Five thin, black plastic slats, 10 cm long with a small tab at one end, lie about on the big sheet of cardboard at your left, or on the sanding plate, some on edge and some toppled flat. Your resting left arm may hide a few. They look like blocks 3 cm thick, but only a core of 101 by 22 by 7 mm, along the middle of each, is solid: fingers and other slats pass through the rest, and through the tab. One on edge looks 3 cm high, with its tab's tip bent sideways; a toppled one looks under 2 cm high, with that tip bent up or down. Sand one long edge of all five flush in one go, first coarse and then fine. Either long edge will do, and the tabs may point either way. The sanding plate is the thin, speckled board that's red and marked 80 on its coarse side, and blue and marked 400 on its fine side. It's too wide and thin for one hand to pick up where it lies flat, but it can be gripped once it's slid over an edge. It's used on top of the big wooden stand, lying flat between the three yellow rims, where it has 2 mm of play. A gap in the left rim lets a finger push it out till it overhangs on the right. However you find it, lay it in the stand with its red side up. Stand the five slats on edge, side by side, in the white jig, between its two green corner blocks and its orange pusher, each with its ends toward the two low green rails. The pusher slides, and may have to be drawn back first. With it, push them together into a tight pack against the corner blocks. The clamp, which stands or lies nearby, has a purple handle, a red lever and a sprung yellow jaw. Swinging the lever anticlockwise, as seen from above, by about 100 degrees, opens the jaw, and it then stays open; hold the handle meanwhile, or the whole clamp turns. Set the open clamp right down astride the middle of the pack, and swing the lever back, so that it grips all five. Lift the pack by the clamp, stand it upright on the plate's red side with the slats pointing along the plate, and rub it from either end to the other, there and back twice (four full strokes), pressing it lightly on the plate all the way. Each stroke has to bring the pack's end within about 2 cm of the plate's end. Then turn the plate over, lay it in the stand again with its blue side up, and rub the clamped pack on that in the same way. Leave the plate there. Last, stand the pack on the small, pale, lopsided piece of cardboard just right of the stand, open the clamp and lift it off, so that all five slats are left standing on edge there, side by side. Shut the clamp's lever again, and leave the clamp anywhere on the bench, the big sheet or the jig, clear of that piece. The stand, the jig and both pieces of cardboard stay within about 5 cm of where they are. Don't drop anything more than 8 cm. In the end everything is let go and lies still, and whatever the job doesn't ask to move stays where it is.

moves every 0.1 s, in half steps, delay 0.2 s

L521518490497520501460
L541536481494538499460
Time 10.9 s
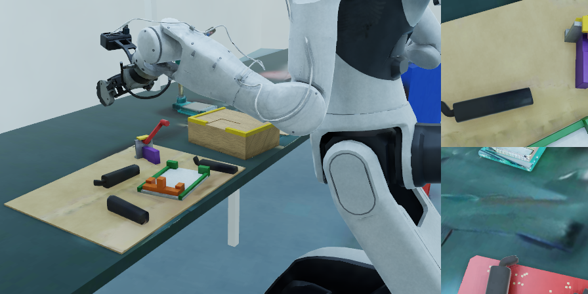C521 R564575679405528515515498599121e664551601 L441571532448558563575497566121e542562464

L558562460487554498460
L569570457487566500460
L572574451487566498468
L570570455487562498481e438386367
L556558466487548498494e421356365
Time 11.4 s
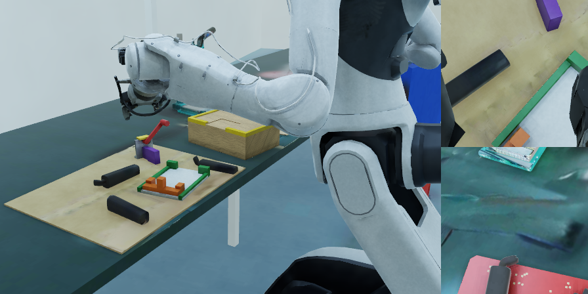C521 R564575679405528515515498599121e664551601 L456584526483562576598501521051e538553449

L554556465486542497500e417358399
L534540473488524496500
L514520487495508497500
L503504499
hold
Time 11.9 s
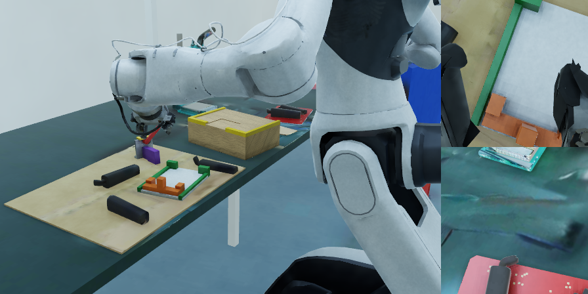C521 R564575679405528515515498599121e664551601 L465592521504567574600501494046e526532430

hold
hold
L490518466487514504540
L483534433473528509540
L468550396460540513540e398372497
L467560380454548515540e403390518
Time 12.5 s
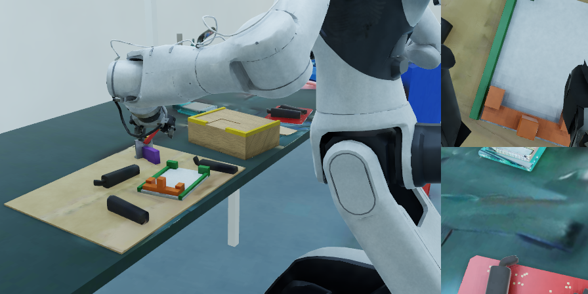C521 R564575679405528515515498599121e664551601 L464596515509573568599503484076e520526430

L460562367451550518533
L458558366451552518519
L462546386458546517505e456472529
L465536406464538513500e470486523
L477514457484516505500
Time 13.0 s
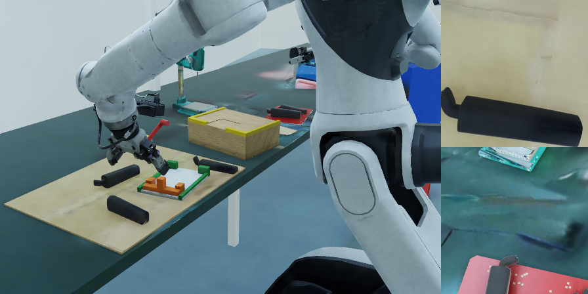C521 R564575679405528515515498599121e664551601 L458610488519593531583502445120e504509433

L493502496
hold
hold
hold
L494524490
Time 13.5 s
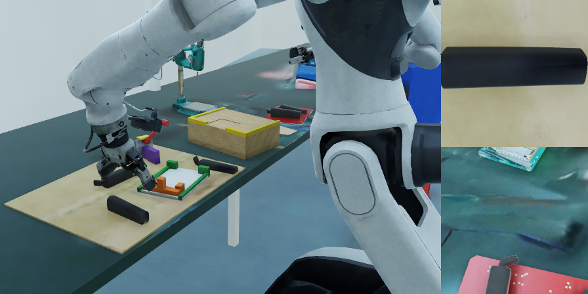C521 R564575679405528515515498599121e664551601 L455612482518596523579500439120e501509437

L486550479
L489566478
L493570483
L497556492
L502542496
L501520498
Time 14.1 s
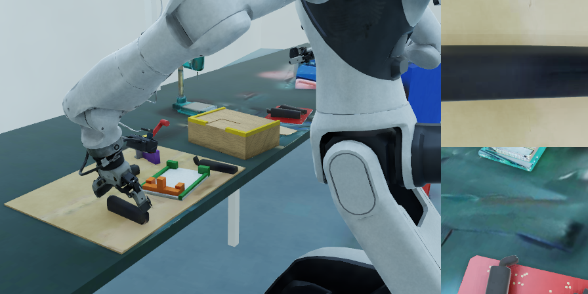C521 R564575679405528515515498599121e664551601 L452626478518595523579500439120e499515441

L503508499
hold
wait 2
L500502500499502502494
L501500498499502502494
L502500501500500500488
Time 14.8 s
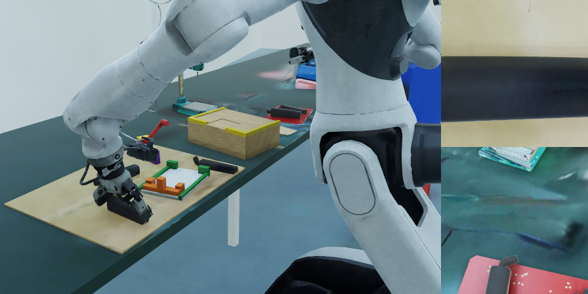C521 R564575679405528515515498599121e664551601 L452628478518596523579500439119e498518443

L499500497500500500488
L499500497500500500488
L500500500500500500488
L500500500500500500488
L500500500500500500494
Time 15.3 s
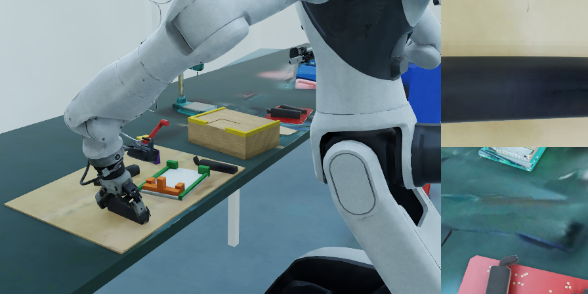C521 R564575679405528515515498599121e664551601 L452629478518596523579500438103e499518442

L500500500500500500494
L501466503500498500494
L504432506500498500504
L517428542502496501500
L533442580502492501500
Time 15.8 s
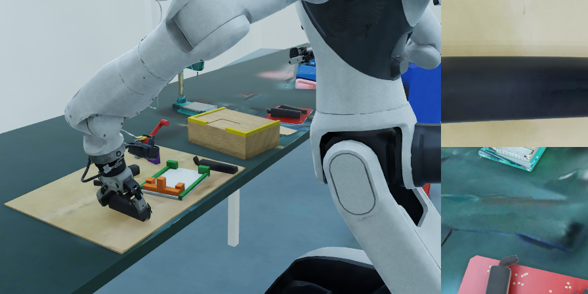C521 R564575679405528515515498599121e664551601 L453623478518596523579499439103e499516441

L555466609502492501500
L559482613500490500500
L563490618500490500500
L562490621502490501500
L562490621503490499500
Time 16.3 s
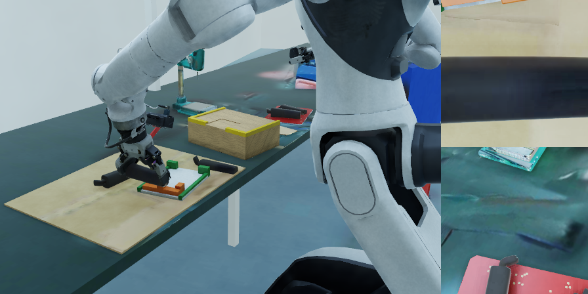C521 R564575679405528515515498599121e664551601 L464615503515596524586500449103e500513439

L562490621503488499500
L558494619502488501500
L558500615502490501500
L538522575
L520540535
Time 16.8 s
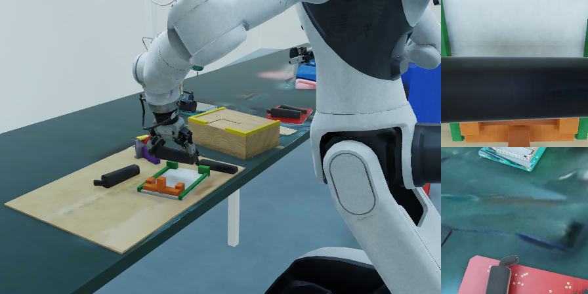C521 R564575679405528515515498599121e664551601 L478614532511596526592501460103e498521446

L504532505
L506512501
hold
hold
hold
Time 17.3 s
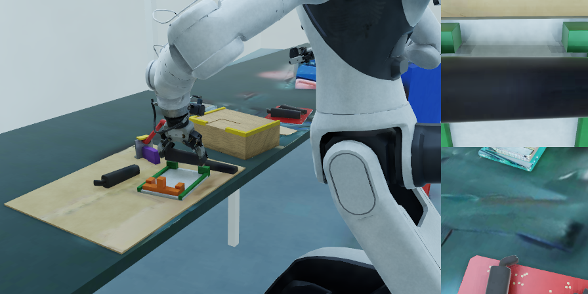C521 R564575679405528515515498599121e664551601 L481619536511596527591501459103e497527451

L498520499
L498542499
L504540497
L506526496
L501510498
L501506498
L500502500499500497518
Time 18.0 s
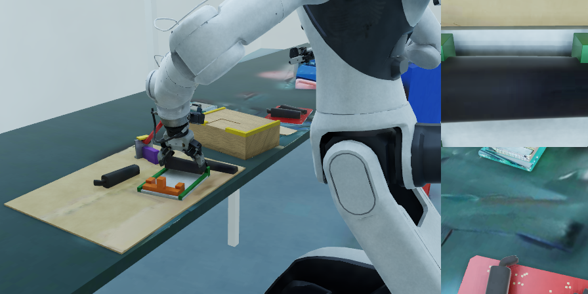C521 R564575679405528515515498599121e664551601 L480625536511596527591501460103e498529452

L502500501499500497518
L500500500500500500514
hold
hold
hold
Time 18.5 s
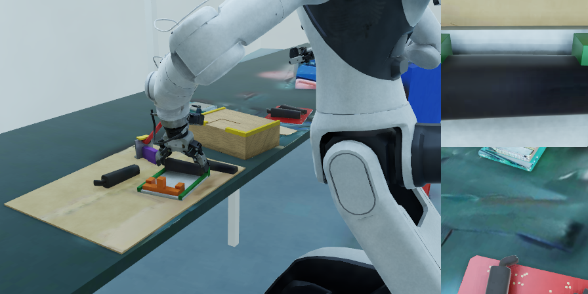C521 R564575679405528515515498599121e664551601 L480626536512596527592500460120e497529452

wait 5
L494466499500496500500
L490432497500492500500
L445434497501460503500
L412456493501430503500
L397478486499420502500
L395490485499420502500
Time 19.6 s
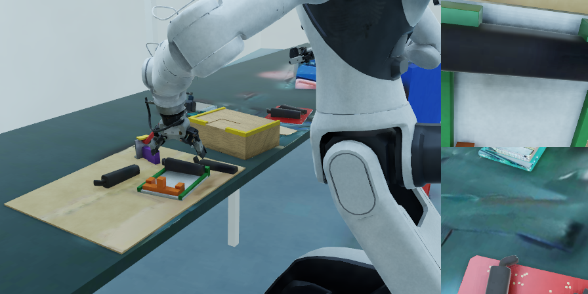C521 R564575679405528515515498599121e664551601 L472615535504595530599500487120e497526450

L398494484500418500500
L401494488500418500500e504532522
L403494489500420500500e502536530
L408494491503420499500
L426494491501438498500
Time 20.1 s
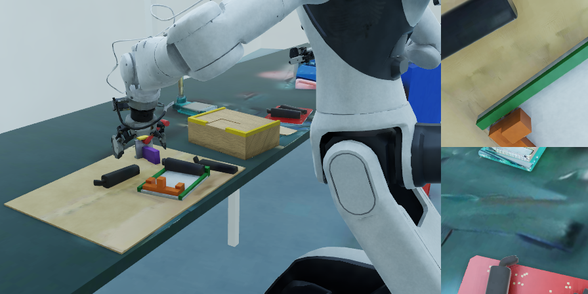C521 R564575679405528515515498599121e664551601 L445613531482596524582501557120e497528452

L443492498501456498500
L470494502500478500500
L489496503502494501500
hold
hold
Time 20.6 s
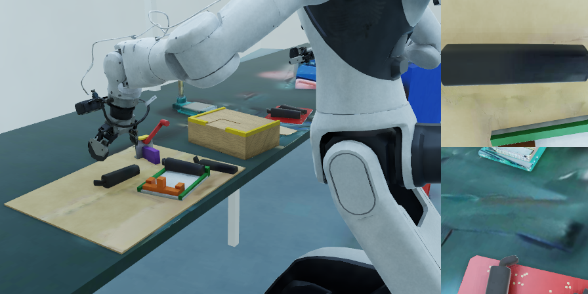C521 R564575679405528515515498599121e664551601 L433612529476596516558501581120e496532458

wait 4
L510526494
L521550486
L524570483
L519574489
L512558495
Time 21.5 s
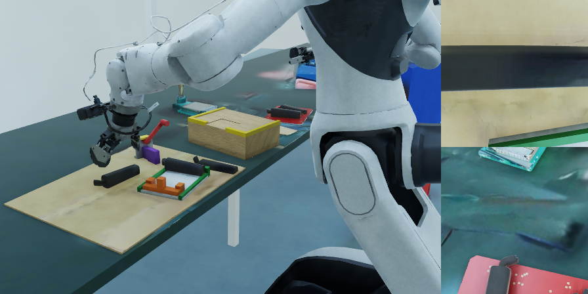C521 R564575679405528515515498599121e664551601 L435619528475595518559500581120e498534458

L508544497
L503522499
L503510499
hold
hold
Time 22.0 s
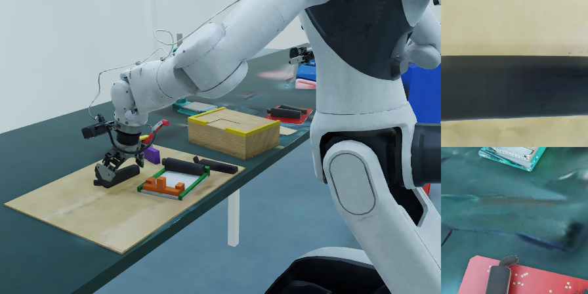C521 R564575679405528515515498599121e664551601 L437628527476595517558500581120e499538460

hold
L502502501500500500494
L502502501500500500494
L502502501498500499488
L502500501498500499488
L502500501500500500488
L499500502500500500488
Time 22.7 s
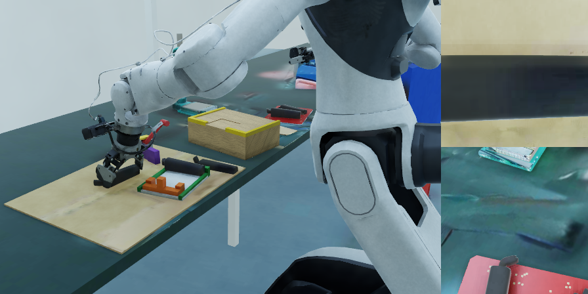C521 R564575679405528515515498599121e664551601 L437629527476596517559500581107e499538460

L500500500500500500488
L500500500500500500494
L500500500500500500494
L508466502500508500494
L515434501500514500504
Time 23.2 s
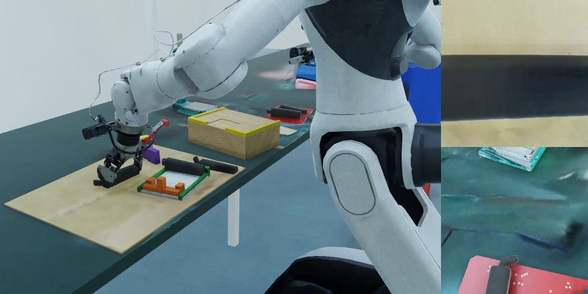C521 R564575679405528515515498599121e664551601 L437629527476596517559500581103e499536458

L544442507502544501500
L571466514502572501500
L592488509498582499500
L592492509498582499500
L592492509500582500500
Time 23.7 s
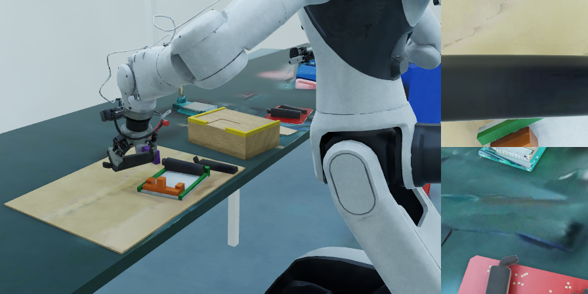C521 R564575679405528515515498599121e664551601 L451618530486596526588500547103e499530451

L589492510500582500500e505492485
L587490511500580500500e505498491
L586490512500576500500
L563504508500556500500
L539518507500536500500
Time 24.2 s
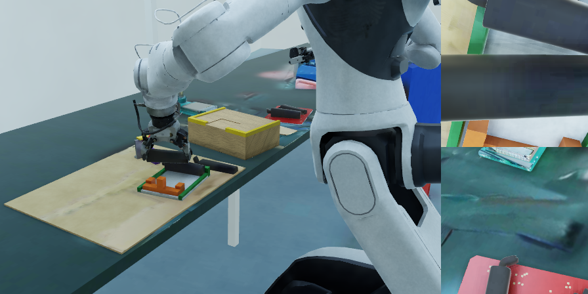C521 R564575679405528515515498599121e664551601 L472617532505596529598500482103e500527447

L519516503500516500500
L508506502
hold
hold
L498520499
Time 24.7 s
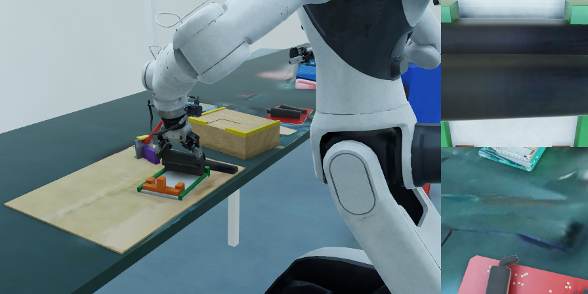C521 R564575679405528515515498599121e664551601 L479619533512596527592500460103e500529448

L498542499
L503540499
L504526500
L502510501
L503504499
L502502501501500498518
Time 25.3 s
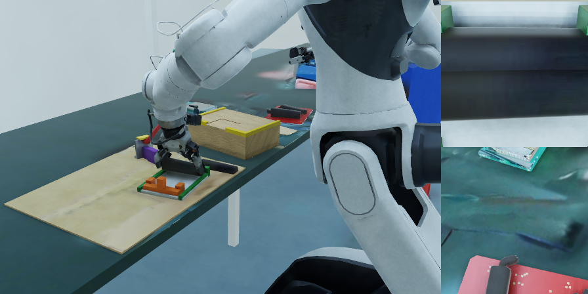C521 R564575679405528515515498599121e664551601 L479625533511596527592500460103e500531450

L502500501500500500518
L500500500498500499514
hold
hold
hold
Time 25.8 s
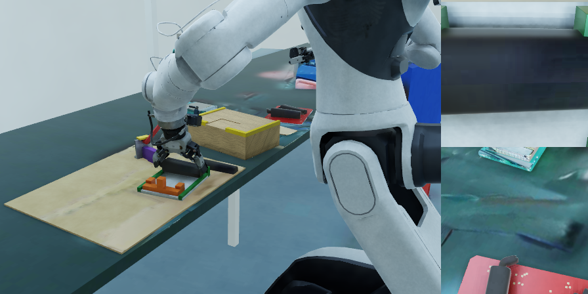C521 R564575679405528515515498599121e664551601 L479625533512596527592500461120e500531450

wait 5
L504468502
L507434504
L539438533504506502500
L576462559506510501500
L606484574508514497500
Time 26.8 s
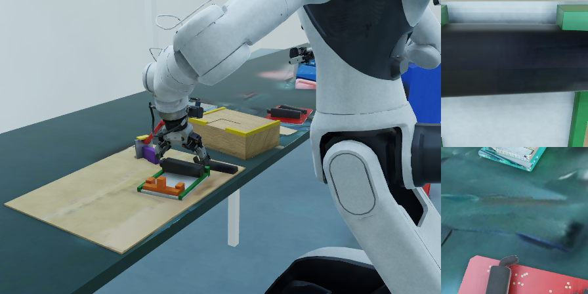C521 R564575679405528515515498599121e664551601 L481617534512596526592500460120e500530450

L607496572506514496500
L586500555506510496500
L564498542505508496500
L531500518
L513500509
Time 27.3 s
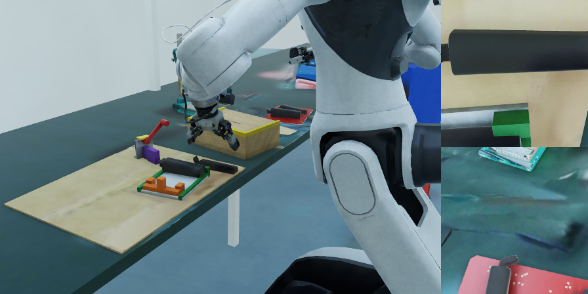C521 R564575679405528515515498599121e664551601 L503615549517594529587500451120e500535454

hold
hold
L492524489
L487548478501498503500
L493566474
L497572479
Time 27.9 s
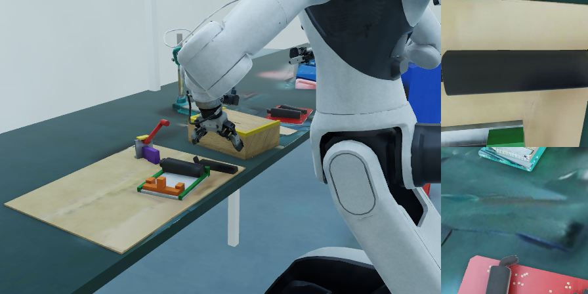C521 R564575679405528515515498599121e664551601 L504618550517594531587501451120e501537455

L501556489
L503540495
L503520499
L503508499
hold
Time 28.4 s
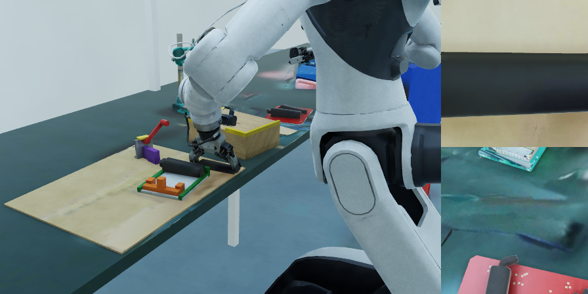C521 R564575679405528515515498599121e664551601 L502631547516594530587501452120e503540456

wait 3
L501500498500500500494
L501500498500500500494
L500500500500500500488
L500500500500500500488
L500500500500500500488
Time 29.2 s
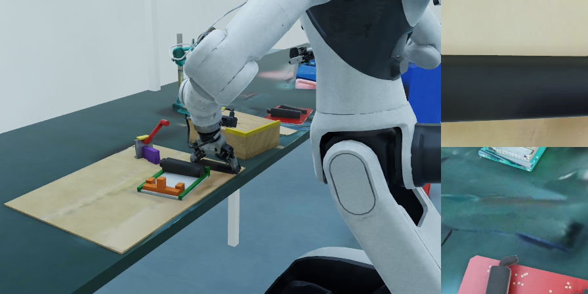C521 R564575679405528515515498599121e664551601 L503631547516594530587500451112e504540456

L500500500500500500488
L501500498500500500488
L501502498500500500488
L501500498498500499488
L502500496498500499494
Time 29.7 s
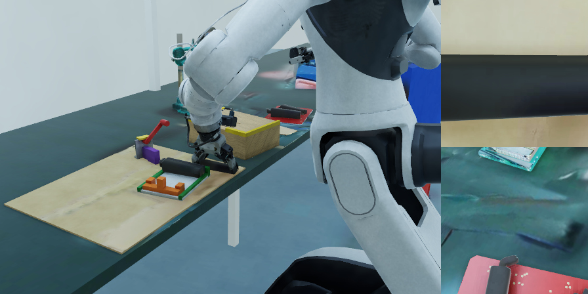C521 R564575679405528515515498599121e664551601 L503631547516594530587501451099e503540456

L499500497500500500494
L496470494500496500494
L492440489500492500504
L458438459501470503500
L429452428501450503500
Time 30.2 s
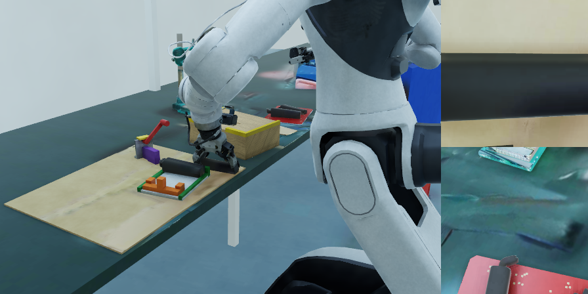C521 R564575679405528515515498599121e664551601 L503626546517594530589499454099e504536452

L418470402497438501500
L419474403499436502500
L420476401499438502500
L420476401497438501500
L421476404497438501500e516432459
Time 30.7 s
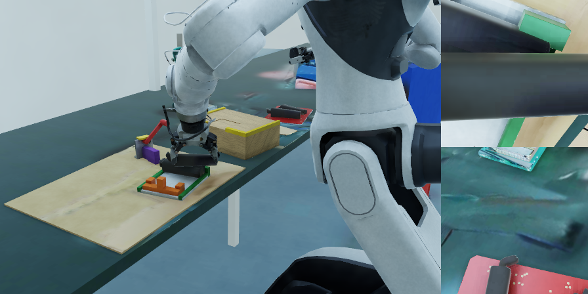C521 R564575679405528515515498599121e664551601 L484617526499594535600499505099e506521437

L422476406499440502500e515434467
L446492430499458502500
L462510451497476501500
L486510479498488499500
L490502493
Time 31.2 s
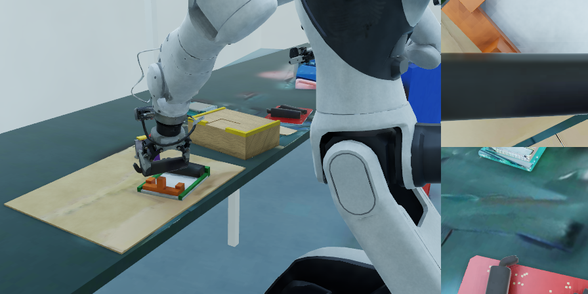C521 R564575679405528515515498599121e664551601 L468614507485594531589499546099e508508430

hold
hold
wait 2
L499512502
L499526502
L500526500
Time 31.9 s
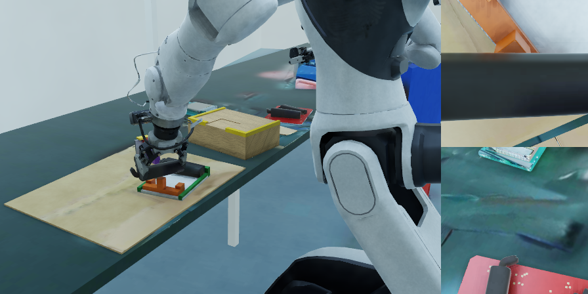C521 R564575679405528515515498599121e664551601 L467615506484594530588500548099e508509430

L501518498
L500508500
hold
L501500498500502500522
L499500497500502500522
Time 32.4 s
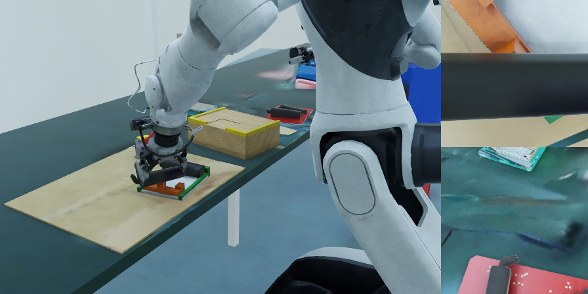C521 R564575679405528515515498599121e664551601 L467619506484594530588500548099e509512431

L499500497499500502517
hold
hold
hold
hold
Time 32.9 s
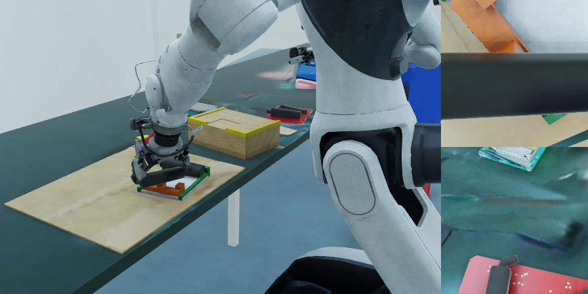C521 R564575679405528515515498599121e664551601 L467619506483594530588500548120e509511430

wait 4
L499500502520500510500
L498500504539500520500
L507506490552500526500
L508508488560500533500
L510510485563500534500
L512512486564500533500
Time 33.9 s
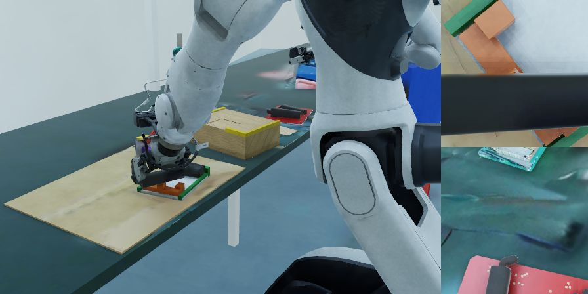C521 R564575679405528515515498599121e664551601 L465616509466571562588501547120e512510428

L509514487547498522500
L502514487532496516500
L496506495517498511500
L499508497
hold
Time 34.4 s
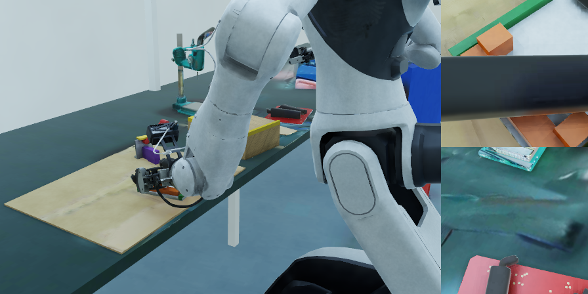C521 R564575679405528515515498599121e664551601 L467617508455535582588500548120e518522429

hold
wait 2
L497500501500500500494
L497500501500500500494
L498500499500500500488
L500500500501500498488
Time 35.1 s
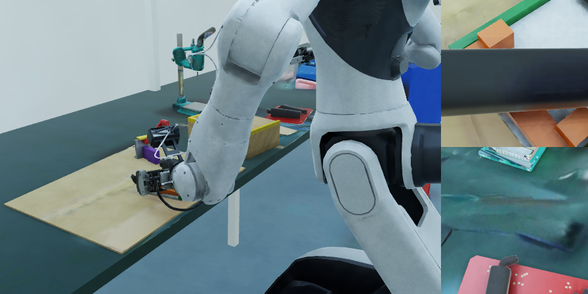C521 R564575679405528515515498599121e664551601 L466617507455534583588501548115e519524429

L500500500501500498488
L498500499500500500488
L498500499500500500488
L498500499500500500488
L500500500500500500488
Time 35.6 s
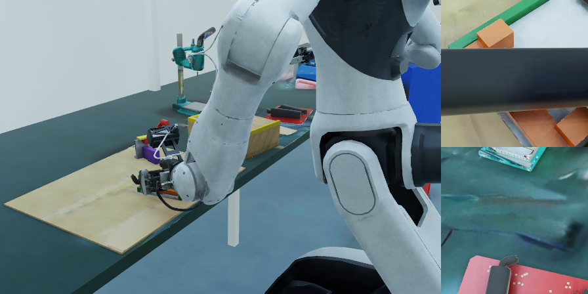C521 R564575679405528515515498599121e664551601 L467617507455534583588500548099e519524429

L500500500500500500494
L500500500500500500494
L500482504485506499494
L504466506469512500504
L505470512447524498500
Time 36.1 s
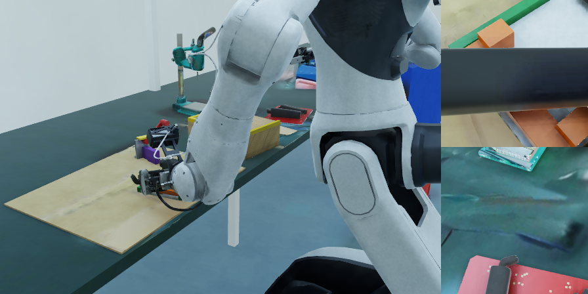C521 R564575679405528515515498599121e664551601 L467617508456538582588502547098e517520429

L510490516432532497500
L502488523428536499500
L501486525429536498500
L500486527429534498500
L499486529435532500500
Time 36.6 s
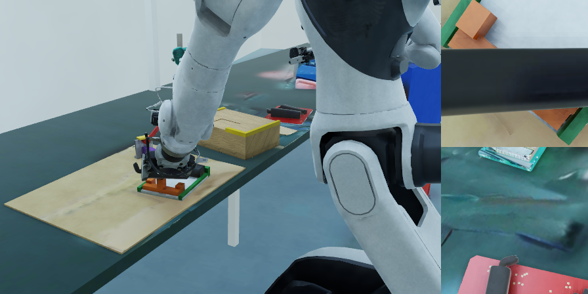C521 R564575679405528515515498599121e664551601 L470616508478582553598517514098e510507429

L497486528462522501500
L494486529458522499500
L498496513434528498500
L502492532429534498500
L499490533428536499500e426560637
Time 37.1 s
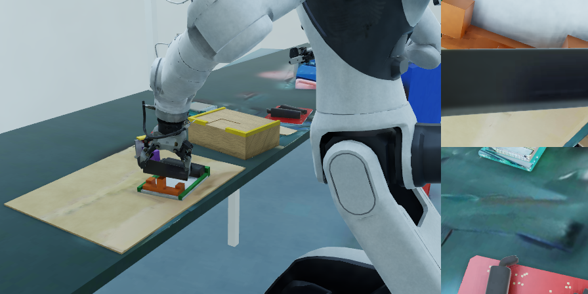C521 R564575679405528515515498599121e664551601 L471616509488599507598513482098e504519439

L498506530447528498500
L489516517463520502500
L490512502481508502500
L493502501495504502500
L496498498
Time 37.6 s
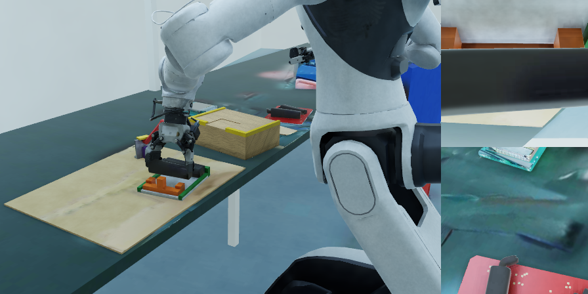C521 R564575679405528515515498599121e664551601 L471618514487594469592499460098e492528461

hold
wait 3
L499520497
L498542499
L504540497
L505526498e489492517
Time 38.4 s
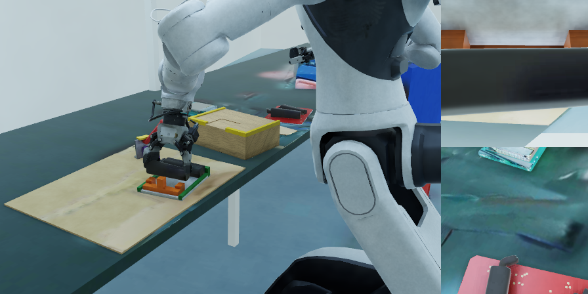C521 R564575679405528515515498599121e664551601 L470621514486594470592501460098e491527463

L503512499e486484513
hold
L498500499499500502524
L500500500499500502524
L500500500498500499517
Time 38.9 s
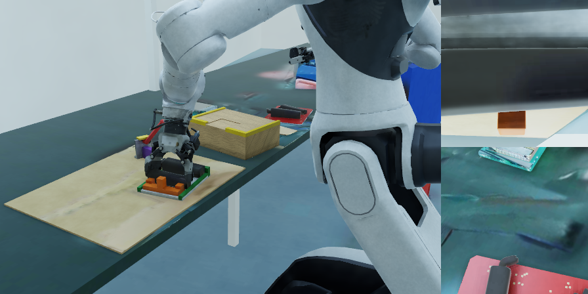C521 R564575679405528515515498599121e664551601 L471625514487594469592500460103e490527465

hold
hold
hold
hold
hold
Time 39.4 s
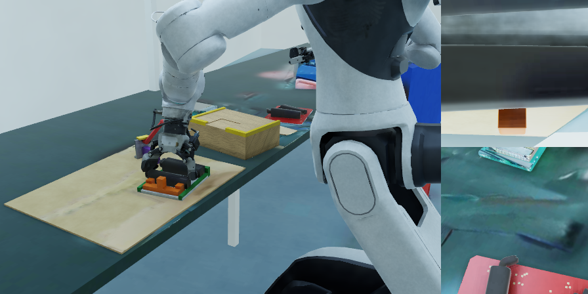C521 R564575679405528515515498599121e665551602 L471625514487594469592499460120e490526464

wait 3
R498536490494506477460 L501466503503498499500
R499570479488512453460 L501434507504498500500
R495594461483512437460 L503416538531486496500
R495608457482516430460e505478552 L514416565556474488500e503434432
R491588460484510443466e492488556 L513422576568468485500e514438424
R490562468488504458480 L512430578568470485500
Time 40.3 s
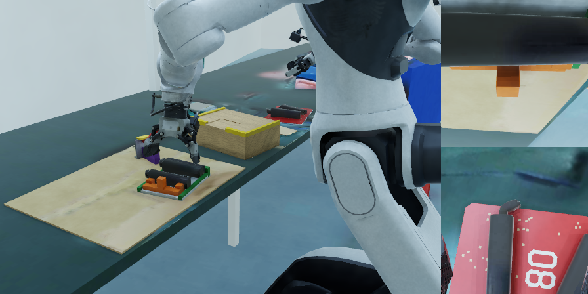C521 R565594676428566521529500596065e666548605 L474611521496599488595500470120e490520458

R493528487495504479494 L512450556553476489500
R493506496 L510464537538482492500
L508482515519490494500
L502494501
hold
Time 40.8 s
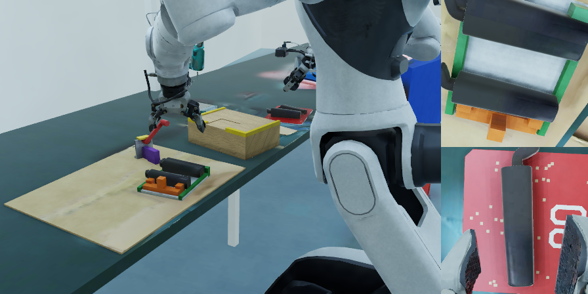C521 R564602672442579519531500595045e664547614 L476599535503596529599500489120e494512445

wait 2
R502542496493496474500
R503582495485494450500
R497596496484494452500
R494596499488494462500
R496578500495496479500
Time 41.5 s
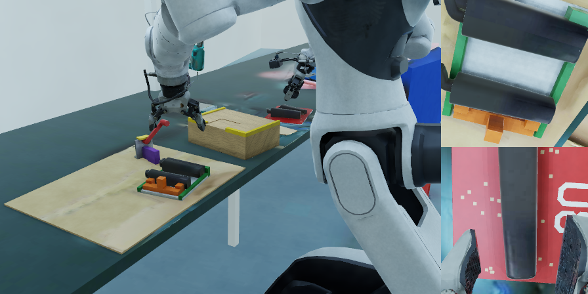C521 R566615671464593511529500596045e658548622 L476599535503596529599500489120e494511445

R493554501
R495528497
R497512496
hold
hold
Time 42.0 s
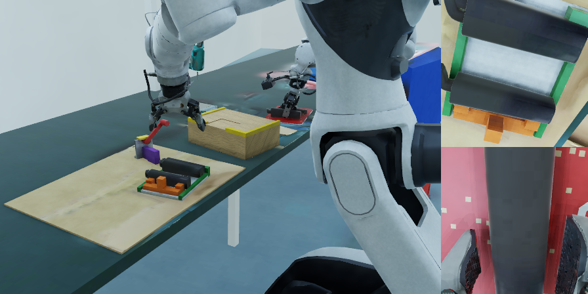C521 R565627671473596508527499596045e649550627 L476599535503596529599500489120e494511445

hold
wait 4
R501500498500500500460
R501500498500500500460
R500498500500500500467
R500498500500500500487
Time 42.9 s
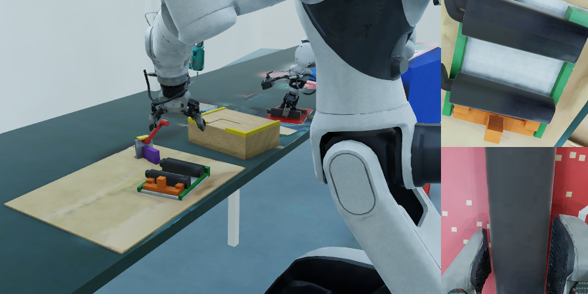C521 R565628671473596508527499596023e649551627 L476599535503596529599500489120e494511445

R500500500500502500494
R500500500500502500494
R500500500500500500494
R501466498
R501432498
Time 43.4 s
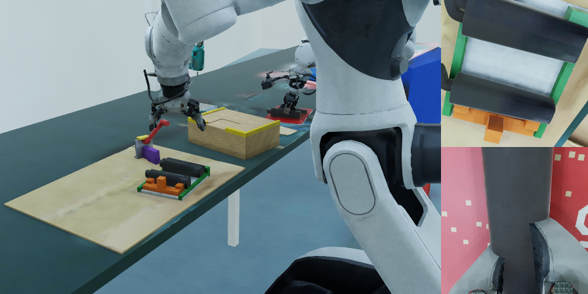C521 R565628671473596509528499596007e650550627 L476599535503596529599500489120e494511445

R491404491502498501494
R484400478502496501494
R462424438500488500494e504468531
R445452409502484501494e492474534
R438474388500480500494
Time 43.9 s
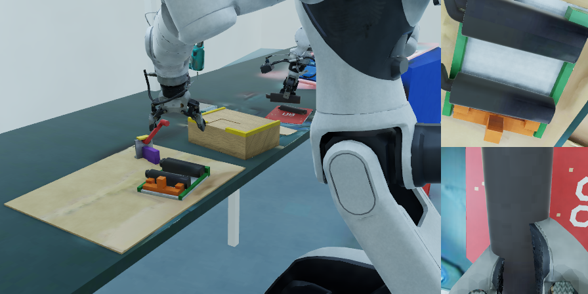C521 R561608665472596507526500597007e650547630 L476599535503596529599500489120e494511445

R436482384500480500494
R431484384499480502494e448516518
R430484381499480502494e438516520
R434482388502478501494
R429482383500478500494
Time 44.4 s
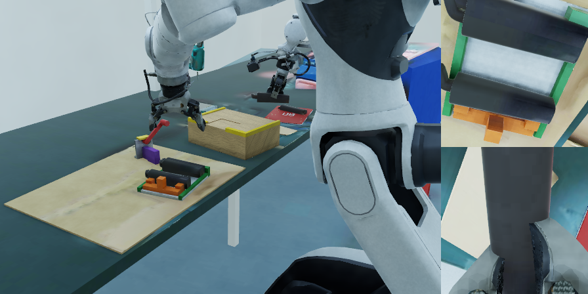C521 R547605639472596503512500599007e643548634 L476599535503596529599500489120e494511445

R428482380499480502494
R428482380499482502494e401496528
R436488389500480500494e394482536
R435492398502480501494
R456516433502488501494
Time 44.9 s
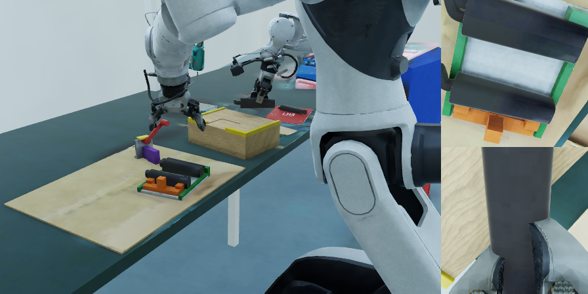C521 R531601610472596499495500600007e623553636 L476599535503596529599500489120e494511445

R480538465500494500494e467494503
R497532492e490490511
R502512501
hold
hold
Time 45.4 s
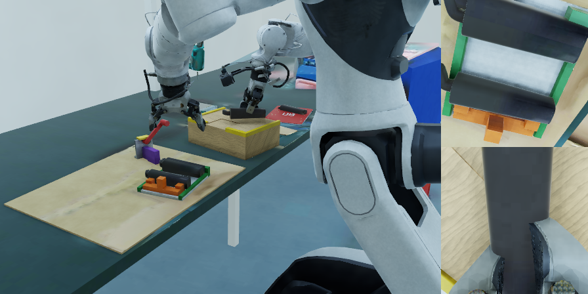C521 R523606598472596497488500599007e610552638 L476599535503596529599500489120e494511445

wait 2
R501506503
R501512503
R504512502
R504512500e494480521
R502512501e490474524
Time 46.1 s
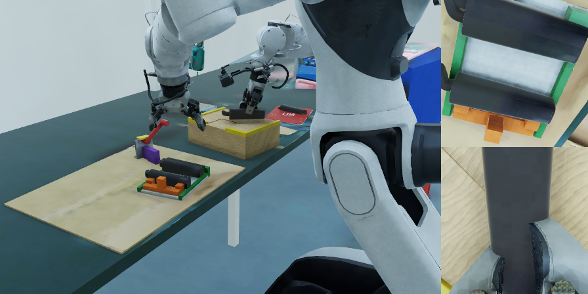C521 R523607598472596497488500599007e610552638 L476599535503596529599500489120e494511445

R501510507
R500508504
R504510502
R500500500
R500500500
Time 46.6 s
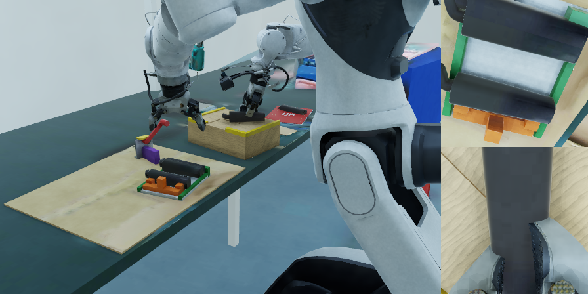C521 R523609598471596497488500599007e608549640 L476599535503596529599500489120e494511445

hold
hold
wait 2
R503502499500500500539
R503502499500500500539
R500500500500500500531
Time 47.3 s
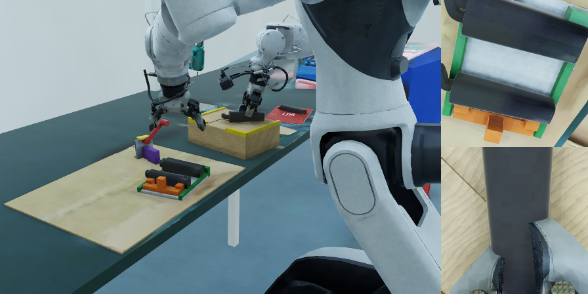C521 R523609598472596497488500599014e608549640 L476599535503596529599500489120e494511445

R500500500499500502511
hold
hold
hold
hold
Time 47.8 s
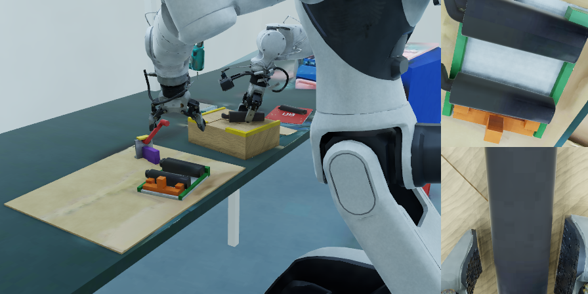C521 R523609598471596497488500599044e609549641 L476599535503596529599500489120e494511445

R499466502
R499432502
R509420531502508505500
R525428557503516508500e539442551
R548460594502524510500e585432553 L520498531500498500500
R558482615504528513500 L542496562500494500500
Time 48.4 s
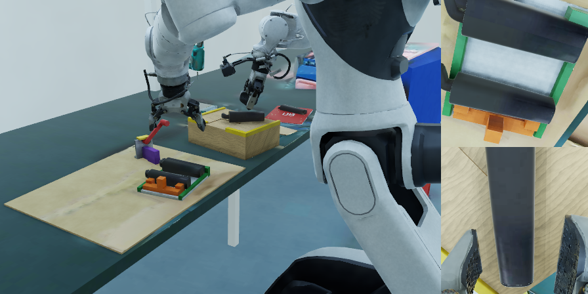C521 R526596603470595498494501600044e614543645 L476599535503596529599500489120e493513447

R571500626503534511500 L569492598501494498500
R572502620503532513500 L577490609500494500500
R571502621503532513500 L584488617503494499500
R575504621503532511500 L584488617503494499500e488564604
R572510622504532509500 L582490616500494500500e494560614
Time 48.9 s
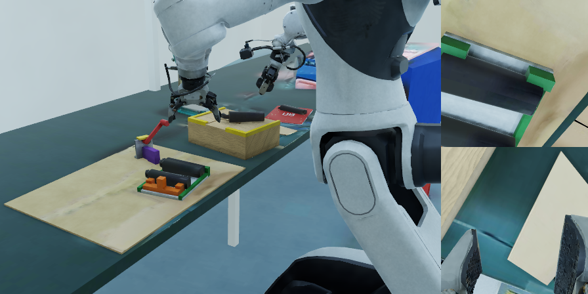C521 R540593632458590508520500598044e639524651 L490597556500596529600500498120e490521461

R572516622505532507500 L584490617501492498500
R573524625506530505500 L582490616501492498500
R573528625508530506500 L581490615500492500500
R572534622508530506500 L577490613500494500500
R573534620508530506500 L576490611500494500500e521494630
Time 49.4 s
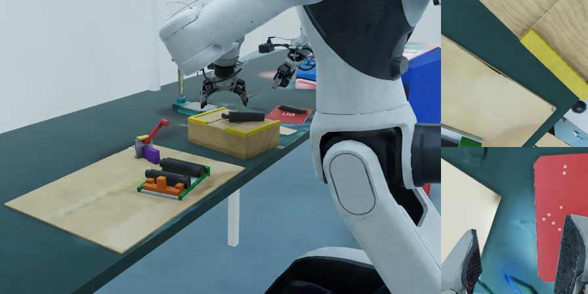C521 R556597662453585524546501589044e653502651 L510595585498596529600500506120e490532489

R571532617506528505500 L557492585500494500500e517482603
R569530616506528505500e495484502 L540494563501496503500
R554524593506522505500e494492504 L518498531
R544520567505516503500 L508500511
R523512530502508501500 Le490480506
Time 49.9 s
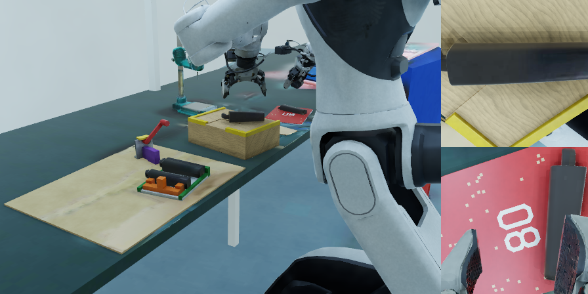C521 R571603690454580540565500576044e654496650 L524593604497595530599500510120e493532511

R509506509 Le490480506
R501504498 L493500501
hold
hold
hold
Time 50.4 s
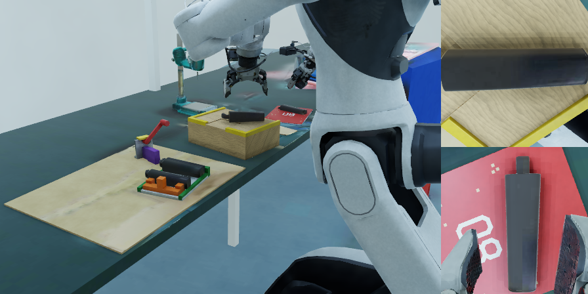C521 R574604694455579542568500573044e653498650 L523593604497596529599500510120e493530512

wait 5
R502526496485498486500 L505524487
R504552493472498472500 L508548475
R496568498468498466500 L509568469
R492580498465498462500 L508570475
R488572501477500479500 L504556484
R481554506491502495500 L500542491
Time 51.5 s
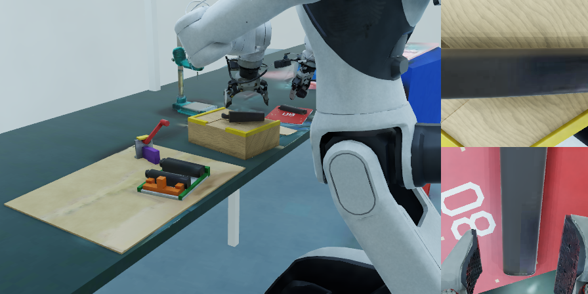C521 R578620691479596520565499576044e651510651 L524604600496595530599500510120e494533510

R495536504 L499522497e501500503
R498526499 L501510498e497494505
R498510504
R498502504
hold
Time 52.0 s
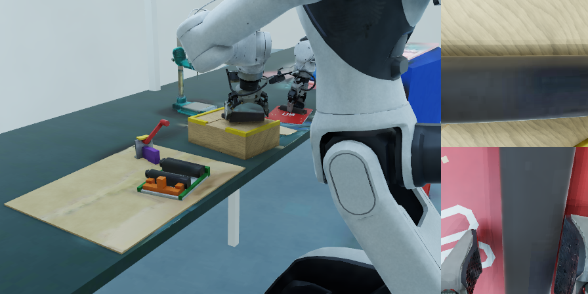C521 R575629691481597516566501575044e646524650 L525609599497596529599500511120e495535509

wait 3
R500500500
R500500500502500501494 L500500500500500500494
R500500500502500501494 L500500500500500500494
R503500499500500500488 L500500500500500500488
R504500502500502500488 L500500500500500500488
R504500502500502500488 L500500500500500500488
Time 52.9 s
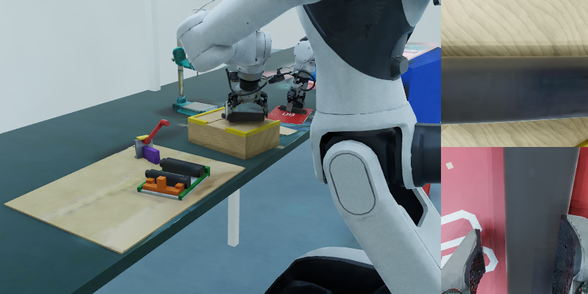C521 R575629691480597516566501576037e646524650 L524609599497596529599500511112e495535509

R504500502501500498488 L500500500500500500488
R503500499499500497488 L500500500500500500488
R503500499498500499488 L500500500500500500494
R500500500500500500488 L500500500500500500494
R500500500500500500494 L500500500500500500494
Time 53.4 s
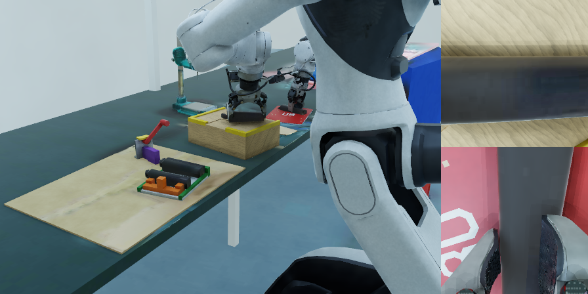C521 R575629691481597516566500575021e646524650 L525609599497596529599500511103e495535509

R500500500500500500494 L500500500500500500504
R500464500500500500494 L491470487500502500500
R500428500500500500504 L484440474500504500500
R488402485502494501500 L451454437500514500500
R474398462502486501500 L430484404500522500500
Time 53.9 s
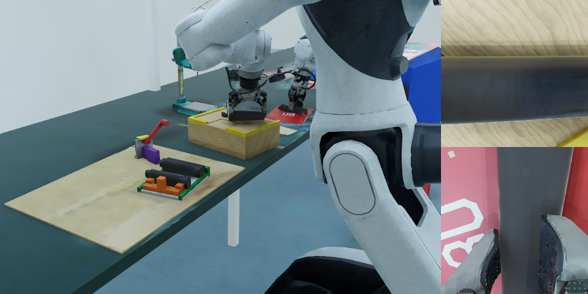C521 R575623690481597515566501575021e647521650 L523604596497596529600500509103e492533503

R452424422502474501500 L412504381499520502500
R438450401502468501500 L420502383500522500500
R430468381499464502500 L421502381500522500500
R428472378499464502500 L419502382500522500500
R426472377499462502500 L419502382500522500500e518462381
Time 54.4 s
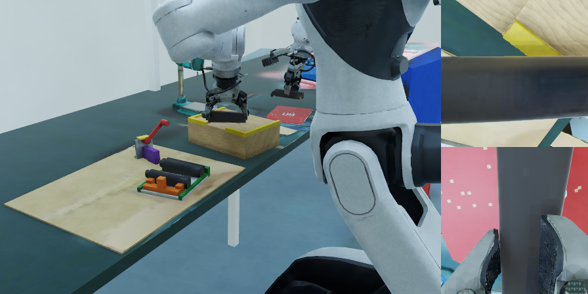C521 R565607672479597512548500588021e648514651 L505603570504596529599500488103e486523477

R426472377498462504500 L417502381499522502500e527464390
R425472379498464504500e460576491 L420504380499520502500
R428474378498464504500e446582486 L419506382500520500500
R422478375498464504500 L427538396498518499500
R422482380499464502500 L436570409497514501500
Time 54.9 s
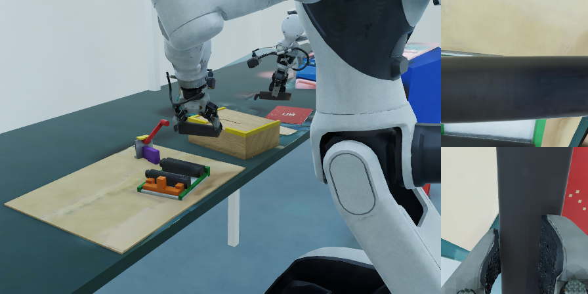C521 R550602645476597505521500598021e641526650 L488603544510595529595500468103e489515454

R416490379498466504500 L470580444496506498500
R416496383498466504500 L489574472
R420506388497468501500e389532484 L504542497
R421512395500470500500e387520483 L504516497e504516500
R446530434502480501500 Le507508495
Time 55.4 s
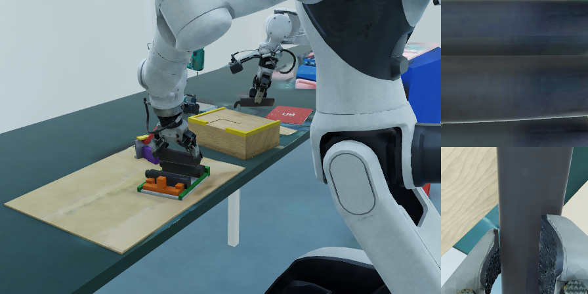C521 R529600612475597496488501599021e619544645 L478619530512596527592499460103e492514449

R471544465500490500500
R493534492
R500512496e495492504
Re497488510
R499498506
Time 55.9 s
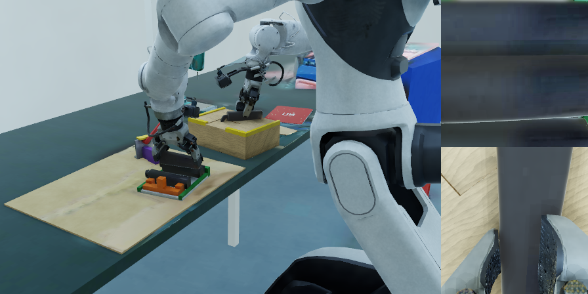C521 R522607602476597493478501598021e607547642 L478619530512596527592500460103e492516450

R498498504
hold
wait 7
R499506502 L500520500
R499514502 L500540500
R502516501 L504538497
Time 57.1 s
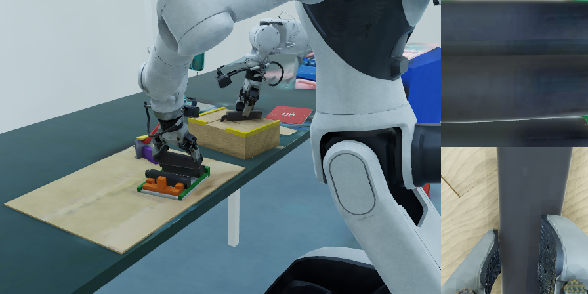C521 R521607603476597494479501598021e606546643 L477619530512596527592500460103e492516450

R504512497e495486511 L504526497
R501506498e494484512 L500512500
R500502504 L502504501
R499500502500500500524 L502500501500500500519
R500500500500500500524 L503500499500500500519
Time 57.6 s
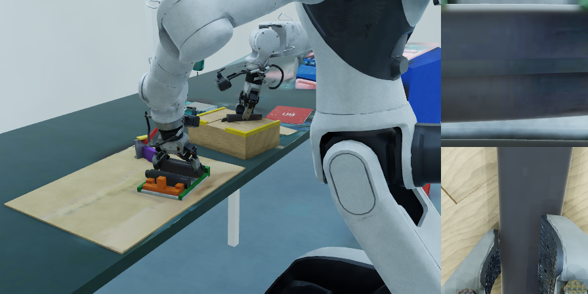C521 R521609603476597494479501598021e605544644 L478625530512596527592500460103e492519452

R500500500500500500518 L503500499500500500514
hold
hold
hold
hold
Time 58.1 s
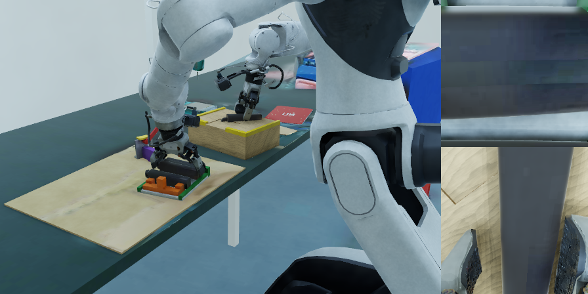C521 R521609603476597494479501598044e607543645 L478625530512596527592500460120e492519452

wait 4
R501466503 L502464505
R502430505 L505428512502498501500
R509430554501512507500 L524424559504488502500
R520454602501522512500e570448543 L548442596504480502500
R535482634502528510500e595444539 L571456624505480498500
R535490639503528511500 L572462627504478500500
R537502638501528512500 L572464627504478500500e495564576
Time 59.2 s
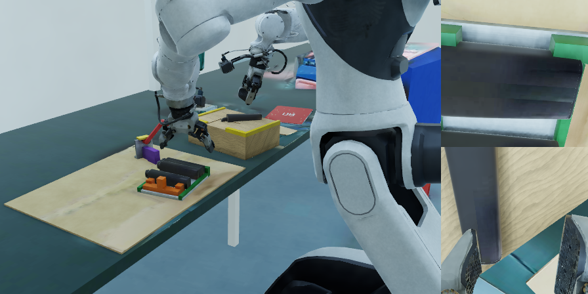C521 R525598619470595497491501600044e616535650 L486612544508596528596500474120e491520456

R541508635501528512500 L575464626505478498500e502568584
R544524639503530508500 L577468627506476496500
R542536634501528507500 L577468627505478498500
R542552629501524507500 L573468625504478500500
R540560628504524506500e528502489 L571466626504476500500
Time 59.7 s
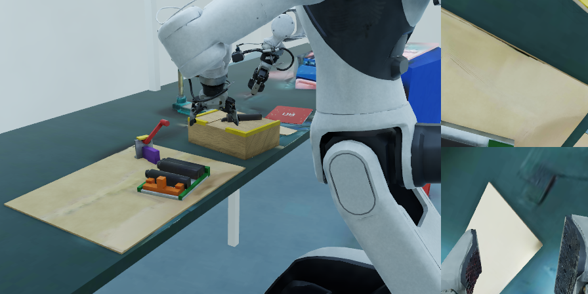C521 R533601653460592506515500599044e634526653 L504604575501595531600500496120e491532478

R541564622502524505500e517514489 L571468621504476500500
R538562618501524507500 L570470619504478500500
R531550592500518504500 L554476593503482499500
R524538568501514503500 L539482569502486501500
R507520530499506502500 L518492536500494500500e508486542
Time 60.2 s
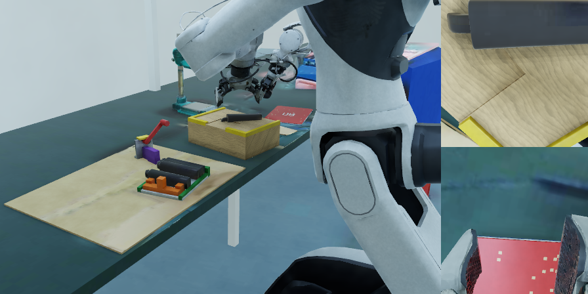C521 R543615683457589516533499594044e639526652 L520597603494594534599500517120e496538504

R503508508 L508496515e497486519
R496500495 L494498504
R497500496
R497500496
R497500496
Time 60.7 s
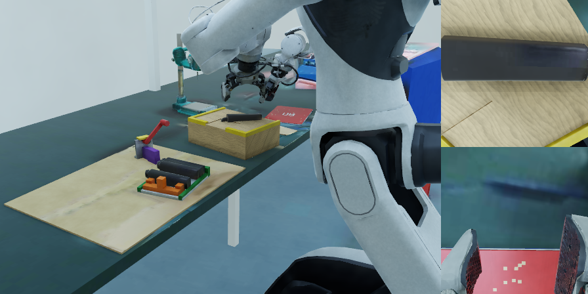C521 R544617687457589517536500593044e639527651 L522596607494594533598500520120e498537512

R497500496
R497500496
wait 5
L505524487
L509548473500502500500
L513568471
L510572480
L505558489
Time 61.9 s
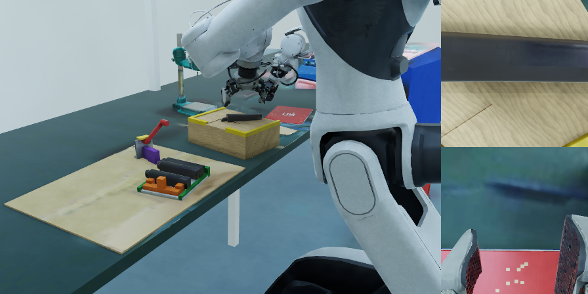C521 R544617687456588516535500593044e638527651 L522601605493594534598500519120e498539510

L502544492
L504520497
L505508498
L505500503e495494504
L504500502e495494504
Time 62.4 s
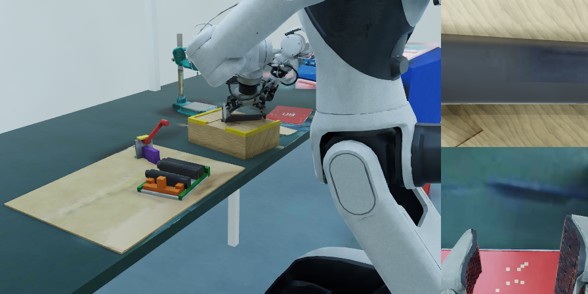C521 R544617686456588516535500593044e638527651 L523612603493594533598500519120e501543507

hold
hold
hold
L502498501500502500494
L502500501500502500494
L502500501500502500488
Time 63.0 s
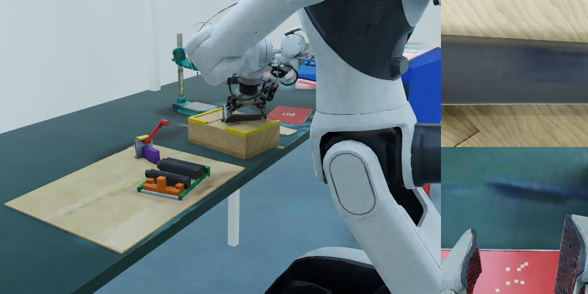C521 R544617686456588516535500593044e638527651 L523612603494594533598500519120e500542508

L503500499500500500488
L502500501500500500488
L502500501500500500488
L500500500500500500488
L498502499500500500488
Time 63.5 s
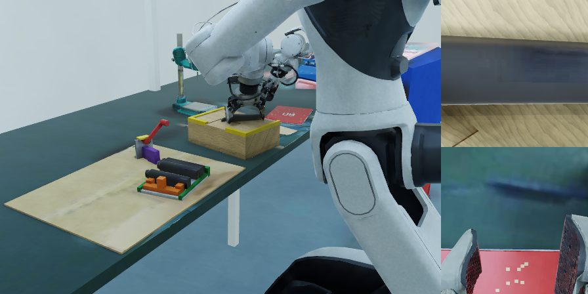C521 R544617686456588516535500593044e638527651 L524612603494594534598500518102e500542508

L498502499499500502494
L498502499499500502494
L494470490500498500494
L489440481500498500504
L465450446502496501500
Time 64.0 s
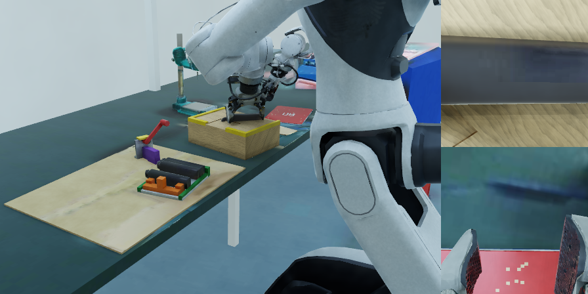C521 R544617686456588516535500593044e638527651 L524611602494594533598500519100e499541505

L445482409502492501500
L432508382498488499500
L437510385501490498500
L437510385500490500500
L438510383498490499500
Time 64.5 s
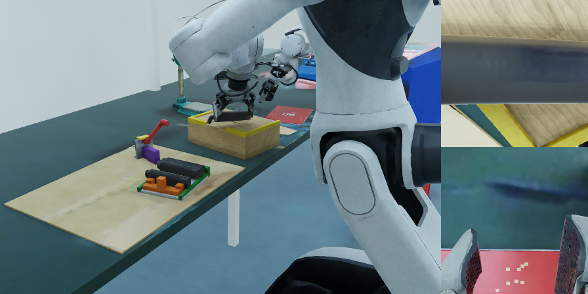C521 R544617686456589516535500593044e638527651 L512605584491594533597500524100e493537488

L437508385500490500500
L436508384500488500500
L437510382498488499500e530460388
L436510384500490500500e535454397
L435512381500488500500
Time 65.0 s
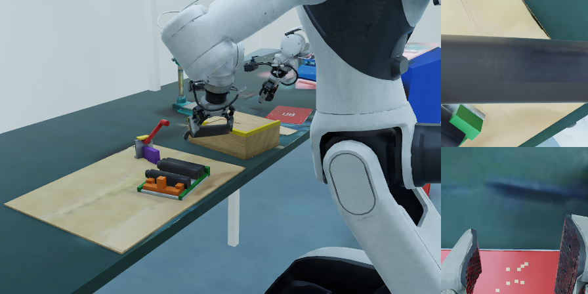C521 R544617686456589516535500593044e638527651 L494608553488594532594500534100e494527457

L436512380497488501500
L435512381497490501500
L433512381498490499500
L430512381497488501500
L431510384497488501500
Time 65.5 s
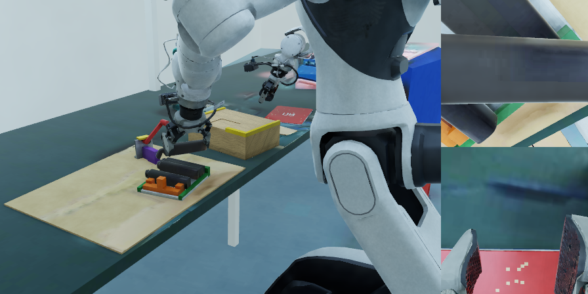C521 R544617686456589516535500593044e638527651 L478610524486594532591499542100e501513438

L453518416497492501500
L468526443497494501500
L492520476
L499508488
hold
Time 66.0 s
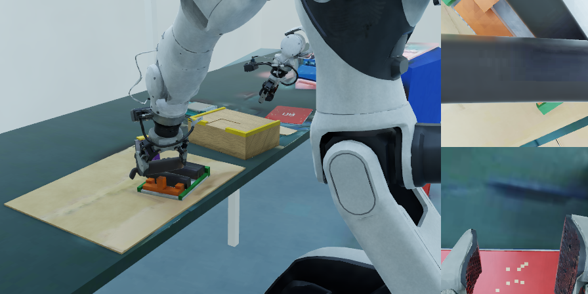C521 R544617686456589516535500593044e638527651 L467614506483594530588501547099e505505432

hold
L502514501
L504528502
L504528500
L504518500
L500508500
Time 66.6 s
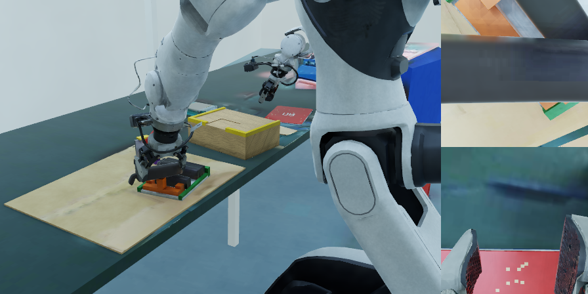C521 R544617686456589516535500593044e638527651 L467617506483594530588500547099e504506433

L502504501
L500502500500500500522
L502502501500500500522
L502502501500500500516
hold
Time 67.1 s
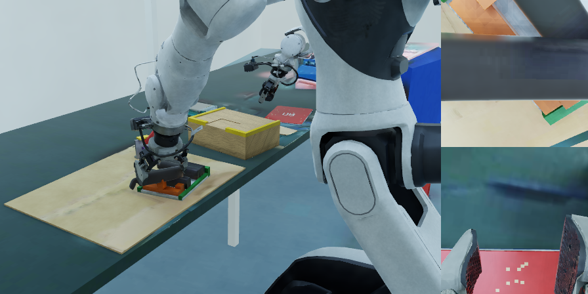C521 R544617686456589516535500593044e638527651 L467619506483594530588500547111e504507433

hold
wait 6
L499500502520500510500
L498498504538500522500
L505504487551500528500
L506504488561500531500
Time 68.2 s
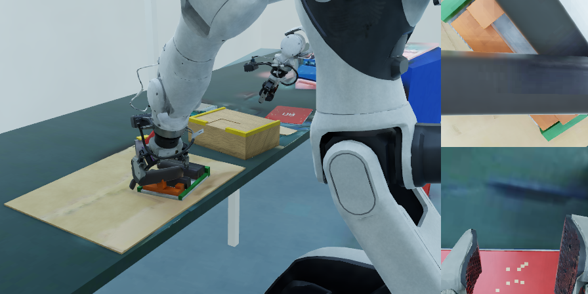C521 R544617686456589516535500593044e638527651 L466618509476586544588501547120e505508432

L507508481562500532500
L508510484564500533500
L509512487548498525500
L506514488532498516500
L500506496515500510500
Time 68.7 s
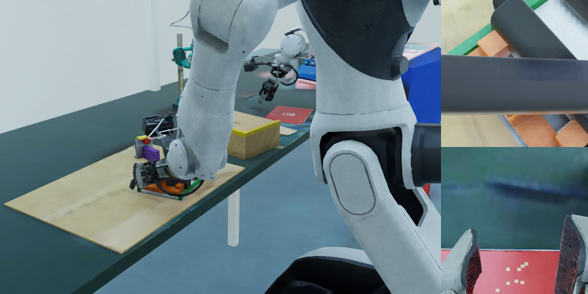C521 R544617686456589516535500593044e638527651 L466616509458545579588500547120e508513431

L498508495
L497500496
hold
hold
hold
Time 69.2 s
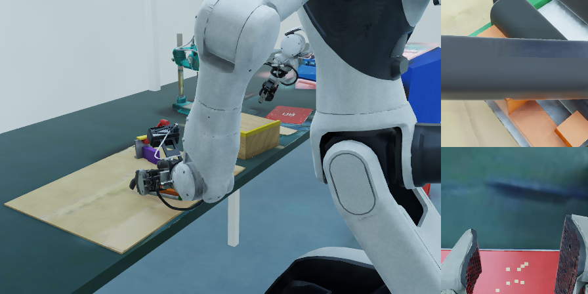C521 R544617686456589516535500593044e638527651 L467617508455534583588501547120e510520433

L498500499500500500494
L498500499500500500494
L498500499500500500488
L498500499500500500488
L500500500500500500488
L500500500500500500488
L499500502500500500488
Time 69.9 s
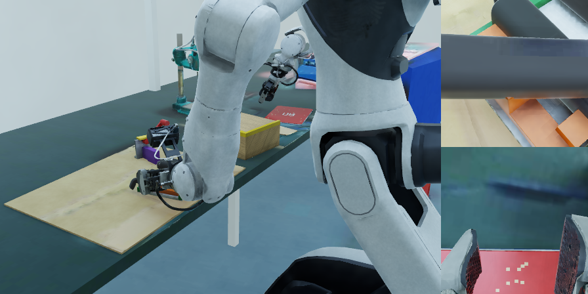C521 R544617686456589516535500593044e638527651 L466617508455534583588501547103e510520433

L499500502500500500488
L500500500500500500494
L500500500500500500494
L502482505485506499494
L504466509470514498504
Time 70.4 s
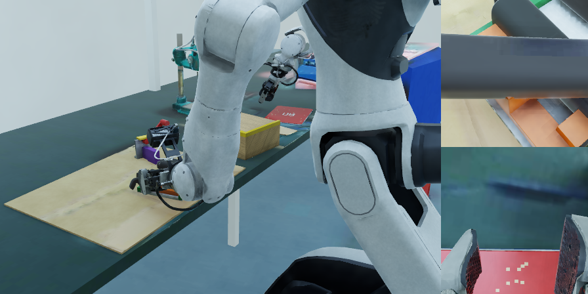C521 R544617686456589516535500593044e638527651 L466617508455534583588501547100e510517432

L505470516449524499500
L504486522433530499500
L501484530428532499500
L502484532429534498500
L501484534429536498500
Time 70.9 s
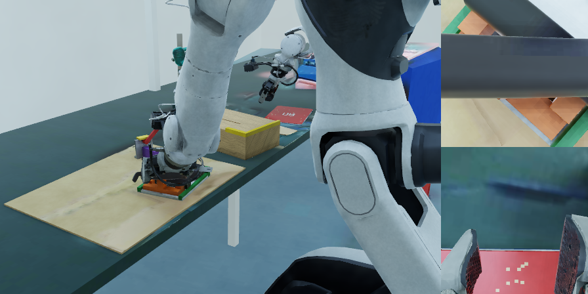C521 R544617686456589516535500593044e638527651 L470617509473574562596516523100e506507431

L499484538430536500500
L500486540430536500500
L502488539429536498500
L501490538431534499500
L499492538433534499500e453588631
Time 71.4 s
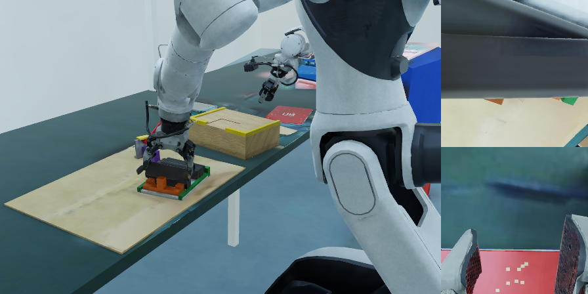C521 R544617686456589516535500593044e638527651 L472616512488599505597513481099e499515442

L502508528449526499500e468560612
L501522525467516499500
L497518505482506500500
L494502504495502502500
L496498498
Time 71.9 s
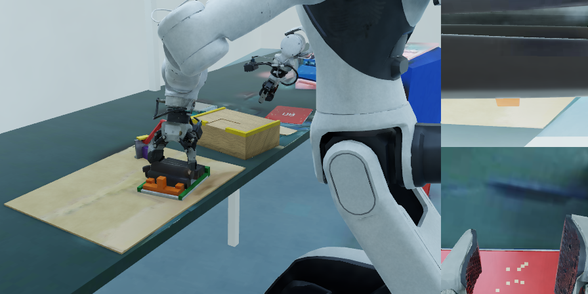C521 R544617686456589516535500593044e638527651 L473619517487594469591499460099e491528464

hold
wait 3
L498520499
L498540499
L504538497
L505524498e489488517
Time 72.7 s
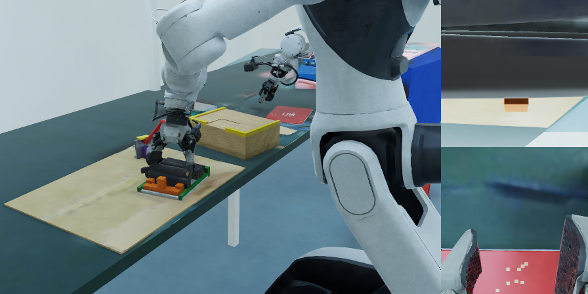C521 R544617686456589516535500593044e638527651 L471621517486594469592500460099e490528466

L502512501e486484513
L496500500
L497500501500500500522
L499500502500500500522
L499500502500500500517
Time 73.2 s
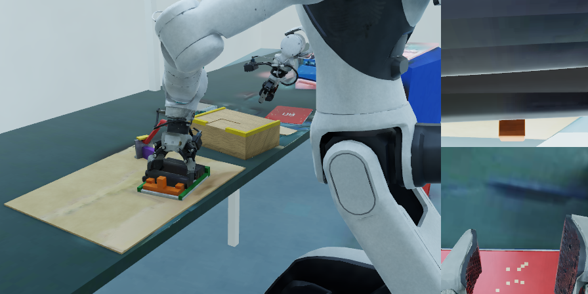C521 R544617686456589516535500593044e638527651 L472625517487594469592500460104e489527468

hold
hold
hold
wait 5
L498468495508500497460
L497438492514500494460
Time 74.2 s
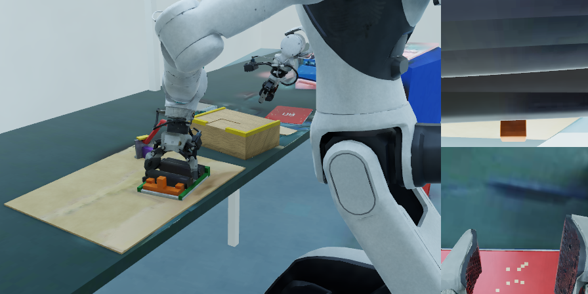C521 R544617686456589516535500593044e638527651 L472625517487594469592500460120e489526467

L484440478541500485460
L482462473567500474460
L476472445569496470468
L483476446567496469481
L483482453556498474495e540454439
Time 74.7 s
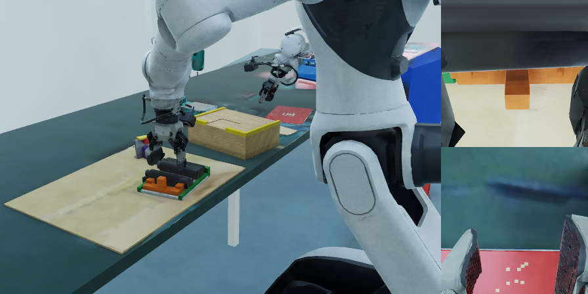C521 R544617686456589516535500593044e638527651 L470614514504599510591500458051e493514448

L486486457544498480500e527470464
L491492469522496489500
L497502480504496497500
hold
hold
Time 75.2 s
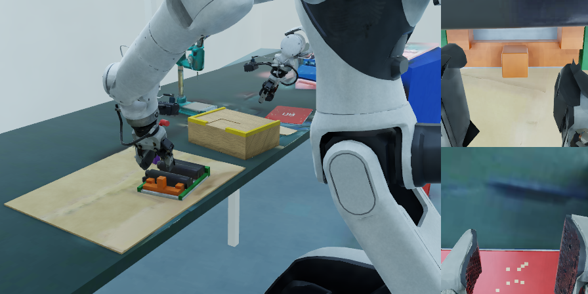C521 R544617686456589516535500593044e638527651 L468611508516591539592500460046e500506437

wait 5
L500524500500500500491
L500546500501500498491
L503552499499500497494
L501546498
L500526500
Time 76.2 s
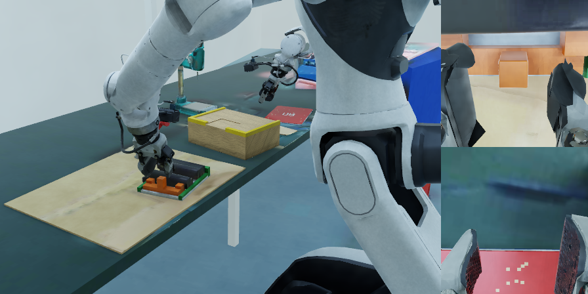C521 R544617686456589516535500593044e638527651 L468618507517591539592500460038e499508438

L502510501
hold
hold
L499500502500500500492
L499500502500500500492
L499500502500500500484
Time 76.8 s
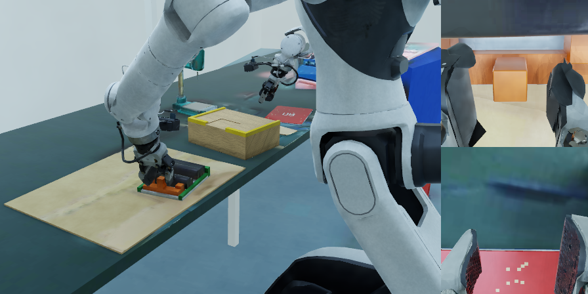C521 R544617686456589516535500593044e638527651 L468621507517591539592500460036e498511440

L499500502500500500484
L499500502500500500484
L500500500500500500488
L500500500500500500492
L500500500500500500492
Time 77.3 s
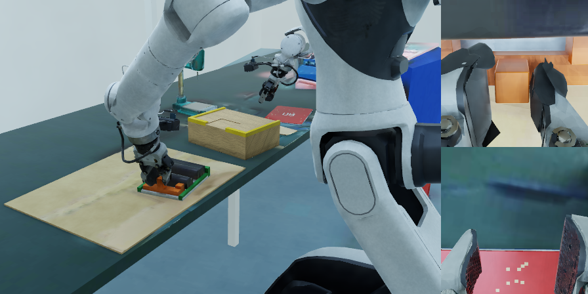C521 R544617686456589516535500593044e638527651 L468621507517591539592500460019e498511440

L507500517500500500492
L514500534
L521500547
L519500546
L519500546
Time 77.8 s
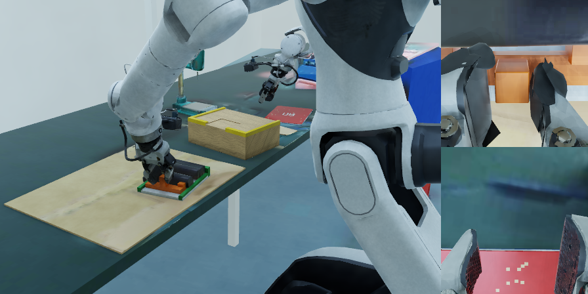C521 R544617686456589516535500593044e638527651 L470621512517591539592500460019e498512441

L519500546
L517500538
L514500530
L509500522
L508500520
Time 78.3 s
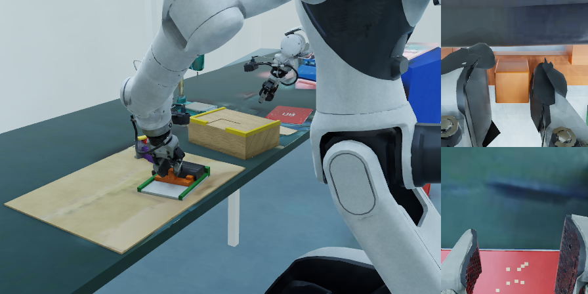C521 R544617686456589516535500593044e638527651 L474621522517591539592500460019e496515444

L507500517
L507500517
L508500515
L506500514
L506500514503500499522
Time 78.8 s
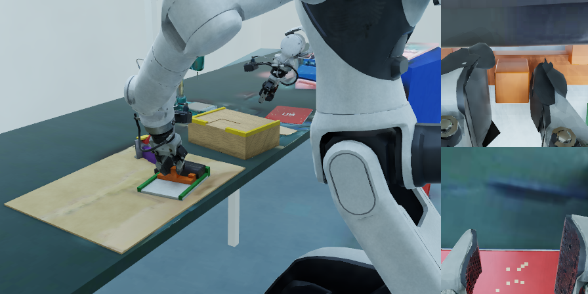C521 R544617686456589516535500593044e638527651 L475621524517591538592500460019e496515445

L506500514503500499522
L505498507503502499517
hold
hold
hold
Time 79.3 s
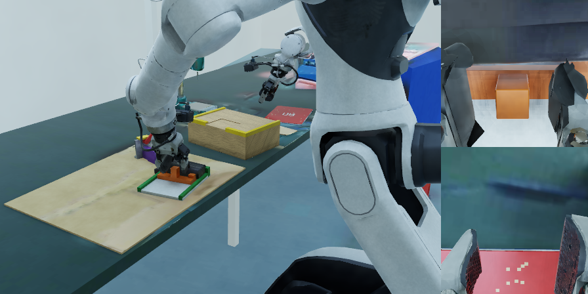C521 R544617686456589516535500593045e638527651 L476621526517590539592500460040e495516445

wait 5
R499506502
R496512503
R496514503
R496514500
R496514503
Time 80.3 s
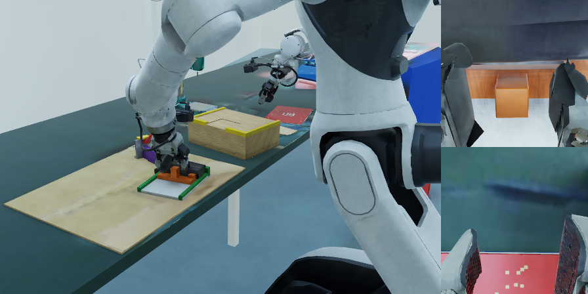C521 R543619687457589516536500593045e638528651 L476621526517590539591500460040e495516445

R496514503
R496514503
R495514502
R495514502
R496514503500502500500
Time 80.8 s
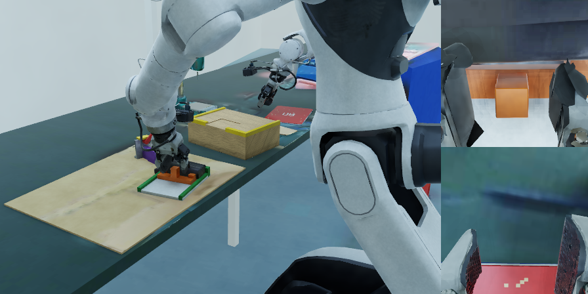C521 R542622687457589516536500593045e636530651 L476621526517590539591500460040e495516445

R496516503
R496514503
R497514501
R497514501
R499516502
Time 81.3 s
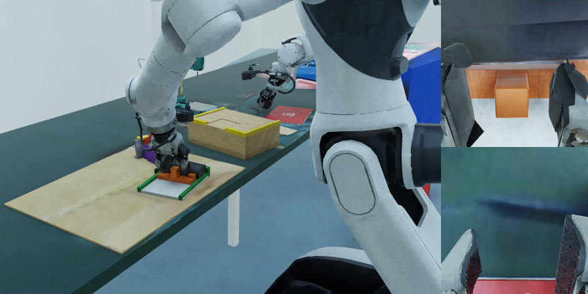C521 R542626687457589517537500593045e634533650 L476621526517590539591500460040e495516445

R499514502
R499514502
R500512500
R500510500
R500510500
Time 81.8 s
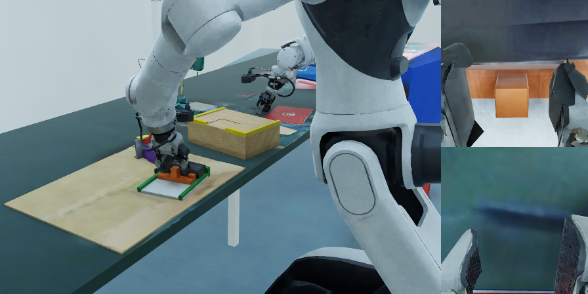C521 R541629688457589517537500593045e633534650 L476621526517590539591500460040e495516445

R500510500
R500500500
R500500500
hold
hold
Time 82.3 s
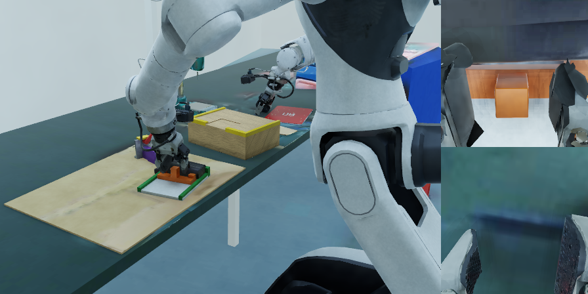C521 R541629688456588517536500593045e632535649 L476621526517590539591500460040e495516445

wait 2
R506500496
R511500492502500501500
R517500493
R519500494
R529500492
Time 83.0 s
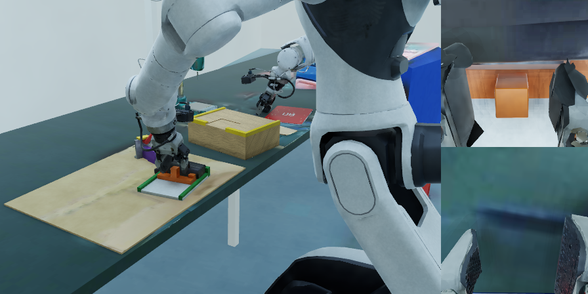C521 R542629687456588517536500593045e634534649 L476621526517590539591500460040e495516445

R538500488
R548502484
R555504481
R558508478
R561510477
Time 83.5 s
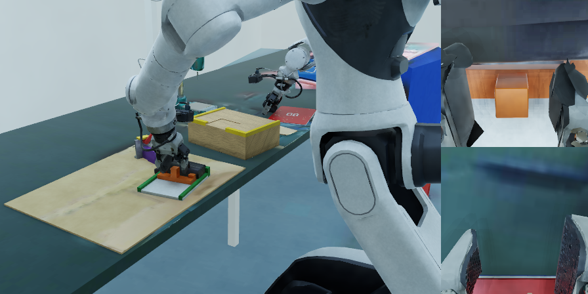C521 R548628685455587518536500593045e639530650 L476621526517590539591500460040e495516445

R562510475
R562512475
R562512475
R562512475
R555512476
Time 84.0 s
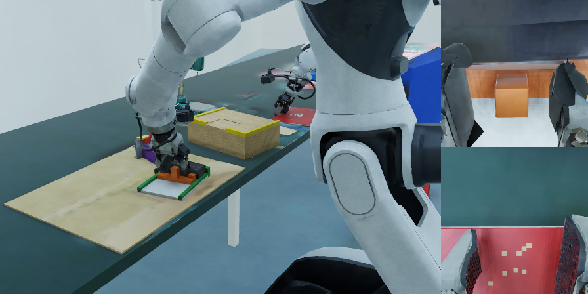C521 R561628680454587518536500593045e647522650 L476621526517590539591500460040e495516445

R548512480
R532512485
R523512489
R516512490
R515512492
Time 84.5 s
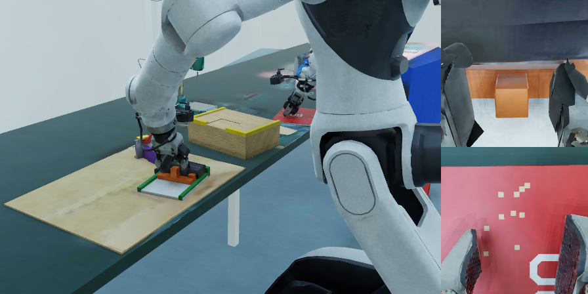C521 R567628678454587518536499593045e651518649 L476621526517590539591500460040e495516445

R515512492
R515512492
R515510492
R515510492
R515512492e514516487
R515512492e529538470
R515512492e534550459
R513510491e533554454
R513510491e528554454
R513510493e523554451
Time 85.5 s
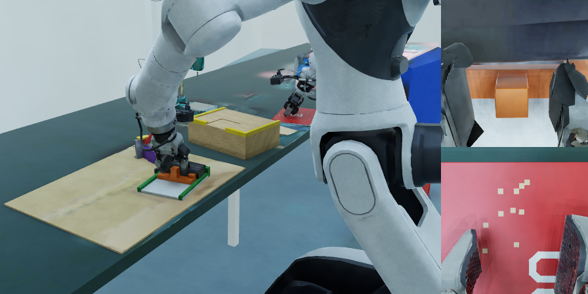C521 R567628678455588518535499593045e655525643 L476621526517590539591500460040e495516445

R511510492e516556450
R510510494e511556447
R510510494
R510510494
R510510494
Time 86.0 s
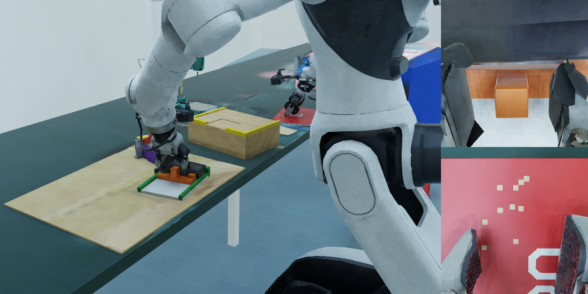C521 R568628678455587518536499593045e659536633 L476621526517590539591500460040e495516445

R510510494
R511510492
R511510492
R510510494
R508510493
R508510493
R497490496
R486470502
R449472521
R418482541502500501500
R410496540500500500500
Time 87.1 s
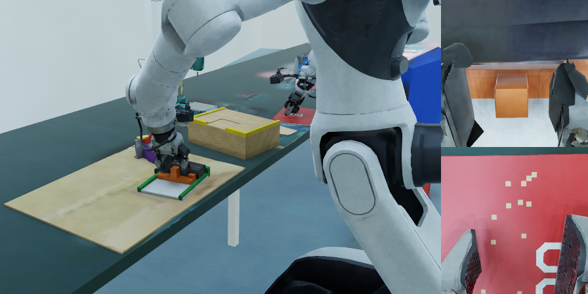C521 R565625678457589517536500593045e656539634 L476621526517590539591500460040e495516445

R411500538
R443512525
R473522513
R495518504
R497506501
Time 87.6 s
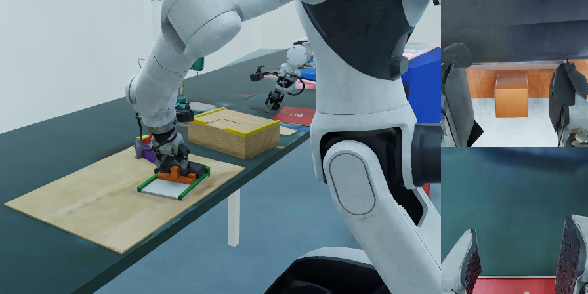C521 R550628685457589517536500593045e642547636 L476621526517590539591500460040e495516445

hold
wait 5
R502504501
R503508499
R505510498499498497500
R506510496
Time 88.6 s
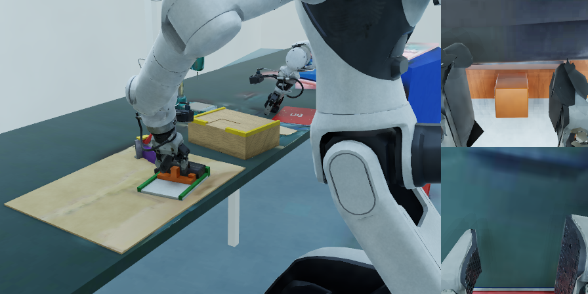C521 R549629685457589517537500593045e641547636 L476621526517590539591500460040e495516445

R513508496
R520508492
R528508489
R531508487
R534508486
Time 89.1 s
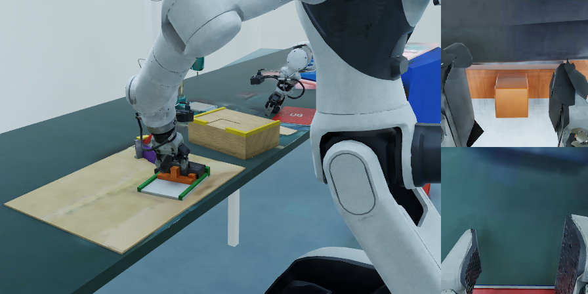C521 R551629684457588517536500593045e643547636 L476621526517590539591500460040e495516445

R537508485
R539508486
R539508484
R539508484
R538508483
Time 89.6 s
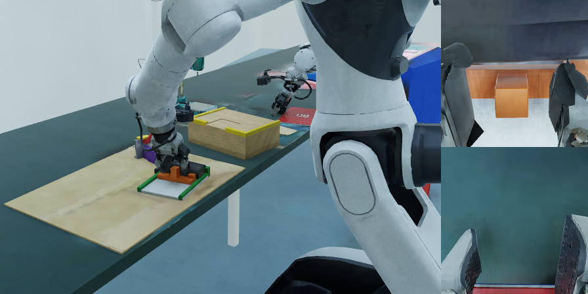C521 R557629682457588517536500593045e649544635 L476621526517590539591500460040e495516445

R537508485
R537508485
R539508484
R539508484
R537508485
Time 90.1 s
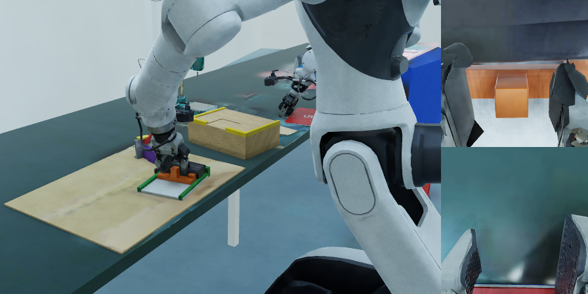C521 R563629680456588517536500593045e654540634 L476621526517590539591500460040e495516445

R535508484
R524508488
R515508492
R510508494
R510508494
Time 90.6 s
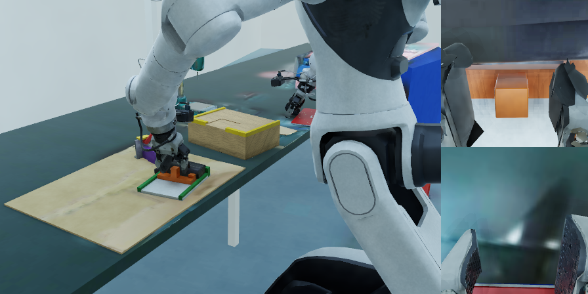C521 R569629678457588517536499593045e658536634 L476621526517590539591500460040e495516445

R510508494
R510508494
R510508494
R510508494
R506480496
R501454498
R530442495522480505509
R567448487542460510509
R612476461549448505506
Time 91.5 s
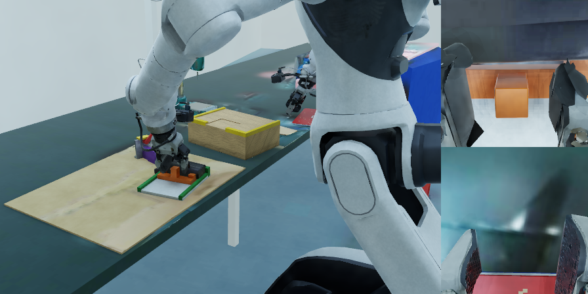C521 R569621679454586521532494595047e663531632 L476621526517590539591500460040e495516445

R627480457557444507500
R639484452560442506500
R641488453556446504500
R623494466557450507500
R613506472558452505500e524502431
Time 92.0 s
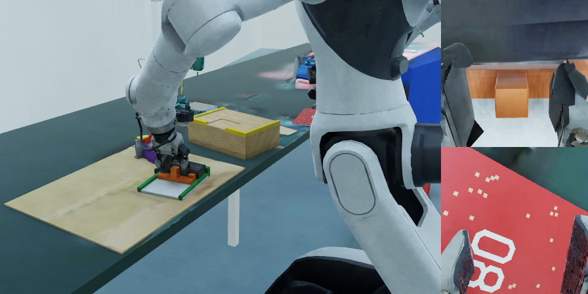C521 R595613670433566533489447584053e680517618 L476621526517590539591500460040e495516445

R587536475563458500500e507546447
R564554485566464502500
R533568488562468502500
R521574495558474500500
R487550507535486502500
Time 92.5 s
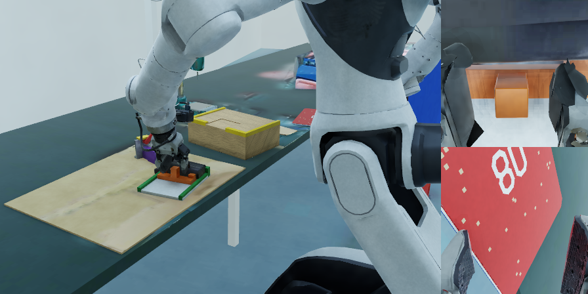C521 R614621664417543536467411531053e681523607 L476621526517590539591500460040e495516445

R463528519512496499500
R453508526
R459504519e486524497
R474500511e490518493
R489496508
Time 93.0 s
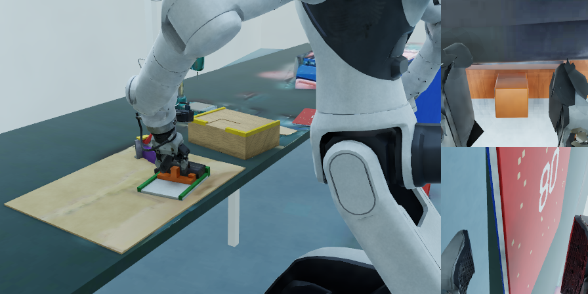C521 R608629667415538536464408514053e676536606 L476621526517590539591500460040e495516445

R498498504
hold
hold
hold
R501500503502500501460
R501500503500500500460
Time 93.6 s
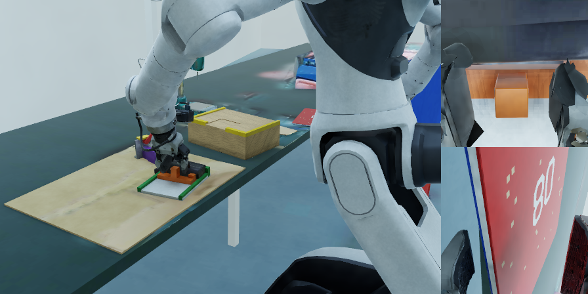C521 R607629667415537536465407514053e675538605 L476621526517590539591500460040e495516445

R500500500500500500460
R500498500500500500478
R500500500500500500489
R502502501500500500489
R502502501500500500489
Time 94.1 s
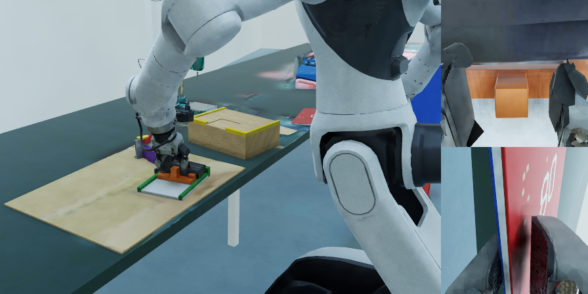C521 R607628668414537536466407513012e675537605 L476621526517590539591500460040e495516445

R503474499
R503446499
R501428498
R502426496498498499492
R480418483498484499495
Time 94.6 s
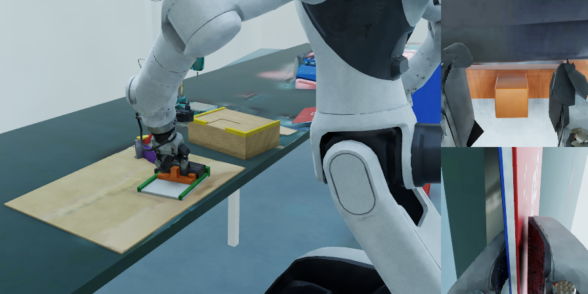C521 R606621668414536537466407513007e678532606 L476621526517590539591500460040e495516445

R454408476501472498495
R424406464502456501495
R409412454502446501495
R397424447500444500495
R392432443500446500495e484494545
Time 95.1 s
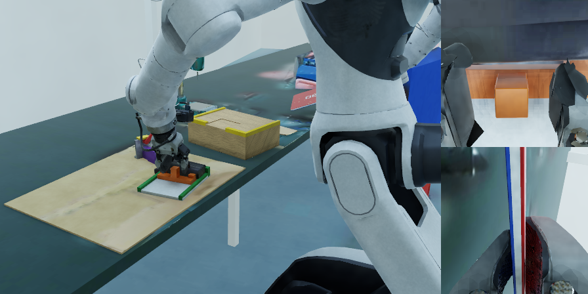C521 R594599660408537511463407504006e682516612 L476621526517590539591500460040e495516445

R388448434502448501495e475514550
R382460436503452504495
R379476429501452503495
R380488423501454503495
R382492424501456503495
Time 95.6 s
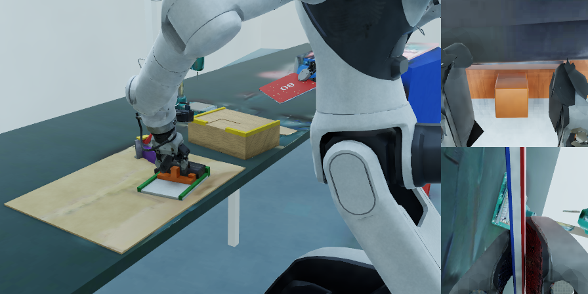C521 R567588644412538471464407487006e671512630 L476621526517590539591500460040e495516445

R399494433500460500495
R435500456502472496495
R432510445504466493495
R409508427500460496495
R405512431500462500495
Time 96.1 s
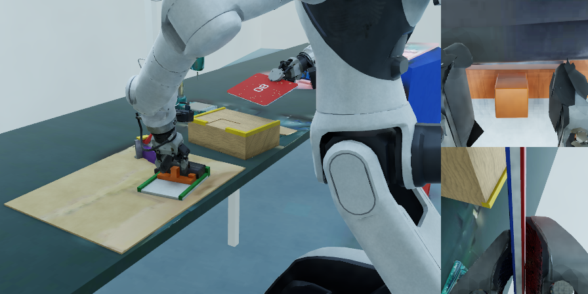C521 R544587630424537446470407478006e638501656 L476621526517590539591500460040e495516445

R426528442500470500495
R464542470501484498495
R487544486500494500495
R502532496
R499510497e483502498
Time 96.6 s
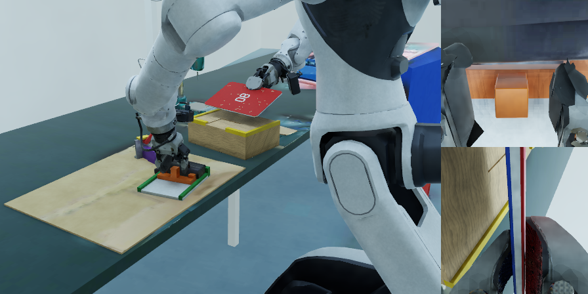C521 R528593619437537432476407471006e610500661 L476621526517590539591500460040e495516445

R496498498e487496498
hold
hold
hold
hold
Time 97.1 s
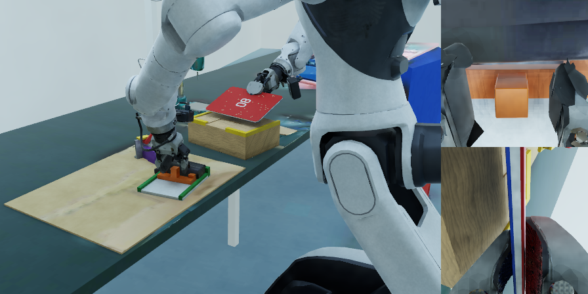C521 R528594619437537432476407472006e607502660 L476621526517590539591500460040e495516445

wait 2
R497504501
R498510504
R499516502
R501516498
R503522499502498496514
R504530505505500496513
R506536505505500494521
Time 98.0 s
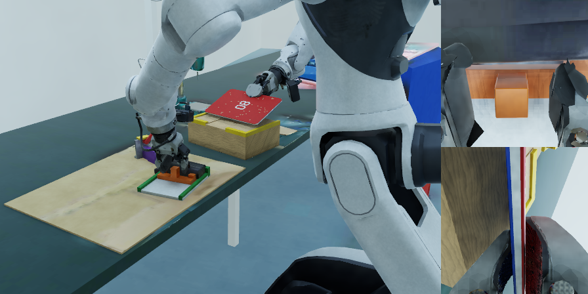C521 R528597619438538432475407471007e605504660 L476621526517590539591500460040e495516445

R509538505505500494513
R507538504509500491518
R505538503510500489512e471498494
R504532500508498493507e470500494
R503528499507498495500
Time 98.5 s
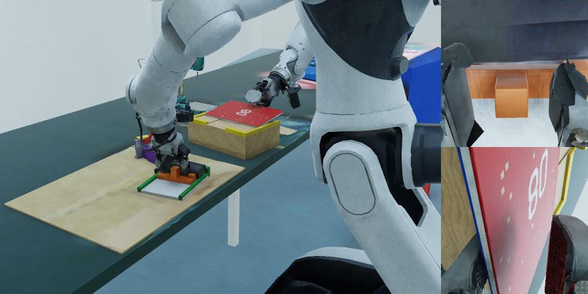C521 R529606621439546435469411466037e602506659 L476621526517590539591500460040e495516445

R509522509505500496507
R518518518503500495506
R529510535
R536502548504500497500
R536490552
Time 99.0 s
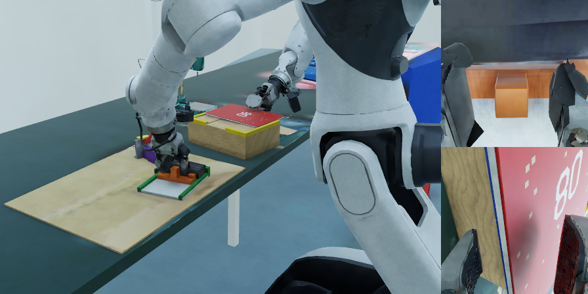C521 R531610624442550436467413462044e600505659 L476621526517590539591500460041e495516445

R529480549
R517486529
R505496512
hold
hold
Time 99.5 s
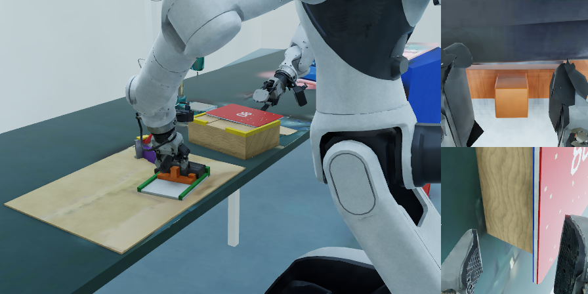C521 R537608632442551437467414461044e606503660 L476621526517590539591500460041e495516445

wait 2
R506498510e506496501
R516494535505504498500e521488504
R525486574513510497500e542476506
R541478604518516496500e564468506
R557472621520520497500e584466502
R572468627519526498500e601470495
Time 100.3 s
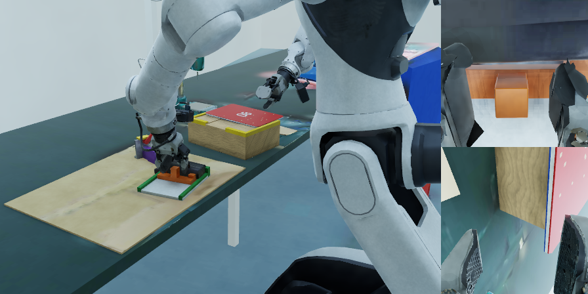C521 R541606642440556442463417458044e611501660 L476621526517590539591500460041e495516445

R581470622516530499500e615482487
R586476604513532500500e622498477
R583488580508532502500e623518466
R570502547499530506500e616542458
R546518515493528510500e601566452
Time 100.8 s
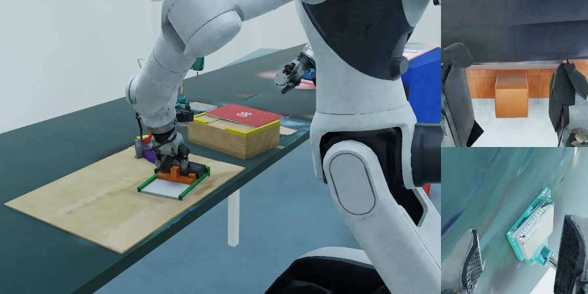C521 R563601672431565468450425457044e637498657 L476621526517590539591500460041e495516445

R516532486489524512500e581586447
R486540457486518515500e559600445
R451552424480514517500e549634435
R422562388473506518500e551678414
R408552372473494513500e571714383
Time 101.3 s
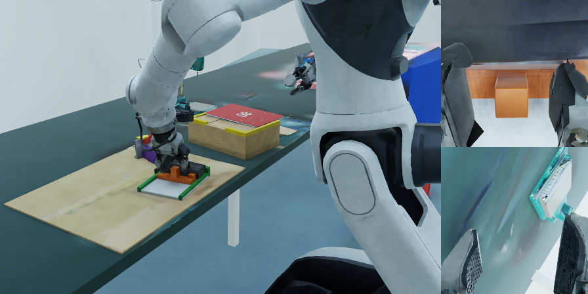C521 R565604672420555478452418470044e648505652 L476621526517590539591500460041e495516445

R401528391481490511500e612738351
R399508404487488512500e657758324
R411498414490486511500e706772307
R433496434494488508500e759780300
R460496459496492507500e799782300
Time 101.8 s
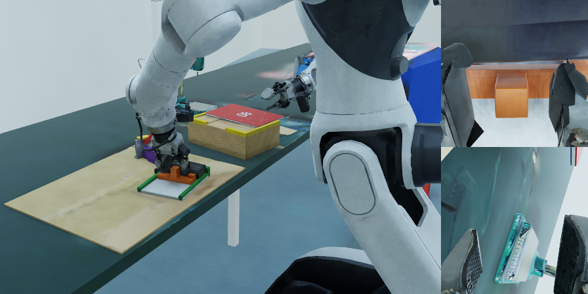C521 R538609645414537466466407485044e614509660 L476621526517590539591500460041e495516445

R484500483497496505500e824782304
R496502495e835782305
R499504497e835782305
R499504497e835782305
R498502499e837782306
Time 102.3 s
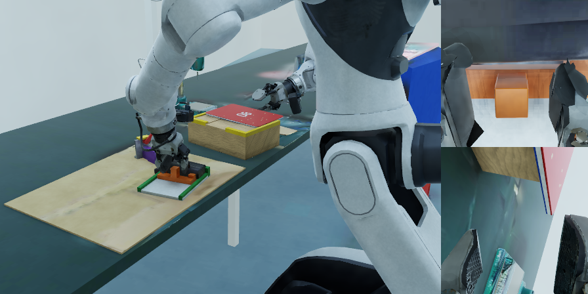C521 R533609640414536463468407485044e608508659 L476621526517590539591500460041e495516445

Re837780306
Re837780306
Re837780306
Re837780306
Re837780306
Re837780306
Re837780306
Re837780306
Re837780306
Re837780306
Re837780306
Re837780306
Re837780306
Re837780306
Re837780306
Re837780306
Re837780306
Re837780306
Re837780306
Re837780306
Re837780306
R529474501500500500500
R555446503
R581422512e640436504
R592406513e693438482
R594394514498506504500
R588388511499506506500
R594420510e527408478
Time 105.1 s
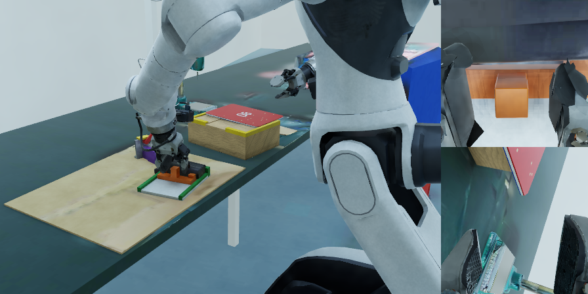C521 R553592640415537462467407485044e632496659 L476621526517590539591500460041e495516445

R605456515e540436475
R557540511
R502606505
R464628504
R450624506
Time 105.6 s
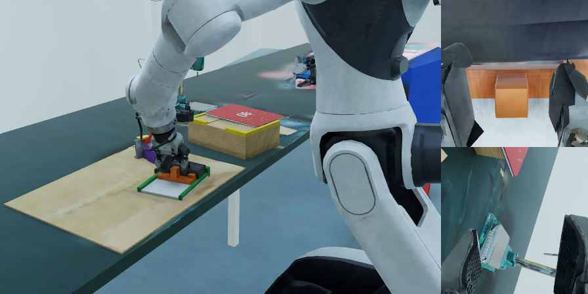C521 R567593641415537461467407484044e646497651 L476621526517590539591500460041e495516445

R405580510499506506500
R368542507499504506500
R354510504501502507500
R360506498
R397504486
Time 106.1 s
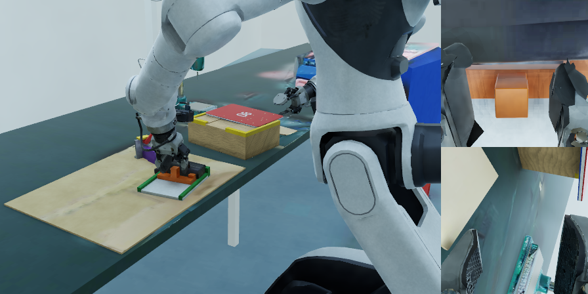C521 R546614641415537462467407484044e653535639 L476621526517590539591500460041e495516445

R431504476
R472508484
R490502493
hold
hold
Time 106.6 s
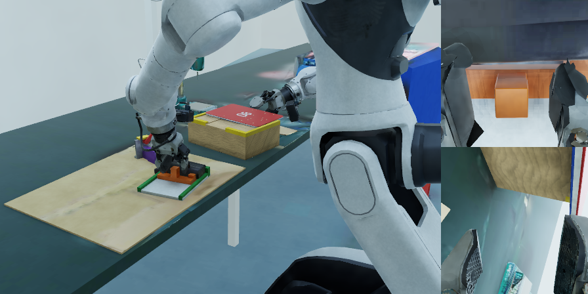C521 R531614638414535463468406484044e645546636 L476621526517590539591500460041e495516445

hold
R496502487
R493502474
R491502460
R492502453
R492502449
R491500446
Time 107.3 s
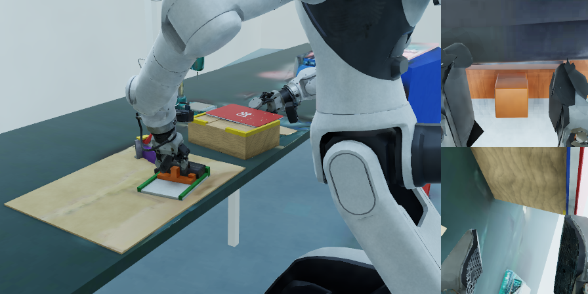C521 R529615633414536463468407484044e645546635 L476621526517590539591500460041e495516445

R491500446
R491500448
R494502459
R497500467
R498500474
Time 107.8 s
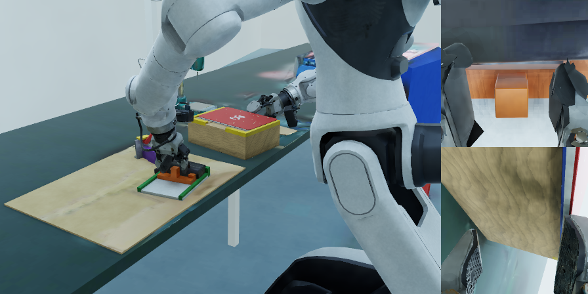C521 R527615622414535463468406484044e646547634 L476621526517590539591500460041e495516445

R496500473
R497502483
R500502491
R514488507496500498500
R531474523495502497500
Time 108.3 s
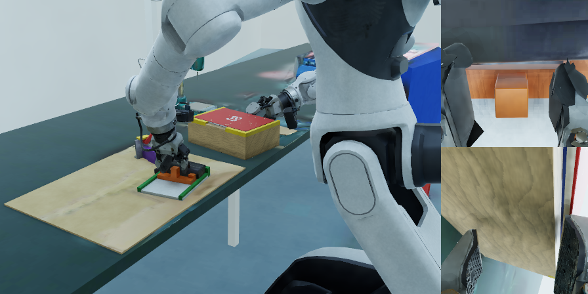C521 R527615619414536463468407484044e647546633 L476621526517590539591500460041e495516445

R527458523473514482540
R513448505453524469540
R502438487444526465540
R501440485442528464540
R500438487442530464533e520478501
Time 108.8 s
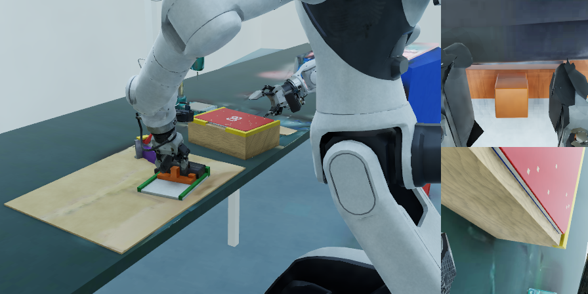C521 R531606622416541465453413512081e652540637 L476621526517590539591500460041e495516445

R500440487442528464519e517486497
R497436487442530464506
R497438487443530462500
R497438487444528465500
R497440489446528466500
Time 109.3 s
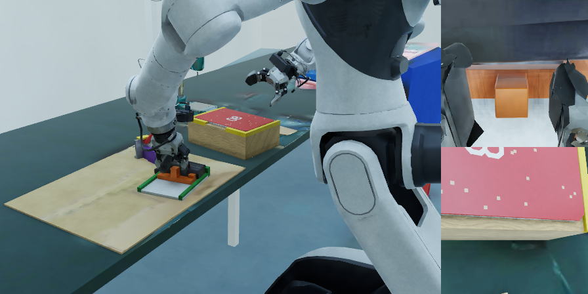C521 R531591618423551463440461570119e655535638 L476621526517590539591500460041e495516445

R497454492457522474500
R496464495471516483500
R498482499487508491500
R497490501
hold
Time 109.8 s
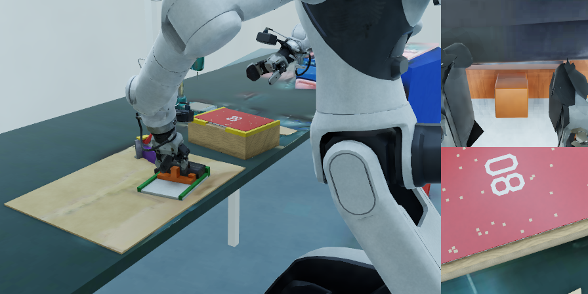C521 R531581617427554458450500587119e655533639 L476621526517590539591500460041e495516445

hold
hold
hold
L492470512504490502520
L486438522508480502520
L466444554523456503513
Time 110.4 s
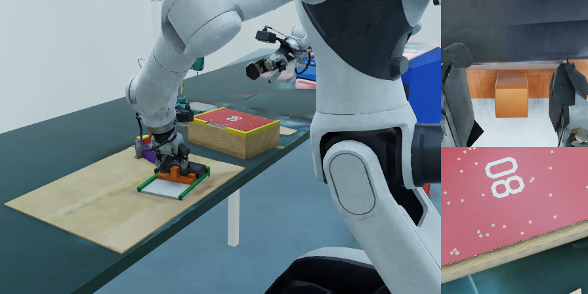C521 R530581617427554458450500587119e655533639 L476620526516590540593500462047e496516445

L450470580536436505500
L453488584538428504500
L458490586539428502500
L460488587539430502500
L460490587538430501500
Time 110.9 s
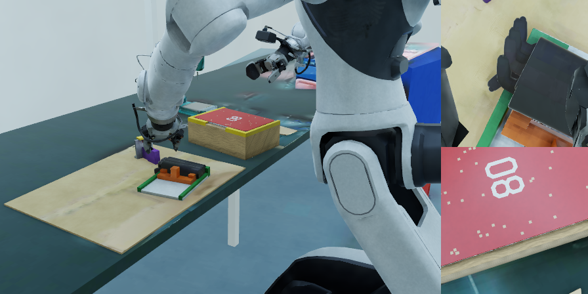C521 R530581617427554458450500587119e655533639 L463610543487577563599508512060e498516443

L473494571529446501500e517576533
L483496554522460500500e520568531
L490500524512478499500
L500502509504494500500
hold
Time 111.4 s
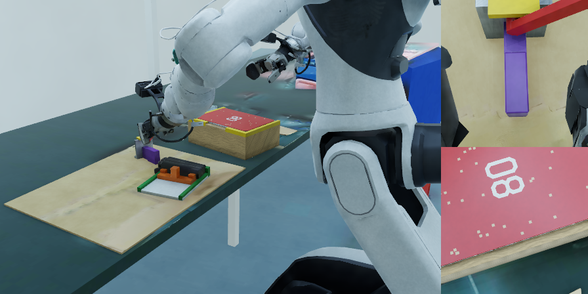C521 R530581617427554458450500587119e655533639 L454607559453559566581500558060e500530449

hold
hold
hold
L496526503500500500486
L494552508501500503486
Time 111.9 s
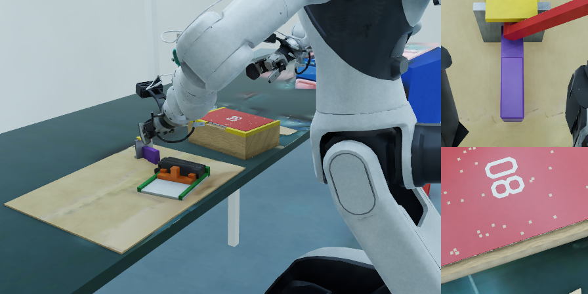C521 R530581617427554458450500587119e655533639 L454608560452558566580500559060e501533451

L497564505499500502490
L502562501
L501550498
L503546499
L503528499
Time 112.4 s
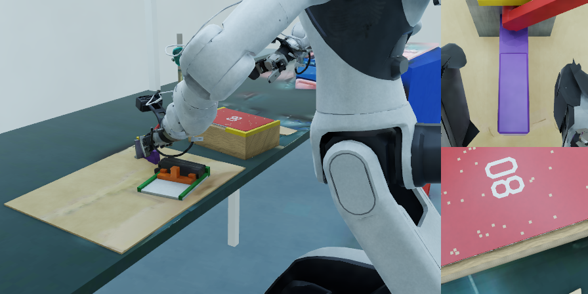C521 R530581617427554458450500587119e655533639 L453620561450557566580501560046e502538455

L503512499
hold
hold
hold
L500500500500500500460
L500500500500500500460
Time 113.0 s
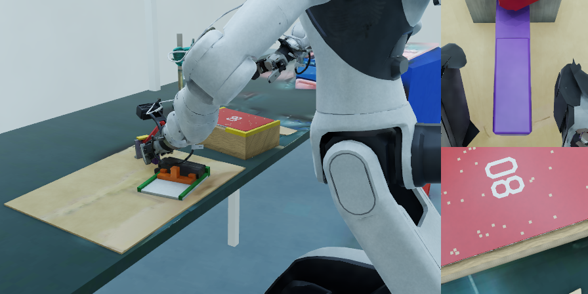C521 R530581617427554458450500587119e655533639 L453623561451557566580501560046e503540457

L500500500500500500467
L500500500500500500482
L500500500500500500482
L500500500500500500482
L499472497489506499490
L499442493479512496490
L494440490462520494490
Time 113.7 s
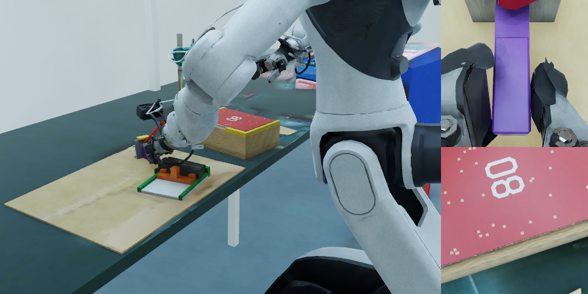C521 R530581617427554458450500587119e655533639 L454623561452560564581502558020e501538457

L489456490447528493490
L489464490443532493490
L485464490443532493490
L486468493443532493490
L484470492442530495490e466488579
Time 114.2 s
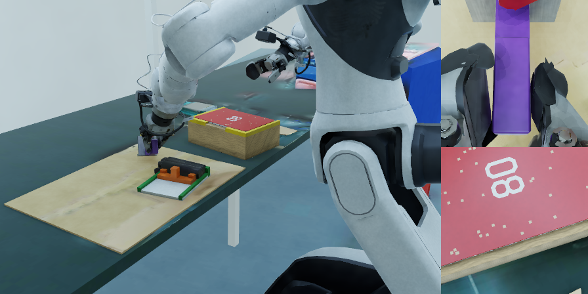C521 R530581617427554458450500587119e655533639 L454615555472588538593515532020e492527462

L485470490440530494490e472490589
L487472491442530491490
L487472491442530491490
L487474486441530492490
L488476489441530492490
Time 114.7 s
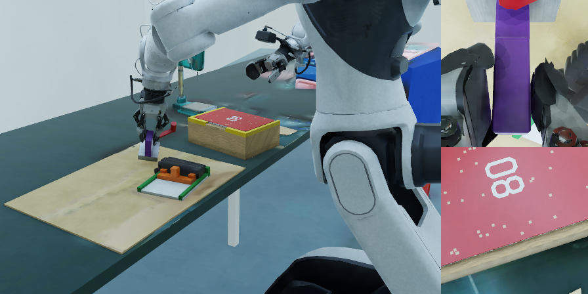C521 R530581617427554458450500587119e655533639 L453611550484599496599516499020e485523481

L487480486438528493490e500430646
L481502488453522499490
L471518487469516504490
L488520487484504501490
L500510496e506496519
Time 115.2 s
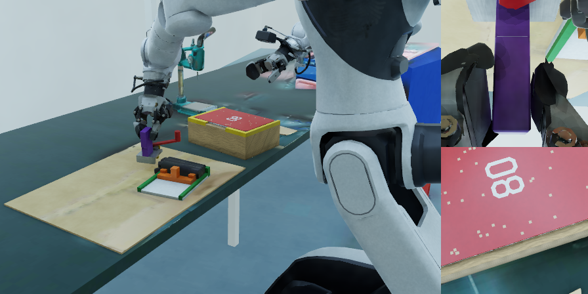C521 R530581617427554458450500587119e655533639 L451610547485588454595501470020e485516510

Le499488506
L494494499
L498496499
hold
hold
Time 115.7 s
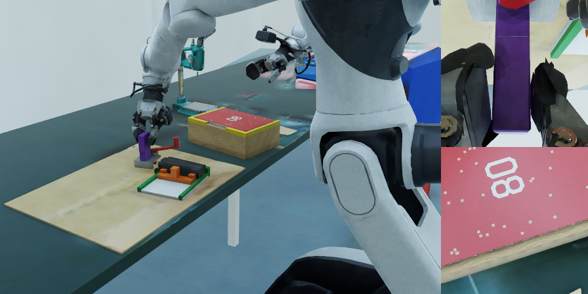C521 R530581617427554458450500587119e655533639 L452611546485586452595500470020e487517514

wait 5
L498506499503500499490
L498510499
L499510497
L501512498e501486512
L500514500e501482516
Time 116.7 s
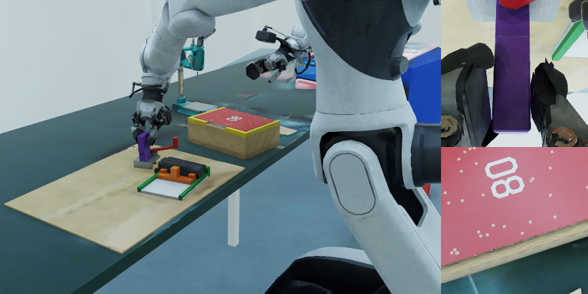C521 R530581617427554458450500587119e655533639 L451612546485587453595500470020e487517514

L500500500500500500490
L500500500500500500490
hold
hold
hold
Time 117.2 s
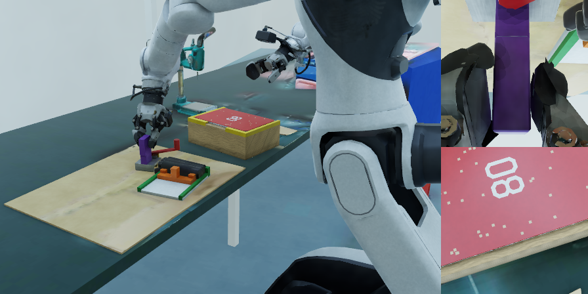C521 R530581617427554458450500587119e655533639 L451613546486587453596499471020e487515516

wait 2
L500502500500500500527
L500500500500500500527
L500500500500500500523
L502500501500500500505
hold
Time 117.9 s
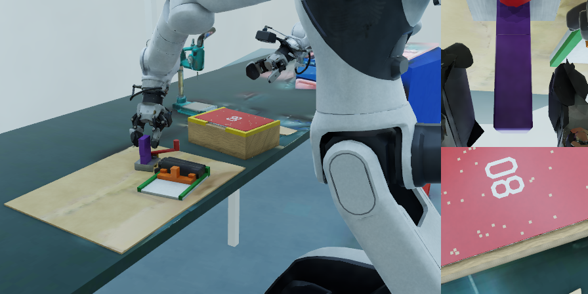C521 R530581617427554458450500587119e655533639 L451614546486587453595500470043e487515515

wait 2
L502504501520500492500
L503506504540500487500
L496502495556498483500
L500502500564498481500
L503502499565498479500
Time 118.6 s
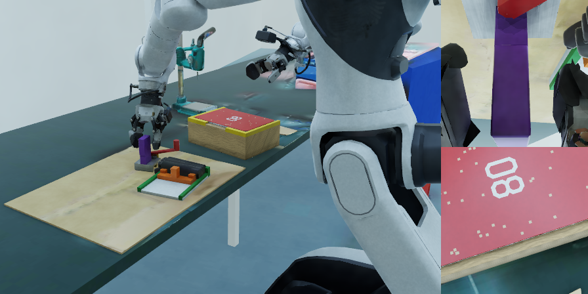C521 R530581617427554458450500587119e655533639 L452615548493597476595500470045e483512502

L503502499565498479500
L505504496565498479500
L504506493563498478500
L504508493563498478500
L500508491562496480500
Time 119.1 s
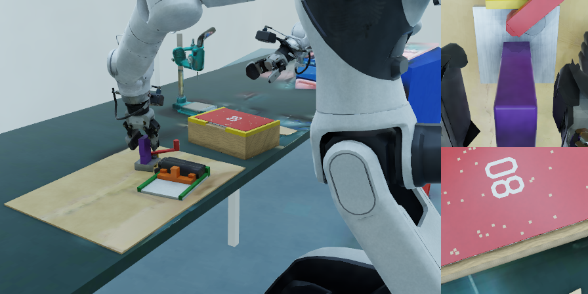C521 R530581617427554458450500587119e655533639 L453615550511593535595500469045e481511476

L497510487547496483500
L497510487533496488500
L497506496517498493500
L498506495
hold
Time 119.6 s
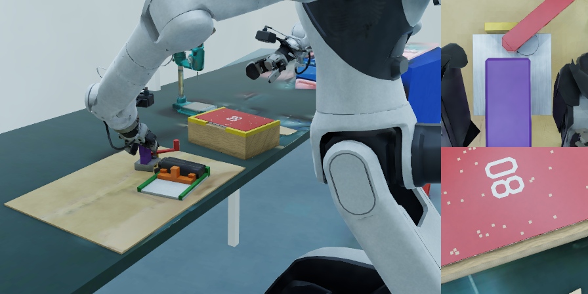C521 R530581617427554458450500587119e655533639 L453616549521572567595500470045e484517468

hold
hold
L499498502502500501460
L499498502502500501460
L500500500500500500468
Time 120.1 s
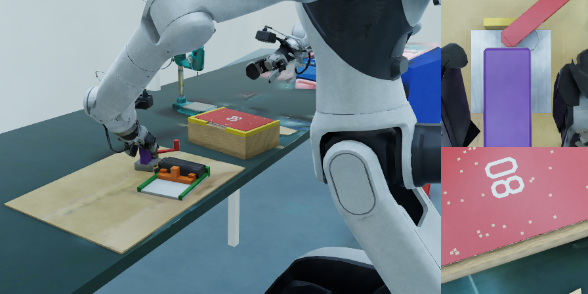C521 R530581617427554458450500587119e655533639 L453616549521571567595500470039e485518469

L501500498500500500482
L500500500500500500482
L500500500500500500482
R487510469500494500460 L507468495
R474520437500488500460 L514436489
R459528400498480499460 L551434470503506499490
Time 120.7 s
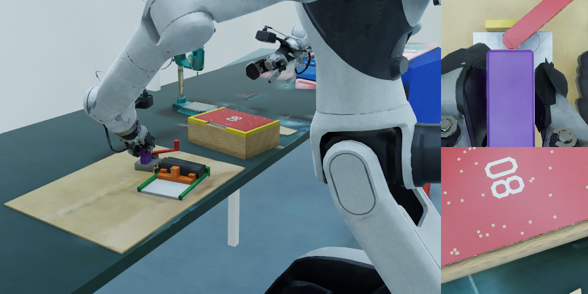C521 R530581616427554458449500586114e653535639 L453616549521571567595500470020e485517467

R448530386500478500460 L589452453503512499490
R442528376500476500468 L612474438499514497490
R444528377500476500482 L610478439501514498490
R443530379499476502495 L577498459501510498490
R445532378500476500500 L548518477
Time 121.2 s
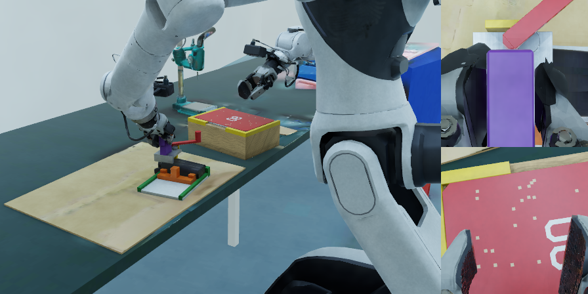C521 R519590588438556446434500575046e637553631 L474605537527571565592500461020e490508450

R445534378501476498500 L521516490
R445532378500476500500 L509506496
R446532381500476500500
R450532382501476498500
R460522408500482500500
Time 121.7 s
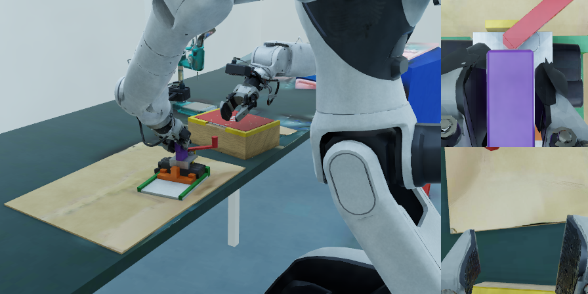C521 R507599562449557436421499561046e617563621 L480607534529571564591499460020e492506446

R470516431500486500500e438496482
R483510467500494500500e465494498
R493502487
hold
hold
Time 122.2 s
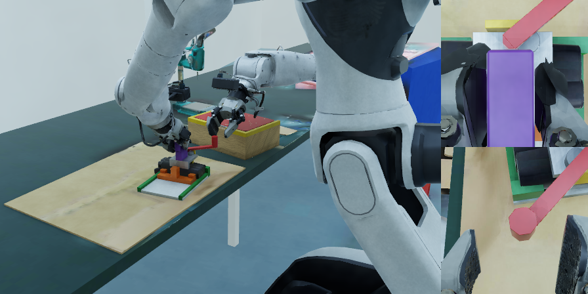C521 R500603545458558430414500552046e601565614 L480607534529571564592499460020e492506446

hold
R493508487500498500488
R486516479500498500488
R487518478500498500482
R489516478500498500488
R480508508500500500493
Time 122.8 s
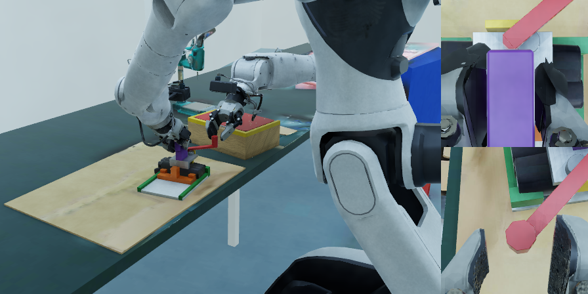C521 R498606542458558430414500551031e599565614 L480607534529571565592499460020e492506446

R473502536
R462498552e468478531
R453500557e460472534 L504502497
R443500554 L508504497
R439494545 L510504498
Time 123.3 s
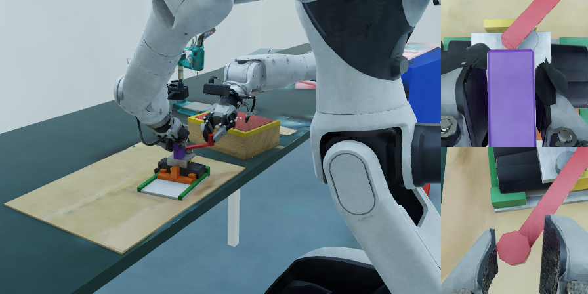C521 R492608548459558429413501550025e593562614 L478606534528570565592500461020e492506446

R434492529 L513502500
R430492523 L513502500
R430492509e431462494 L513502500
R429494502e427456490 L512502499
R437494492 L510504498
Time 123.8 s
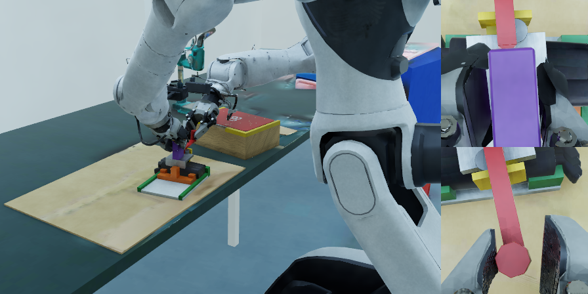C521 R478608554459557429414501551025e580556614 L478606534528571565592500461020e492506446

R443496484 L507504499
R454496481 L504502500
R461496480
R479498489
R491498495
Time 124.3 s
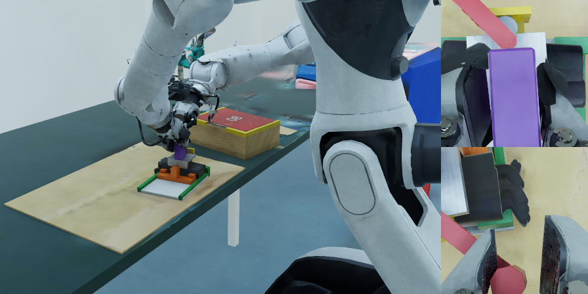C521 R465608550458558430414500551025e568549609 L479607534529570565592499460020e492506446

R506498505500500500509
R515498510500500500509
R519500512498500499507e515502532
R520502510e513500531
R512502508
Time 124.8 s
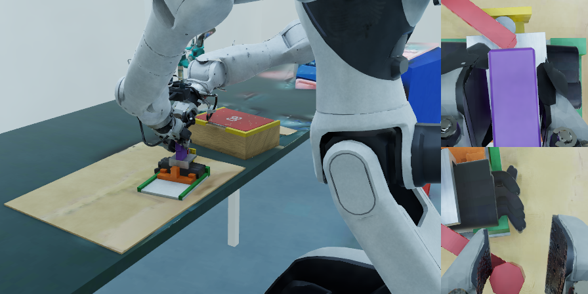C521 R466607551458557429414501551033e567548609 L480607534530570565592498460020e492506446

R505500503
hold
hold
hold
hold
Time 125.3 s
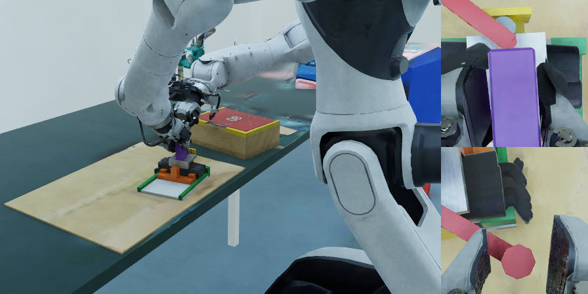C521 R468607552459558429414500551033e569548613 L480607534529570565592499460020e492506446

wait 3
R504502505 L500502500501502498490
R508502506 L502502501502504496490
R510502507 L504502502501506494490
R505506503 L504502500501506494490
R502510501 L502502501501506494490
R500512500 L503502499501504494490
R502512496e493490505 L503506499
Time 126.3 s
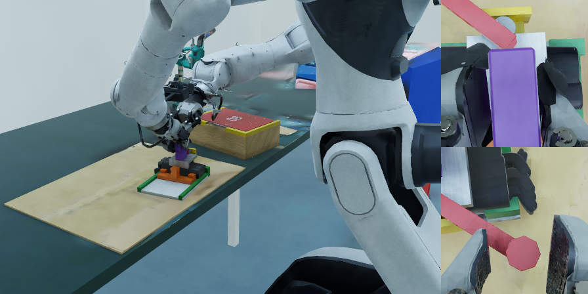C521 R469608553458558430414500551033e570548614 L480607534535569564590496456020e491508448

R502514496e491490504 L504510500
R501516503 L504510502
R500516504 L502510501
R499516502 L502510501
R499516502 L504508502
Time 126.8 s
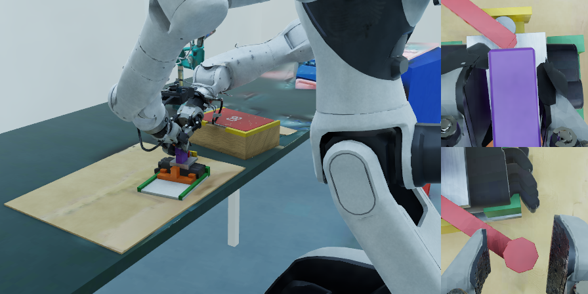C521 R469611553458557429414500551034e569548614 L480610534536568563589494455020e490509450

R501510503 L504510502
R501506503 L504510502e491498513
L502508501e492496512
Re495490509 L500510500
Re495490511 L500512500
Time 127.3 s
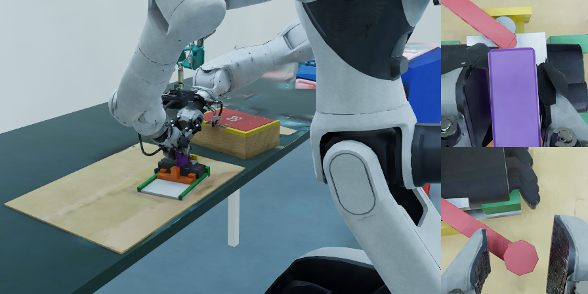C521 R469613553459557429414500551034e568547613 L480612534537568564589494455020e489510452

R500500500500500500500 L500500500
R500500500 L500500500
L501500498
hold
hold
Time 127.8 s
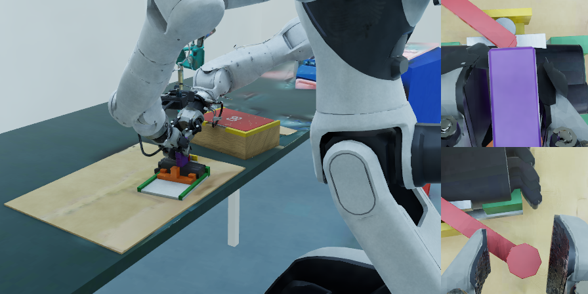C521 R470613553459557429414501551034e568546614 L480612535537567564589494455020e489510452

hold
R499494502502500501490
R499488506502500501490
R524490510500498500493
R546494515
R563500508
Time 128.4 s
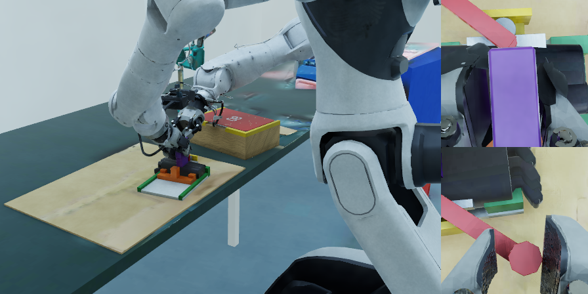C521 R471612554458558430414500551025e571547617 L480612534537568564589494455020e489510452

R571502498
R573502481
R572500469
R568500454
R561500450
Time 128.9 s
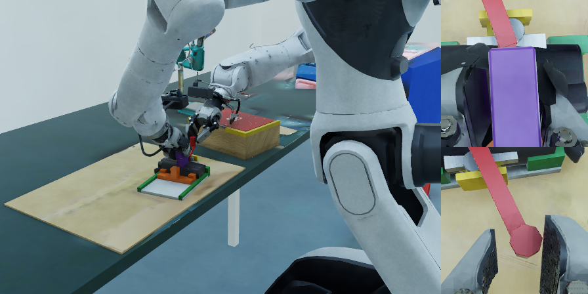C521 R486612555458558430414500552025e582551626 L480612534537568564589494455020e489510452

R550500449
R541502447
R531502448
R524500454
R512500472
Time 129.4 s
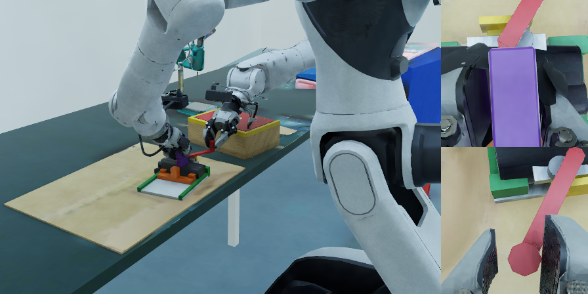C521 R497612543458558430414500551025e589554626 L480612534537568564589494455020e489510452

R505498487
R498498499500500500509
R494498508500500500509
R494498508500498500507
R493498505
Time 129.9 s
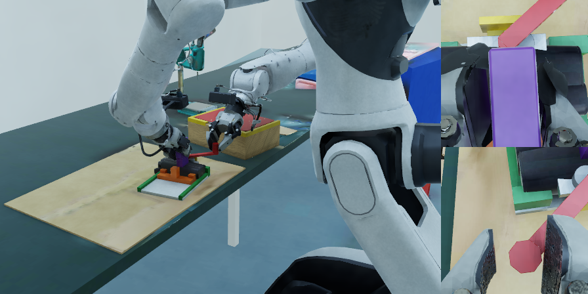C521 R498612541459558429414501551032e590555625 L480612534537568564589494455020e489510452

R495498502
R496498498
R498496499
R498496499
R498496499
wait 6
R506476514
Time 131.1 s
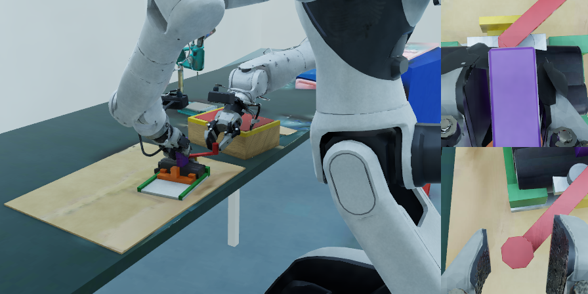C521 R497612542459558429414500550033e590554627 L480612534537568564589494455020e489510452

R515454528
R510440568
R507438596
R501442622 L500484500
R503444627502504501500 L500470500
R516456632503510499500 L501450503
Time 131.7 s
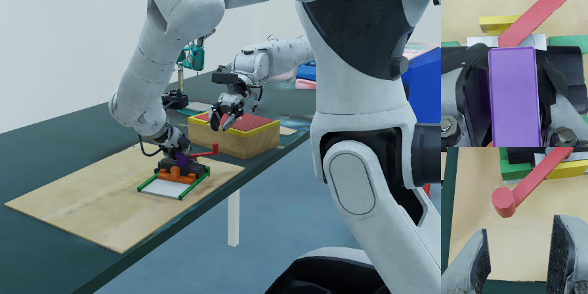C521 R500598558460557428413501550033e597548637 L480612534536568563589494455020e489508451

R531462633504512500500 L503440508
R553480626505514498500 L502432510
R563488622505518498500 L502428510
R575498617505520496500 L502450510
R578500616505522494500 L503476508
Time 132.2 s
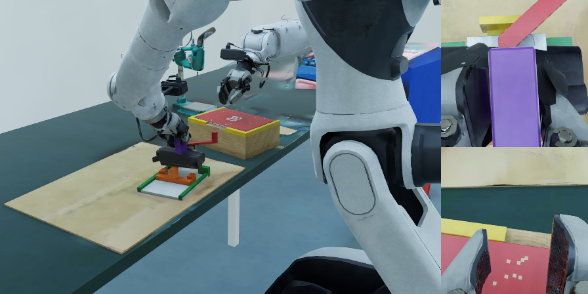C521 R507590586454559434418500557033e612538649 L480601533536569563589494455020e491504447

R578500616505522496500 L506492505
R578498616505522496500 L504494505
R580502617505522494500 L506494505
R580500617505520494500 L506494505
R579500614506520496500 L506492505
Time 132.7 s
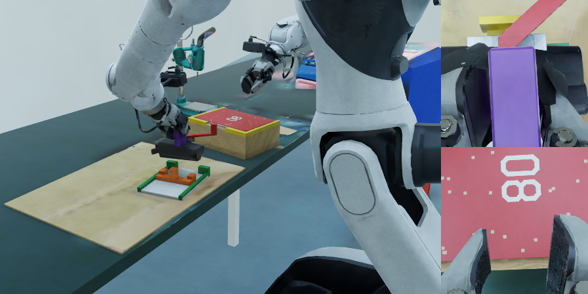C521 R528589618444563447431501573033e637521654 L479598534536569563589494455020e492502445

R576500615506522496500 L506492505e495490506
R564504591505518494500 L504492505e494488508
R548504569505512496500 L504492506
R524504532 L505494507
R511506514 L505494507
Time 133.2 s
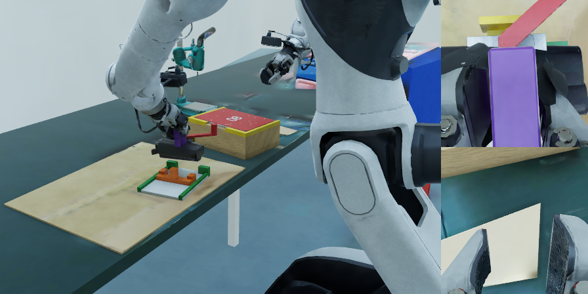C521 R543588641439566457442499582033e649508652 L480597533536569563589494455020e492501445

R504504500 L505494507
R504504500 L505494507
R504504500 L505494507
R504504500 L504494505
R504504500 L503496504
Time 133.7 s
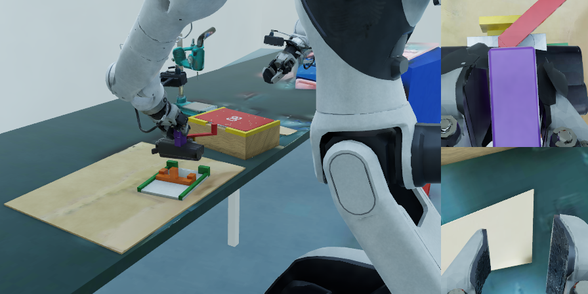C521 R544588643438567458443499582033e650507652 L480597534536568563589494455020e491501446

R503504499 L503496504
hold
hold
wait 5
L510490530
L521480560
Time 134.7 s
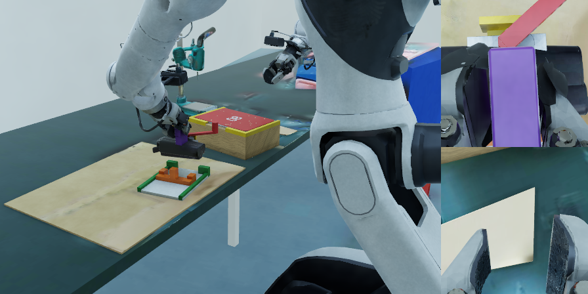C521 R545589643439567458443499582033e651507652 L480597534537568564589494455020e491501447

L536468597
L540464610
L546468620503508499490
L546474622503512499490
L544486621502516501490
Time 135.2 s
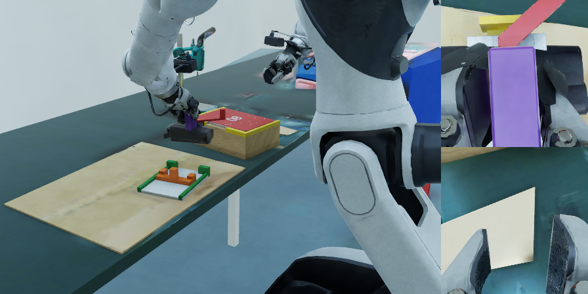C521 R545589643439567458443499582033e651507652 L488590556537568563589493455020e486502456

L541494622502518501490e475536597
L541500622502518501490e482542605
L545500624503518499490
L544500621500518500490
L541500622500518500490
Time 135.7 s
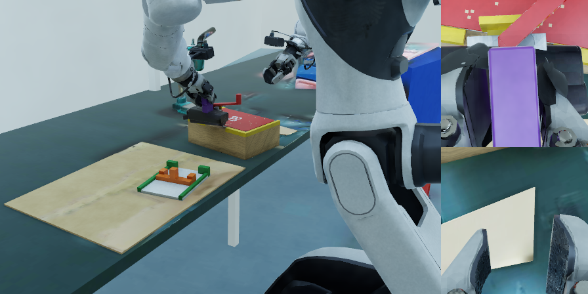C521 R545589643439567458443499582033e651507652 L499588586547567558581494441020e481508481

L538500618502518501490
L538500618502518501490e533530625
L527514583502512501490e534530591
L516528553
L500528518
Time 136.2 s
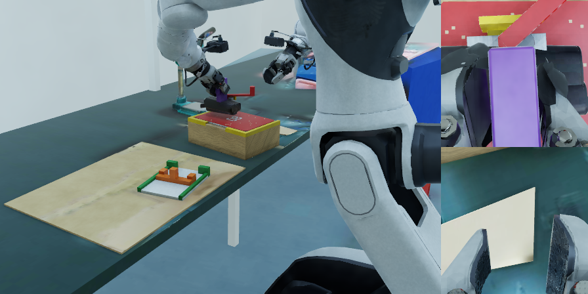C521 R545589643439567458443499582033e651507652 L510588614555566550571495429020e484513508

L502512505
hold
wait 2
L498510499
L497518496
L497520496
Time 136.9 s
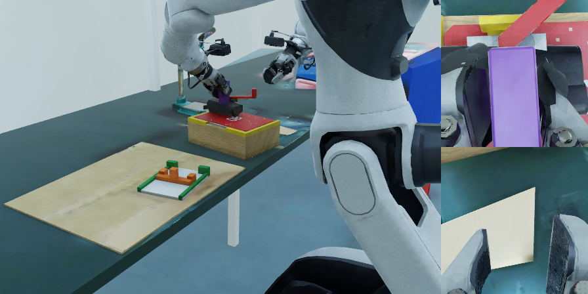C521 R545589643439567458443499582033e651507652 L510592616555567550571495430020e487516514

L500514496
L499512497e502492510
L498512495e501490512
L497512492
L496512491
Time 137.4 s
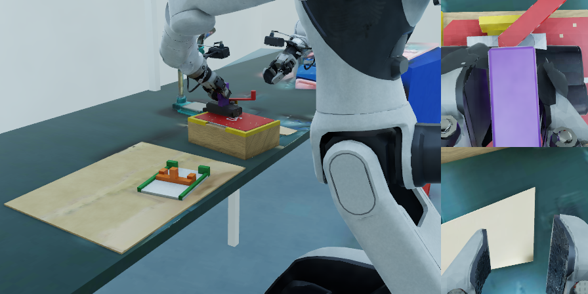C521 R545589643439567458443499582033e650507652 L509593616556565551571495430020e487516514

L510512476
L525512464
L537512454
L542516452496504500490
L541516451496504500490e488492471
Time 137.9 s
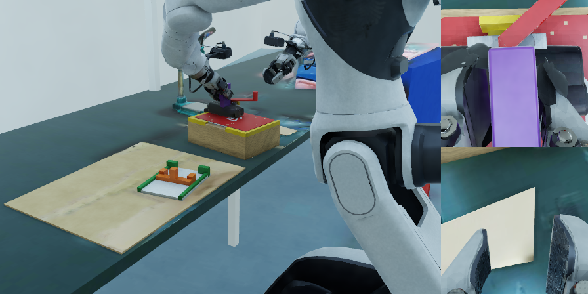C521 R545589643439567458443499582033e650507652 L512593613554566552572496431020e485514511

L541514451
L544514448
L544514448
L543514450
L542514449
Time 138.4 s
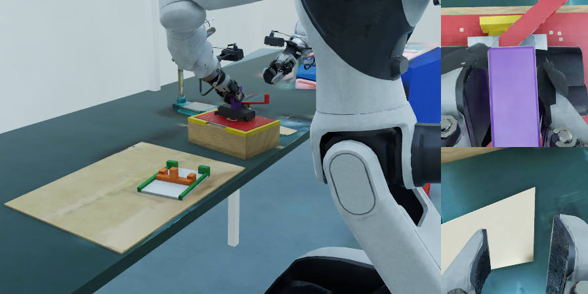C521 R545589643439567458443499582033e650507652 L520594605555566552571496430020e482512503

L541518451
L539516455
L522516462
L505516469e500512478
L480516490e503514495
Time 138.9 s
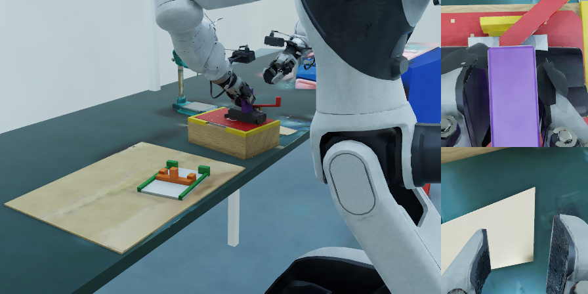C521 R545589643439567458443499582033e650507652 L528594597555566552571496430020e481512497

L465514511
L453514526
L443512532e505506525
L432514542499496506490
L425518542497498505490e511512539
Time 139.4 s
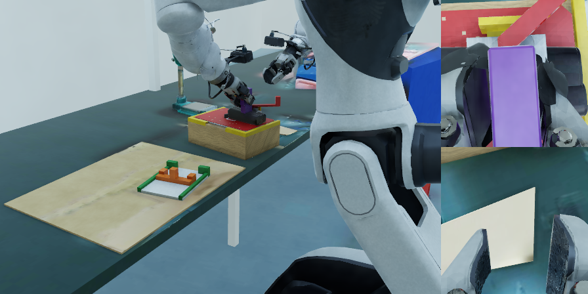C521 R545589643439567458443499582033e650507652 L526593598557565550569494428020e482513499

L416516551498492508490
L445514533
L451518534
L446520531
L448518527
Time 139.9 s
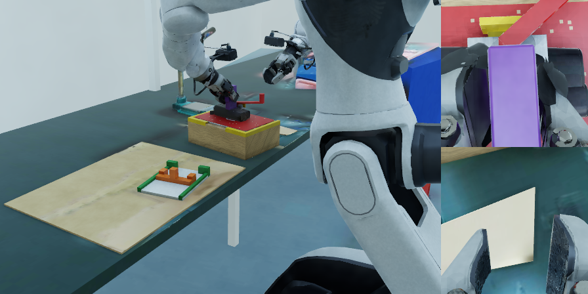C521 R545589643439567458443499582033e650507652 L513594609558565550569493428020e484515507

L447516525497496505490
L459516506497498505490
L471518487
L498516470e488482480
L516516456e480478465
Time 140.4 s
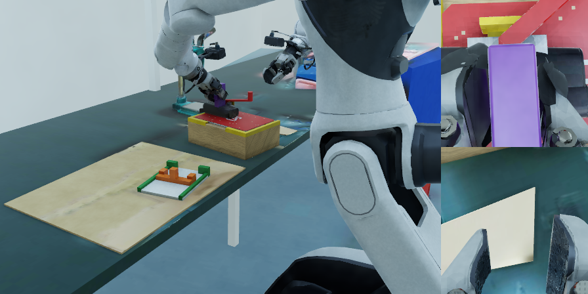C521 R545589643439567458443499582033e650507652 L506594614557565550570494428020e486515513

L532518447
L540518448
L547518448
L547518448
L548522446
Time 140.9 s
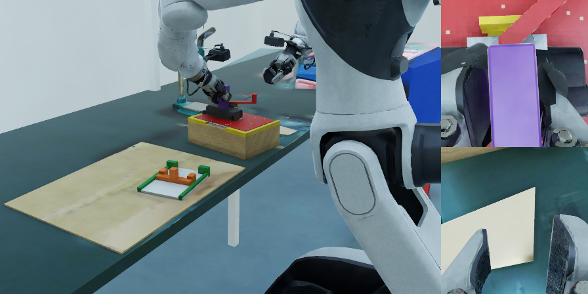C521 R545589643439567458443499582033e650507652 L511594606555566552571496430020e483512505

L546522445
L547524443
L549524444
L548522446496502500490
L546524445494504499490
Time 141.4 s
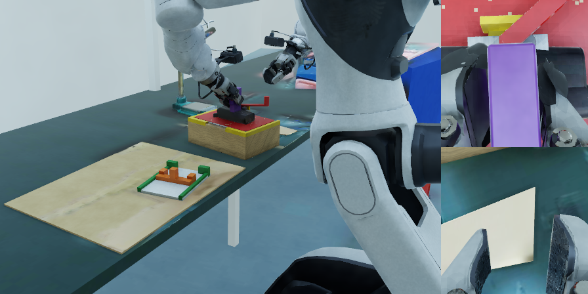C521 R545589643439567458443499582033e650507652 L520594598555565553571496430020e481511497

L526528453494504499490
L506526462494504499490
L486526479493502501490e503512495
L469522500493500501490
L456522516494500504490
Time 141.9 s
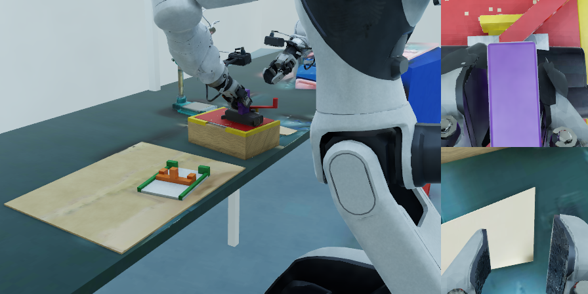C521 R545589643439567458443499582033e650507652 L525595593556565552570496429020e480511494

L444520526497498505490
L427524537497498505490e508512538
L413520548497494510490e509510540
L410518553497492510490
L444512530497496505490
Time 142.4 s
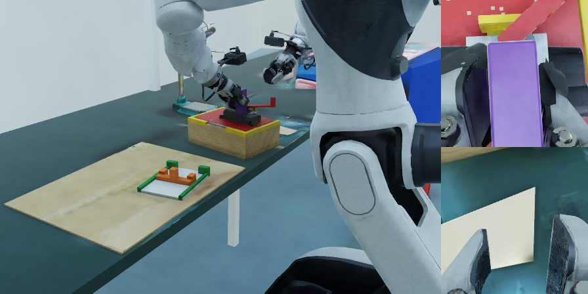C521 R545589643439567458443499582033e650507652 L517595599558565550569494428020e481513498

L464510518
L468514515
L470514514
L468512515
L473512509
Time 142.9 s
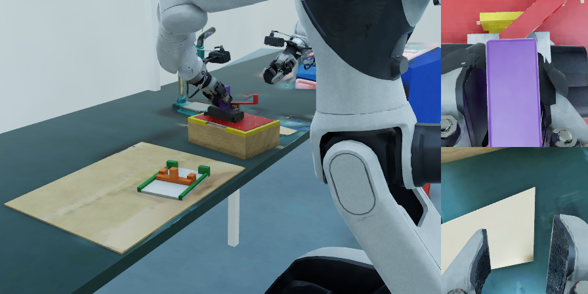C521 R545589643439567458443499582033e650507652 L509595605557565550570494428020e483514506

L477510506e503488520
L479510505e503486520
L479510505
L479508505
L480508503
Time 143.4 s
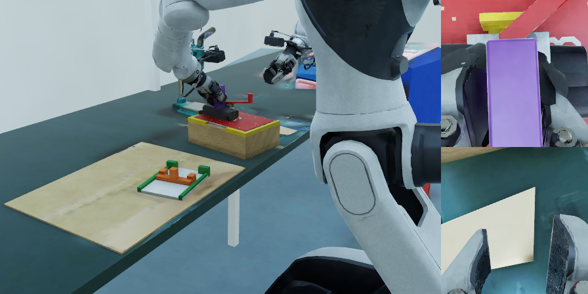C521 R545589643439567458443499582033e650507652 L505595608557565550570494429020e484513510

L480508503
L486508502
L492508498e500492509
L496512495e499492506
L496512495
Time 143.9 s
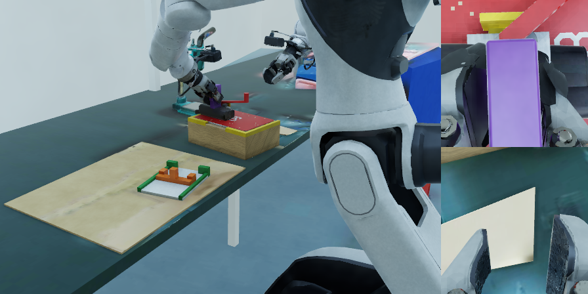C521 R545589643439567458443499582033e650507652 L503595610556566550570494429020e485513513

L500500500500500500490
hold
hold
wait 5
R500500500500500500466 L497480496
R500500500500500500466 L493458492
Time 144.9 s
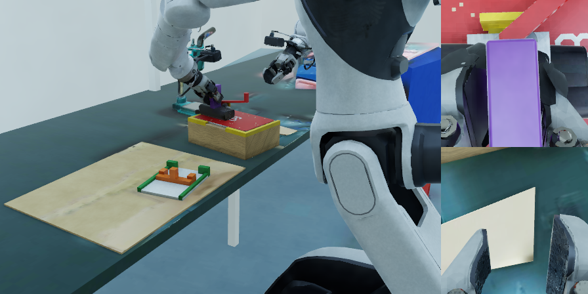C521 R545589643439567458443499582033e650507652 L503595610556566550570494429020e485511512

R500500500500500500479 L464462461
L438480432
R476506472502498496500 L418498409
R452510444504496493500 L418498406
R424508407505494494500 L417496404502498501490
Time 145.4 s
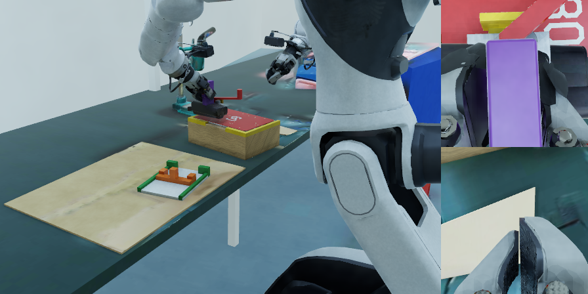C521 R544590642440569460444499583000e648509652 L493591597556566549570494429020e481507503

R413510397505492494500 L414496405
R409510384504490493500 L415498403
R407512387506492492500 L414498405502496501490
R409514384506490492500 L413498406
R408514386505490494500 L415498407
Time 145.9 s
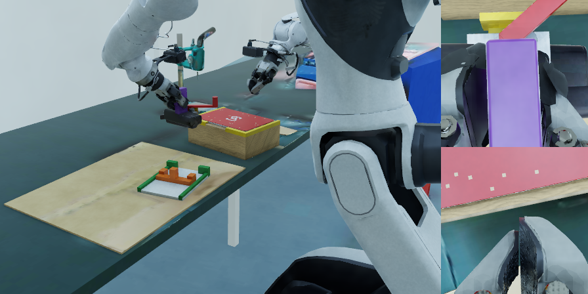C521 R524595619448577462440499580000e631525653 L473590573556565550570495428020e479505491

R408516390506492492500 L433498430
R410516391507492490500e372566451 L448498449
R410516391506492492500e372556439 L474500476e498490513
R410514394506494492500 L490500493e499486515
R439532426505494494500
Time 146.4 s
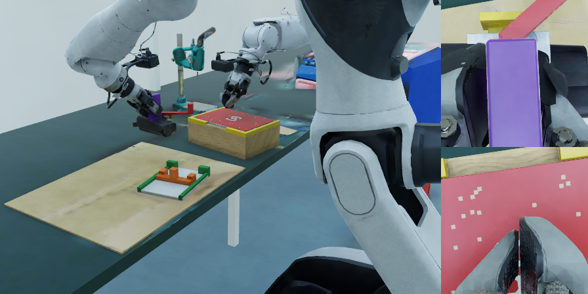C521 R502600591457583463434499575000e604540646 L459590557555565552571495430020e479504488

R464548457
R488550489 L500498504
R498534495 L500498504
R500516500 L498498504e499486515
R502506501 Le500486513
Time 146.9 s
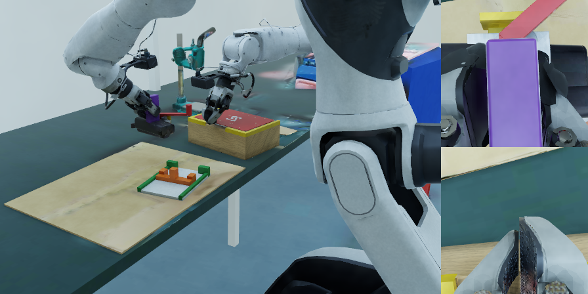C521 R493608581460585465432499574000e589546637 L459590556555566551571495429020e479503490

L497500496
hold
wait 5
R506502505
R510502512
R514504516
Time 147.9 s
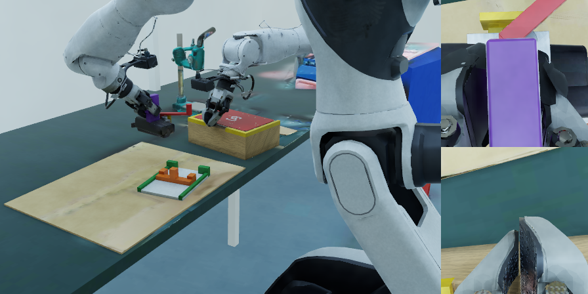C521 R493609581461585464432500574000e590546637 L459590557555566551571495429020e479502492

R514502516
R519504523
R524502528
R527502532
R525502531
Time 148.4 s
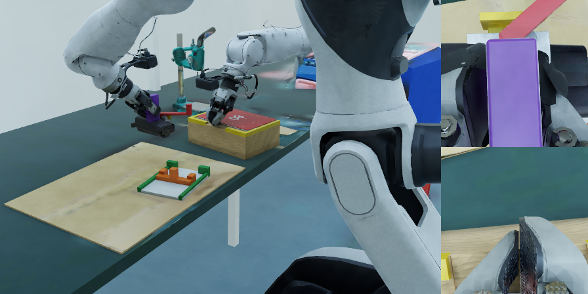C521 R497609586460585464432499573000e594545640 L459590557555566551571495429020e479502492

R524504528
R522502527
R516502517
R507502508
hold
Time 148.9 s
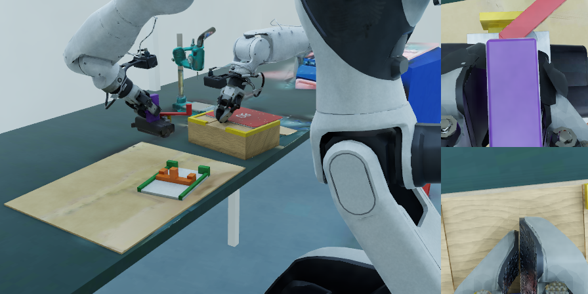C521 R502609591460585464432499574000e600544643 L459590557555566551571495429020e479502492

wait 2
R504470506496506498540
R505438512493510496540
R533436546471530494540
R564454577451550491525
R588478605446560486513
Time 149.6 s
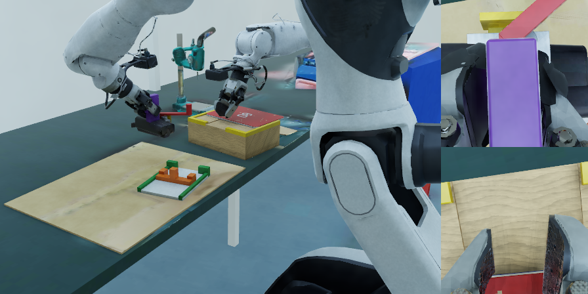C521 R505600593459582459440510579041e608540646 L459590557555566551571495429020e479502492

R589476599446558486505
R584482595445558485500
R582488591444556483500
R571512577441548479500
R557528565438542477500
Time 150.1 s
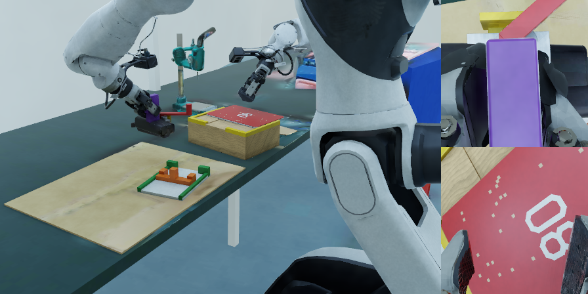C521 R525594614446564446483554582053e633532651 L459590557555566551571495429020e479502492

R536552543433536473500
R523568530431528472500
R500560500447518480500
R487548486467512485500
R473524473485506495500e479542480
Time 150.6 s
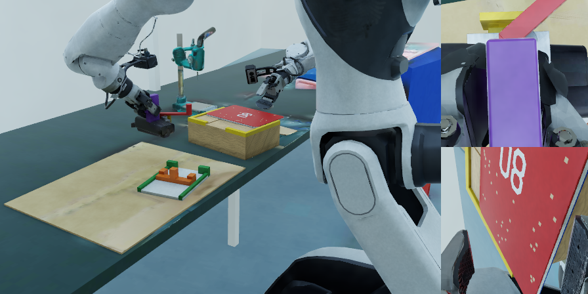C521 R535605625438541433522591535053e637533649 L459590557555566551571495429020e479502492

R470514471e486532484
R478500482
R490498493
R496498500
hold
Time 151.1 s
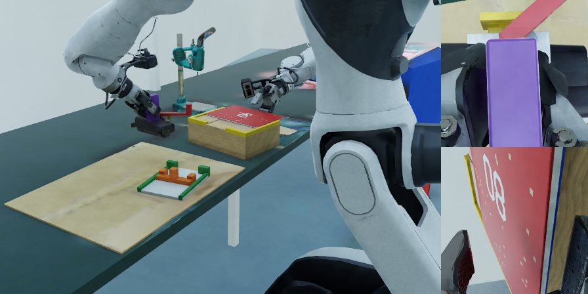C521 R531608621438538432525593528053e633540646 L459590557555566551571495429020e479502492

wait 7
R500500500500500500460
R500500500500500500460
R500500500500500500460
R500500500500500500477
R500502500500500500489
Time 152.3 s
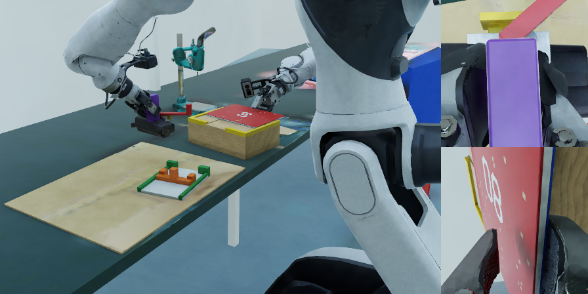C521 R531608621437538432525593528012e633540645 L459590557555566551571495429020e479502492

R502502501500500500489
R502502501500500500489
R502476501
R502448501
R503426504504500505490
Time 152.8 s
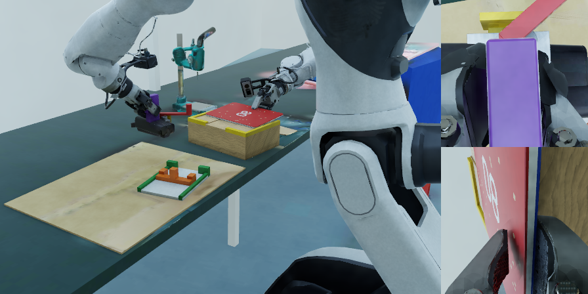C521 R530607620437537432525593528011e634539646 L459590557555566551571495429020e479502492

R506420505509500509492
R510408507527502532494
R512398508543504551495
R521410504552500556495
R522428500558498554495
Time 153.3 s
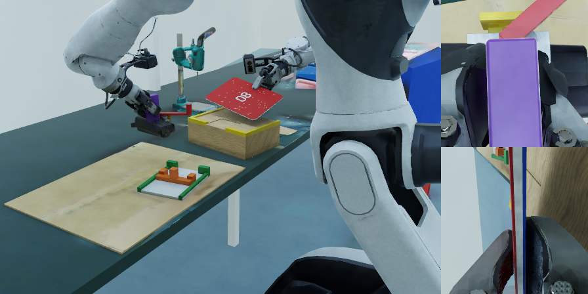C521 R530587622430535438510591541006e642528649 L459590557555566551571495429020e479502492

R520450501560496546495
R520462501561492543495
R515478501547494531495
R512490499531496518495
R509496500523496512495
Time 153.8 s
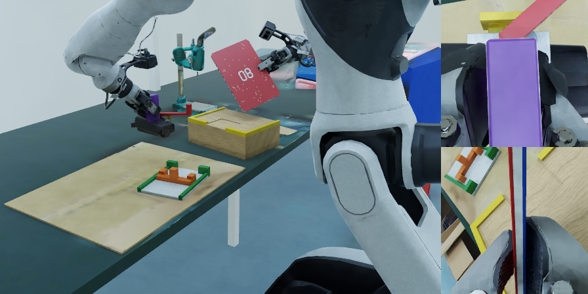C521 R534571624416528454472550582006e652508651 L459590557555566551571495429020e479502492

R506496501523496512495
R508494502541492521495
R509494500556488531495
R507496499563482534495
R504500497565478535495
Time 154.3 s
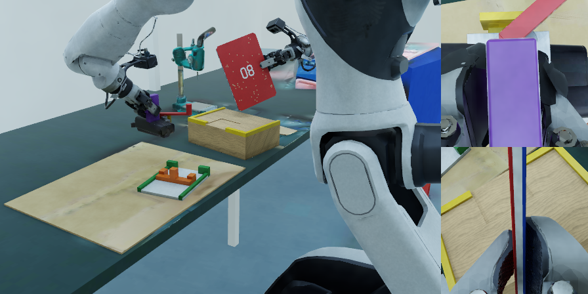C521 R535570625413527459461513591006e653504651 L459590557555566551571495429020e479502492

R499502497567474536495
R496506495565470535495
R489510495563468534495
R486510497563468534495
R483516498562464536495
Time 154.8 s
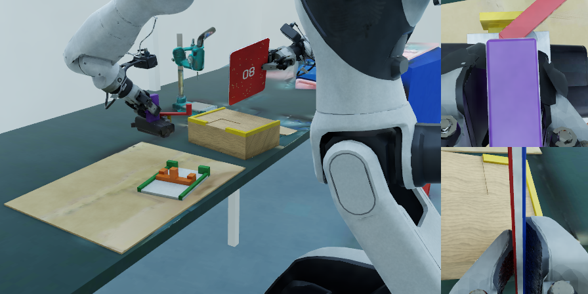C521 R535571623416526452446447566006e652508651 L459590557555566551571495429020e479502492

R483522498562462536495
R479532501560460537495
R478538500556456535495
R477546502553456532495e461580489
R477548502552456531495e454572490
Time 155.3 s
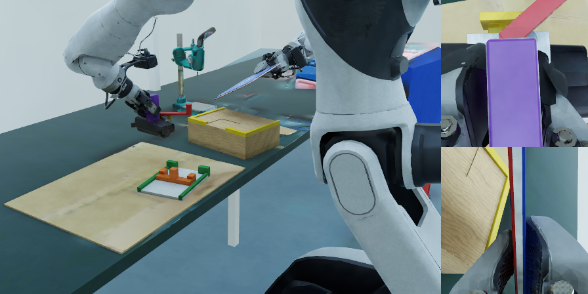C521 R532579620428531438457410504006e647521650 L459590557555566551571495429020e479502492

R480548503531472523495
R487548504516486513495
R495546502505496503495
R497538501
R500528500
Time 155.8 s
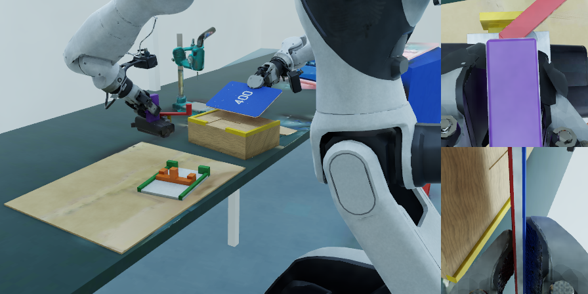C521 R529592620438538432475407472006e639534648 L459590557555566551571495429020e479502492

R500522500
R503524504500500500514
R504530505500500500511
R506536505500500500518
R507536504498500499511
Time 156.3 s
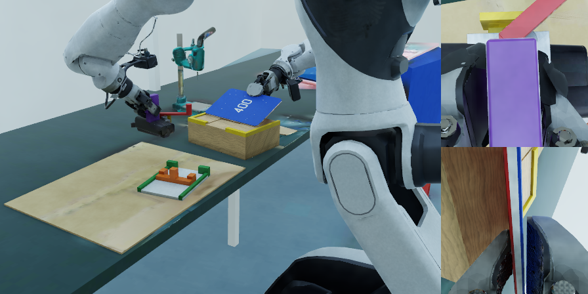C521 R529598621437537432476407471015e637537646 L459590557555566551571495429020e479502492

R507536504499500497515
R504534505501502498510
R501530503500502500506
R500528500
R507524508499500497511
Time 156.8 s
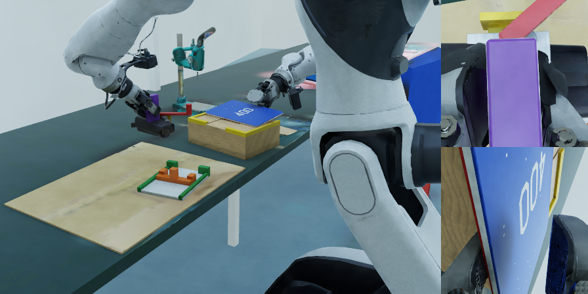C521 R530605622437537432476407471033e635541645 L459590557555566551571495429020e479502492

R511518517499500497511
R517512538500506500508
R520510548499512502500
R511520557497536501500
R498530557497556501500
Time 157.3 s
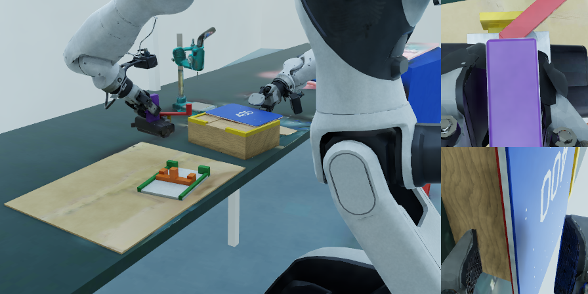C521 R533609627435536433476407473044e635542644 L459590557555566551571495429020e479502492

R499530538497552501500
R502524528497542501500
R501512516497522501500
R504506505498506499500
hold
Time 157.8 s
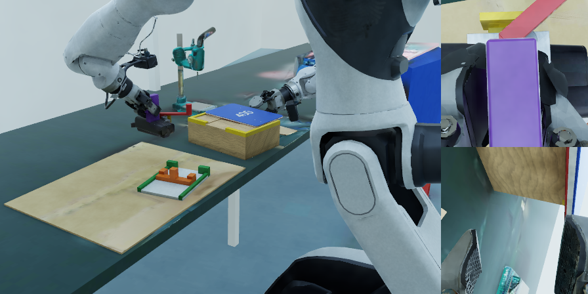C521 R531615637414534462469406485044e642541641 L459590557555566551571495429020e479502492

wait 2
R498500490
R497500476
R494500463
R495502457
R494502454
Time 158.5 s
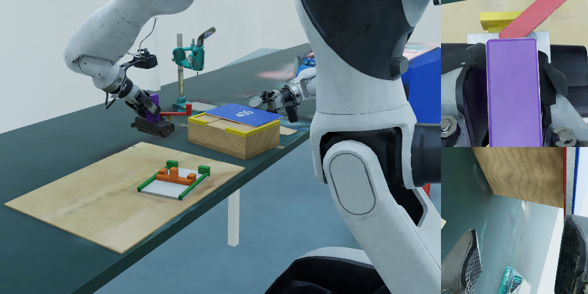C521 R530614634414534463469406486044e643542641 L459590557555566551571495429020e479502492

R494502450
R492502449
R492502449
R494502459
R497502467
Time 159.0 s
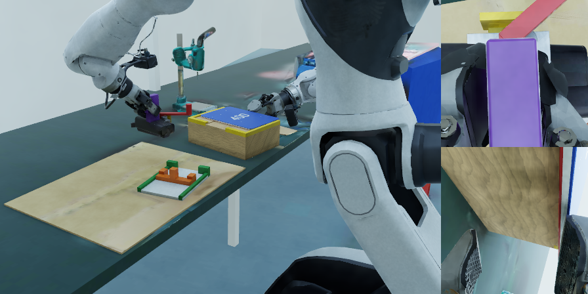C521 R528615624414534463469406485044e644543639 L459590557555566551571495429020e479502492

R497502476
R498502477
R499500484
R500502491
R516488513498500499500
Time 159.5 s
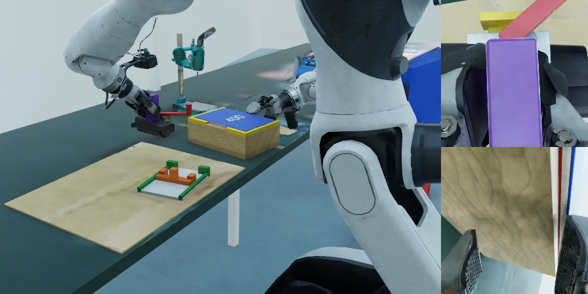C521 R527614618414534463469406486045e645542639 L459590557555566551571495429020e479502492

R532476530496502498500
R528460525476514481540
R515450505454524467540
R502438487444526465540
R502440487443528462540
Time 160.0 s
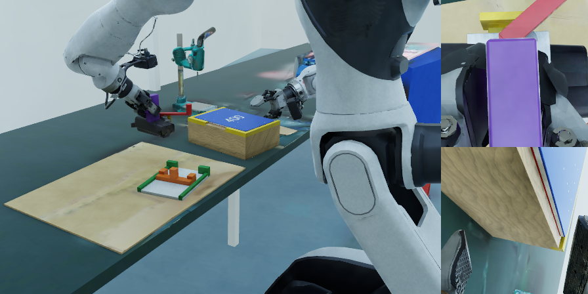C521 R531607622415538465457410507076e648536642 L459590557555566551571495429020e479502492

R500438487442528464532
R500440487442528464518
R499440488443528462505
R499440488443528462500
R498440490445528463500
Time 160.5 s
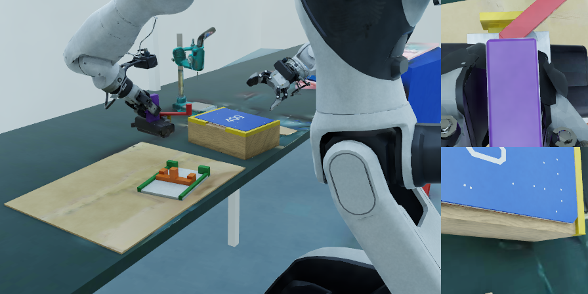C521 R531595619420547464441444558119e651526646 L459590557555566551571495429020e479502492

R498442490447526464500
R497452492460520473500
R497466496472514481500
R498484499487508491500
R499494502
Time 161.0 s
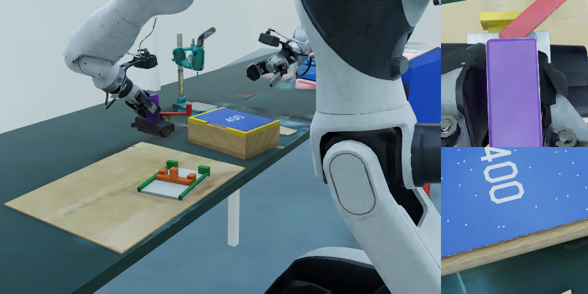C521 R531582617426553458448496585119e651519649 L459590557555566551571495429020e479502492

hold
hold
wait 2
R523512516501504498500 L522500527
R545526534502510496500 L544500554
R573546551502514492500 L575494586
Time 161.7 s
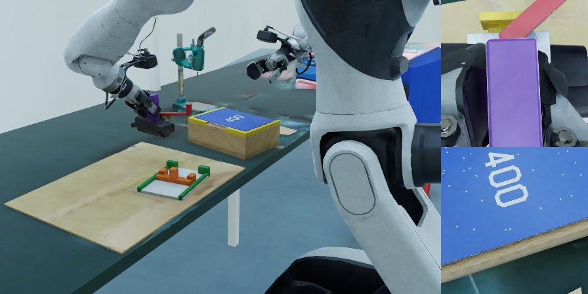C521 R532581618425552459451499587119e651514649 L460591558554567551571496430020e479501493

R589556559502518492500 L587494598
R595560564503518490500 L597492605
R593560559501518489500 L593494604
R570546547501514494500 L591496603e508488558
R554534534501510494500 L592496601e513492563
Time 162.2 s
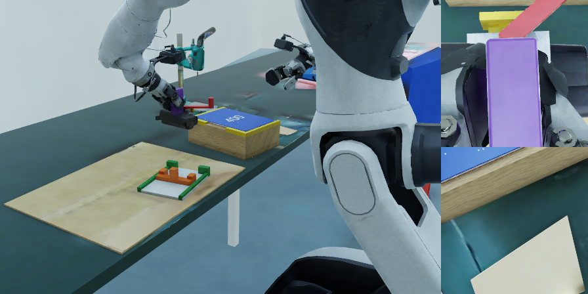C521 R548590631422555470463499593119e651497652 L477591578554566552572495430020e479498497

R527518518502506496500 L591498598
R512508506 L593498599
L592498601
L590500597502502501490
L562514568
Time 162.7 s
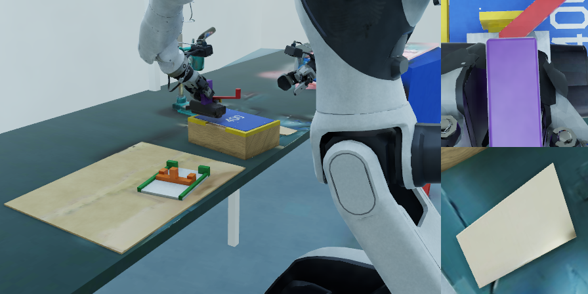C521 R557596637422558475469499595119e650492652 L498590604555566552571496430020e483498512

L540528541e519536530
L514526516e510530512
L510508507
L504498502
hold
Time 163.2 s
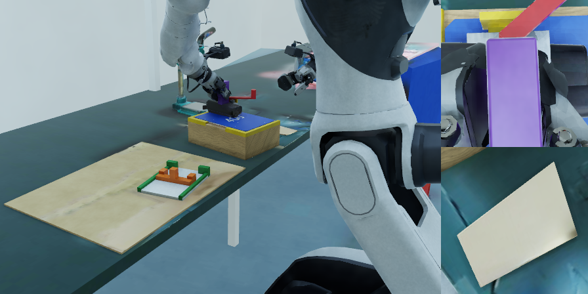C521 R557596636422558475469499595119e650492652 L509594616554566552571497430020e488504522

hold
L502506501
L502516501499500497490
L501516498
L502514496
L500510496
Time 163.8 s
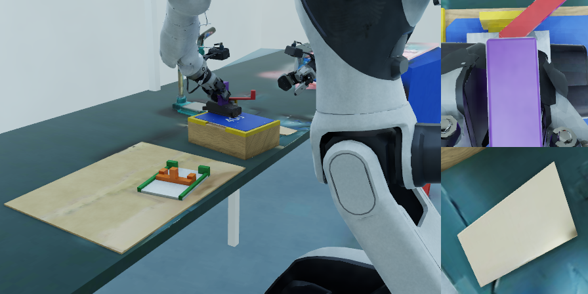C521 R557596636422558475469499595119e650492652 L509595616555565552571496430020e488505522

L498512495
L499512493
L497512492
L513512480
L527512464
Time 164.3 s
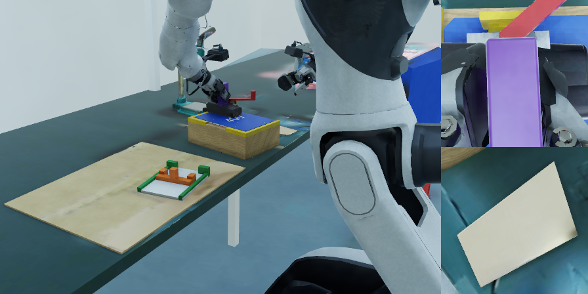C521 R557596636422558475469499595119e650492652 L509595616556565552571496430020e488505521

L540510453
L546510449496504500490
L545510451
L545510451
L544510453
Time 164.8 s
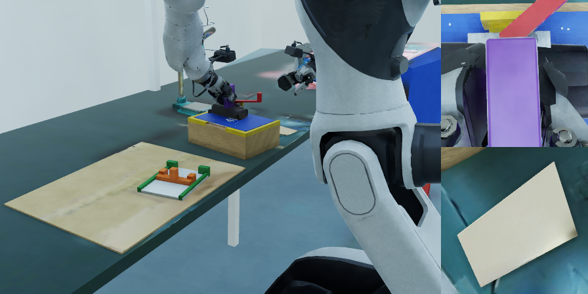C521 R557596636422558475469499595119e650492652 L514595610554565553572497431020e485502516

L545514451
L545516451
L546516449
L544516448496504500490
L543512450494504499490e492506471
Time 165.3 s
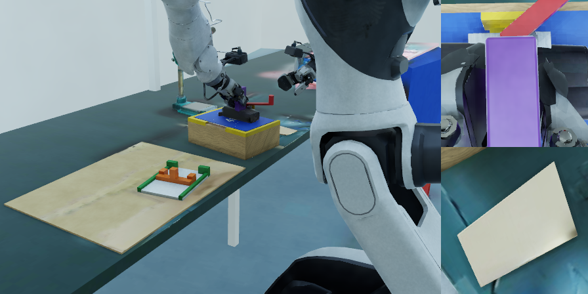C521 R557596636422558475469499595119e650492652 L524596601554564554572498431020e482500510

L523514460494504499490e494510477
L506512470
L486510493
L470510511
L457510527
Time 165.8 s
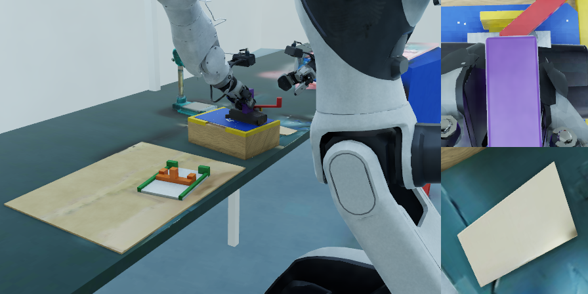C521 R557596636422558475469499595119e650492652 L528596595556565552570496429020e481500506

L450512533
L450510533
L450514533
L450512533e510526516
L451516534e511530517
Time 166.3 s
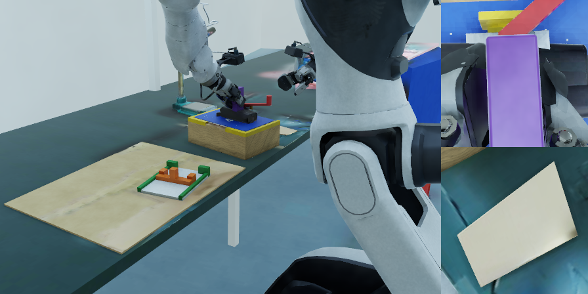C521 R557596636422558475469499595119e650492652 L518596603557564551570495429020e483502511

L439520541e517540529
L432516550502494505490
L451520529e519524530
L449518534
L465520507
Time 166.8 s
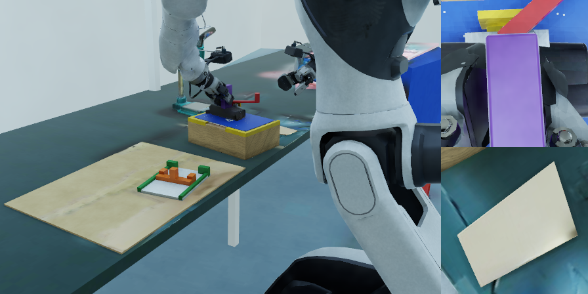C521 R557596636422558475469499595119e650492652 L510596611557564551570495429020e485506515

L472518488
L498518468
L514516455495498504490
L532516447494502504490
L544514444493504501490
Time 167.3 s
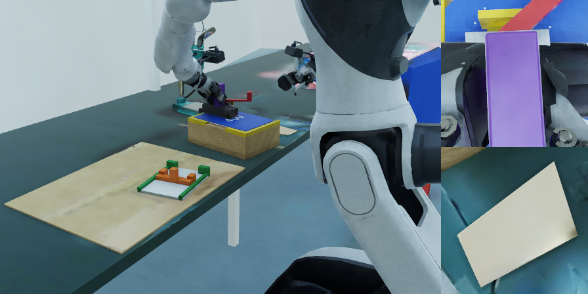C521 R557596636422558475469499595119e650492652 L506596612554564554572498431020e486508516

L550518447494504499490
L549516448
L549516448
L551514445
L550516447
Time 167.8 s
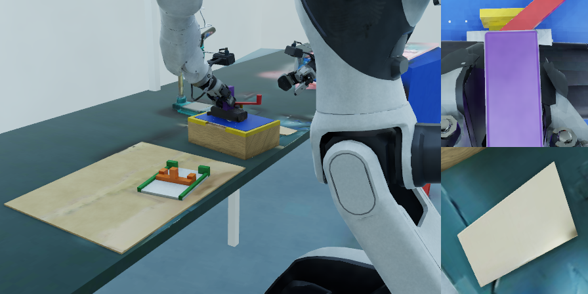C521 R557596636422558475469499595119e650492652 L515596603554565554572497431020e482504508

L550514447
L546512449e493506465
L543514450e493510465
L524516461
L509516469
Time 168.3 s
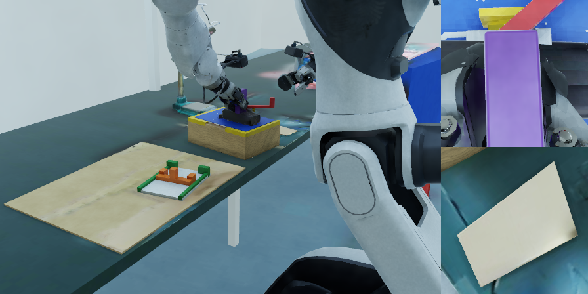C521 R557596636422558475469499595119e650492652 L523597594554565553572497431020e480503502

L487516491
L473516509
L459514524
L449512530
L446510531499496506490
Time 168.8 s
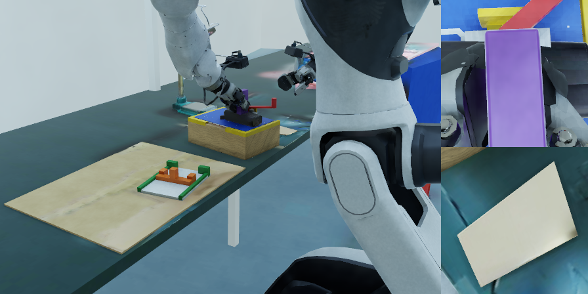C521 R557596636422558475469499595119e650492652 L522597594558564551570494428020e480504502

L451506531
L453506530e508520520
L447508538e513526531
L452506536
L454516533e514522534
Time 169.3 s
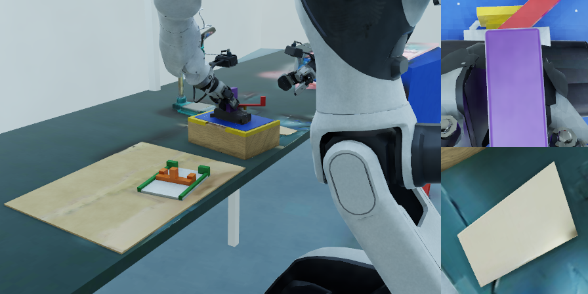C521 R557596636422558475469499595119e650492652 L514597599556565551570495429020e482506506

L449508539
L475510519
L485510512
L487510509
L486508506
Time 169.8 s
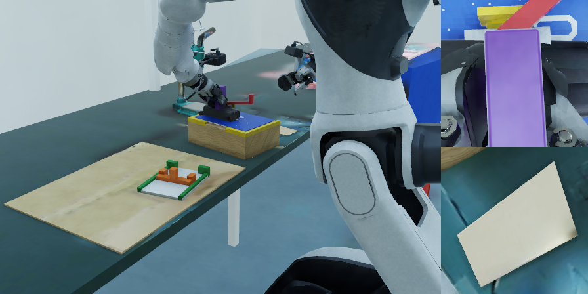C521 R557596636422558475469499595119e650492652 L506597607555565552571496430020e484508511

L486506506
L486506506
L486506506
L487510507e509500522
L492514503e510498521
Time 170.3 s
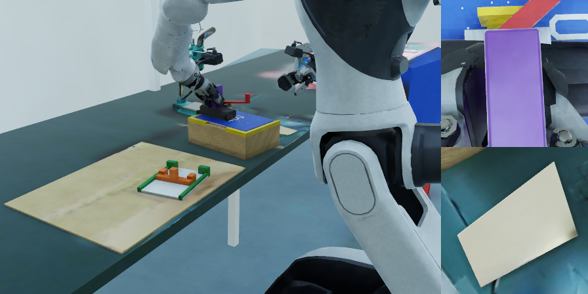C521 R557596636422558475469499595119e650492652 L503597609555565552571496430020e485509514

L496514498
L496512495
L496510495
L496508495
L500500500500500500490
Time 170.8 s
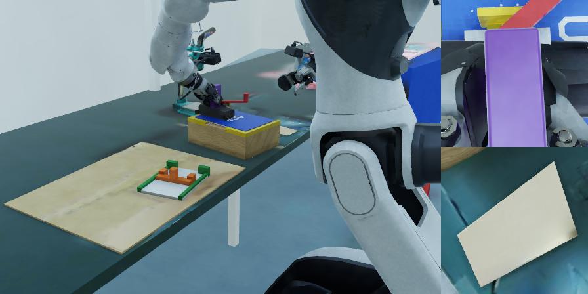C521 R557596636422558475469499595119e650492652 L503597610556565552571496430020e485507516

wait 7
R521512506499492502460 L509470505
R545524514499486502460 L518438509
R564538524498484499460 L561446534502498501490
R569538524497482501460 L599476553502496501490
R570540525499482502468 L632500554501498498490
R569542524499484502482 L633502556501498498490e522526536
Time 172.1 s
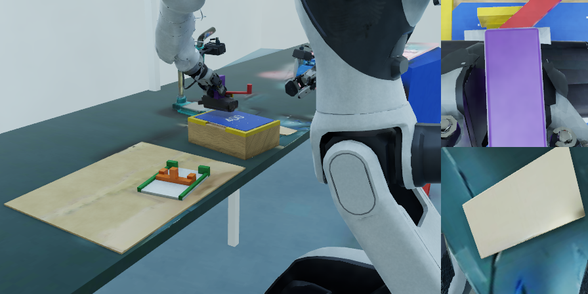C521 R568600639425556465457500590063e651495652 L512590616553566554574496432020e486504517

R545544516500490500495 L629504555501496498490e527536539
R524546510 L632502558503496495490
R505524503 L627520554502498496490
R501508503 L621538553501496498490
L588574538
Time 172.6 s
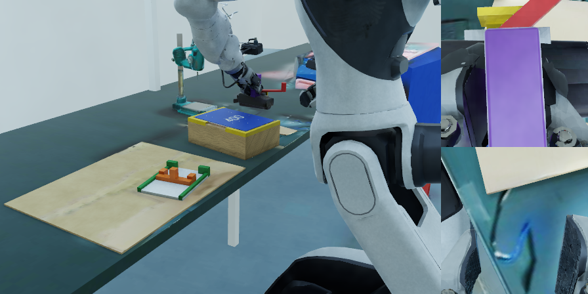C521 R578610642428555459450500587045e652502651 L542593630550565557576497436020e493511527

L560600524
L522596509e555580510
L511572501e541566499
L505532503
L507508504
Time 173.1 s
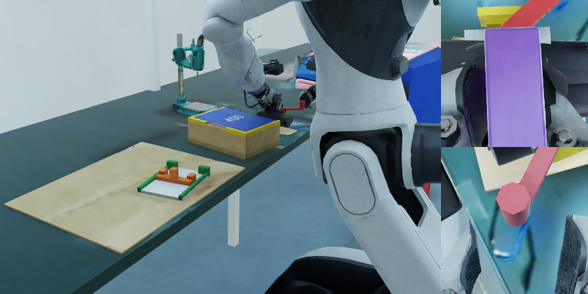C521 R578610643428555459450500587045e653503651 L554613635549565557577497436020e506524535

L507496504
L505494503
L505496503
L505496503
L505496503
L506496501
L506496501
L504496502
L504496502
L504496502
L504496502
L504496500
L504498500
hold
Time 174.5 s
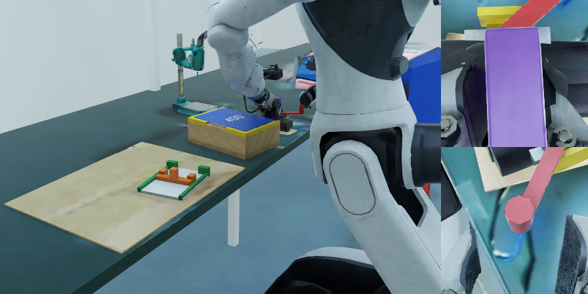C521 R578610643428555459450500587045e653503651 L554614636550565558577497437020e508528535

hold
hold
L500506500
L498510499
L499510497
L501510498
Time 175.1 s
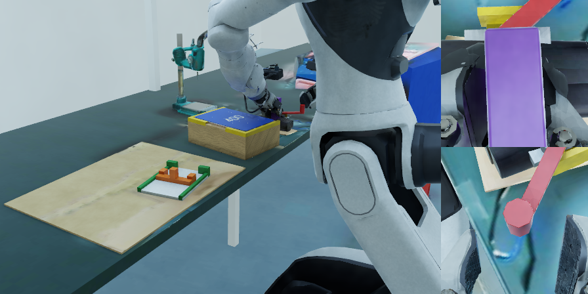C521 R578610643428555459450500587045e653503651 L555615636550565558578497437020e508528535

L501510498
L501512498
L501514498
L500500500
L500500500500500500490
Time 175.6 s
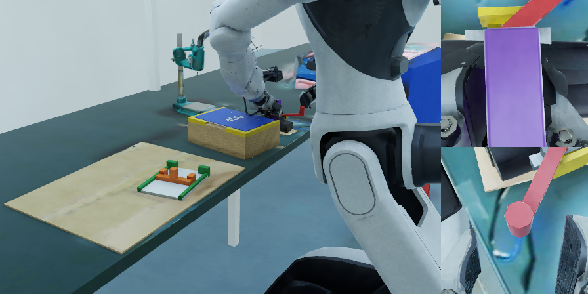C521 R578610643428555459450500587045e653503651 L555616636550564558577497437020e510529535

hold
hold
hold
hold
R488508492499500502489
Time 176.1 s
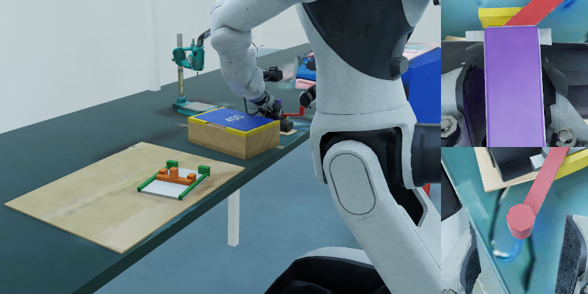C521 R578610643428555459450500587045e653504651 L555616636550564558577497437020e510529536

R480516483499500502489
R475518483500500500482
R478514486500500500488
R476506517499500502493
R476502546
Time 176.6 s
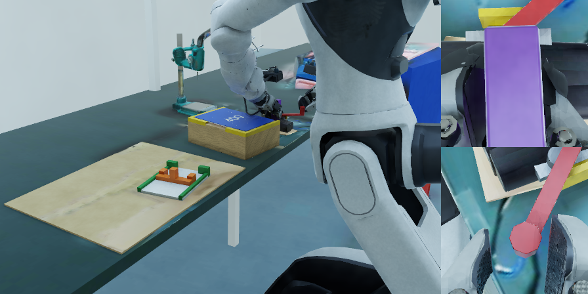C521 R575613640428555459450500587028e654508650 L555616636550564558577497437020e510529536

R469498570
R460496569
R450496562
R443496554
R433494544
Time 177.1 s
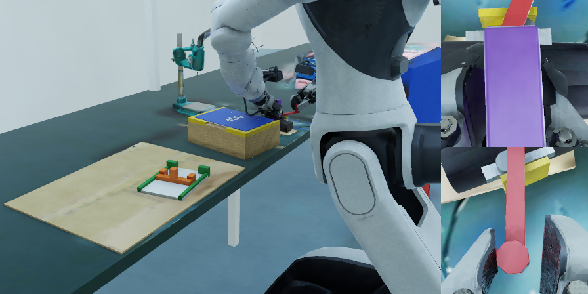C521 R568614651429555457449502586025e653518648 L555616636550564558577497437020e510529536

R426490539
R425490524
R425490516
R435490505
R446490500
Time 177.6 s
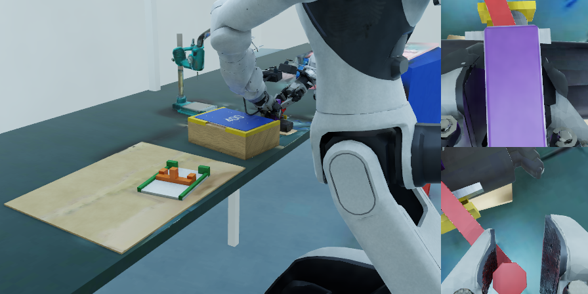C521 R554615657429555457450501586025e648528646 L554616636550564558578497437020e510529536

R469492500e486500506
R486492502e494492508
R506496505502500501509
R515496505502500501509
R513500505501500498506
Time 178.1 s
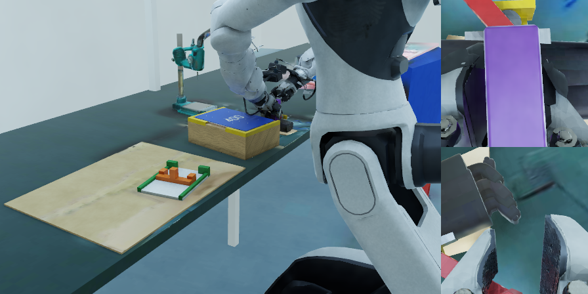C521 R546613656427554458450500587026e644532647 L554616636550564558578497437020e510529536

R506502501
hold
hold
hold
R504498500 L498496499
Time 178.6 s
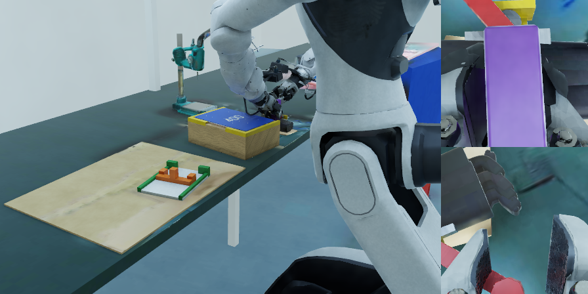C521 R548613657427555458450500587033e645530647 L555616636550564558577497437020e510529535

R511496501 L498492499
R513496500 L498488499
R514496503 L494484504
R514496503 L493480505
R513496502 L495476506
R511496501 L495472506
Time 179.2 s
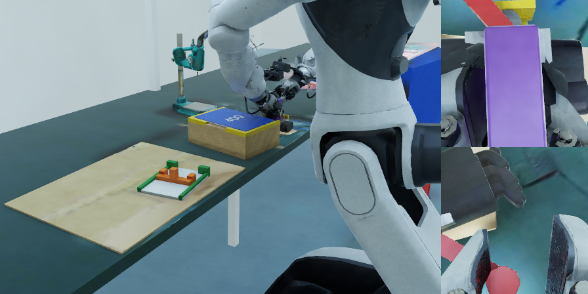C521 R550612658428555458450500587033e646528648 L555614635551565557577496436020e508528535

R513496502e503478508 L495468506e484498487
R511492501e502474510 L494460508e480496486
R511490501 L497452510
R506484501 L499462511
R507484504 L499476511
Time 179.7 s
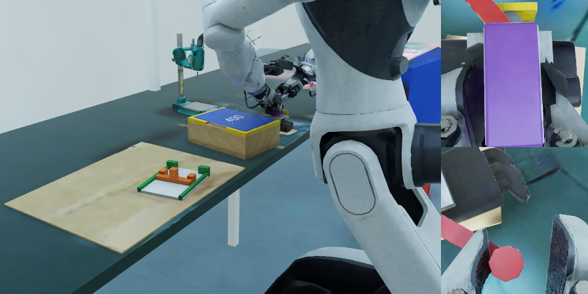C521 R552609657427553458450500587033e648524649 L554609634550566557577496437020e505527533

R508474502 L500484509
R504462500 L498488508
R500472500 L496492507
R500492500 L495492506
L495492506
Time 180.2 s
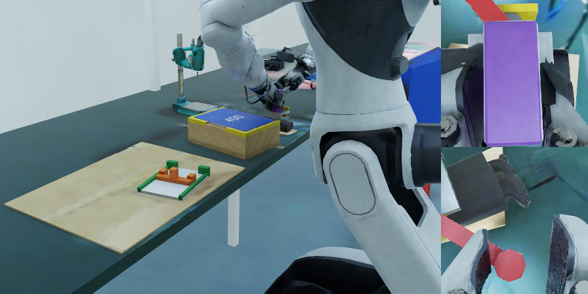C521 R552603658427555458450500587033e649518650 L555607635550565557577496436020e504525532

L495492506
L495492506
L495492506
L497496505
L498498504
hold
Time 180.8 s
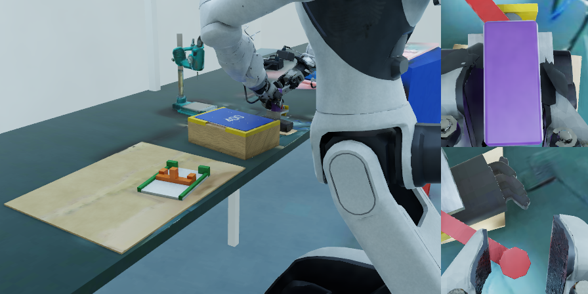C521 R552603658428555458450500587033e649518650 L555606636550564558577497437020e503525532

hold
hold
R501510498502500501491
R504520497502500501491
R530516490498500499493
R556506486
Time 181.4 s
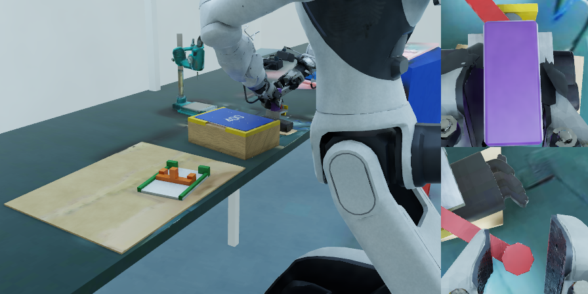C521 R553604658427555459450499587028e650517650 L554606636550564558577497437020e503525532

R572504478
R573506463
R566504446 L496500500
R558502435
R543500428
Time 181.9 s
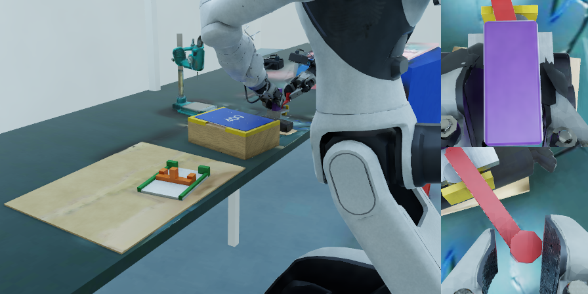C521 R567605653427555460451498587025e653508650 L555606636550564558577496437020e504525533

R534498430
R521496437
R512496446
R506498471
R505498487
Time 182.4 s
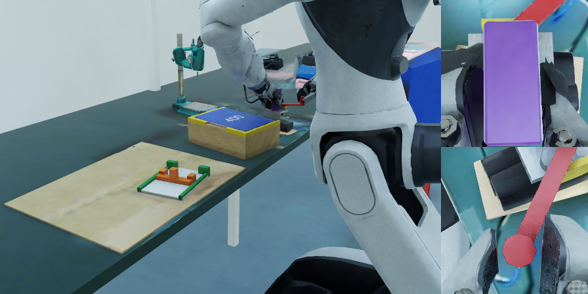C521 R573605639427555459450499587024e653500651 L554606636550564558577497437020e503525532

R499500502497500501510
R497500510497500501510
R496502512500500500507
R495498506
hold
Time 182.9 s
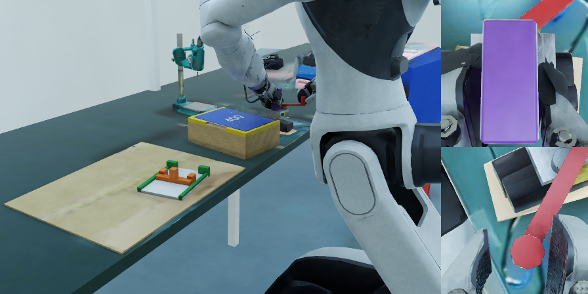C521 R573605638427555458450500587033e653499651 L554606636550564558577497437020e503525532

hold
hold
hold
R519478512500500500540
R539456524500500500540
R533430519501500498540 L496466498
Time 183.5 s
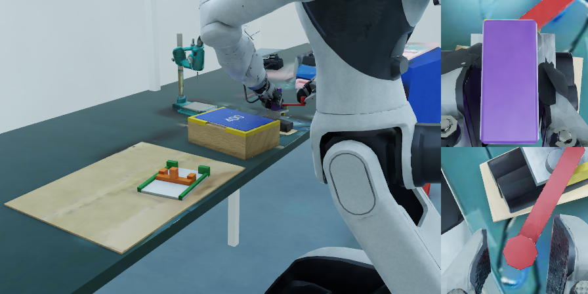C521 R574603639427554458450500587045e653495650 L554606636550564558577497437020e502524532

R512414504501500498535 L494432495
R497414496500500500524 L466420474
R496428498500500500511 L442432446503498499490
R499462497 L411468423502494501490e433486403
R500488500 L407490414504496502490e444500393
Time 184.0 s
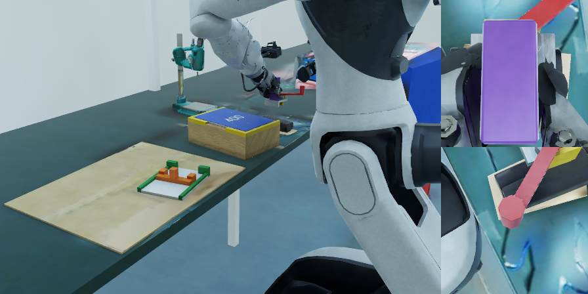C521 R577585641427555458450500587099e650479649 L548593630550564559578496438020e495519524

L407506410503496499490
L407506410502494496490
L403506408501494498490
L401506409502494501490
L402506410e491498403
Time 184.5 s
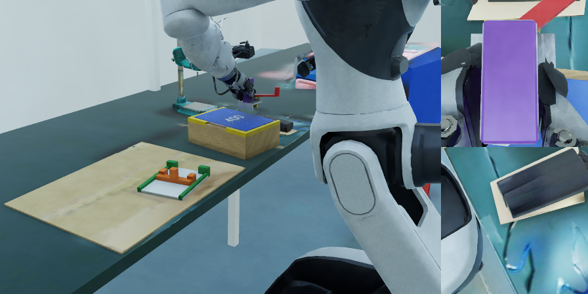C521 R577583641427555458450500587099e650476648 L526592611548562562580498440020e483516502

L402508410502496501490e499502405
L403506412504492497490
L401508412503492499490
L398508410500494500490
L398510410500494500490
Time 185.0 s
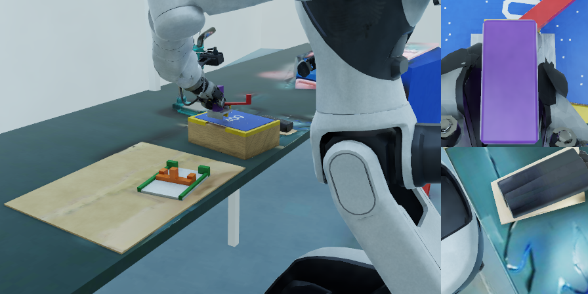C521 R577583641427555458450500587099e650476648 L501593589545560566582500443020e481514480

L399524412502492501490e511508456
L404540415502492501490e512518472
L432578436501494498490
L452606458
L486602479
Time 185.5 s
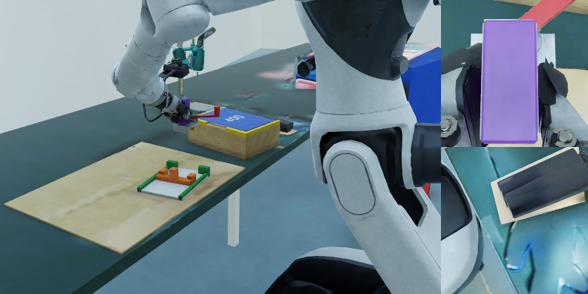C521 R577583641427555458450500587099e650476648 L475600566542558570585502448020e483515471

L497580489
L503540499
L503518499
L502504501
L504502502
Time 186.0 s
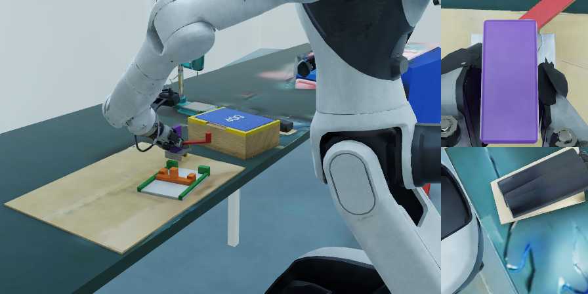C521 R577583641427555458450500587099e650476648 L473616563542559569585500448020e485524477

L504502502
L504502502
L504502500
L504502500
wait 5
L500506500
L500512500498498499490
L499512502
L499512502
L499510502
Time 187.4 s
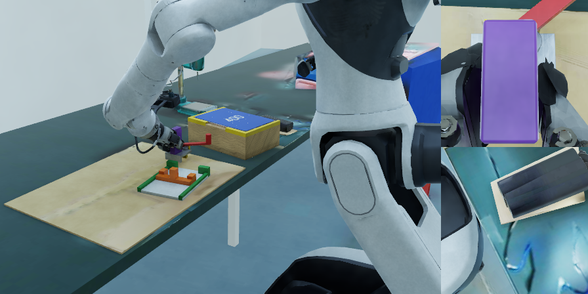C521 R577583641427555458450500587099e650476648 L473618563542559569586500448020e485525478

L500510500
L500512500
L500500500
L500500500500500500490
L501498498
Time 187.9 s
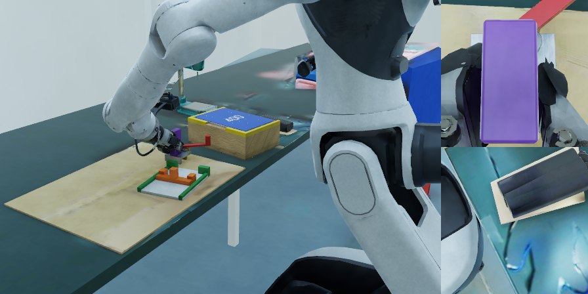C521 R577583641427555458450500587099e650476648 L473619564542558570586500449020e486526480

hold
hold
hold
L498500499500500500532
L498500499500500500532
L498500499500500500527
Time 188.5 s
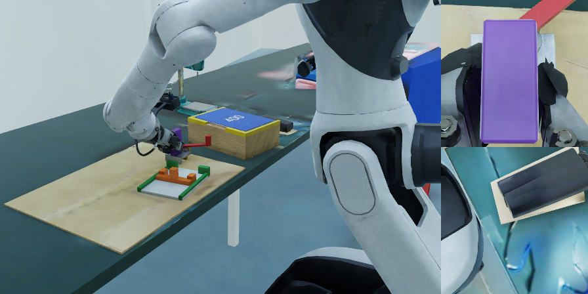C521 R577583641427555458450500587099e650476648 L473619564542558570586500449024e486526479

L500500500500500500508
hold
hold
hold
L488478480500500500520
L476456459500500500520
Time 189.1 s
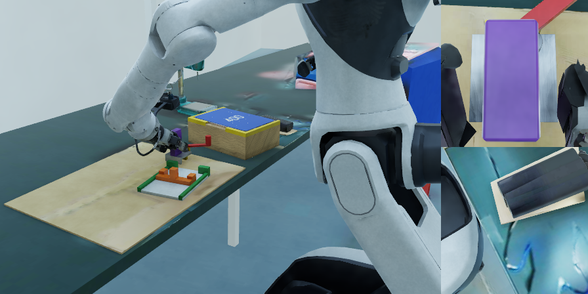C521 R577583641427555458450500587099e650476648 L473619564542558570586500449050e486525478

L465426451499500502513
L469410455
L478414473
L487430486
L497462496
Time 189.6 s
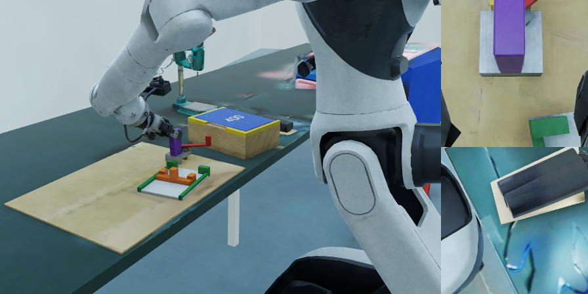C521 R577583641427555458450500587099e650476648 L467602554542559569586499449070e484516469

L497486501
hold
hold
hold
hold
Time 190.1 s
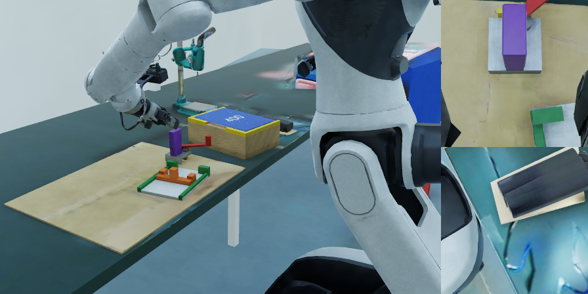C521 R577583641427555458450500587099e650476648 L467598554542558570586500448070e484512465

hold
hold
hold
hold
hold
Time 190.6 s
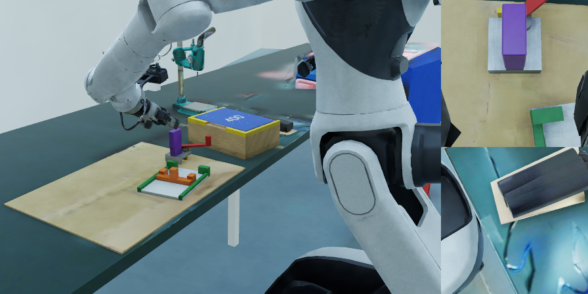C521 R577583641427555458450500587099e650476648 L467598554542559569586500448070e484512465

hold
hold
hold
hold
hold
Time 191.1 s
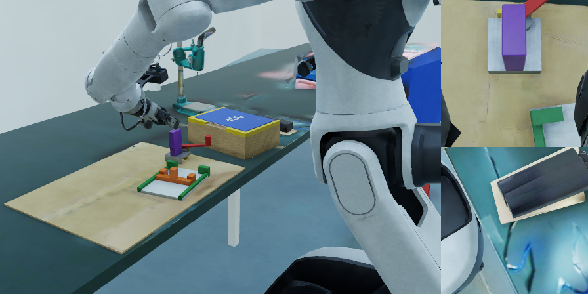C521 R577583641427555458450500587099e650476648 L467598554542559569586500448070e484512465

done
